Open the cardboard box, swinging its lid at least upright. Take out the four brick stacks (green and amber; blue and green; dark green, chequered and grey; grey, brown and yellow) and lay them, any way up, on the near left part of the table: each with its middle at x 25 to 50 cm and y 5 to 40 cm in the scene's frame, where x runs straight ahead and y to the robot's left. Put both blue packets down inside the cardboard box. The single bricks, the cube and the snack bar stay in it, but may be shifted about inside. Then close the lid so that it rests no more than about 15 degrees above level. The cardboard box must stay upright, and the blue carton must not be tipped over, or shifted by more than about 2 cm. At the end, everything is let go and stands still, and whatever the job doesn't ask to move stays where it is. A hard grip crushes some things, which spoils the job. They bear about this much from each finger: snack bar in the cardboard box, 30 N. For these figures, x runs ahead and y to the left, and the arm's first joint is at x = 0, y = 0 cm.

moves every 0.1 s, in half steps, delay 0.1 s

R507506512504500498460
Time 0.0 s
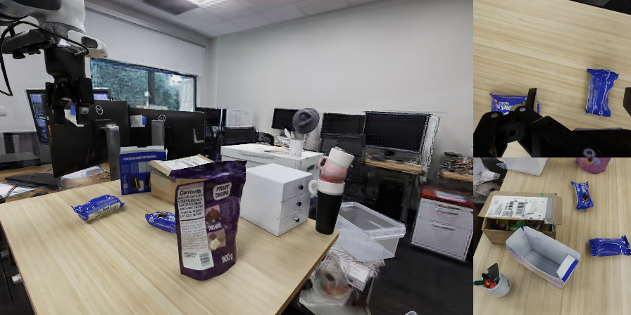C513 R402520385506599488411510544088e344435288

R512514525510500497460
R528530554522500493460
R539546577529500490460
R553564603541500487460
R562576620549502485460
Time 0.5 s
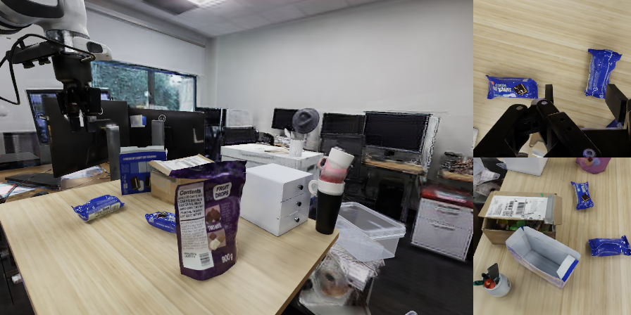C513 R407523394511599500411510544053e345434290

R567582630553502484460
R569584634553502484461
R567578626549504487470
R564574618547504489479
R557562598539504491488
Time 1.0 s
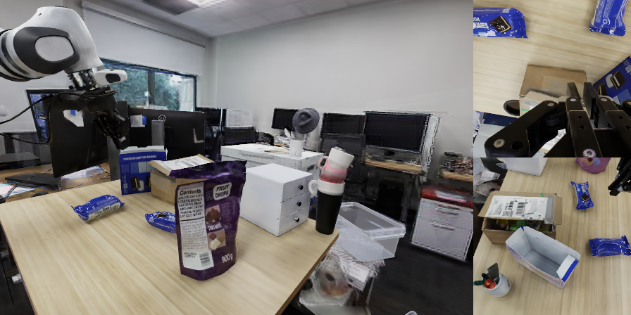C513 R418537418522592533411505545007e354431303

R552554585534502492500
R540538563524502494500
R533526550518502495500
R524510534512500497500
R518500523508500497500
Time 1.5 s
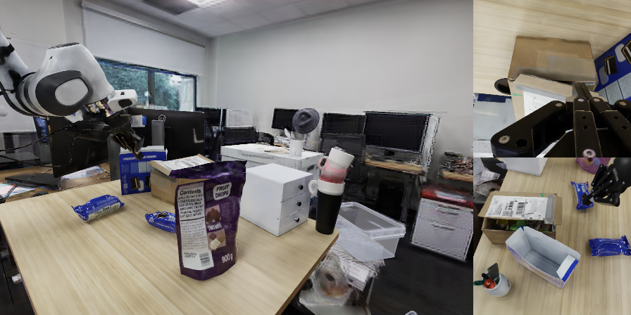C513 R425546431527583549412501547000e364431319

R513494515
R509492511
R507492510
R507492510
R507496508
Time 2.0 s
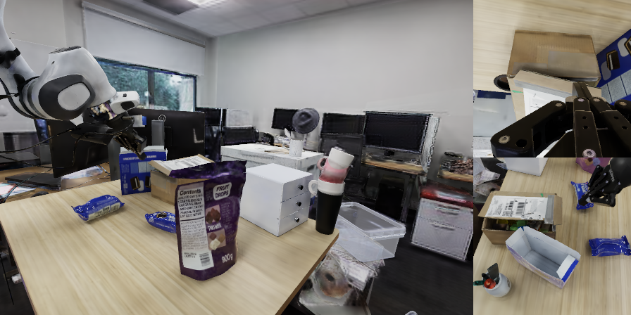C513 R426546433527582551412500547000e366432321

R504498506
hold
hold
hold
hold
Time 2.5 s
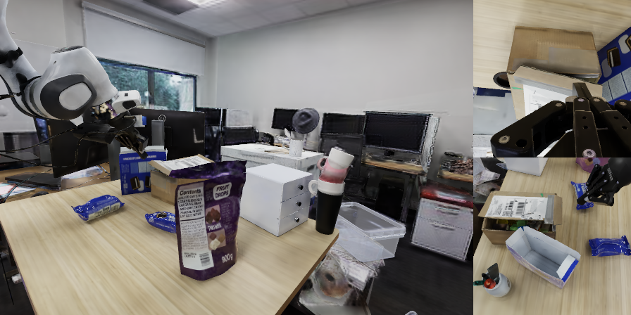C513 R427546434527582551412501547000e366432322

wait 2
R502516502
R505532508502500498500
R509568517506500498500
R514600523508500495500
R516612529510500495500
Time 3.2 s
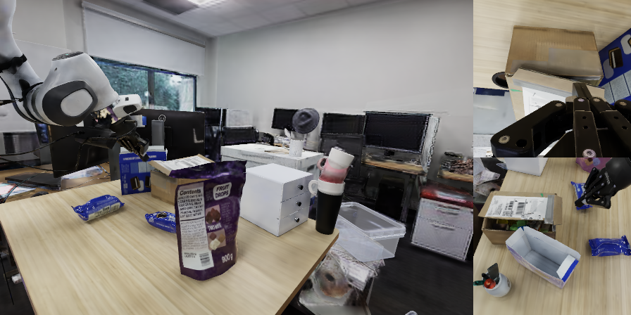C513 R428550435528580553412501547000e369433326

R518614533508500495500
R525586544510500495500
R530558554512500493500
R527522550512500495500
R523498543510500495500
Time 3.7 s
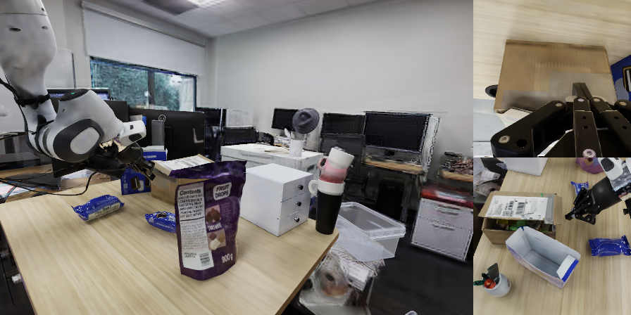C513 R431567440531576557412501547000e379441344

R514466529508500497500
R509440517
R505424508
R502414500502500500500
R513402487500504500500
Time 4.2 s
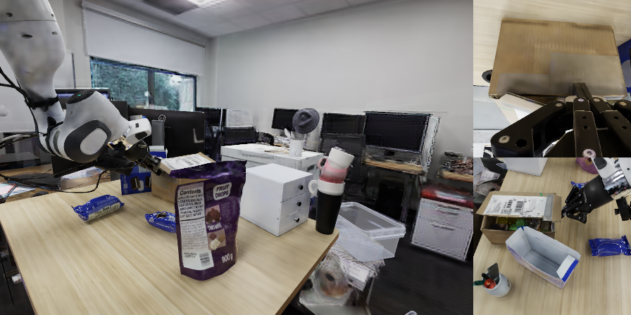C513 R435562446533572561412501547000e380442345

R525396478498508502500
R543396461496512502500
R555398452494514504500
R572412437496516504500
R583426426496520504500
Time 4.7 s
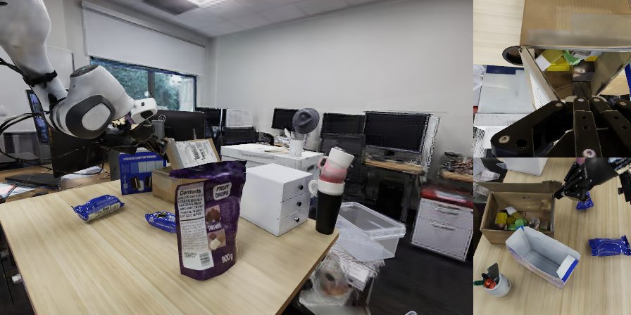C513 R443546443537572559415501553000e375437335

R595456417498522502500
R602480413496524502500
R589502422496520502500
R576516433496518502500
R549516455496512504500
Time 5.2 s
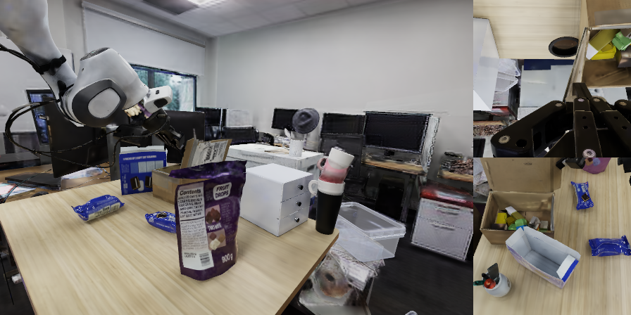C513 R462540430545572553423501564000e375435329

R530518472496508504500
R494508502489500511500
R466498526481492517500
R436492559470488528500
R419484578462486535500
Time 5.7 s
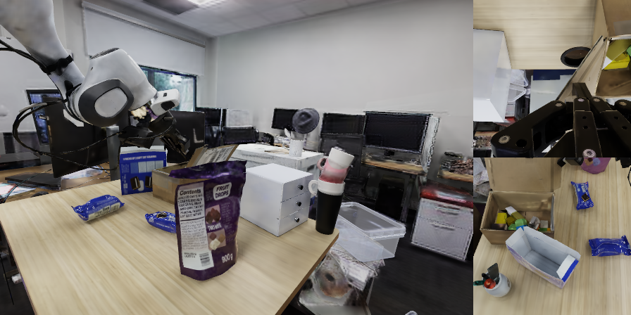C513 R464543428542578547424502565000e376435329

R426488593459502547500
R443496604456518555500
R465512609456530555500
R486530617458536555500
R499542608463534547500
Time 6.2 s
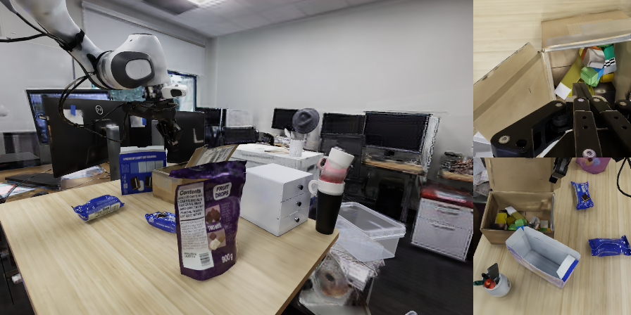C513 R449541444515596525426494567000e377438336

R507544600467532542500
R509536578474526532500
R510522559480522523500
R510510535485516515500
R511498517491514509500
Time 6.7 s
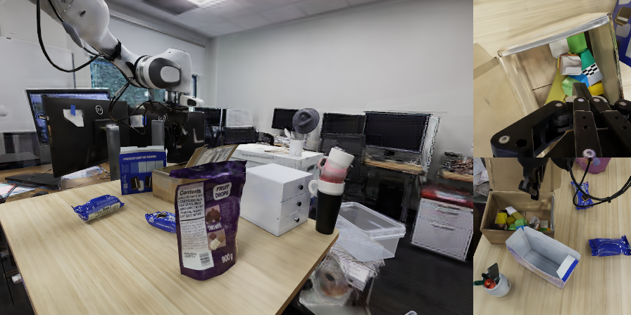C513 R448548459495600508436491577000e387452356

R508494503494512506500
R508492495494510504500
R505492492494510504500
R505494490496510504500
R507496491496508502500
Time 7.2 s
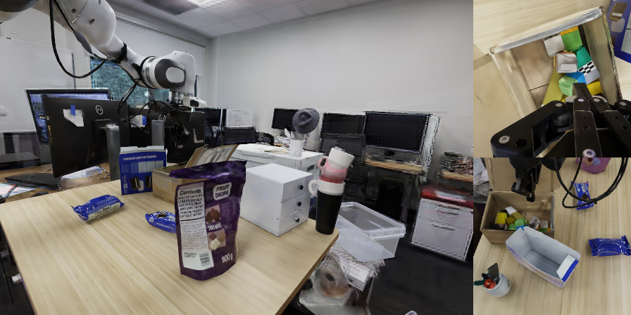C513 R448547461493600506439491579000e389455359

R505498492
R504500496
hold
hold
hold
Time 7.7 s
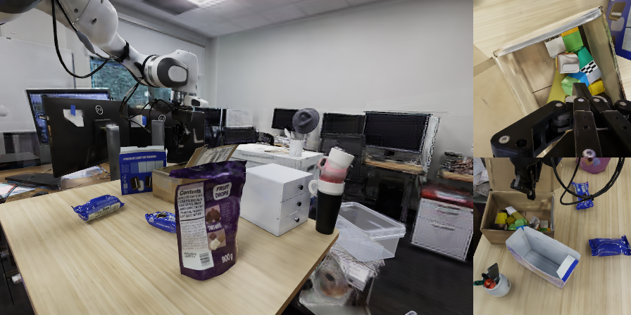C513 R449547461491599505442491581000e390456359

hold
R502500496
hold
hold
hold
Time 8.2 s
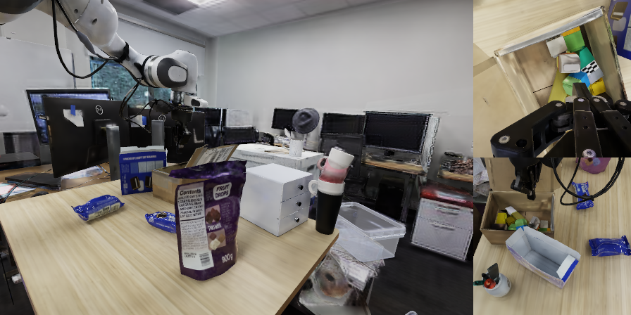C513 R449547460492600504441492580000e390456359

hold
R498510500502498500540
R498520502502498500540
R496542504502498502540
R494562506502496502539
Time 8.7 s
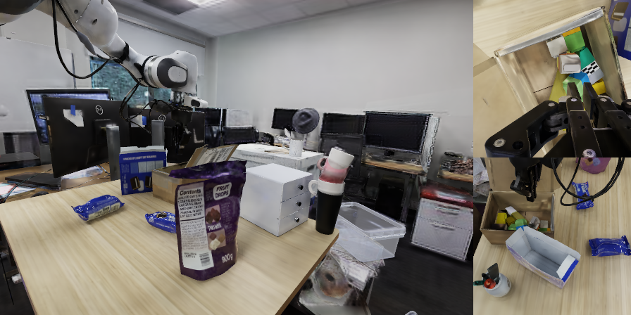C513 R449548460492600504441492580015e390457360

R495588510504496502530
R493606513506494502522
R493614513506492504513
R493612511506492504500
R493602511508494503500
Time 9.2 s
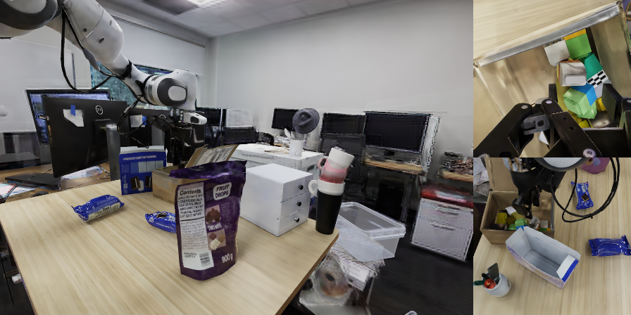C513 R448564462492600503440492579050e392461363

R493594511508496503500
R493574509508496503500
R492556507506496504500
R494532504506498504500
R496514504508498503500
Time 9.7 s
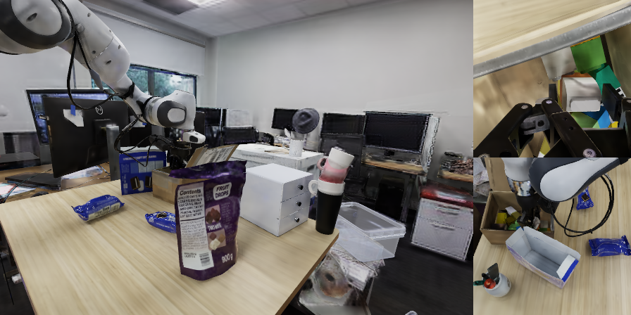C513 R447580463492600503439492579050e394467367

R498504504508498503500
R496500504508498503500
R496500502506498504500
R496500502506498504500
R496502498506498504500
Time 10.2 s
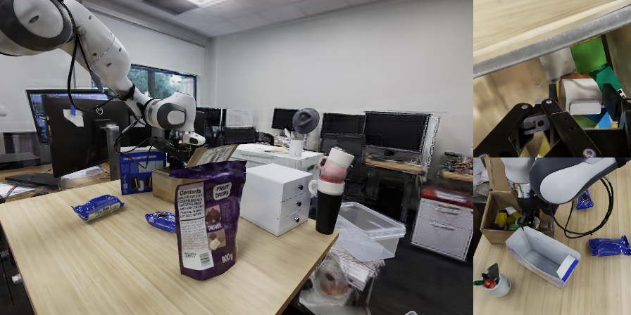C513 R446581464491600504439491578050e394468368

R498502496
R498500494
R498496496
R496494496
R496492498
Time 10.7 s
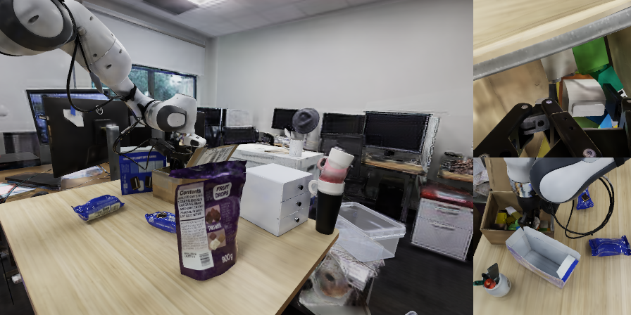C513 R447582464490599506438489578050e394468367

R496494498
R498496498
hold
hold
hold
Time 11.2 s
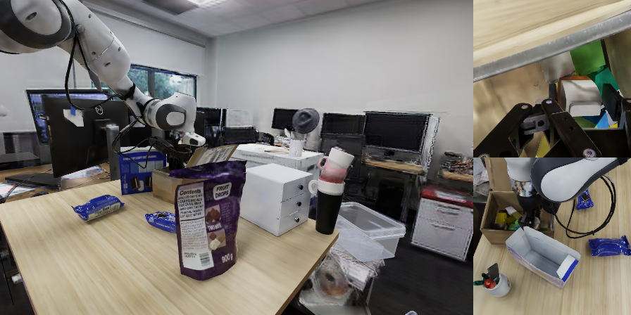C513 R446581464490599507438488578050e394467367

hold
hold
R502500500500500500460
R502500500500500500460
R502500500500500500460
R502500500500500500461
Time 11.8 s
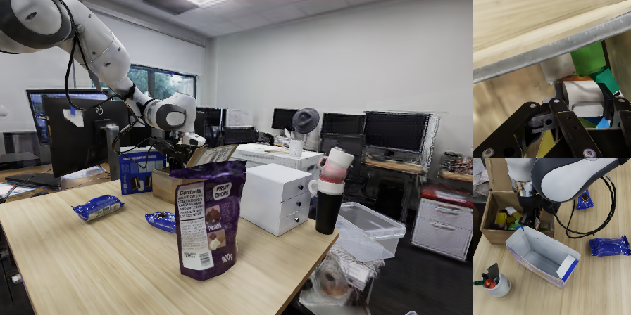C513 R446581463490599507438488578036e394467367

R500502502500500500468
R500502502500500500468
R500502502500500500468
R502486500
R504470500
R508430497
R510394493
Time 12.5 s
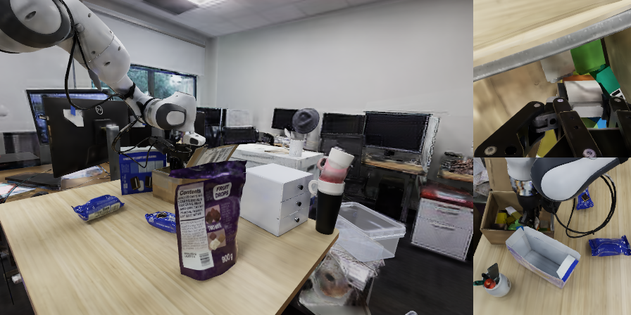C513 R446579464490599507438488578032e394466366

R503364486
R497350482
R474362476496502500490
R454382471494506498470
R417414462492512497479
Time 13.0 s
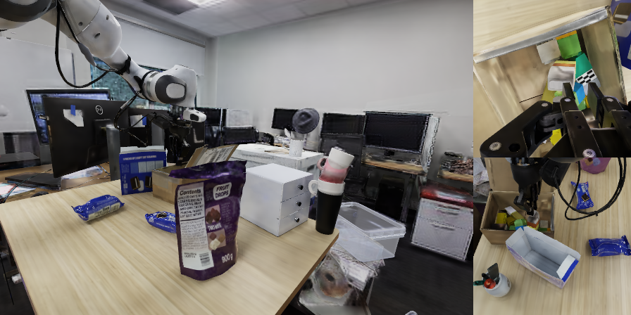C513 R446556463489599509438486577017e391457360

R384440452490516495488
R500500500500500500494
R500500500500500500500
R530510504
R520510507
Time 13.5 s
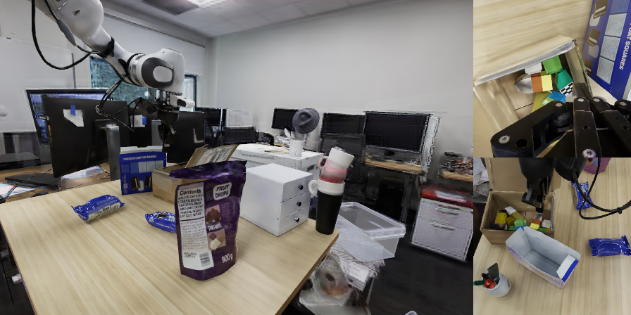C513 R436547460489599509440486579000e385450355

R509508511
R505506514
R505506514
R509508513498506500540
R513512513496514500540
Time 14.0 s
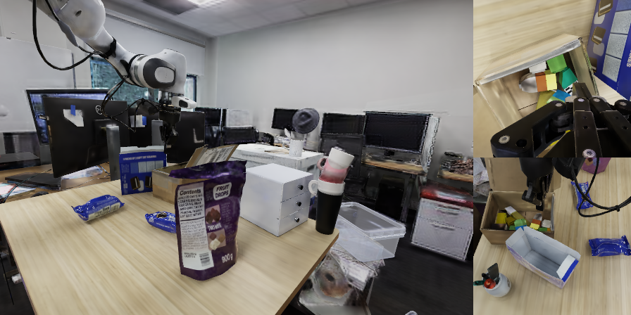C513 R438547460489599509441486579001e386450355

R523518512492532499538
R533522508488550499529
R542526505482566497520
R548530503476578496512
R550532503472584496500
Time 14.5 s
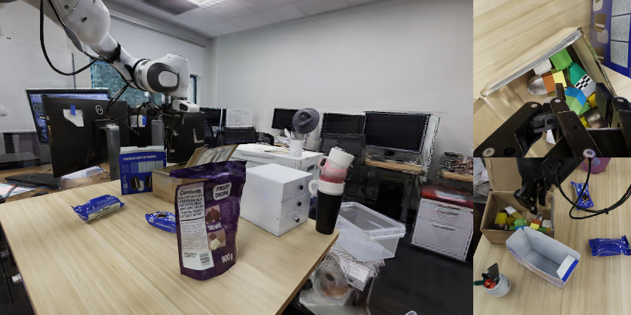C513 R441551460490599507461490592038e387453357

R550534503470588494500
R554534504468588494500
R554534502468588494500
R556534504468588494500
R556534504469588492500
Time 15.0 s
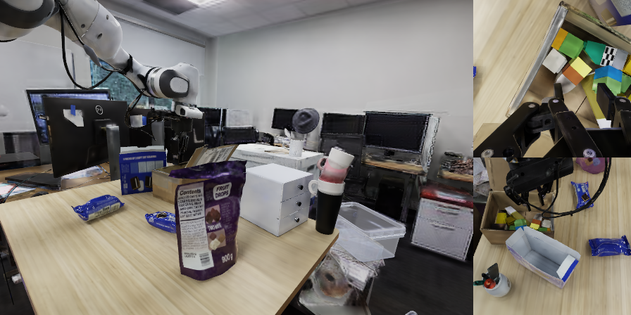C513 R449557459490599496514506599040e390462365

R551532507472584494500
R545530509474578494500
R537524512478566496500
R533520512480558495500
R527516510486544497500
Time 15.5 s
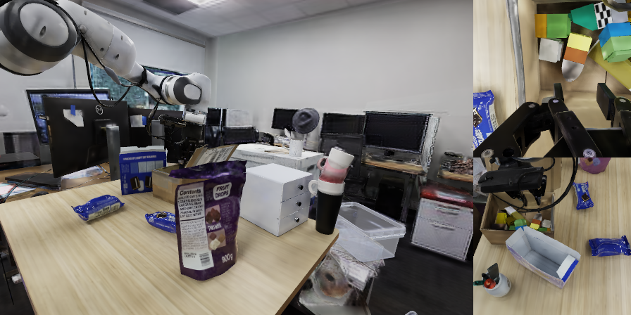C513 R456563458487598486558519579040e395476372

R523510508488534497500
R514506505492522497500
R510500505494514496500
R504496504494510498500
R502494500496508498500
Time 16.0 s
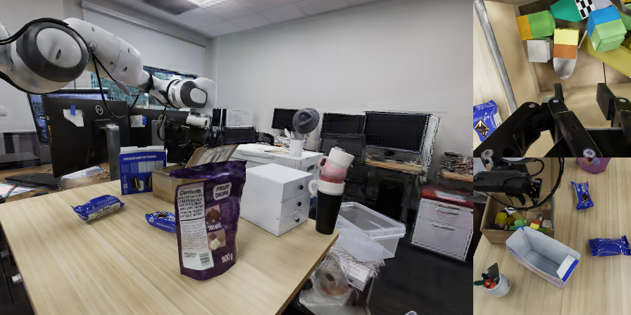C513 R459565459486598484569521569040e399484374

R502496500496506498500
R502496498496506498500
R502498498496504498500
hold
hold
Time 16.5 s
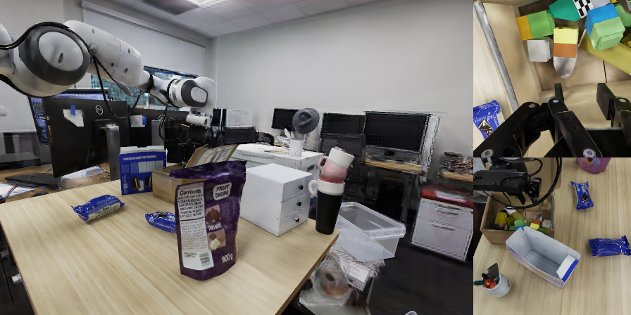C513 R459565459486597483571522567040e399486375

hold
hold
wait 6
R496510494
R493520492
R489542485
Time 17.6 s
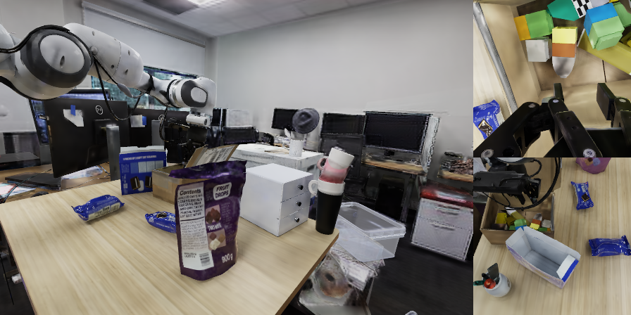C513 R459565459486597482571522566040e399487375

R487562479500502502500
R484568475
R482564471
R482548475
R482532477
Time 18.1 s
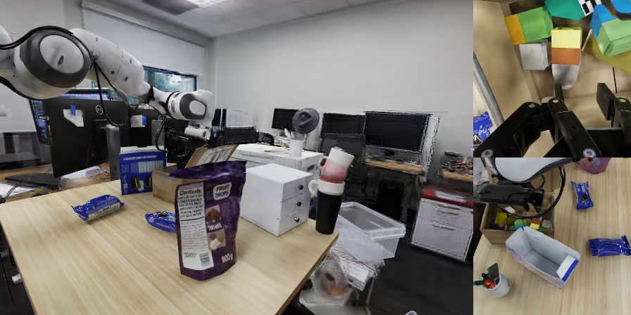C513 R458577457485597481572523565040e398487375

R483512483
R485498487
R487492489
R489490491
R489496487
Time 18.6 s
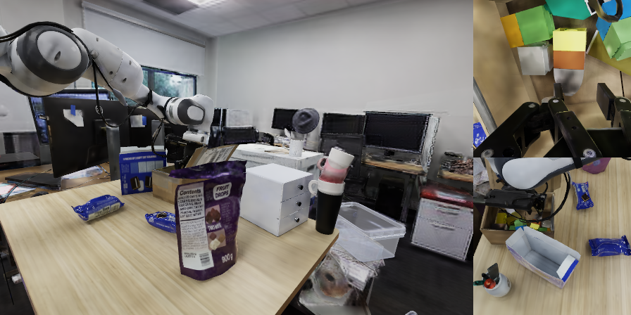C513 R458580456486597482573522565040e397485375

R489504483
R493516482
R495520486
R498516494
R500508500
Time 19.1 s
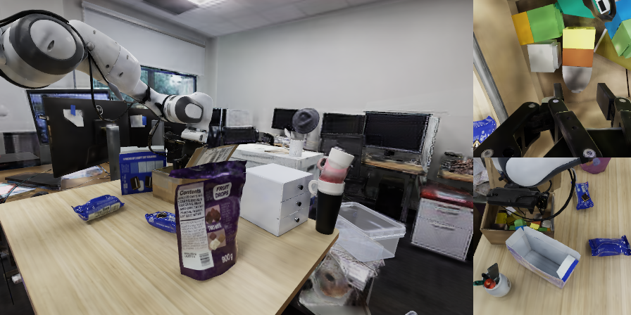C513 R456579454485597482572523566040e396481374

R500502506
R503500508
R502500506
R502500506
R502500506
R502500506
R502500506
R502500504
R504502502
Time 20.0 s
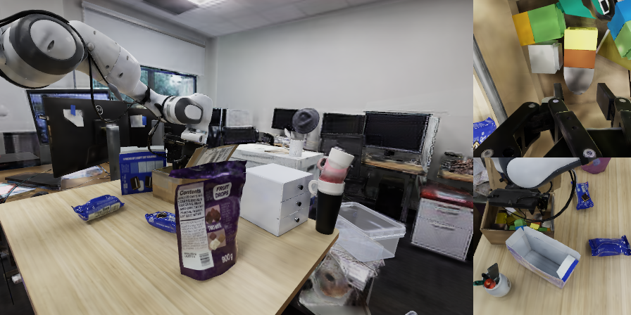C513 R456579454485597482572523566040e396481374

R504502500
R502504500
R502504500
R502504500
hold
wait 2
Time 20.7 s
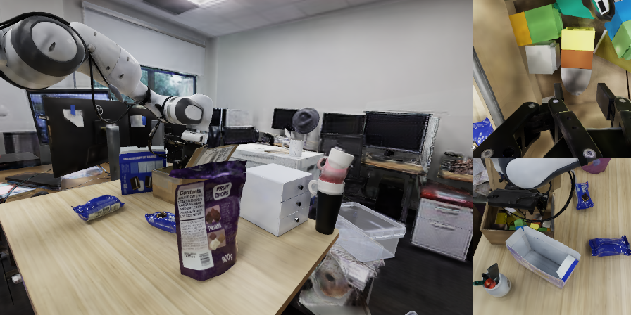C513 R456580454486597482572523566040e396482375

hold
R498498498
hold
hold
hold
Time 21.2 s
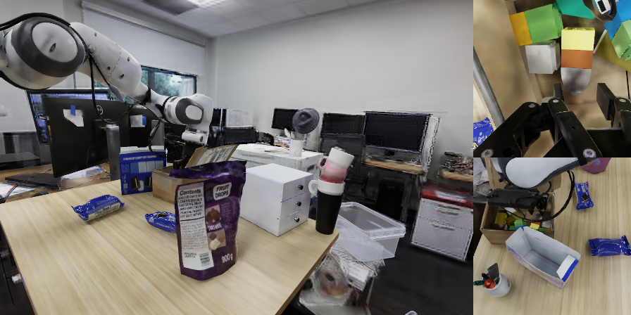C513 R456580454485597482571523566040e396482375

R498514496
R495528492
R492538495
R488542499
R487534509
R485524517
R489514515
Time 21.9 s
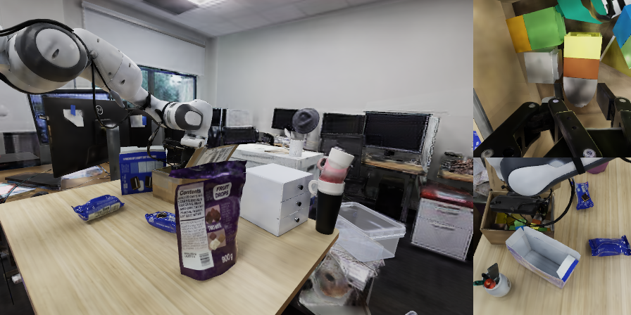C513 R454585454484597481571525566040e397484375

R495506512
R501504510
R503504510
R503504510
R501504508
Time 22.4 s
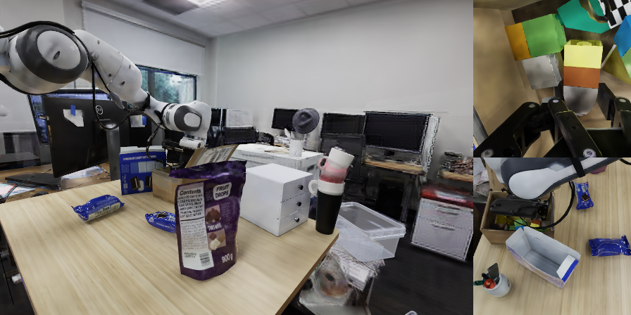C513 R453586455484597481571524566040e396485376

R500504504
hold
hold
R504500496
R504500496
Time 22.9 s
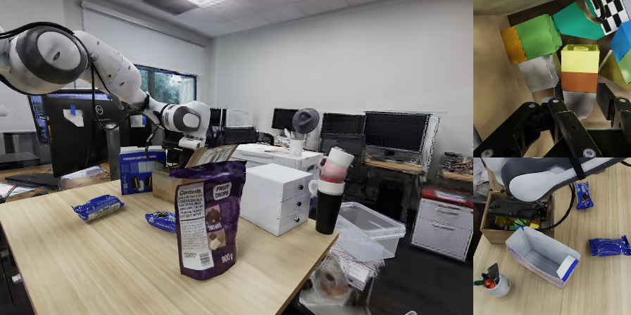C513 R453586456485597482572523566040e396485376

R502500496
hold
hold
hold
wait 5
R498498500500498500460
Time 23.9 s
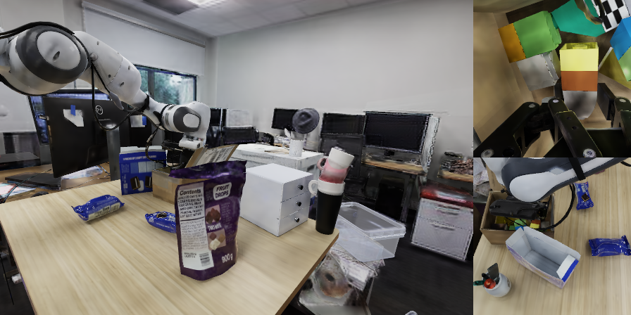C513 R454587456485597482572523566040e396485376

R498498500500498500460
R500498498500498500463
R498500498500500500464
R498500498500500502465
R498500498500500502465
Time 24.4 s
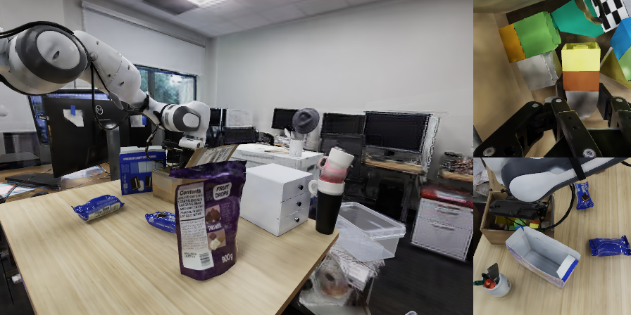C513 R454586456486597482572523566035e396485376

R500482496
R500466496
R500424494
R499386492500500502467
R491350487498500502468
R485330485498498502468
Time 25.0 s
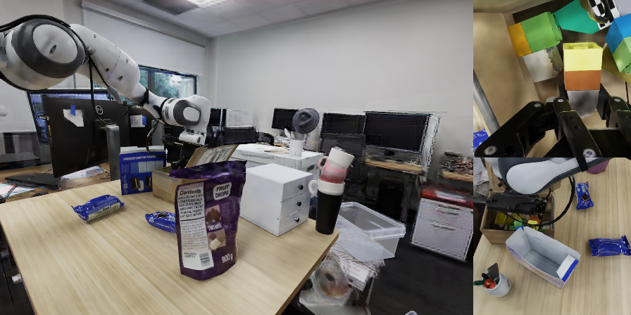C513 R454579456485597483572522566032e395481375

R464344478498494500468
R448366471500490498490
R413404458500480496490
R384432442502470494490
R351456428503464492490
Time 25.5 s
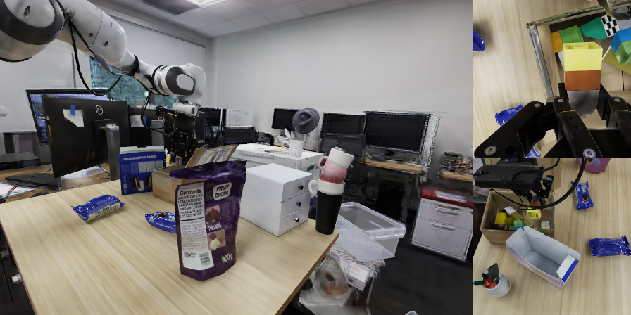C513 R446554456485598486568521570032e389466368

R328470416507460491490
R315484402510458493490
R308494393512456493490
R314512384512454493490
R322522386513452491490
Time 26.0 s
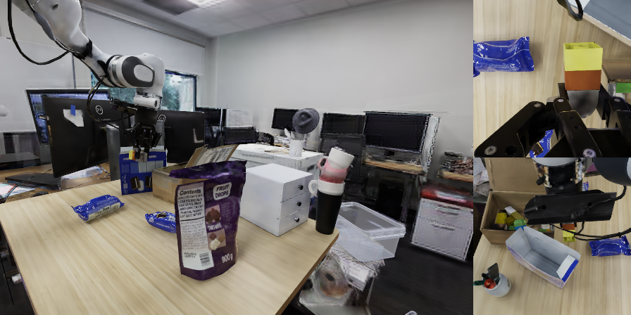C513 R414551447490599488551515585032e373445353

R336538389517448491490
R348552392519448489490
R373566400517450489490
R394574411517454489490
R425578435513466491490
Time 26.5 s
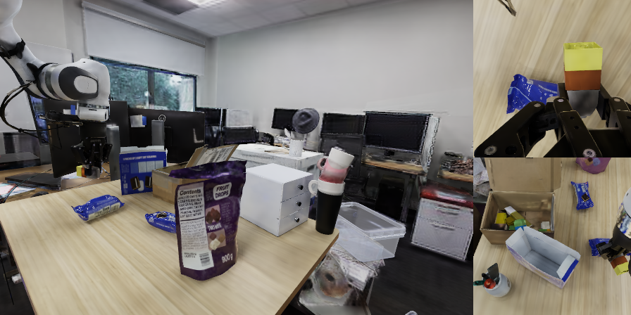C513 R382564428496600495524506597032e365435335

R449578457512474493490
R473576480508484493490
R488578497506490496490
R497566512504492496490
R501556522502494496490
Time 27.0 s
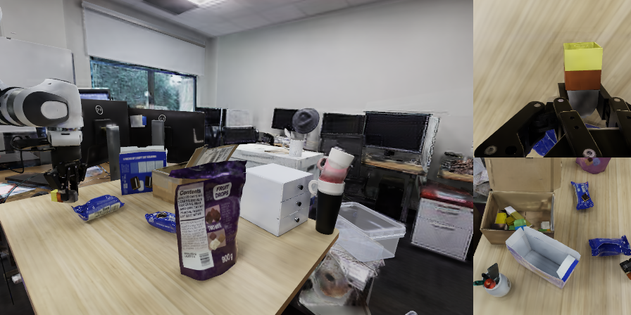C513 R373580418498600499512501599032e363435334

R502534528
R500514530
R500500532
R500494532
R500492532
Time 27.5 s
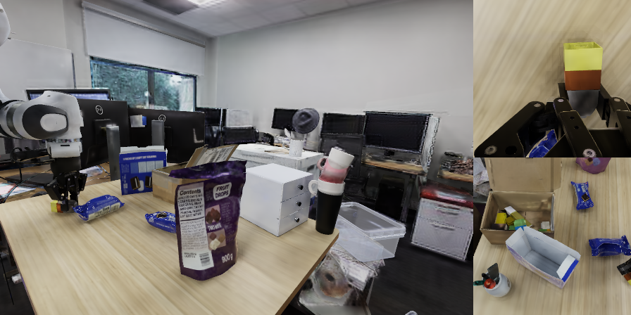C513 R373587417499600499512501599032e363437340

R500492532
R500494528
R503498520
R505502510
R506504502
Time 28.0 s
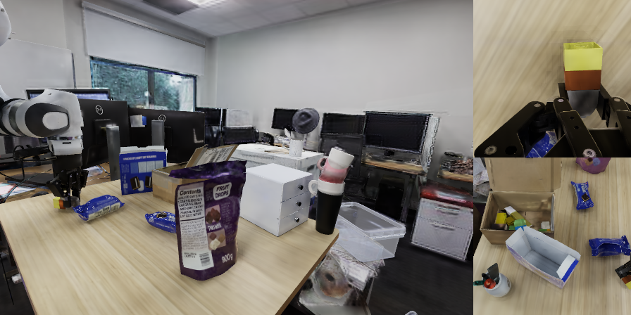C513 R372586421499600501510499599032e363437340

R504502498
R504500496
R502498496
R500496496
R498496498
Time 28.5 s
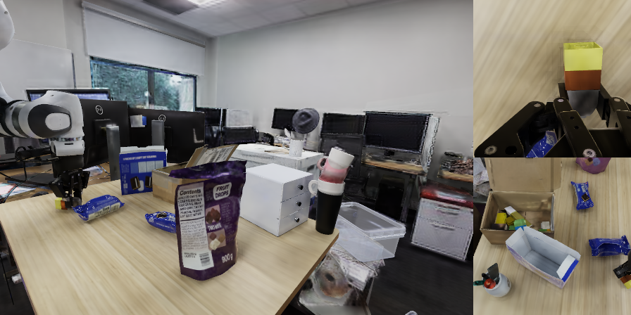C513 R373586421500600500510500600032e363438341

R498496498
R498496498
hold
hold
hold
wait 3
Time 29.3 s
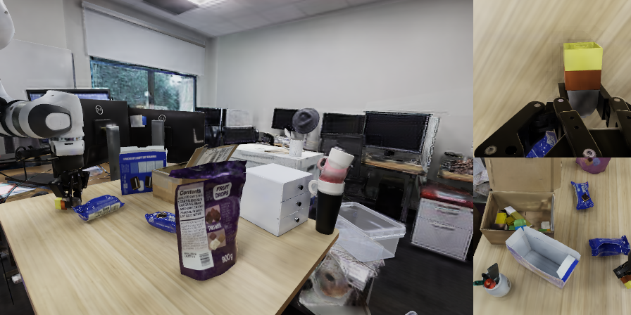C513 R373586421500600500510500600032e363438341

hold
hold
hold
hold
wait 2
R500502496500500500526
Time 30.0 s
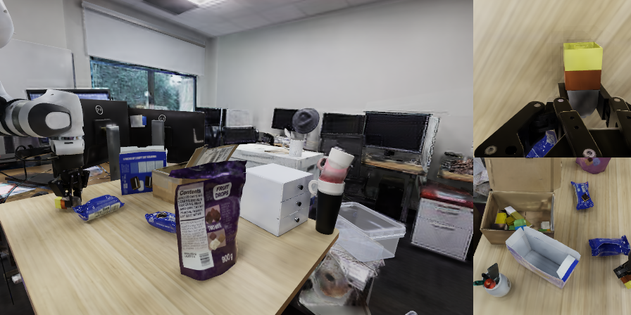C513 R373586421500600500510500599032e363438341

R500502498500500500526
R500500498500500500526
R500500498500500500519
R502482498500500500511
R504464498
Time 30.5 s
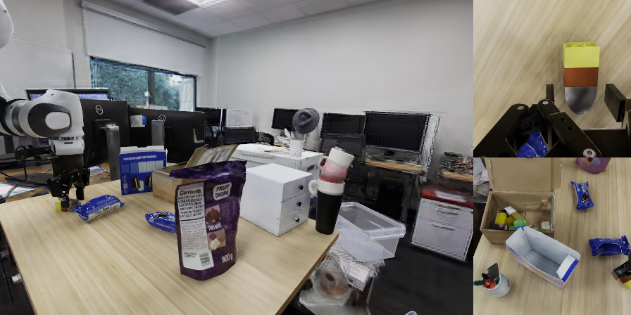C513 R373586421500600500510500599057e363437340

R518434505
R535410512502500500500
R572404527506500500500
R603406541508500499500
R638412555508498499500
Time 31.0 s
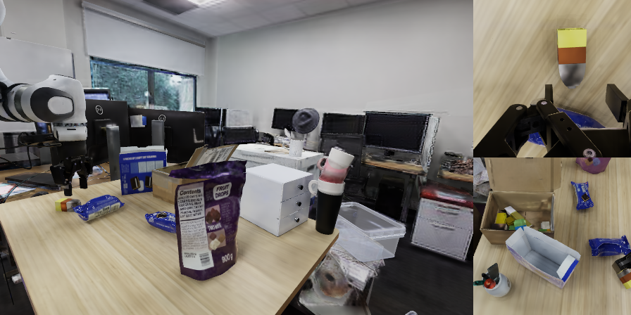C513 R378574422500600501511499599058e363434333

R659420565508496499500
R670428579508494499500
R672436588508494501500
R670454605508494501500
R666472619508496503500
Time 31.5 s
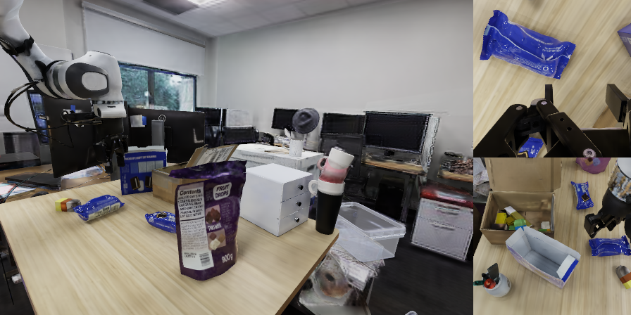C513 R407556431502600508512492599058e368434331

R664496635508496503500
R662512645508494503500
R653528650508494503500
R642540649508494503500
R620546638506494504500
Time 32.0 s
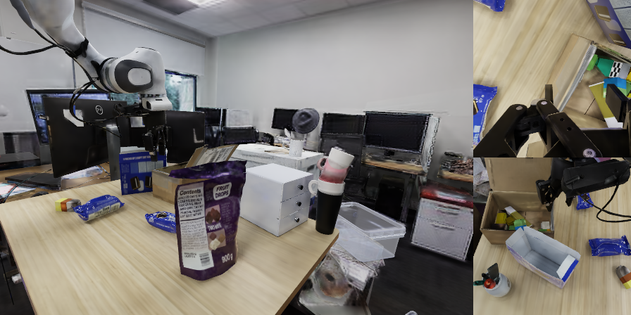C513 R437550449503599514512486598058e377442345

R601548627506494504500
R571544607504492506500
R550540591504492506500
R529532568504492506500
R514526551504494506500
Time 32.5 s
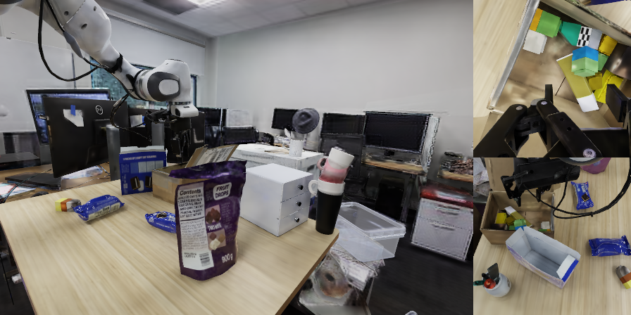C513 R453555463504599515512485598058e385454359

R503522538504494506500
R498518532504494506500
R496518528504494506500
R496520526504494506500
R498520522502494504500
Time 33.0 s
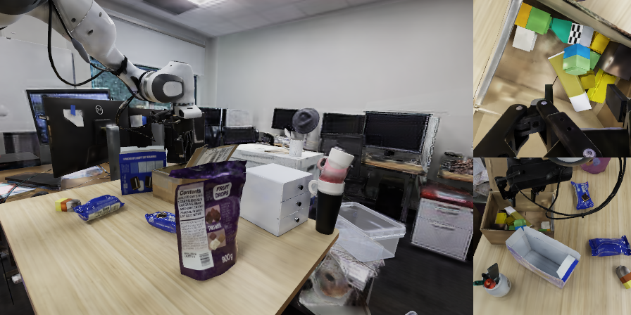C513 R454555467503599516512484598058e387457362

R501516516
R501508510
R500500504
R500496500
R500494496
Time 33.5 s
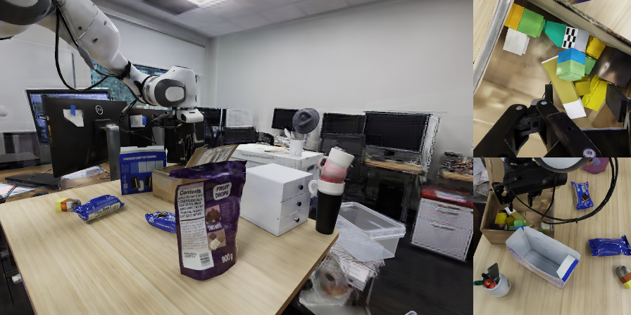C513 R454558469501599517510483598058e388460364

R498496496
R498498496
R496498496
R498498496
R498498496
R498498496
R498498496
R498498496
R498498496
R498498496
R498498496
R498498496
R498500496
R498500496
R498502496
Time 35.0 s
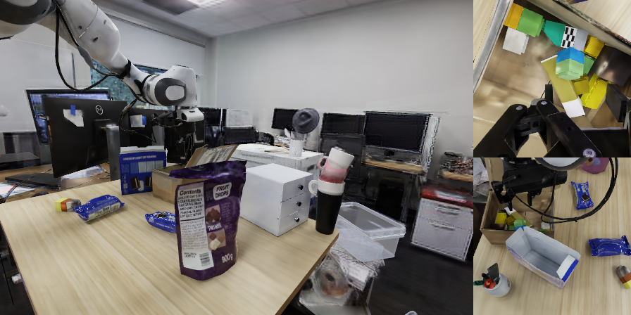C513 R454557469501599517510483598058e388460364

R498502496
hold
hold
hold
hold
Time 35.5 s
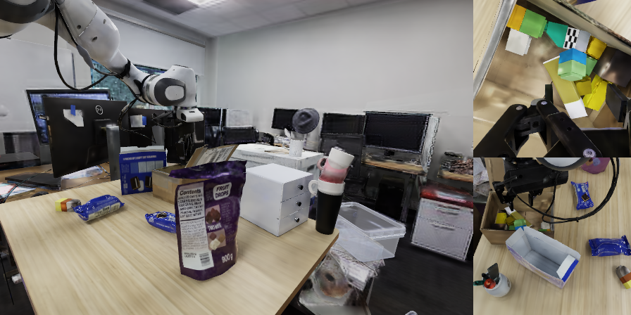C513 R454558469500599517510483598058e388459364

hold
R502514504502500502505
R503528508502500504505
R503558514503500512500
R505584522503500516500
R512596525503498518500
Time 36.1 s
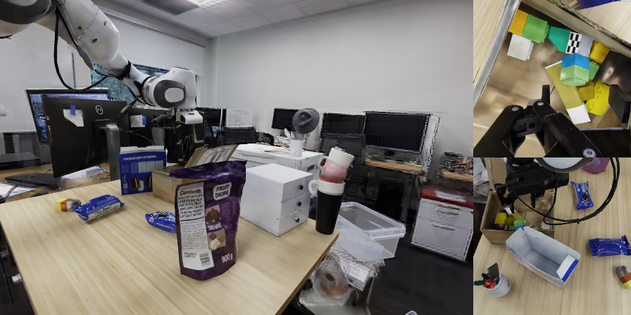C513 R452561468497599517511484598063e389460364

R518598531505498516500
R521586537505498512500
R521574541504498506500
R519566541
R517562541
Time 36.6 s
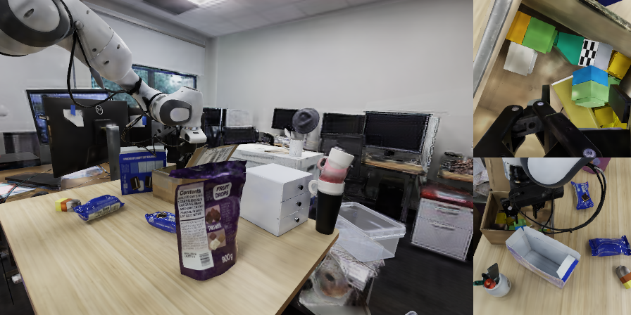C513 R452575469489598516511485598063e394468368

R517558537
R518552535
R520538531
R518526527
R518518525
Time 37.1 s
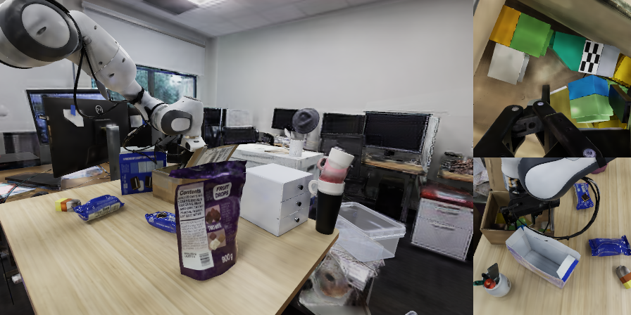C513 R452583471489598516511485598063e395473370

R516516523
R515514521
R515514521
R515512519
R511508515
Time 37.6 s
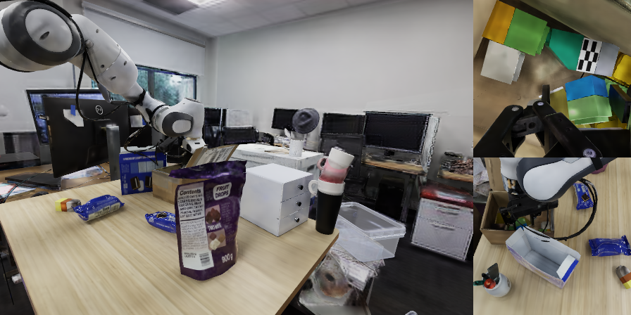C513 R453584472489598517511484598063e396475371

R507502512
R503496508
R500494502
R498496498
R496498496
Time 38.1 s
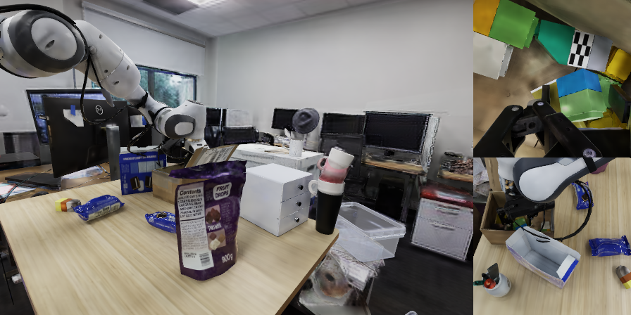C513 R455585474489598518511483598063e397477372

R496498494
R496498494
R498498494
R498498494
R498498494
R498498494
R498498494
R498498494
R498498494
R498498494
R498498494
R498498494
R498498496
R498498496
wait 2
R500498500500500500460
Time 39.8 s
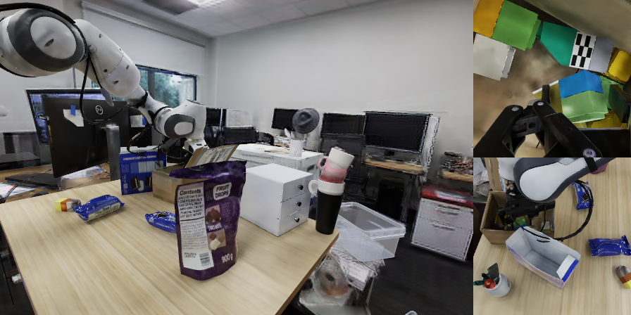C513 R454585474489598518511483598063e397477372

R500500500500500500460
R500500500500500500460
R500502500500500500460
R500504500500500500460
R500504500500500500460
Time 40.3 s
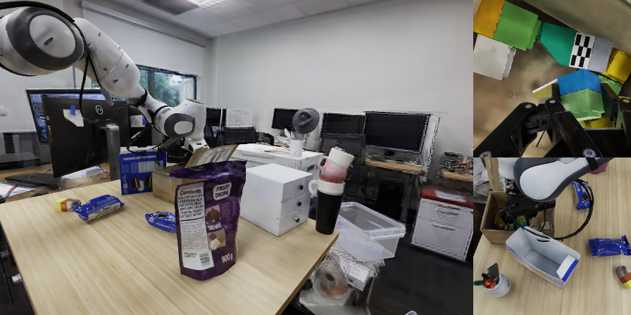C513 R454584474489598518511483598045e397476372

R502504502500500500460
R500504502
R500504502
R500504502
R502504502
R502504502
R502504502
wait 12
R500486498
R500470496
R499426488
R499384480
R489346463
R478326445
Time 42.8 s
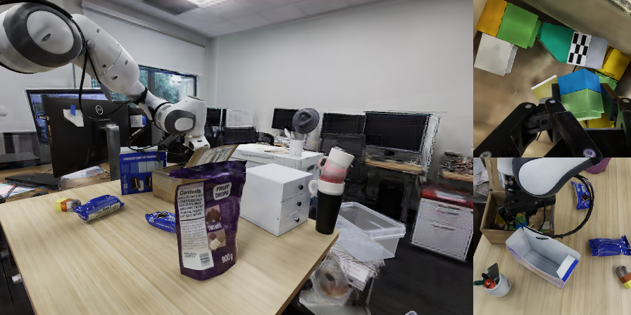C513 R455579473489598518511483598045e396474370

R456340415498488496490
R436364388496474494490
R410400354493460490490
R390426329491450487490
R371446314491446487490
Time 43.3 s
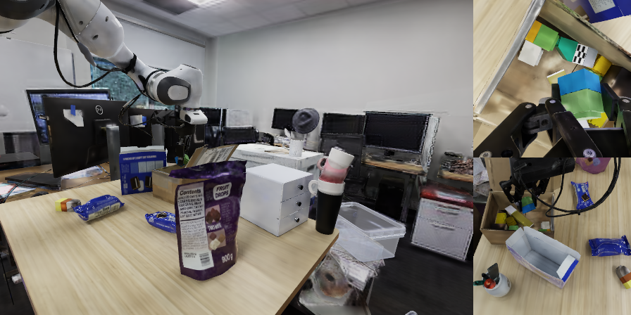C513 R449556462487598517499483598045e390456359

R361454309493442484490
R357460307495442482490
R355466307497440482490
R355474309499440482490
R357480313501440480490
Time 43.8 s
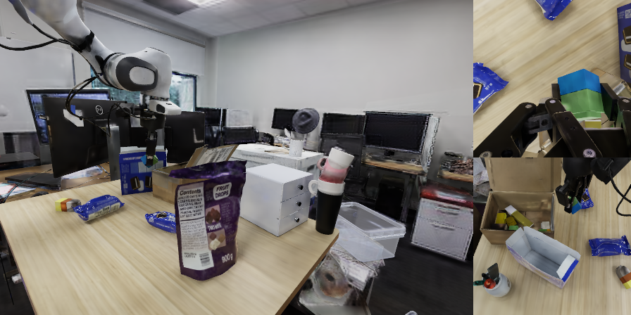C513 R427552434487599506464489593045e376438338

R359488317501440480490
R359494321501440480490
R368502335503442480490
R379510348505444480490
R403530374505452482490
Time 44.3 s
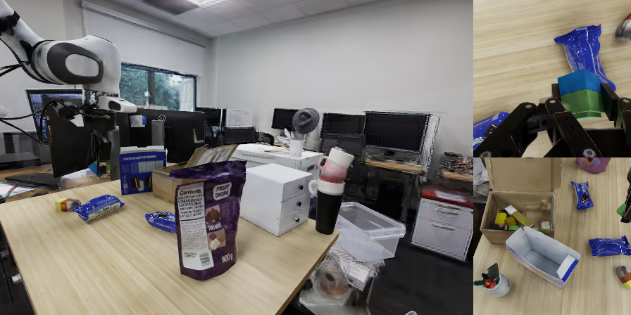C513 R402553406491600499433495574045e362431313

R423546395505460484490
R451568425507474485490
R470584448507484487490
R488594469505490490490
R495600482505492492490
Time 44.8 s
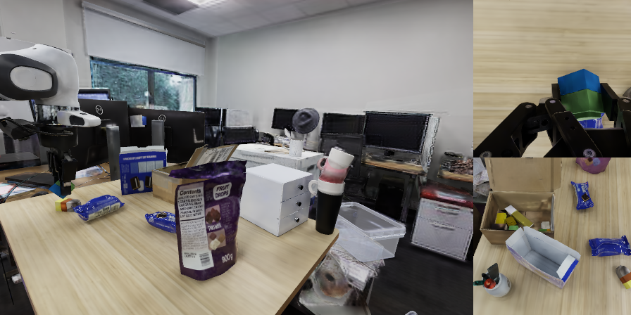C513 R388564390496600498421498561045e357431302

R500602494504492494490
R500602500502494494490
R500584504502494494490
R498566506502494496490
R498538506504494496490
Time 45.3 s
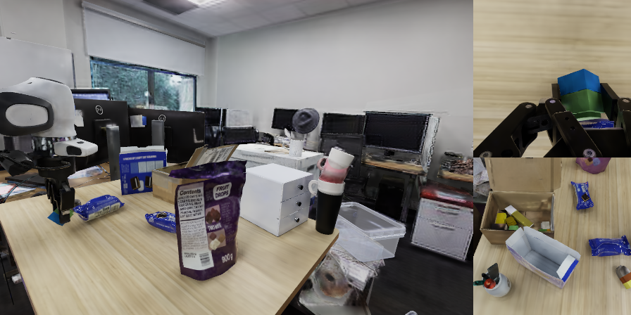C513 R388582388497600499420499561045e362431315

R501514508504494496490
R501498512504494496490
R499496510504494496490
R499496510504494496490
R499496510504494496490
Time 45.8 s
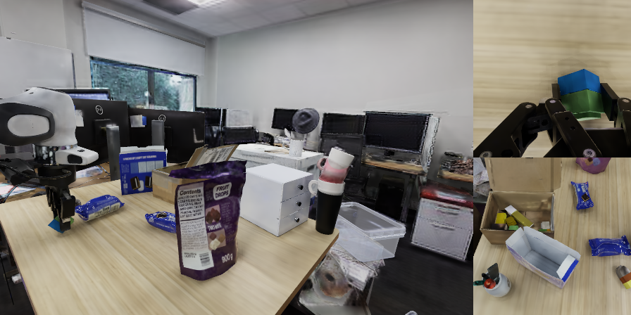C513 R388586387497600498420499560045e364432321

R499496508504496496490
R500496504
hold
hold
hold
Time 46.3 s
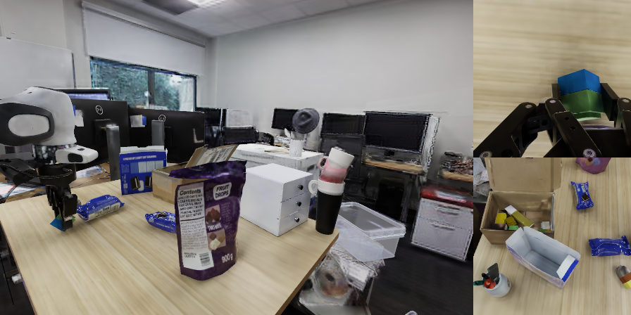C513 R388586389499600500418499558045e364432321

R498498496
R498498496
R498498496
R498498496
hold
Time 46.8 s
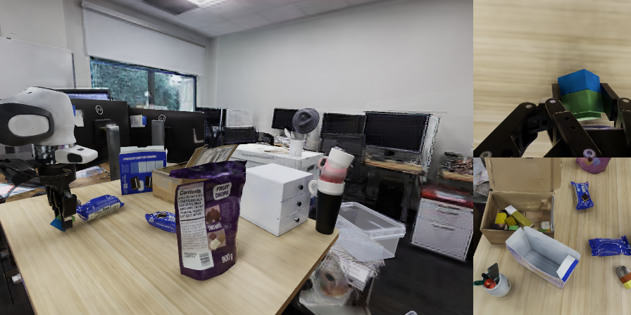C513 R388586389499600500419500559045e364432321

hold
hold
hold
hold
hold
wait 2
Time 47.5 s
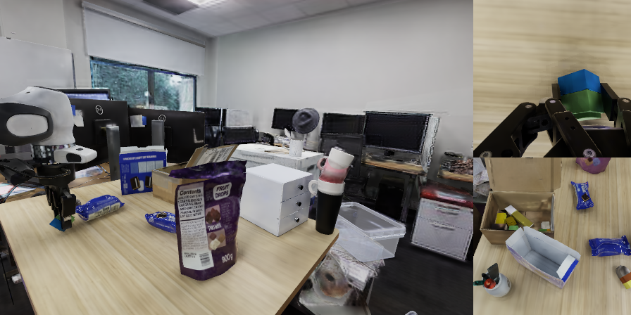C513 R388586389500600500419500559045e363432321

hold
R500500500500500500519
R500500500500500500519
R500500500500500500519
R500500500500500500513
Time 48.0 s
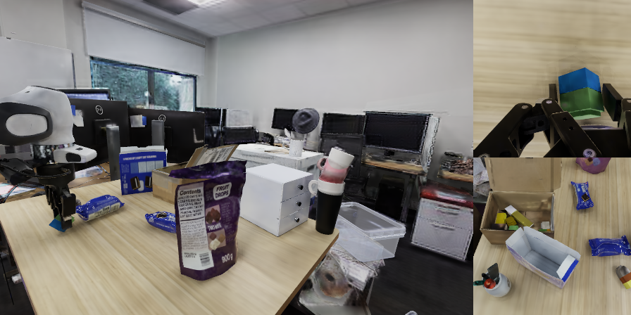C513 R388585388500600500419500559054e363431320

R500484500
R502468502
R509436509
R517408519500500504500
R539392545503498508500
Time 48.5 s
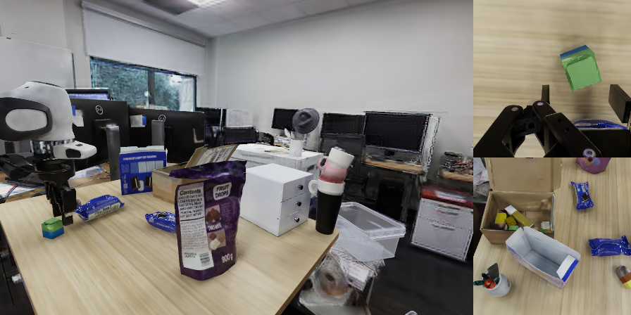C513 R388581389500600500419499559064e362431316

R561388566505498512500
R582390591505498518500
R596396608505498522500
R605410625506496524500
R614426637506496526500
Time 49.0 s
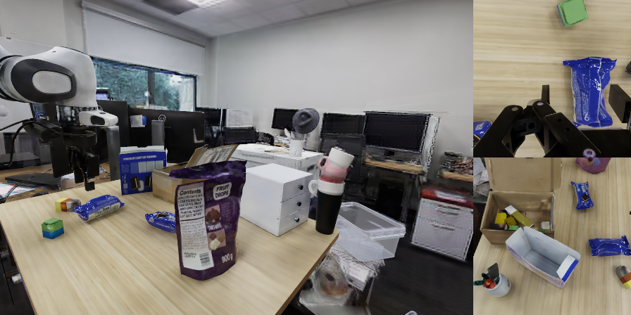C513 R399560402495600505419493559064e361431309

R620452648504494528500
R627474658504494528500
R632502665504494528500
R634524671504494528500
R634548671506494528500
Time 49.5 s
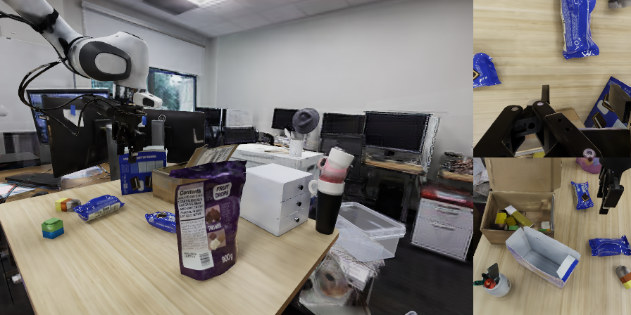C513 R419546425483598511421480558064e370434326

R632566673506492528500
R623580662508492526500
R613586651508492524500
R593584632507492522500
R578576615507492520500
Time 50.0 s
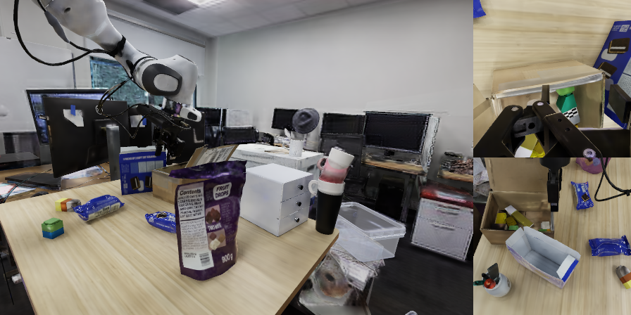C513 R439553449472595514424469557064e386448351

R560562592507494518500
R547550575507494516500
R532536554507494512500
R519528537507494510500
R510522525507496510500
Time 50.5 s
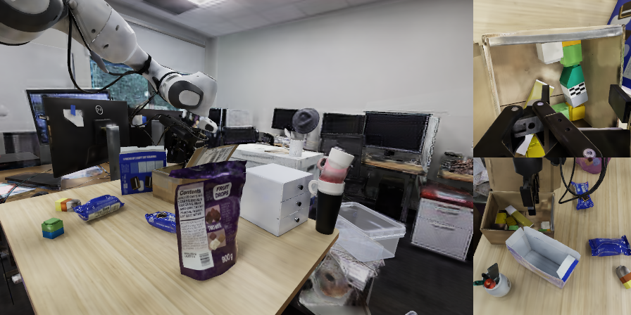C513 R448560461467593514425465555064e396463362

R505520520507496510500
R503520516505496510500
R503522514505496510500
R505522512505496508500
R507518510504498504500
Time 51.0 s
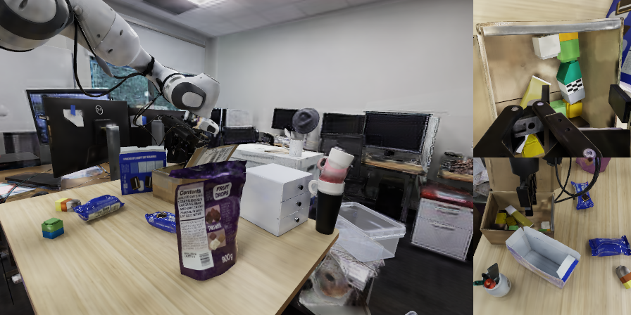C513 R448561462465592515425462554064e398466363

R504510506
hold
R496494502
R496492500
R498496496
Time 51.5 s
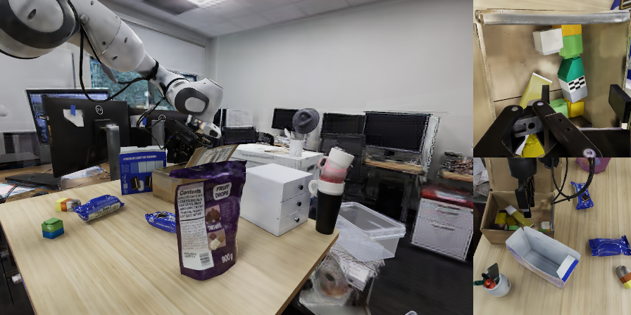C513 R449563464463591517425460553064e400469364

R498498494
R498498494
R498498494
R498498494
R498498494
R498498494
R498498494
R498498494
R498500494
R498500494
hold
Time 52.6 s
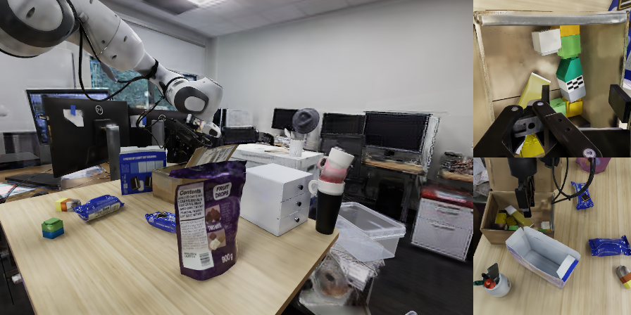C513 R449563464463591517425460553064e399468364

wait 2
R502502502
R504502502
R504502504
R504502504
R502502502
hold
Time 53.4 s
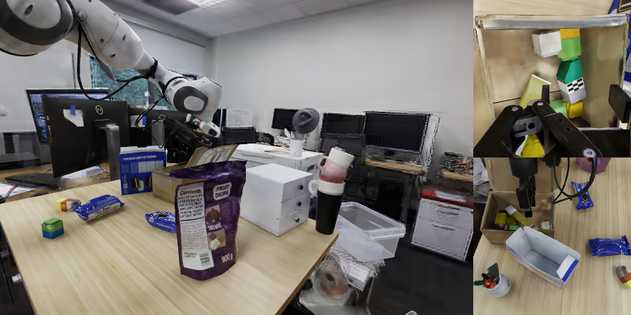C513 R449563463463591517425460553064e399467364

hold
hold
R494516502500498500483
R488530503500496500483
R474560506502492500485
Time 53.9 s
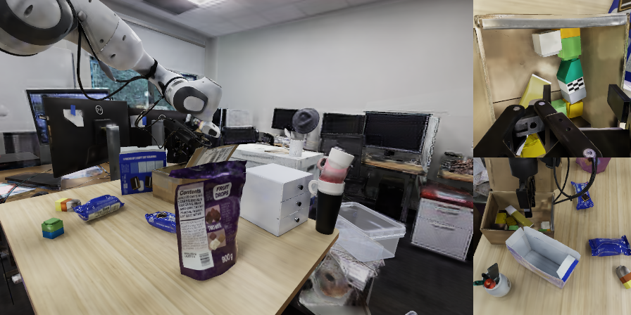C513 R449563463463592517425460553057e399468364

R462586509502490500494
R457598511504486500500
R457600513506486500500
R465582512506488500500
R471562510506490502500
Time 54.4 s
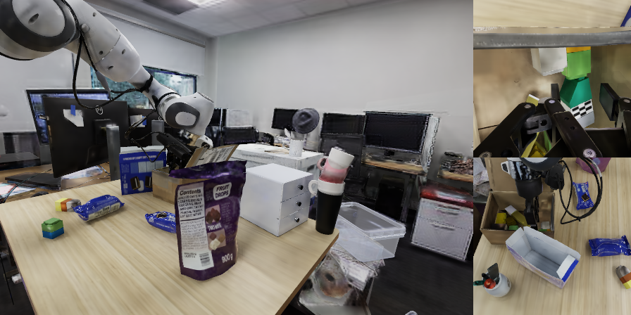C513 R442577464464592515422462550046e397469367

R478546507506492502500
R484538507506494502500
R486528501506496504500
R484520497506496504500
R484514499506496504500
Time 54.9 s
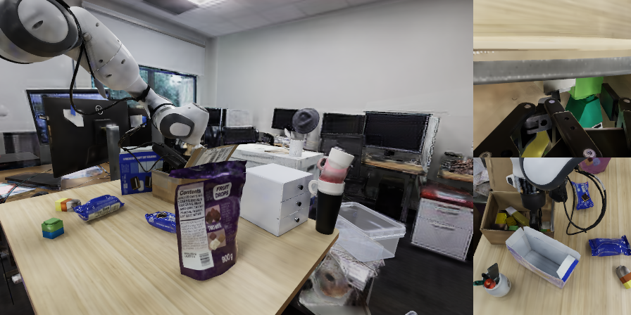C513 R439585463465593514421463549046e397471368

R488506503506496504500
R488500505506496504500
R490498507506496506500
R490498507506496506500
R490498507506496506500
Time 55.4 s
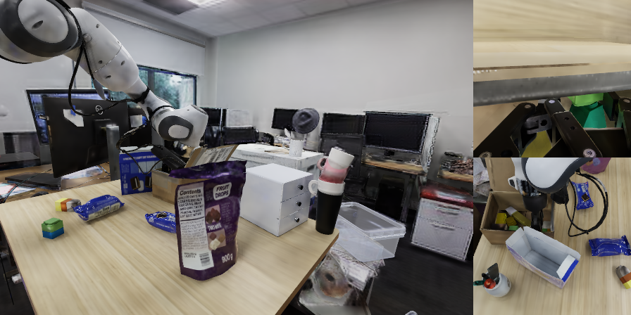C513 R438587462465593514421463548046e397471368

R490498505506498504500
R492500505
R494500502
R496500500
hold
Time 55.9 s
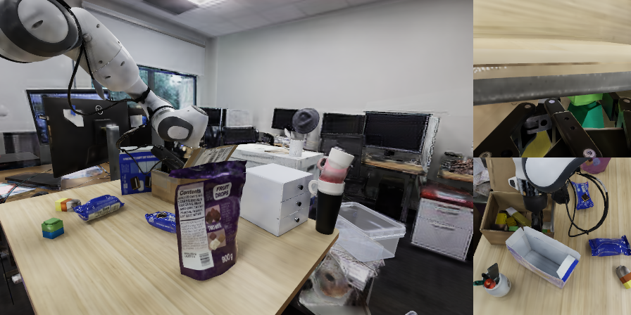C513 R438587463464592516421460546046e397471368

hold
hold
hold
R498500500498500500460
R498500500498500500460
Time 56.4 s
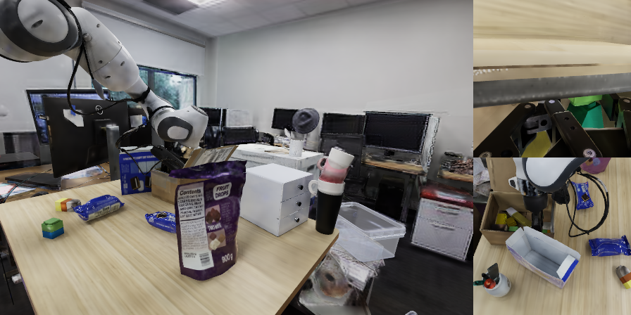C513 R437587463463592516421460546045e397470367

R500500500498500500460
R504500498498500500462
R506500498498500500462
R506500498498500500462
R506500498
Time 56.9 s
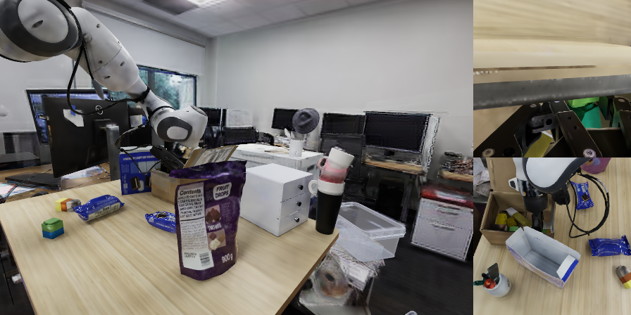C513 R437587463463591516421460546038e397470367

R506500498
R506500498
R506500498
R506500498
R504500500
hold
R502500504
R502500504
R502502504
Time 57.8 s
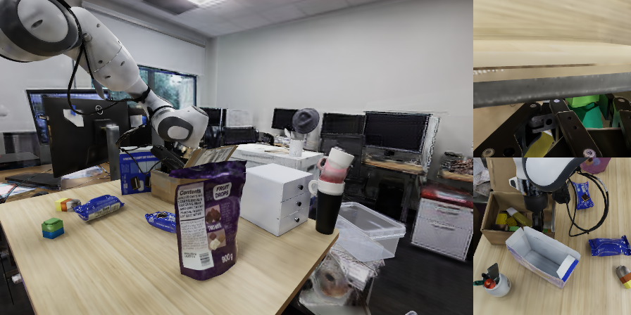C513 R437587462463591516421460546038e397470367

R502502504
R502502504
R502504504
R500504502
R500504502
hold
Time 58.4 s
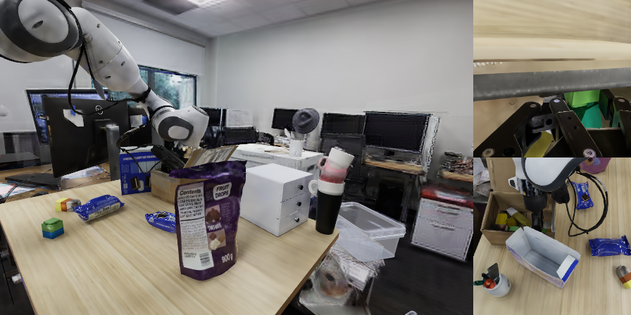C513 R437587463463591516421460546038e397471368

hold
hold
R500482500
R502464500
R506434502
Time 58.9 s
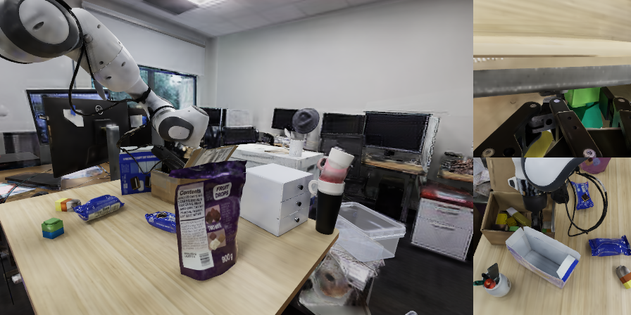C513 R438586463463592516421460546038e398471367

R510408499
R522378500
R532358500
R526362494
R515374489
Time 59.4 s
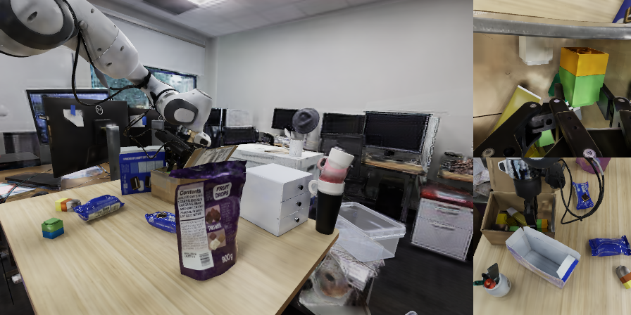C513 R441570466463592515421461546038e397467365

R486406475500494496490
R461432465499488492490
R418462441497482486490
R378484420497476482490
R345500398499472478490
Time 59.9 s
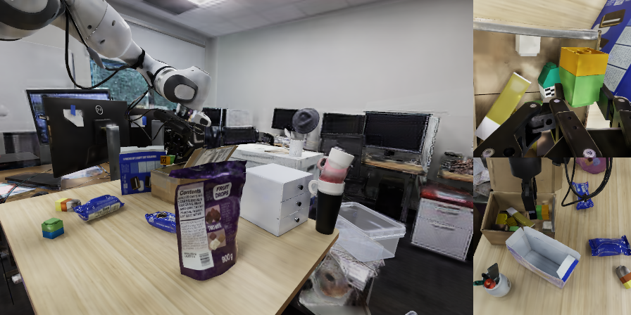C513 R439555463467593513417465543038e393460361

R321508380500470478490
R310512367500470478490
R308514359500470478490
R320516366500470478490
R333520377502472476490
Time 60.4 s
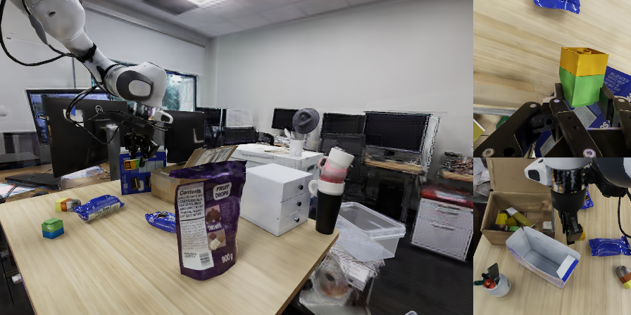C513 R409558450477597504407477528038e377444350

R359524403502472476490
R383528428502472474490
R417534464502472476490
R445540494502474476490
R467562514503480482490
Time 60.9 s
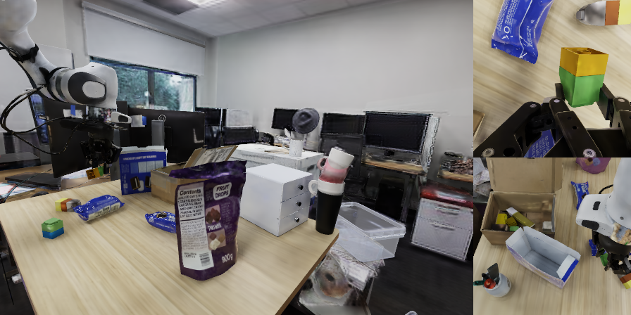C513 R385564439492600499401492510038e368438341

R478584528503484488490
R486602525502490494490
R490610523502494496490
R493592519
R495572514
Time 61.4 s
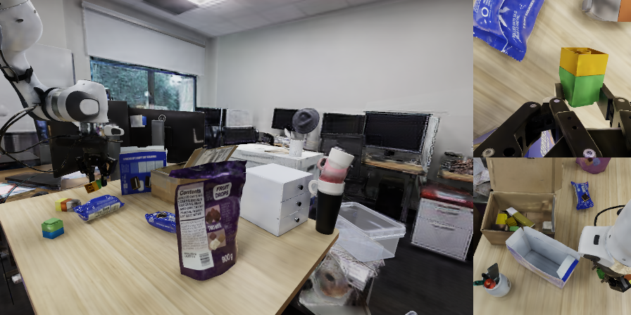C513 R381579443499600499400499502038e368442349

R497540508
R496516506
R496502504
R496496502
R496496500
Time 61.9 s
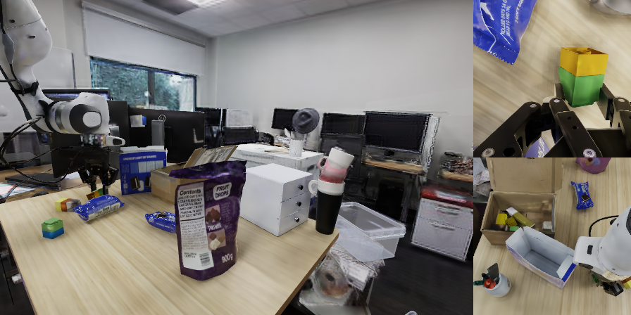C513 R381586444499600499400499502038e369446355

R496498498
R496498496
R498498496
R500500494
R499500492
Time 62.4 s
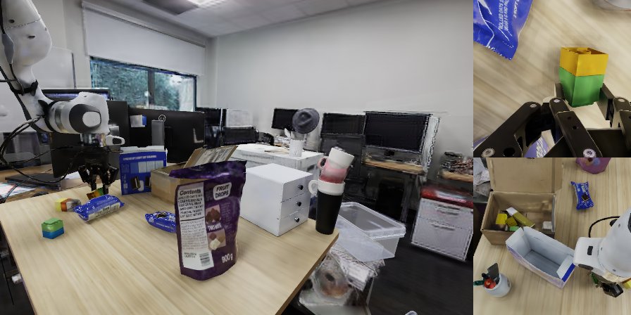C513 R380586445500600500400500501038e369446355

R499500492
R499498492
R500496494
R502494496
R502494498
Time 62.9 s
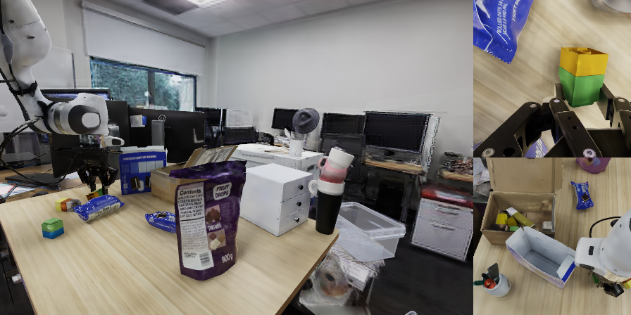C513 R380586444500600500400500501038e369446355

R502494498
R502496498
hold
hold
hold
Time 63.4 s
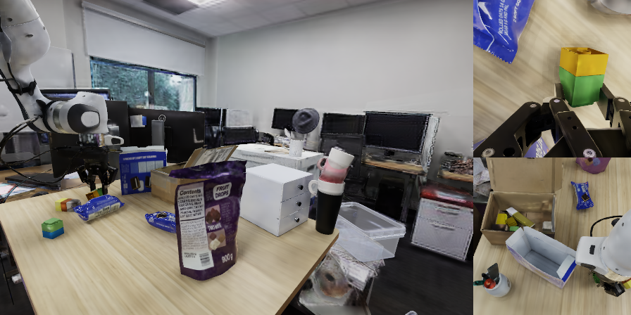C513 R380585444500600500400500501038e368445354

hold
R502500500498500500540
R502500500498500500540
R502500500498500500540
R500500500498500500540
R502484500498500500533
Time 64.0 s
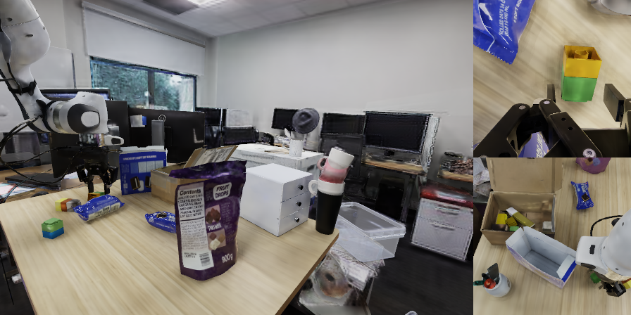C513 R380585444500600500400500501058e368445354

R502470500498500500524
R514442495500498502516
R523420490500494502507
R551416477504482502500
R570420463506468504500
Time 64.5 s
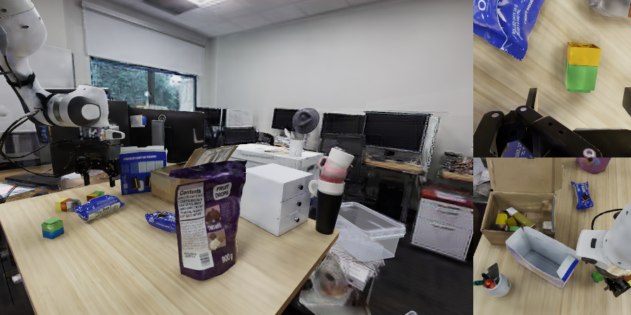C513 R383579443500600500400500501087e368443350

R601430451510452505500
R623440446511440507500
R634448463513432507500
R635454487515428509500
R630464527517426509500
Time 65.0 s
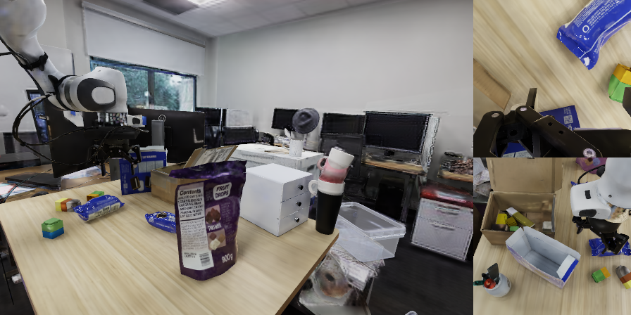C513 R406566436500600505405501470087e372438340

R629470565517424509500
R622482608517426509500
R618498640515428509500
R603516655513436511500
R589528662513442511500
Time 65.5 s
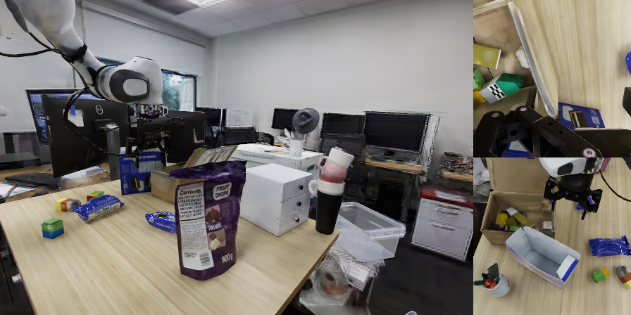C513 R430558444495599512427504432087e380441343

R570532652513452511500
R558530638513458511500
R540524612511468511500
R530518590509474511500
R517514567509482511500
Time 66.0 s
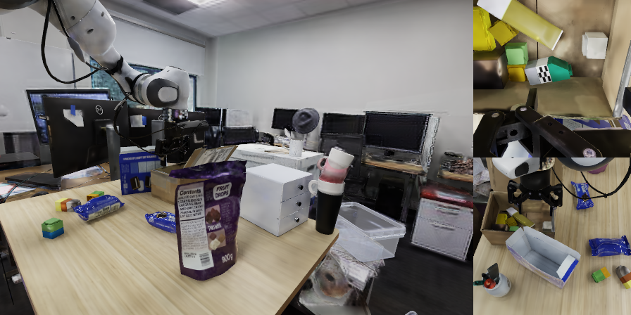C513 R443560463490599513446506416087e391454356

R509512549507488510500
R502512536507492510500
R496512530507494508500
R494512526507494508500
R494512524507494508500
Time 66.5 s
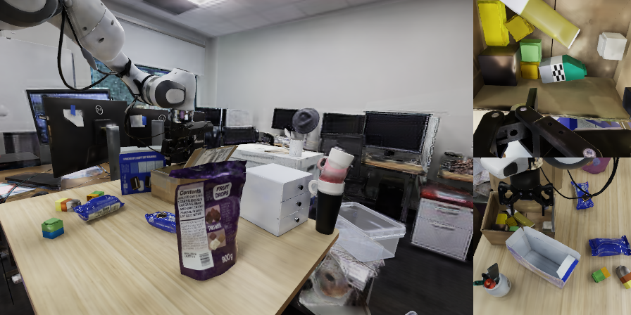C513 R445561467489598514450506414087e394459360

R495510520505496508500
R499508514502498506500
R501504508
R498500504
hold
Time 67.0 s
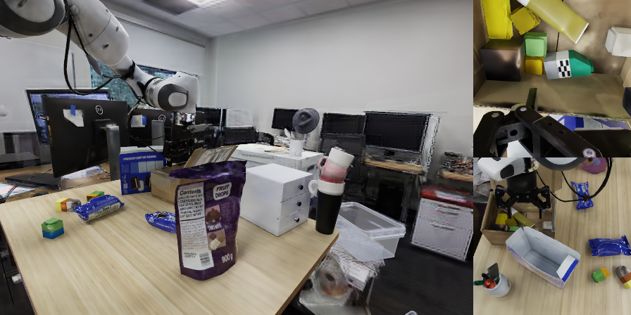C513 R445562470485598515452506413087e396462361

R496496498
R498498496
R498498496
R500498496
R500498496
R500498496
R500498496
R500498496
R500498496
R500498496
R500498496
R500498496
R500498496
R500500496
R500500496
R500500496
R500500496
R496518500
R494534502500502500500
R489564511500504500500
R487590521502506498500
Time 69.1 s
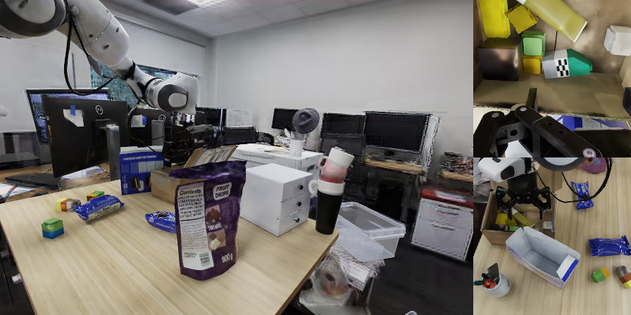C513 R444563469484598515452505413087e396462361

R490598531502506498500
R490598533504504498500
R496588532
R498578532
R500564530
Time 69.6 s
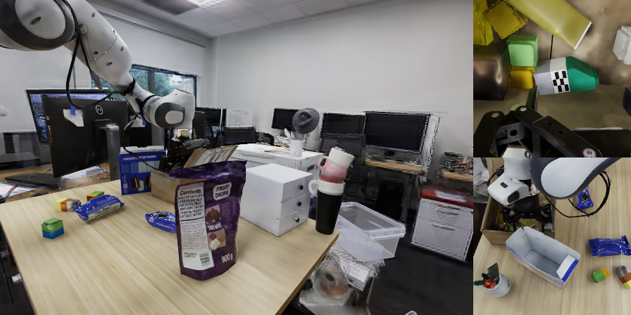C513 R441578471484598514450504413087e397467365

R500556530
R504540528
R506526528
R508518528
R508514526
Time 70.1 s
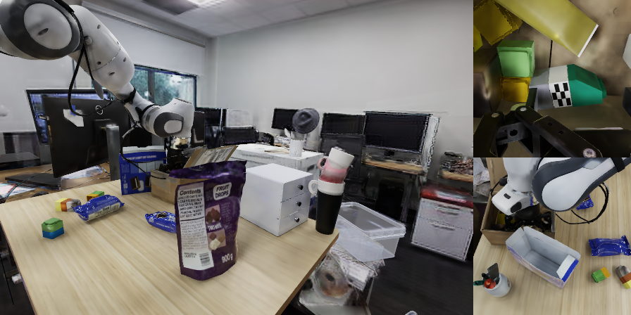C513 R440584471484598514450505413087e398470367

R508514526
R508514526
R506514524
R503514518
R501512510
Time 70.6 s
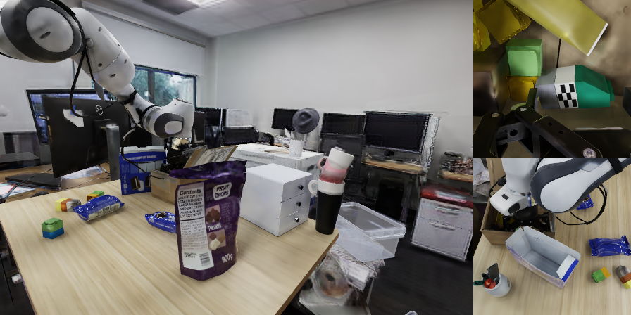C513 R440585474485598516450506414087e398471368

R502508504
hold
R502492500
R500490498
R500492496
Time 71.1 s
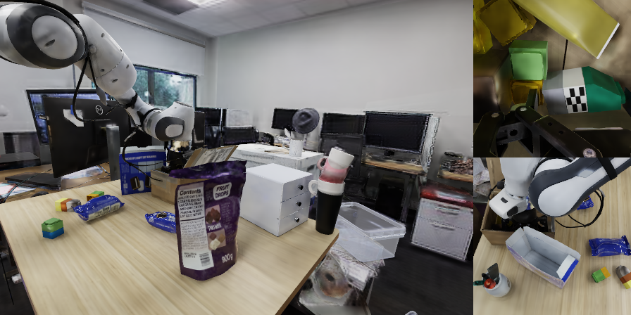C513 R441587475485597517449507414087e398474369

R499494492
R499496492
R499496492
R497496492
R497496492
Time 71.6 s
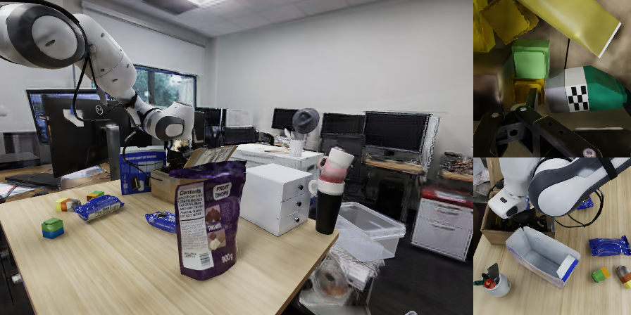C513 R441587476486598517450507414087e398473369

R497496492
R497496492
R495496492
R495498492
R495500492
R496500494
R498500496
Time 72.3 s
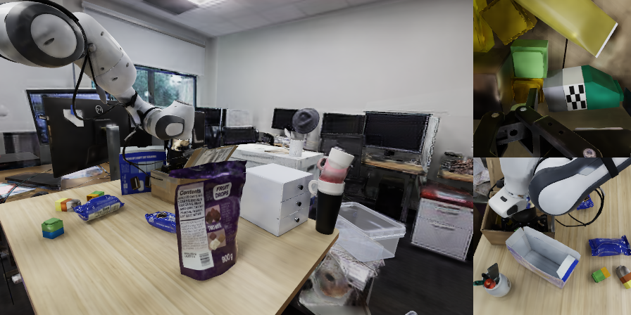C513 R441586475485598516450507414087e399473368

hold
hold
R500500502500500500460
R500502502500500500460
R500502502500500500460
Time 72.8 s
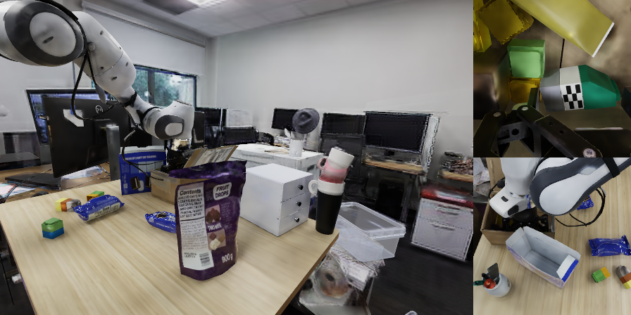C513 R440586474485598516450506414080e398472368

R500502502500500500460
R500502502500500500460
R500502502500500500460
R502502502500500500460
hold
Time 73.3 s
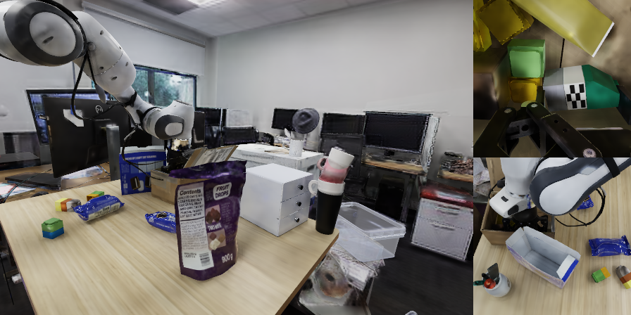C513 R440586474485598516450506414072e398472368

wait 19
R502486500
R504470496
R509428489
R513390483
R510354471
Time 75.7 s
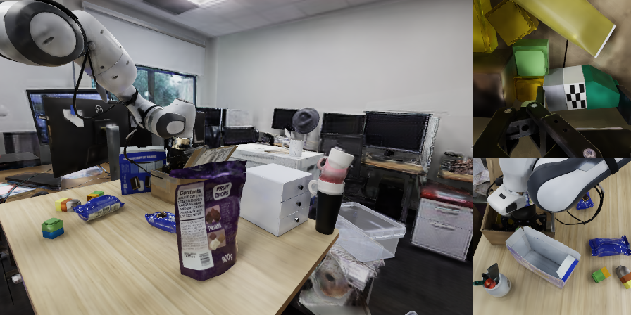C513 R442583475485598516450507414072e398471367

R506330464
R488342447498508500490
R471362432496514500490
R441398406494534500490
R418426383490550501490
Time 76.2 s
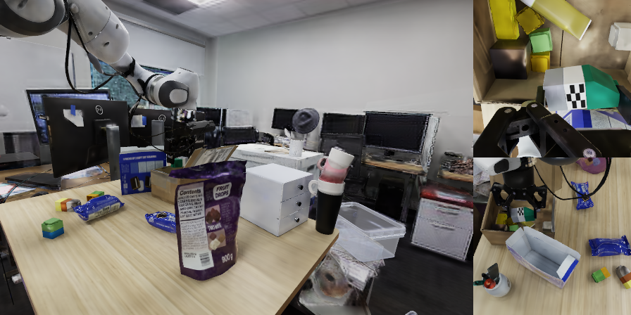C513 R445557471486598517445506416072e395460359

R390448353488566501490
R372458334488576499490
R357466321488582497490
R351470314488586495490
R347478316490588495490
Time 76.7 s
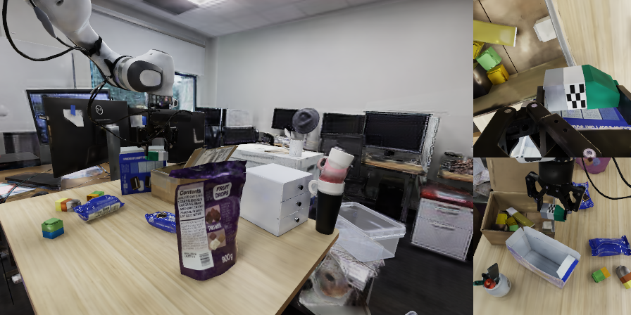C513 R427549452490599512416498446072e381443344

R347484318490588495490
R346492324492586495490
R346498332492584495490
R345506342493582492490
R347512350493582492490
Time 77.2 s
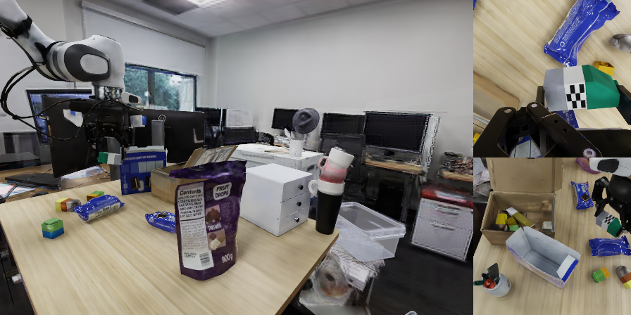C513 R399548426495600504400495497072e364432322

R363524367495578492490
R378532382496574494490
R405550404500558496490
R429566425504544500490
R454584447506528500490
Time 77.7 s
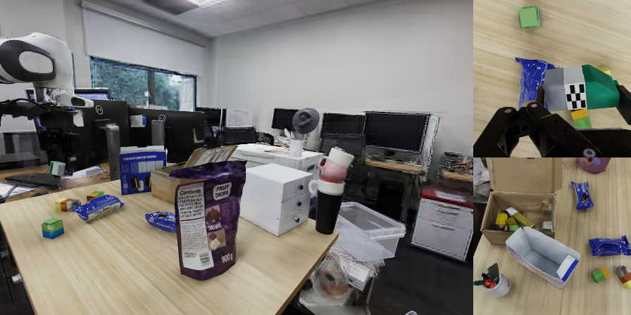C513 R375554407500600497408501539072e352431308

R471598460506518502490
R482606473506510502490
R487614483504508504490
R491614487502506504490
R497610490502506504490
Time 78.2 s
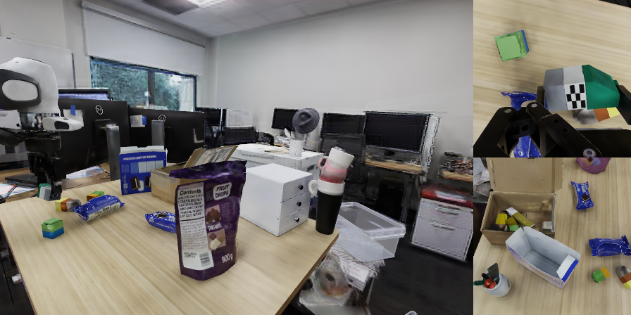C513 R370571402500600499411501546072e353431313

R503590490
R505572490
R505544490
R505522492
R505506492
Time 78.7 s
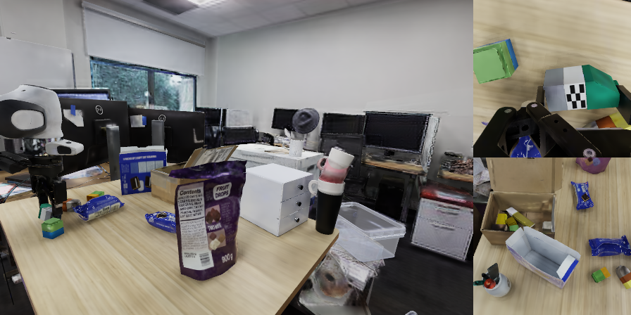C513 R370585402498600499412499547072e361433327

R508500493
R508498493
R508498493
R507498491
R505498490
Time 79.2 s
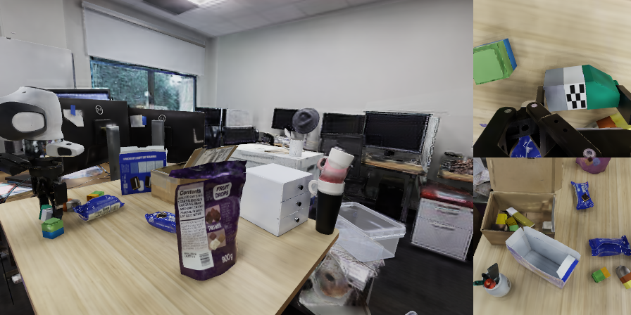C513 R370586402498600500412499548072e361433328

R503498490
R503498492
R502496494
R502494496
R502494498
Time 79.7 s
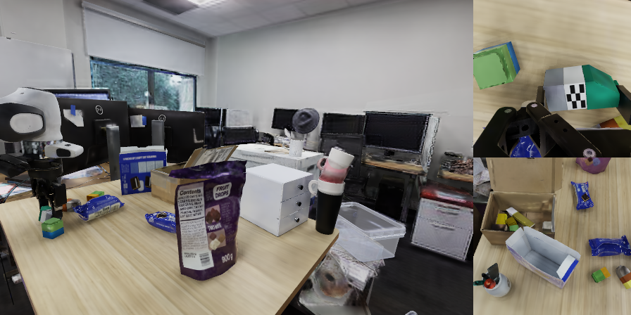C513 R370586401499600500413499549072e361433328

R500496500
hold
hold
hold
hold
R500500500498500500515
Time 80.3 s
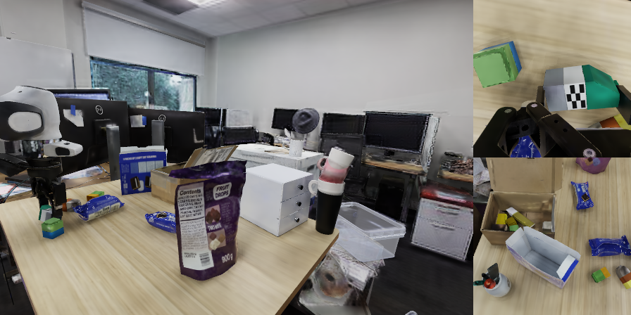C513 R370585401499600501413499548072e360433327

R500500500498500500515
R500500500498500500515
R500500500498500500510
R500484500
R502466500
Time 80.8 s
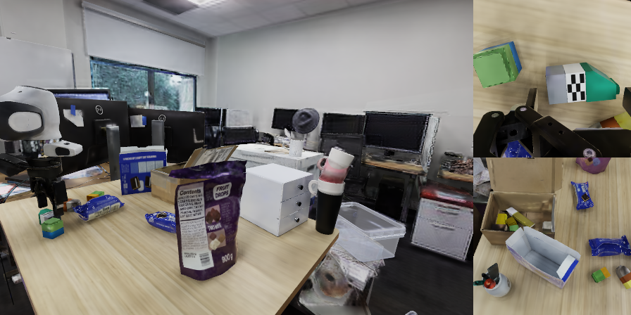C513 R370585401499600500413499548087e360433326

R516444503500504500500
R528426504502508500500
R557428506502528502500
R582438504502544504500
R621454504502566504500
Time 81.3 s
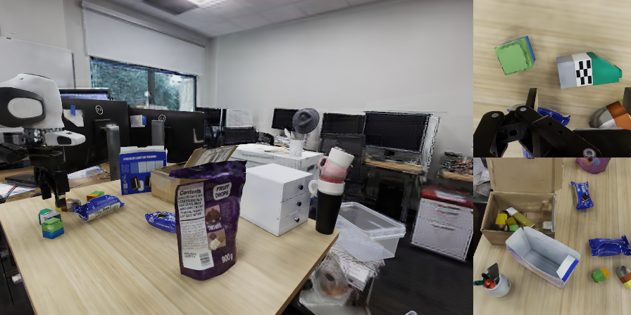C513 R376577400501600499416502555087e357431319

R645470504502580506500
R661480507500588506500
R667484509500590506500
R669490512498590506500
R671494514498590506500
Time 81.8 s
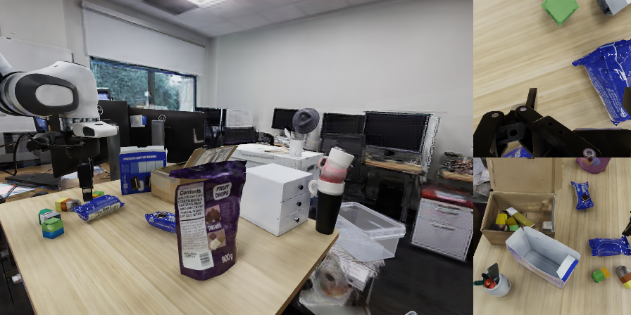C513 R404569399502600501454500589087e360431317

R674498516498590506500
R676502518498590506500
R666504519498584506500
R656506517498578506500
R633510517496566506500
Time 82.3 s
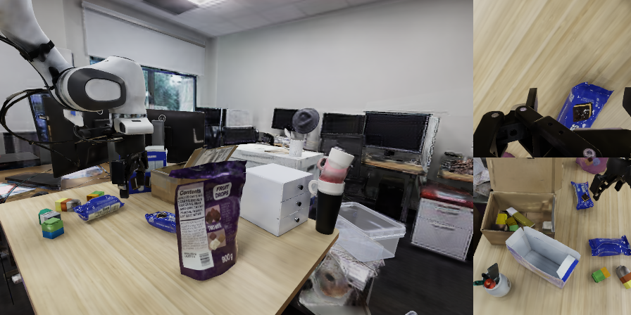C513 R435565398502600501510498599087e371433323

R616512518496558506500
R587514518496542504500
R565516518498532504500
R541516513498518504500
R525516510498510504500
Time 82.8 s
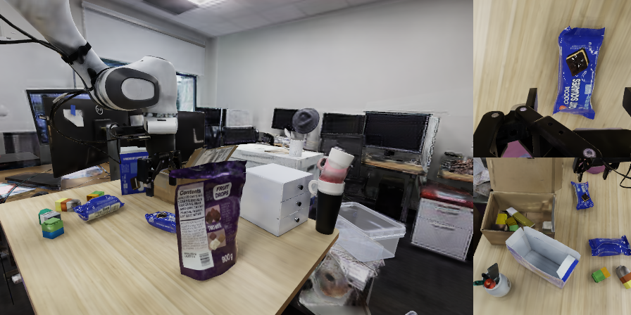C513 R452564400501600501541499591087e380436328

R515516507498504504500
R511516507
R508516505
R508516505
R508516505
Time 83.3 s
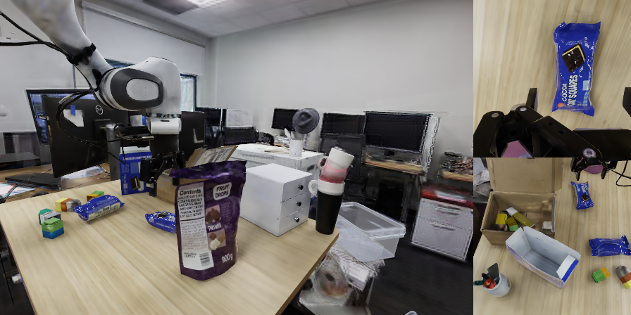C513 R454564400500600501544499590087e382436329

R506512506
R502506506
R498500504
R496496502
R496496500
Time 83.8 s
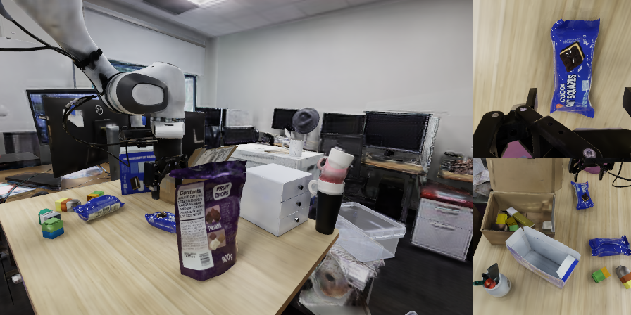C513 R455567401499600500544501590087e384438331

R496496500
R496496498
R496496498
R496496498
R496496498
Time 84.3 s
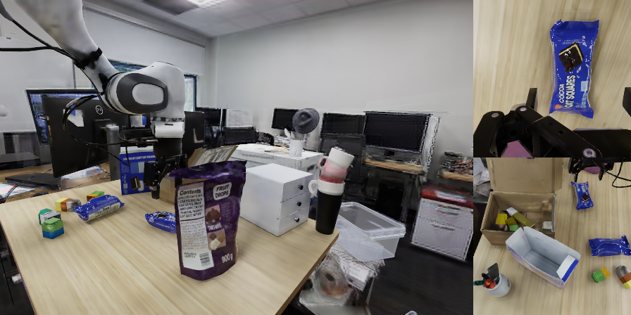C513 R455566401499600500544501590087e384438331

R496496498
R496496498
R496496498
R496498496
R496500496
R496502496
R496502498
R498502498
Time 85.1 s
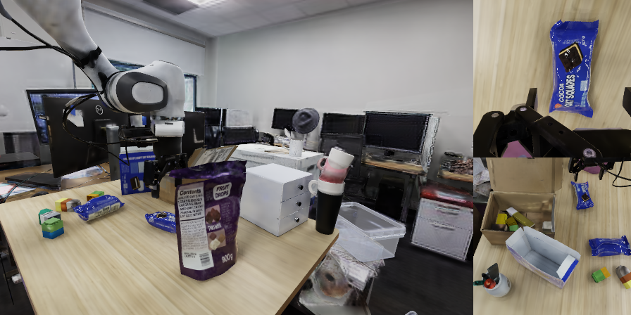C513 R455566401499600500544500590087e384437331

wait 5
R504518500
R506534500500502498500
R510570501500504498500
R516602503500506498500
R516620505
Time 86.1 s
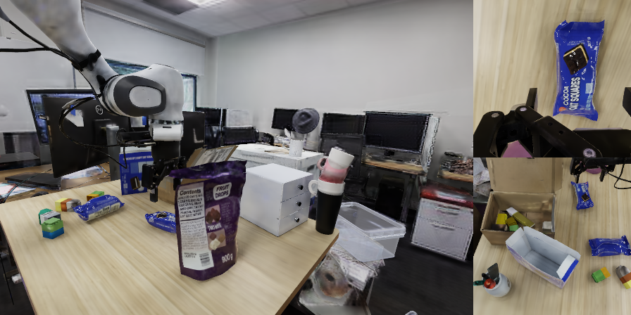C513 R454570399499600500544500590087e385438331

R517626509
R515606511
R513584513
R515552513
R515530515
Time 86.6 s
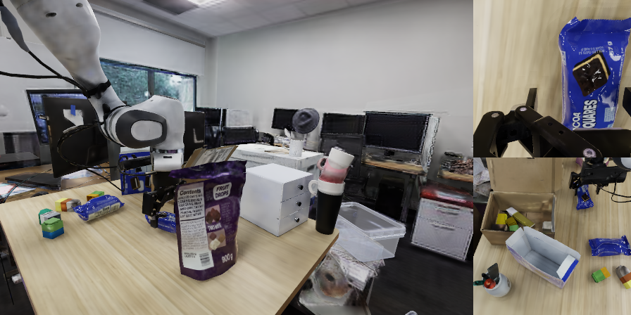C513 R455587398498600500545501589087e393444338

R517516515
R517510515
R515510515
R515512515
R513512513
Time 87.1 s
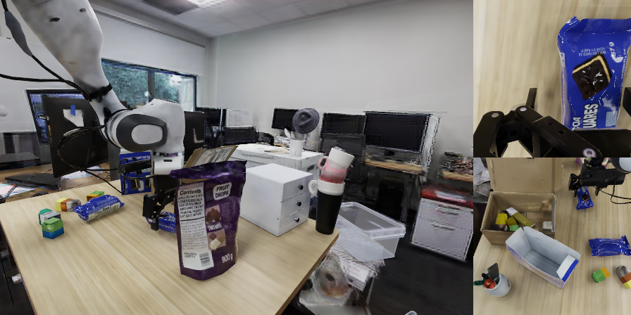C513 R455588399499600500546500589087e394445339

R511512509
R508510503
R504506502
hold
hold
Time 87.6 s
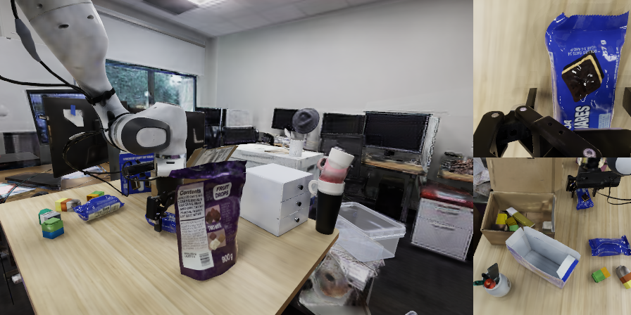C513 R457590401500600500546500589087e396446340

R498496498
R498496498
R498496498
R498496498
R498496498
R498496498
R498496498
R498496498
R498496498
R498496498
R498496498
R498496496
R498498496
R496500496
R496500496
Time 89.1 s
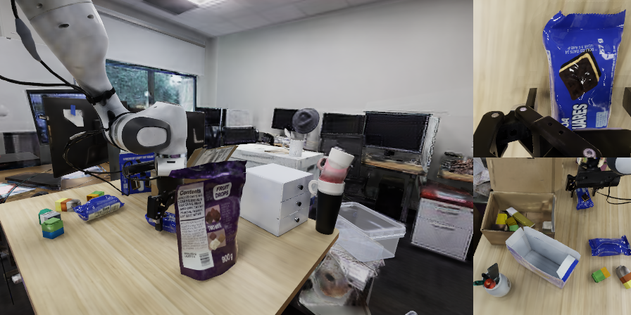C513 R457590401500600500546500589087e396446340

R496500496
R496500496500500502460
R498500496500500502460
R498500498500500502460
R498500498500500502460
R500500498500500502460
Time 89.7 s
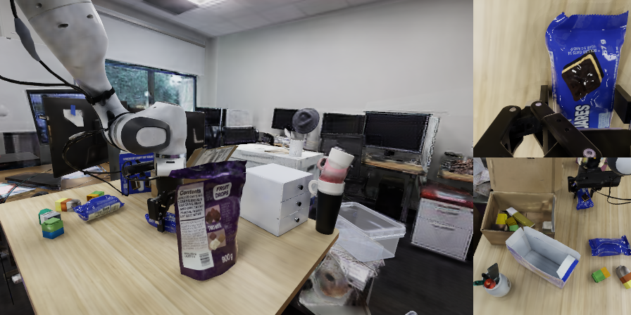C513 R457590400500600500546500589061e395446340

R500500500500500502460
R500500500500500502460
R500500500500500500460
R500500500502500500460
R500482500
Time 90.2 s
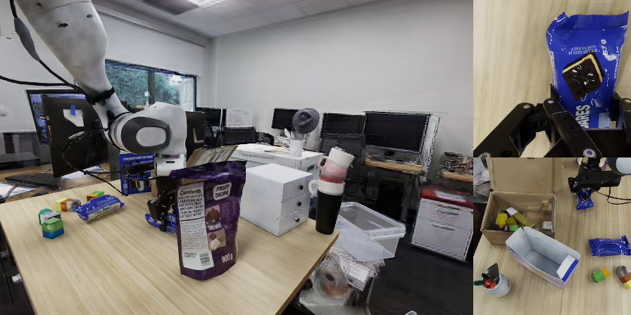C513 R457590400500600500546501589048e395446340

R500466500
R490424505
R480388507
R449360518498480500490
R420346526494462498490
R390346540490444497490
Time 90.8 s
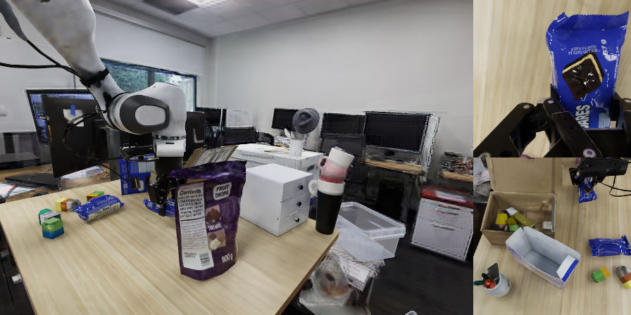C513 R455575401499600498543502590048e388441335

R375352551488432495490
R390370564485426493490
R413388576483422491490
R456414595483422491490
R492434615483422491490
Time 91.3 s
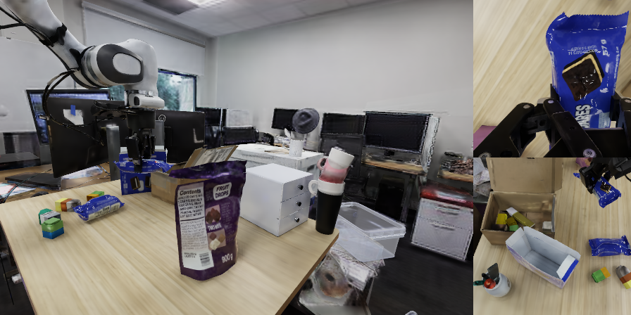C513 R433549412503600491501509600047e373434328

R534462644483422493490
R564486668482422495490
R595518688482424495490
R616540699482428497490
R624556698482434497490
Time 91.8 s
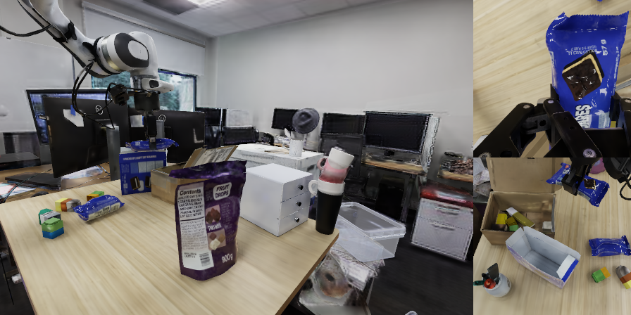C513 R436539433514598486454519587047e378440339

R624560694484438497490
R612566675486444497490
R599568654488446495490
R578584617490462495490
R564598588494474494490
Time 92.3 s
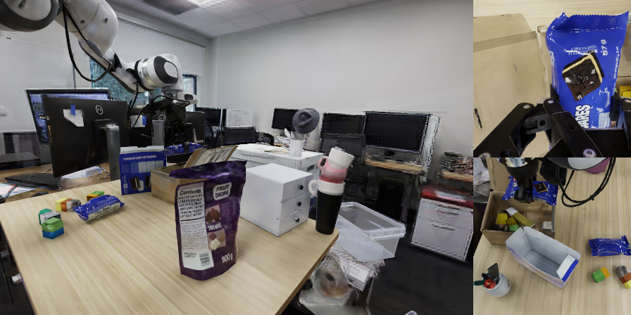C513 R454548459520597484426526562047e393460361

R546618553496486494490
R532634526498492494490
R523630512500494494490
R517620507502496494490
R508604501501496492490
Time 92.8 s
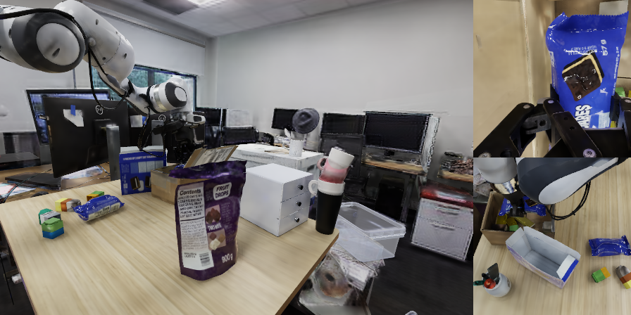C513 R459567464520596482421527555047e398474370

R502592498501498492490
R500576498503500492490
R498566500503500492490
R502548504503500492490
R504534506503500492490
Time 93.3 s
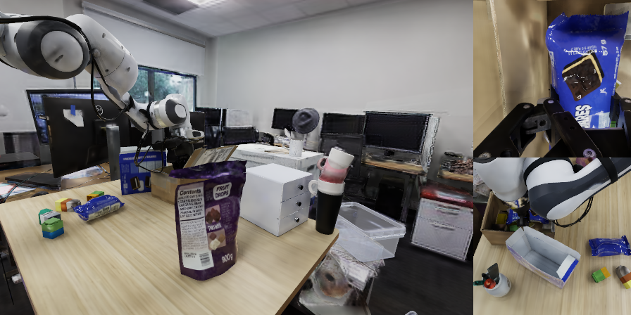C513 R459580462520596482420527554047e399477370

R507524510503500492490
R507520510503502492490
R507520510503502492490
R507520510503502492490
R505518508502500494490
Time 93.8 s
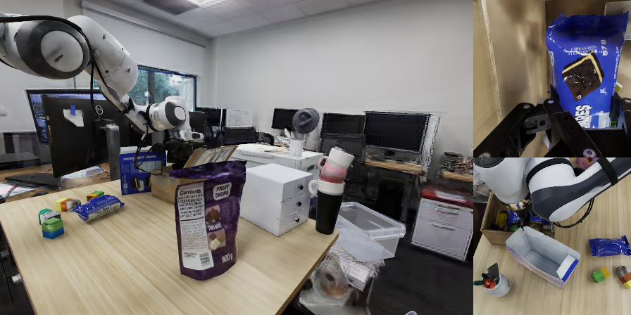C513 R459582462521596483420527554047e399477370

R502516506
R500512504
R500512502
R500512500
R500510500
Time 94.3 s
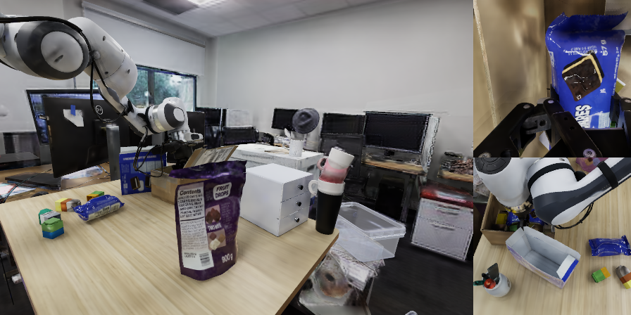C513 R459583463524596484421529554047e399478371

R500510498
R498506500
R498502500500500500514
R498498502500500500514
R498498502500500500514
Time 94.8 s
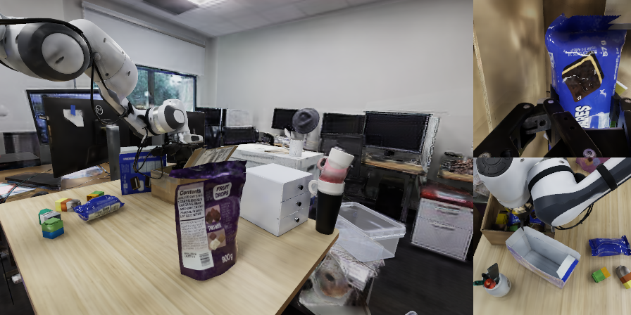C513 R459584463524596483421529554050e399478371

R500496502500500500509
R500474504
R502456504
R500414504
R496376502
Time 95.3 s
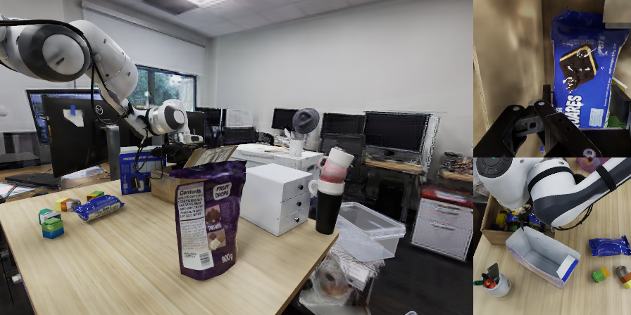C513 R460584463524596484421529555062e399478371

R486330501
R478300501
R470298502498498506500
R466310500499498508500
R462344495499496510500
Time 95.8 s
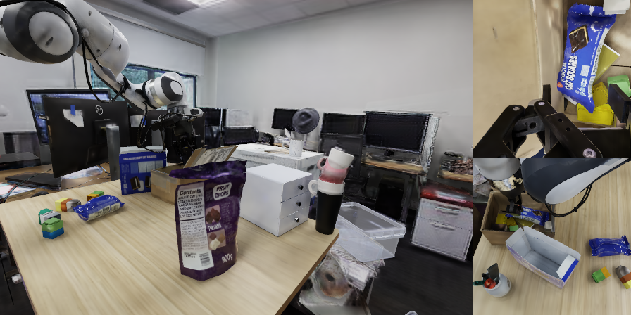C513 R460556466527595484423532556062e395470368

R459374491499496510500
R448416477499494514500
R437444464501492516500
R416482440503490520500
R394510413503488522500
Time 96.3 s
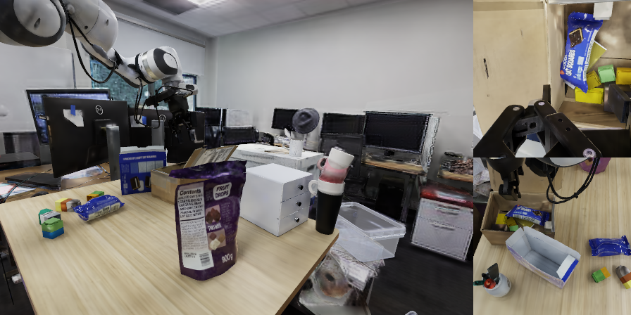C513 R454537465526595484423530556062e391462365

R372534386508486524500
R356548363508486524500
R345554346509486521500
R338560333509486521500
R336564329509486521500
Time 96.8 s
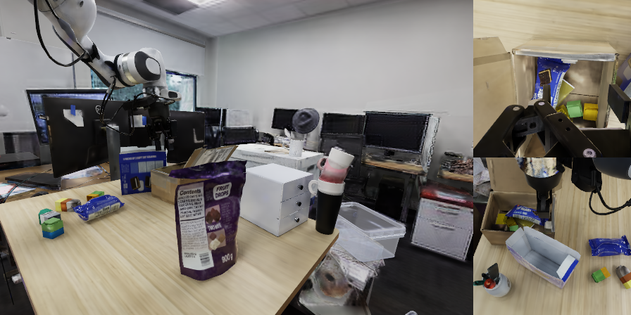C513 R434546453515598491417518552062e384448351

R338562329509486519500
R353552342511486517500
R368544355511486515500
R391532375511488511500
R411524394511490509500
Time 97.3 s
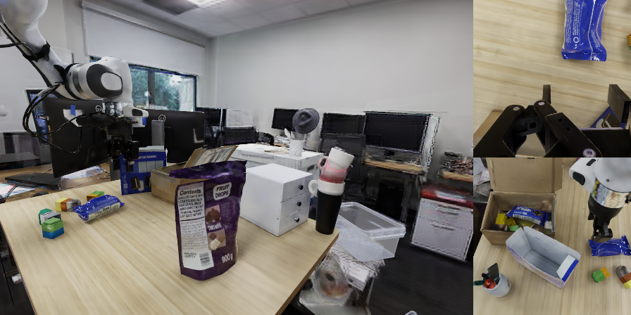C513 R407561430503600495412505546062e372436335

R434512418509492507500
R450504439508494505500
R469494460506496504500
R478488475506496502500
R485486485504496502500
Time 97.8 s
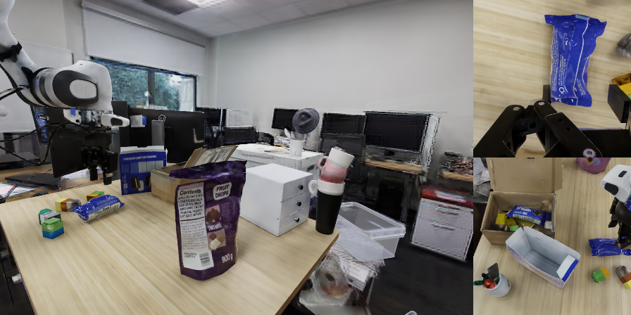C513 R398566418500600498410501545062e366433327

R487484491
R487484493
R489484493
R491486493
R495490492
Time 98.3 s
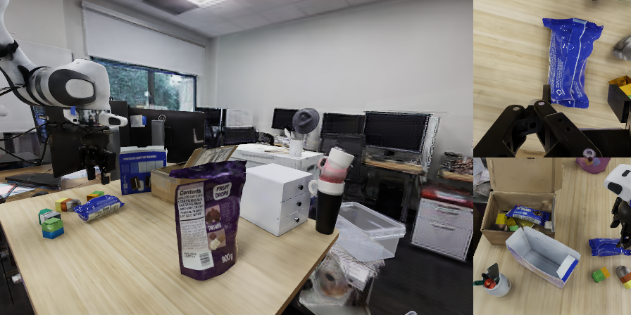C513 R396565418499600499410500544062e364433326

R500494494
R502498496
R504502498
R504504500
R502504502
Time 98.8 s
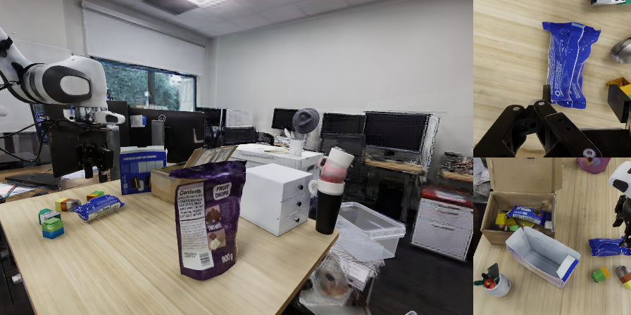C513 R396563416499600500410499543062e363432324

R500502504
R500502504
R500502504
R500502504
R500502504
R500502504
R500502504
R500502504
R500502504
R500502504
R500500504
R500500504
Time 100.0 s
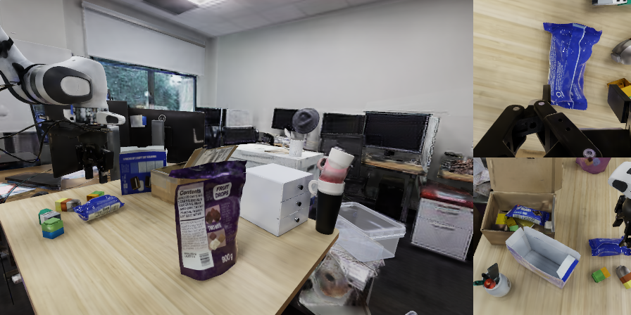C513 R396564416499600500410499543062e363432324

hold
hold
hold
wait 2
R502518498500502500525
R502536498500506500526
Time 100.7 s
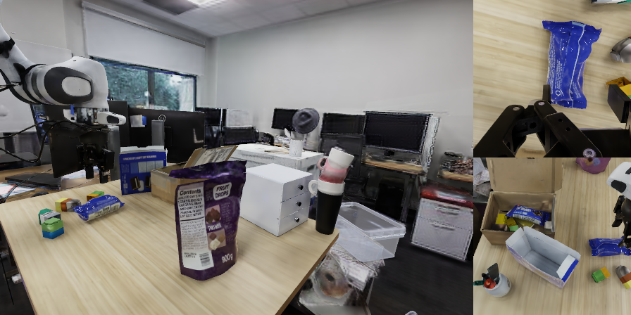C513 R396564417499600500410499543063e364432325

R504574498500512500523
R506606496500518498514
R506620494500514498506
R505622492500510496500
R506600494500506496500
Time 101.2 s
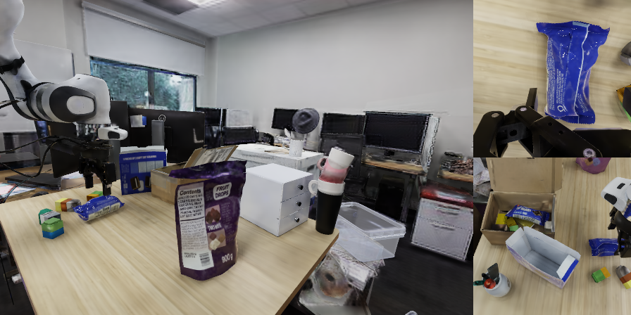C513 R396577417498600500413498548087e369435332

R506576494
R506544494
R506520498
R506504500
R506498500
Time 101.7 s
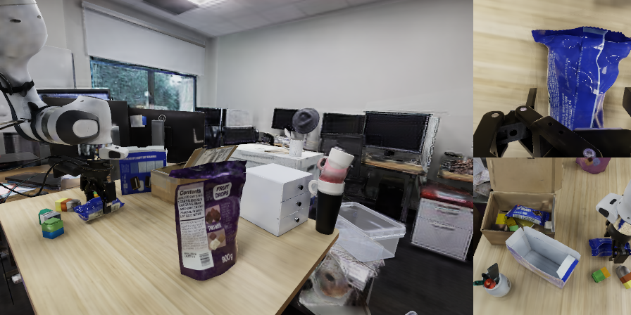C513 R396589416497600500413498550087e376439340

R506498500
R506498498
R504498498
hold
hold
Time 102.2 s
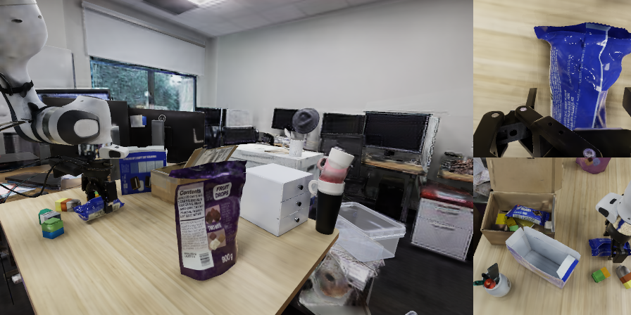C513 R397589417499600500414499550087e376439341

R500498496
R500498496
R500498494
R500498494
R500498496
R500498496
R500498496
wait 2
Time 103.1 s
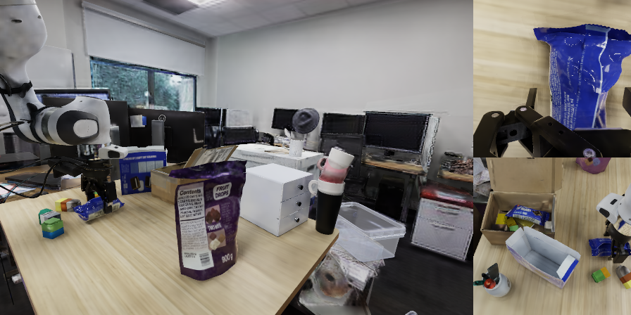C513 R396589416499600500414500550087e376439341

hold
hold
hold
R500500502500498500460
R500500502500498500460
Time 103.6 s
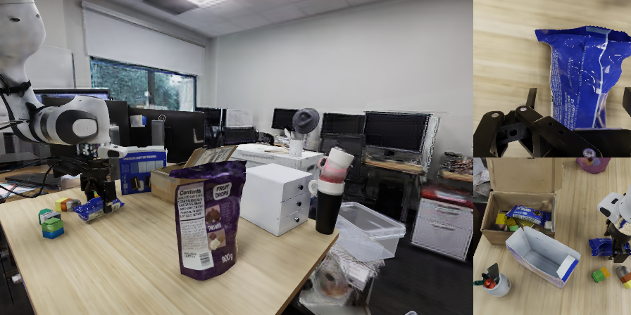C513 R396589416500600500414500550086e376439340

R500502502500500500460
R500502502500500502460
R500500502500500502460
R500502502500500502460
R500502500500500502460
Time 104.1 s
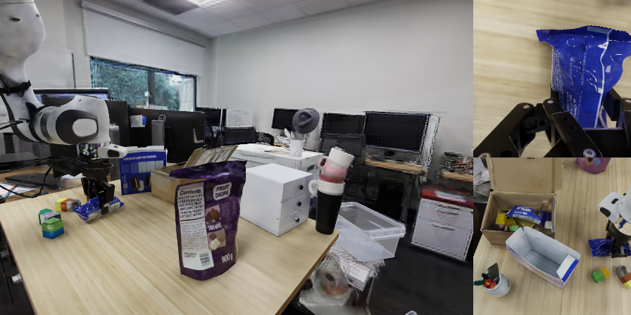C513 R397589416500600500414500550047e376439340

R500504500500500502460
R500504500500500502460
R500488500500500502460
R500472500
R508434505
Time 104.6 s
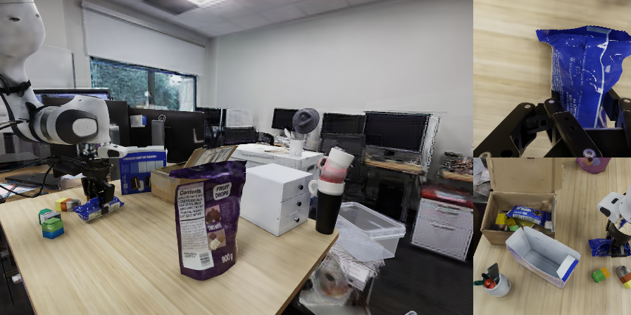C513 R397588416500600500414500550046e375438339

R517400507
R537376519500500504490
R556368530502500506490
R585374548505502510490
R606384561505502514490
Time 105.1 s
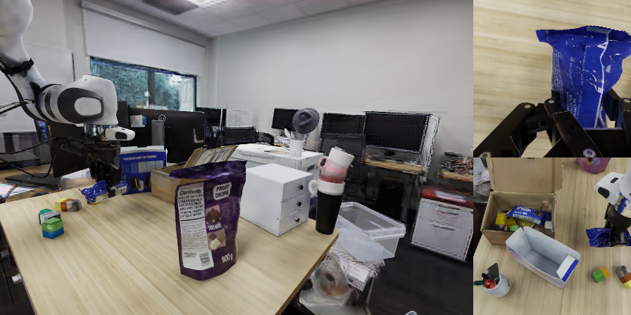C513 R403573419499600502414498551046e371435333

R624398578505502516490
R631410591507504518490
R630428611507504520490
R627444628508504524490
R622464646508502526490
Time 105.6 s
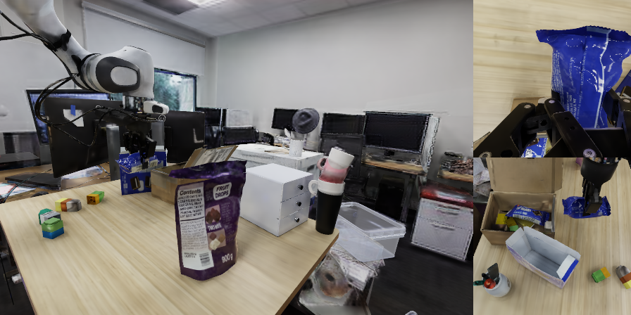C513 R426552431493599508416490553046e376437333

R619480660508502526490
R606500667508502526490
R594516670508504526490
R573538653508502524490
R556552639507502522490
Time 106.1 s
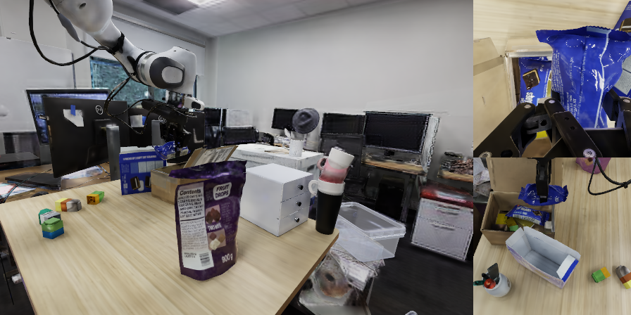C513 R446547455483598514419478554046e393450348

R532574610505502516490
R512586589503500512490
R492604559501500510490
R481612537500500506490
R479606521
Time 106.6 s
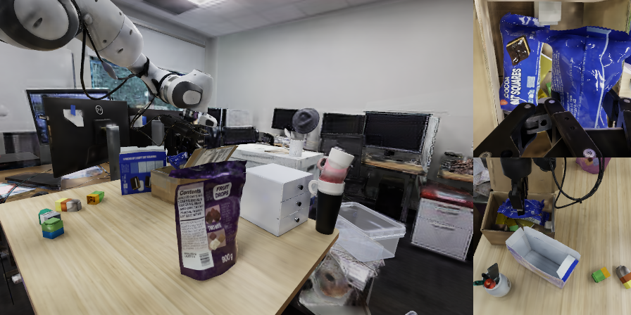C513 R451561469477596516421472554046e404467360

R479596511
R480584501
R480576495
R481562493
R484552495
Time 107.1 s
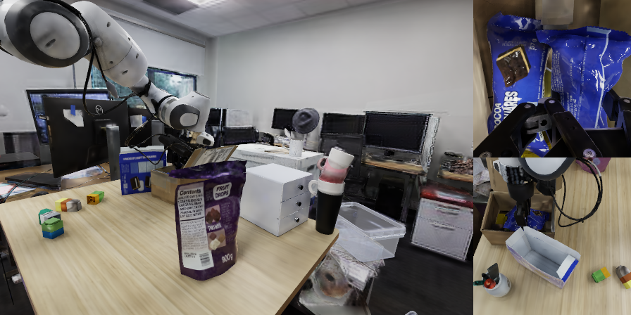C513 R448578470476596516421471554046e405473363

R486534497
R488520501
R490512503
R492508503
R492508503
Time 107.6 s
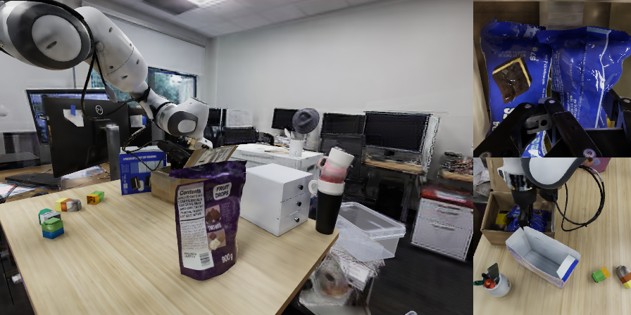C513 R447582469476596516421472554046e405473364

R490508503
R492508503
R494506502
R494506502
R496506500
R496506500
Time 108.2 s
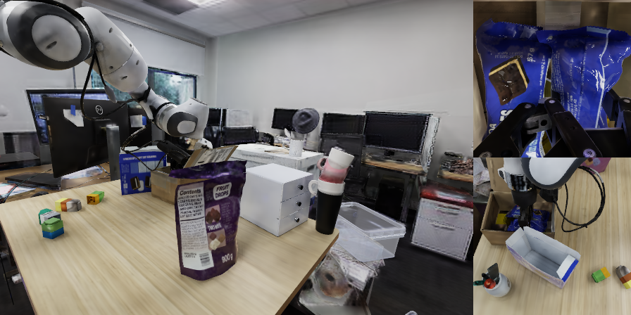C513 R447583469476596517421470554046e405473364

R498506500
R498506500
R500504500
R500504498
R500504500
R502504500
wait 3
R502502500500502500517
R502502500500500500517
R502500500500500500517
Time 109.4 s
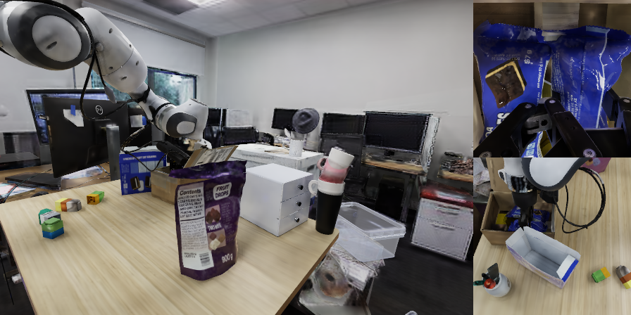C513 R446583469475595516421470554048e405474364

R502498500500500500511
R504472502
R506452502
R512410497
R515370491
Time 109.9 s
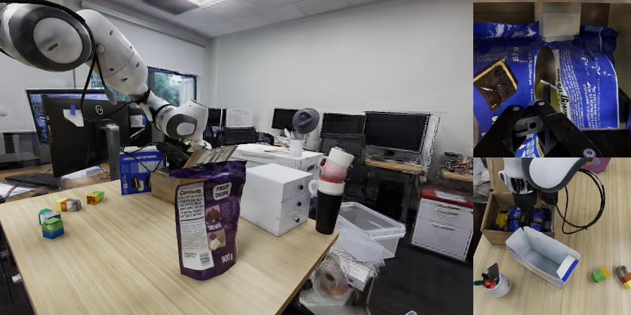C513 R446583470475595517421470554062e405473364

R526330474498500496500
R535306459495502492500
R542300445491504481500
R548304433486504471500
R551322426483506463500
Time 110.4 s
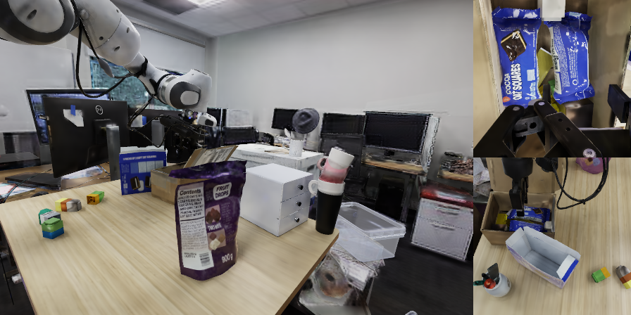C513 R453556468481597518419475553062e401463359

R553340422481506457500
R560374414482506465500
R568404405484506473500
R591440390487506483500
R612464376489504489500
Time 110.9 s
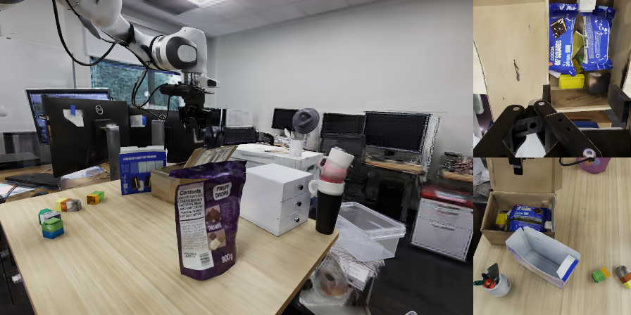C513 R465530458502599513417494556062e395453352

R623480369492502495500
R627486367492500497500
R610490382494498498500
R590494404
R561512432
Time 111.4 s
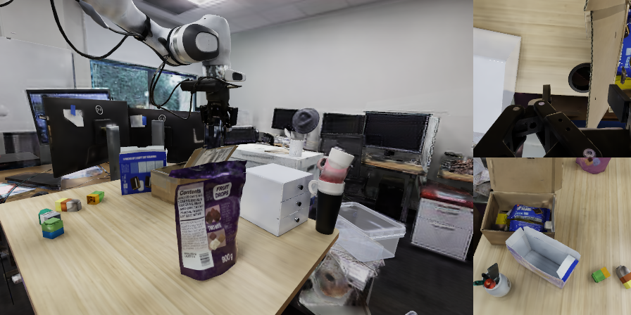C513 R490528436506599510418500557062e400452346

R543532453
R520562477
R509584491
R488578505
R475564514
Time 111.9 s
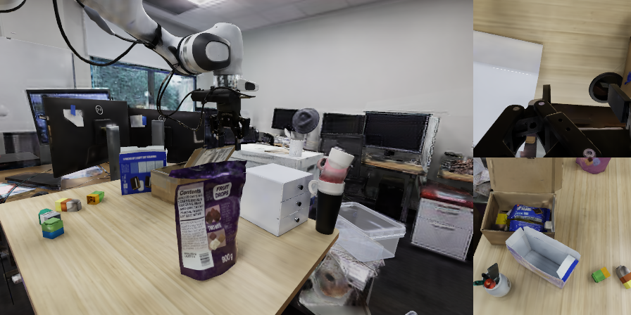C513 R497537429506600508418500557062e403454345

R452528527
R435498541
R415472552
R404456555
R390446558
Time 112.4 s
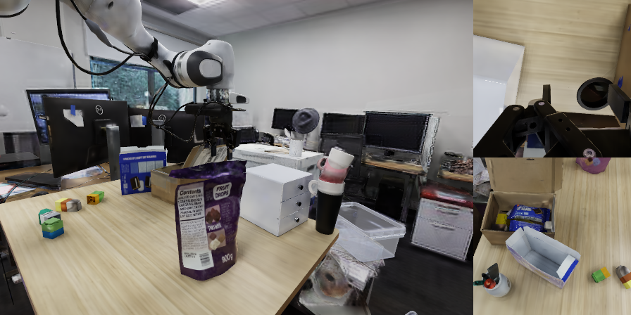C513 R489544437505599509417499555062e402455348

R380444556
R375464555498506500500
R377486550496506500500
R383520544494504498500
R393546543494504498500
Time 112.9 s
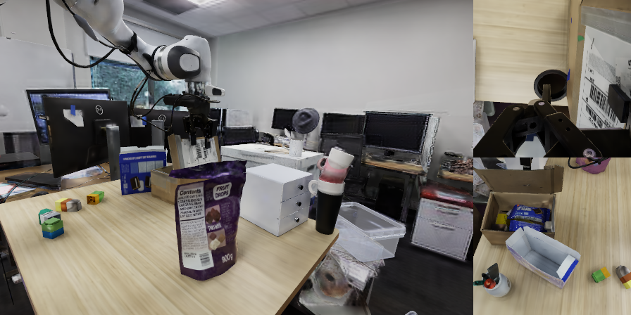C513 R468539452504599511417497555062e395452351

R412570536496504496500
R428588531496504494500
R451594521496504494500
R467592514496504494500
R482572507498504496500
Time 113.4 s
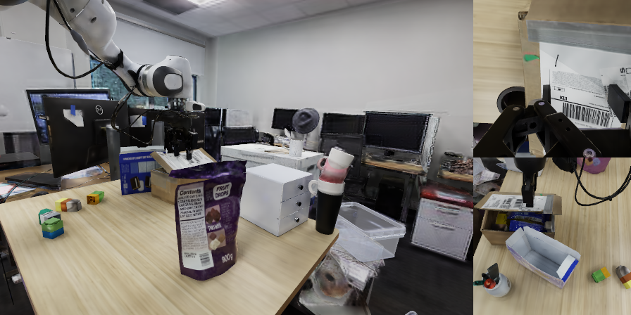C513 R452554460503600509417497556062e392453355

R494552502
R500534498
R500524498498502494500
R496506496498502494500
R492492495498502494500
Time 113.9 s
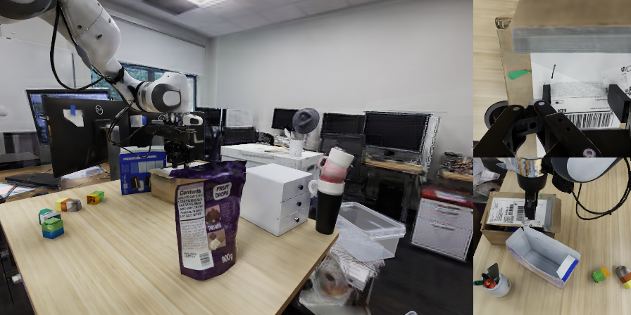C513 R450564461503600509417497556062e393456358

R475460492
R459430487
R447406484
R440390474
R448402467496502496500
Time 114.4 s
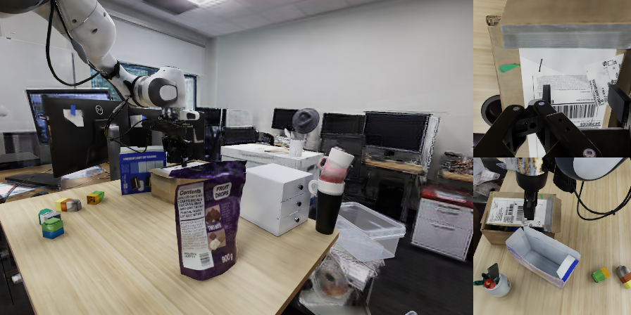C513 R447558463504599511417497556062e390454357

R458420465496504496500
R472450466494504498500
R480472469494504498500
R486486475494502498500
R488490477494502498500
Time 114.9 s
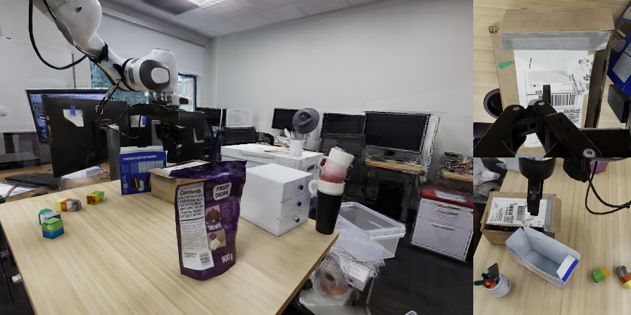C513 R442548461504599511417498556062e386449352

R489488479
R491486481
R493486482
R497488486
R499492490
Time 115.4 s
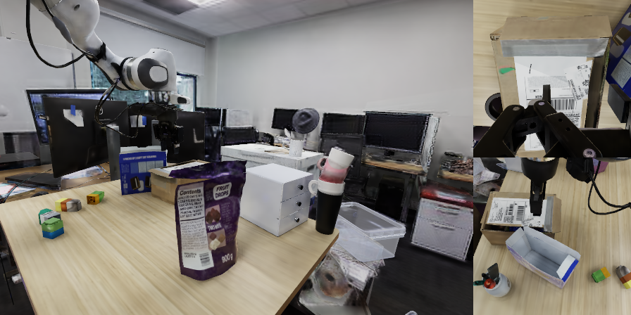C513 R440547460505600509417499556062e385448351

R504498494
R504502498
R502504500
R500502504
R500502506
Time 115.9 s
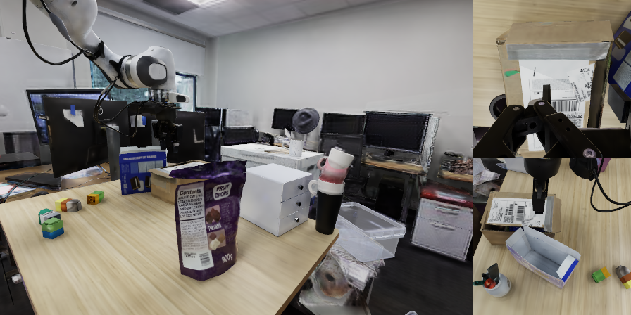C513 R440546458505600508418500557062e385447350

R500500506
R502500504
R502500504
R502500504
R502500504
R502500504
R502500504
R502500504
R502500504
R502500504
R502500504
R502500504
R502500504
R502502504
R502502504
R502502504
R502502504
R502504502
R500504502
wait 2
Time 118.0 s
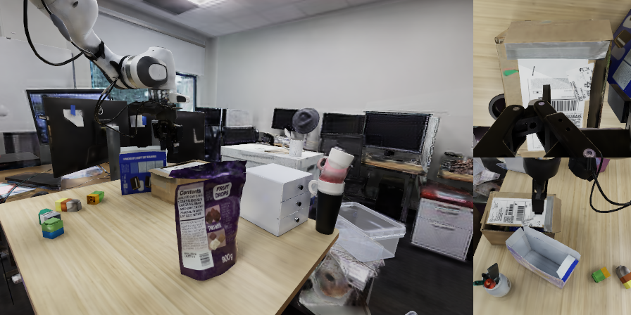C513 R440546459505600508418500557062e385447350

done
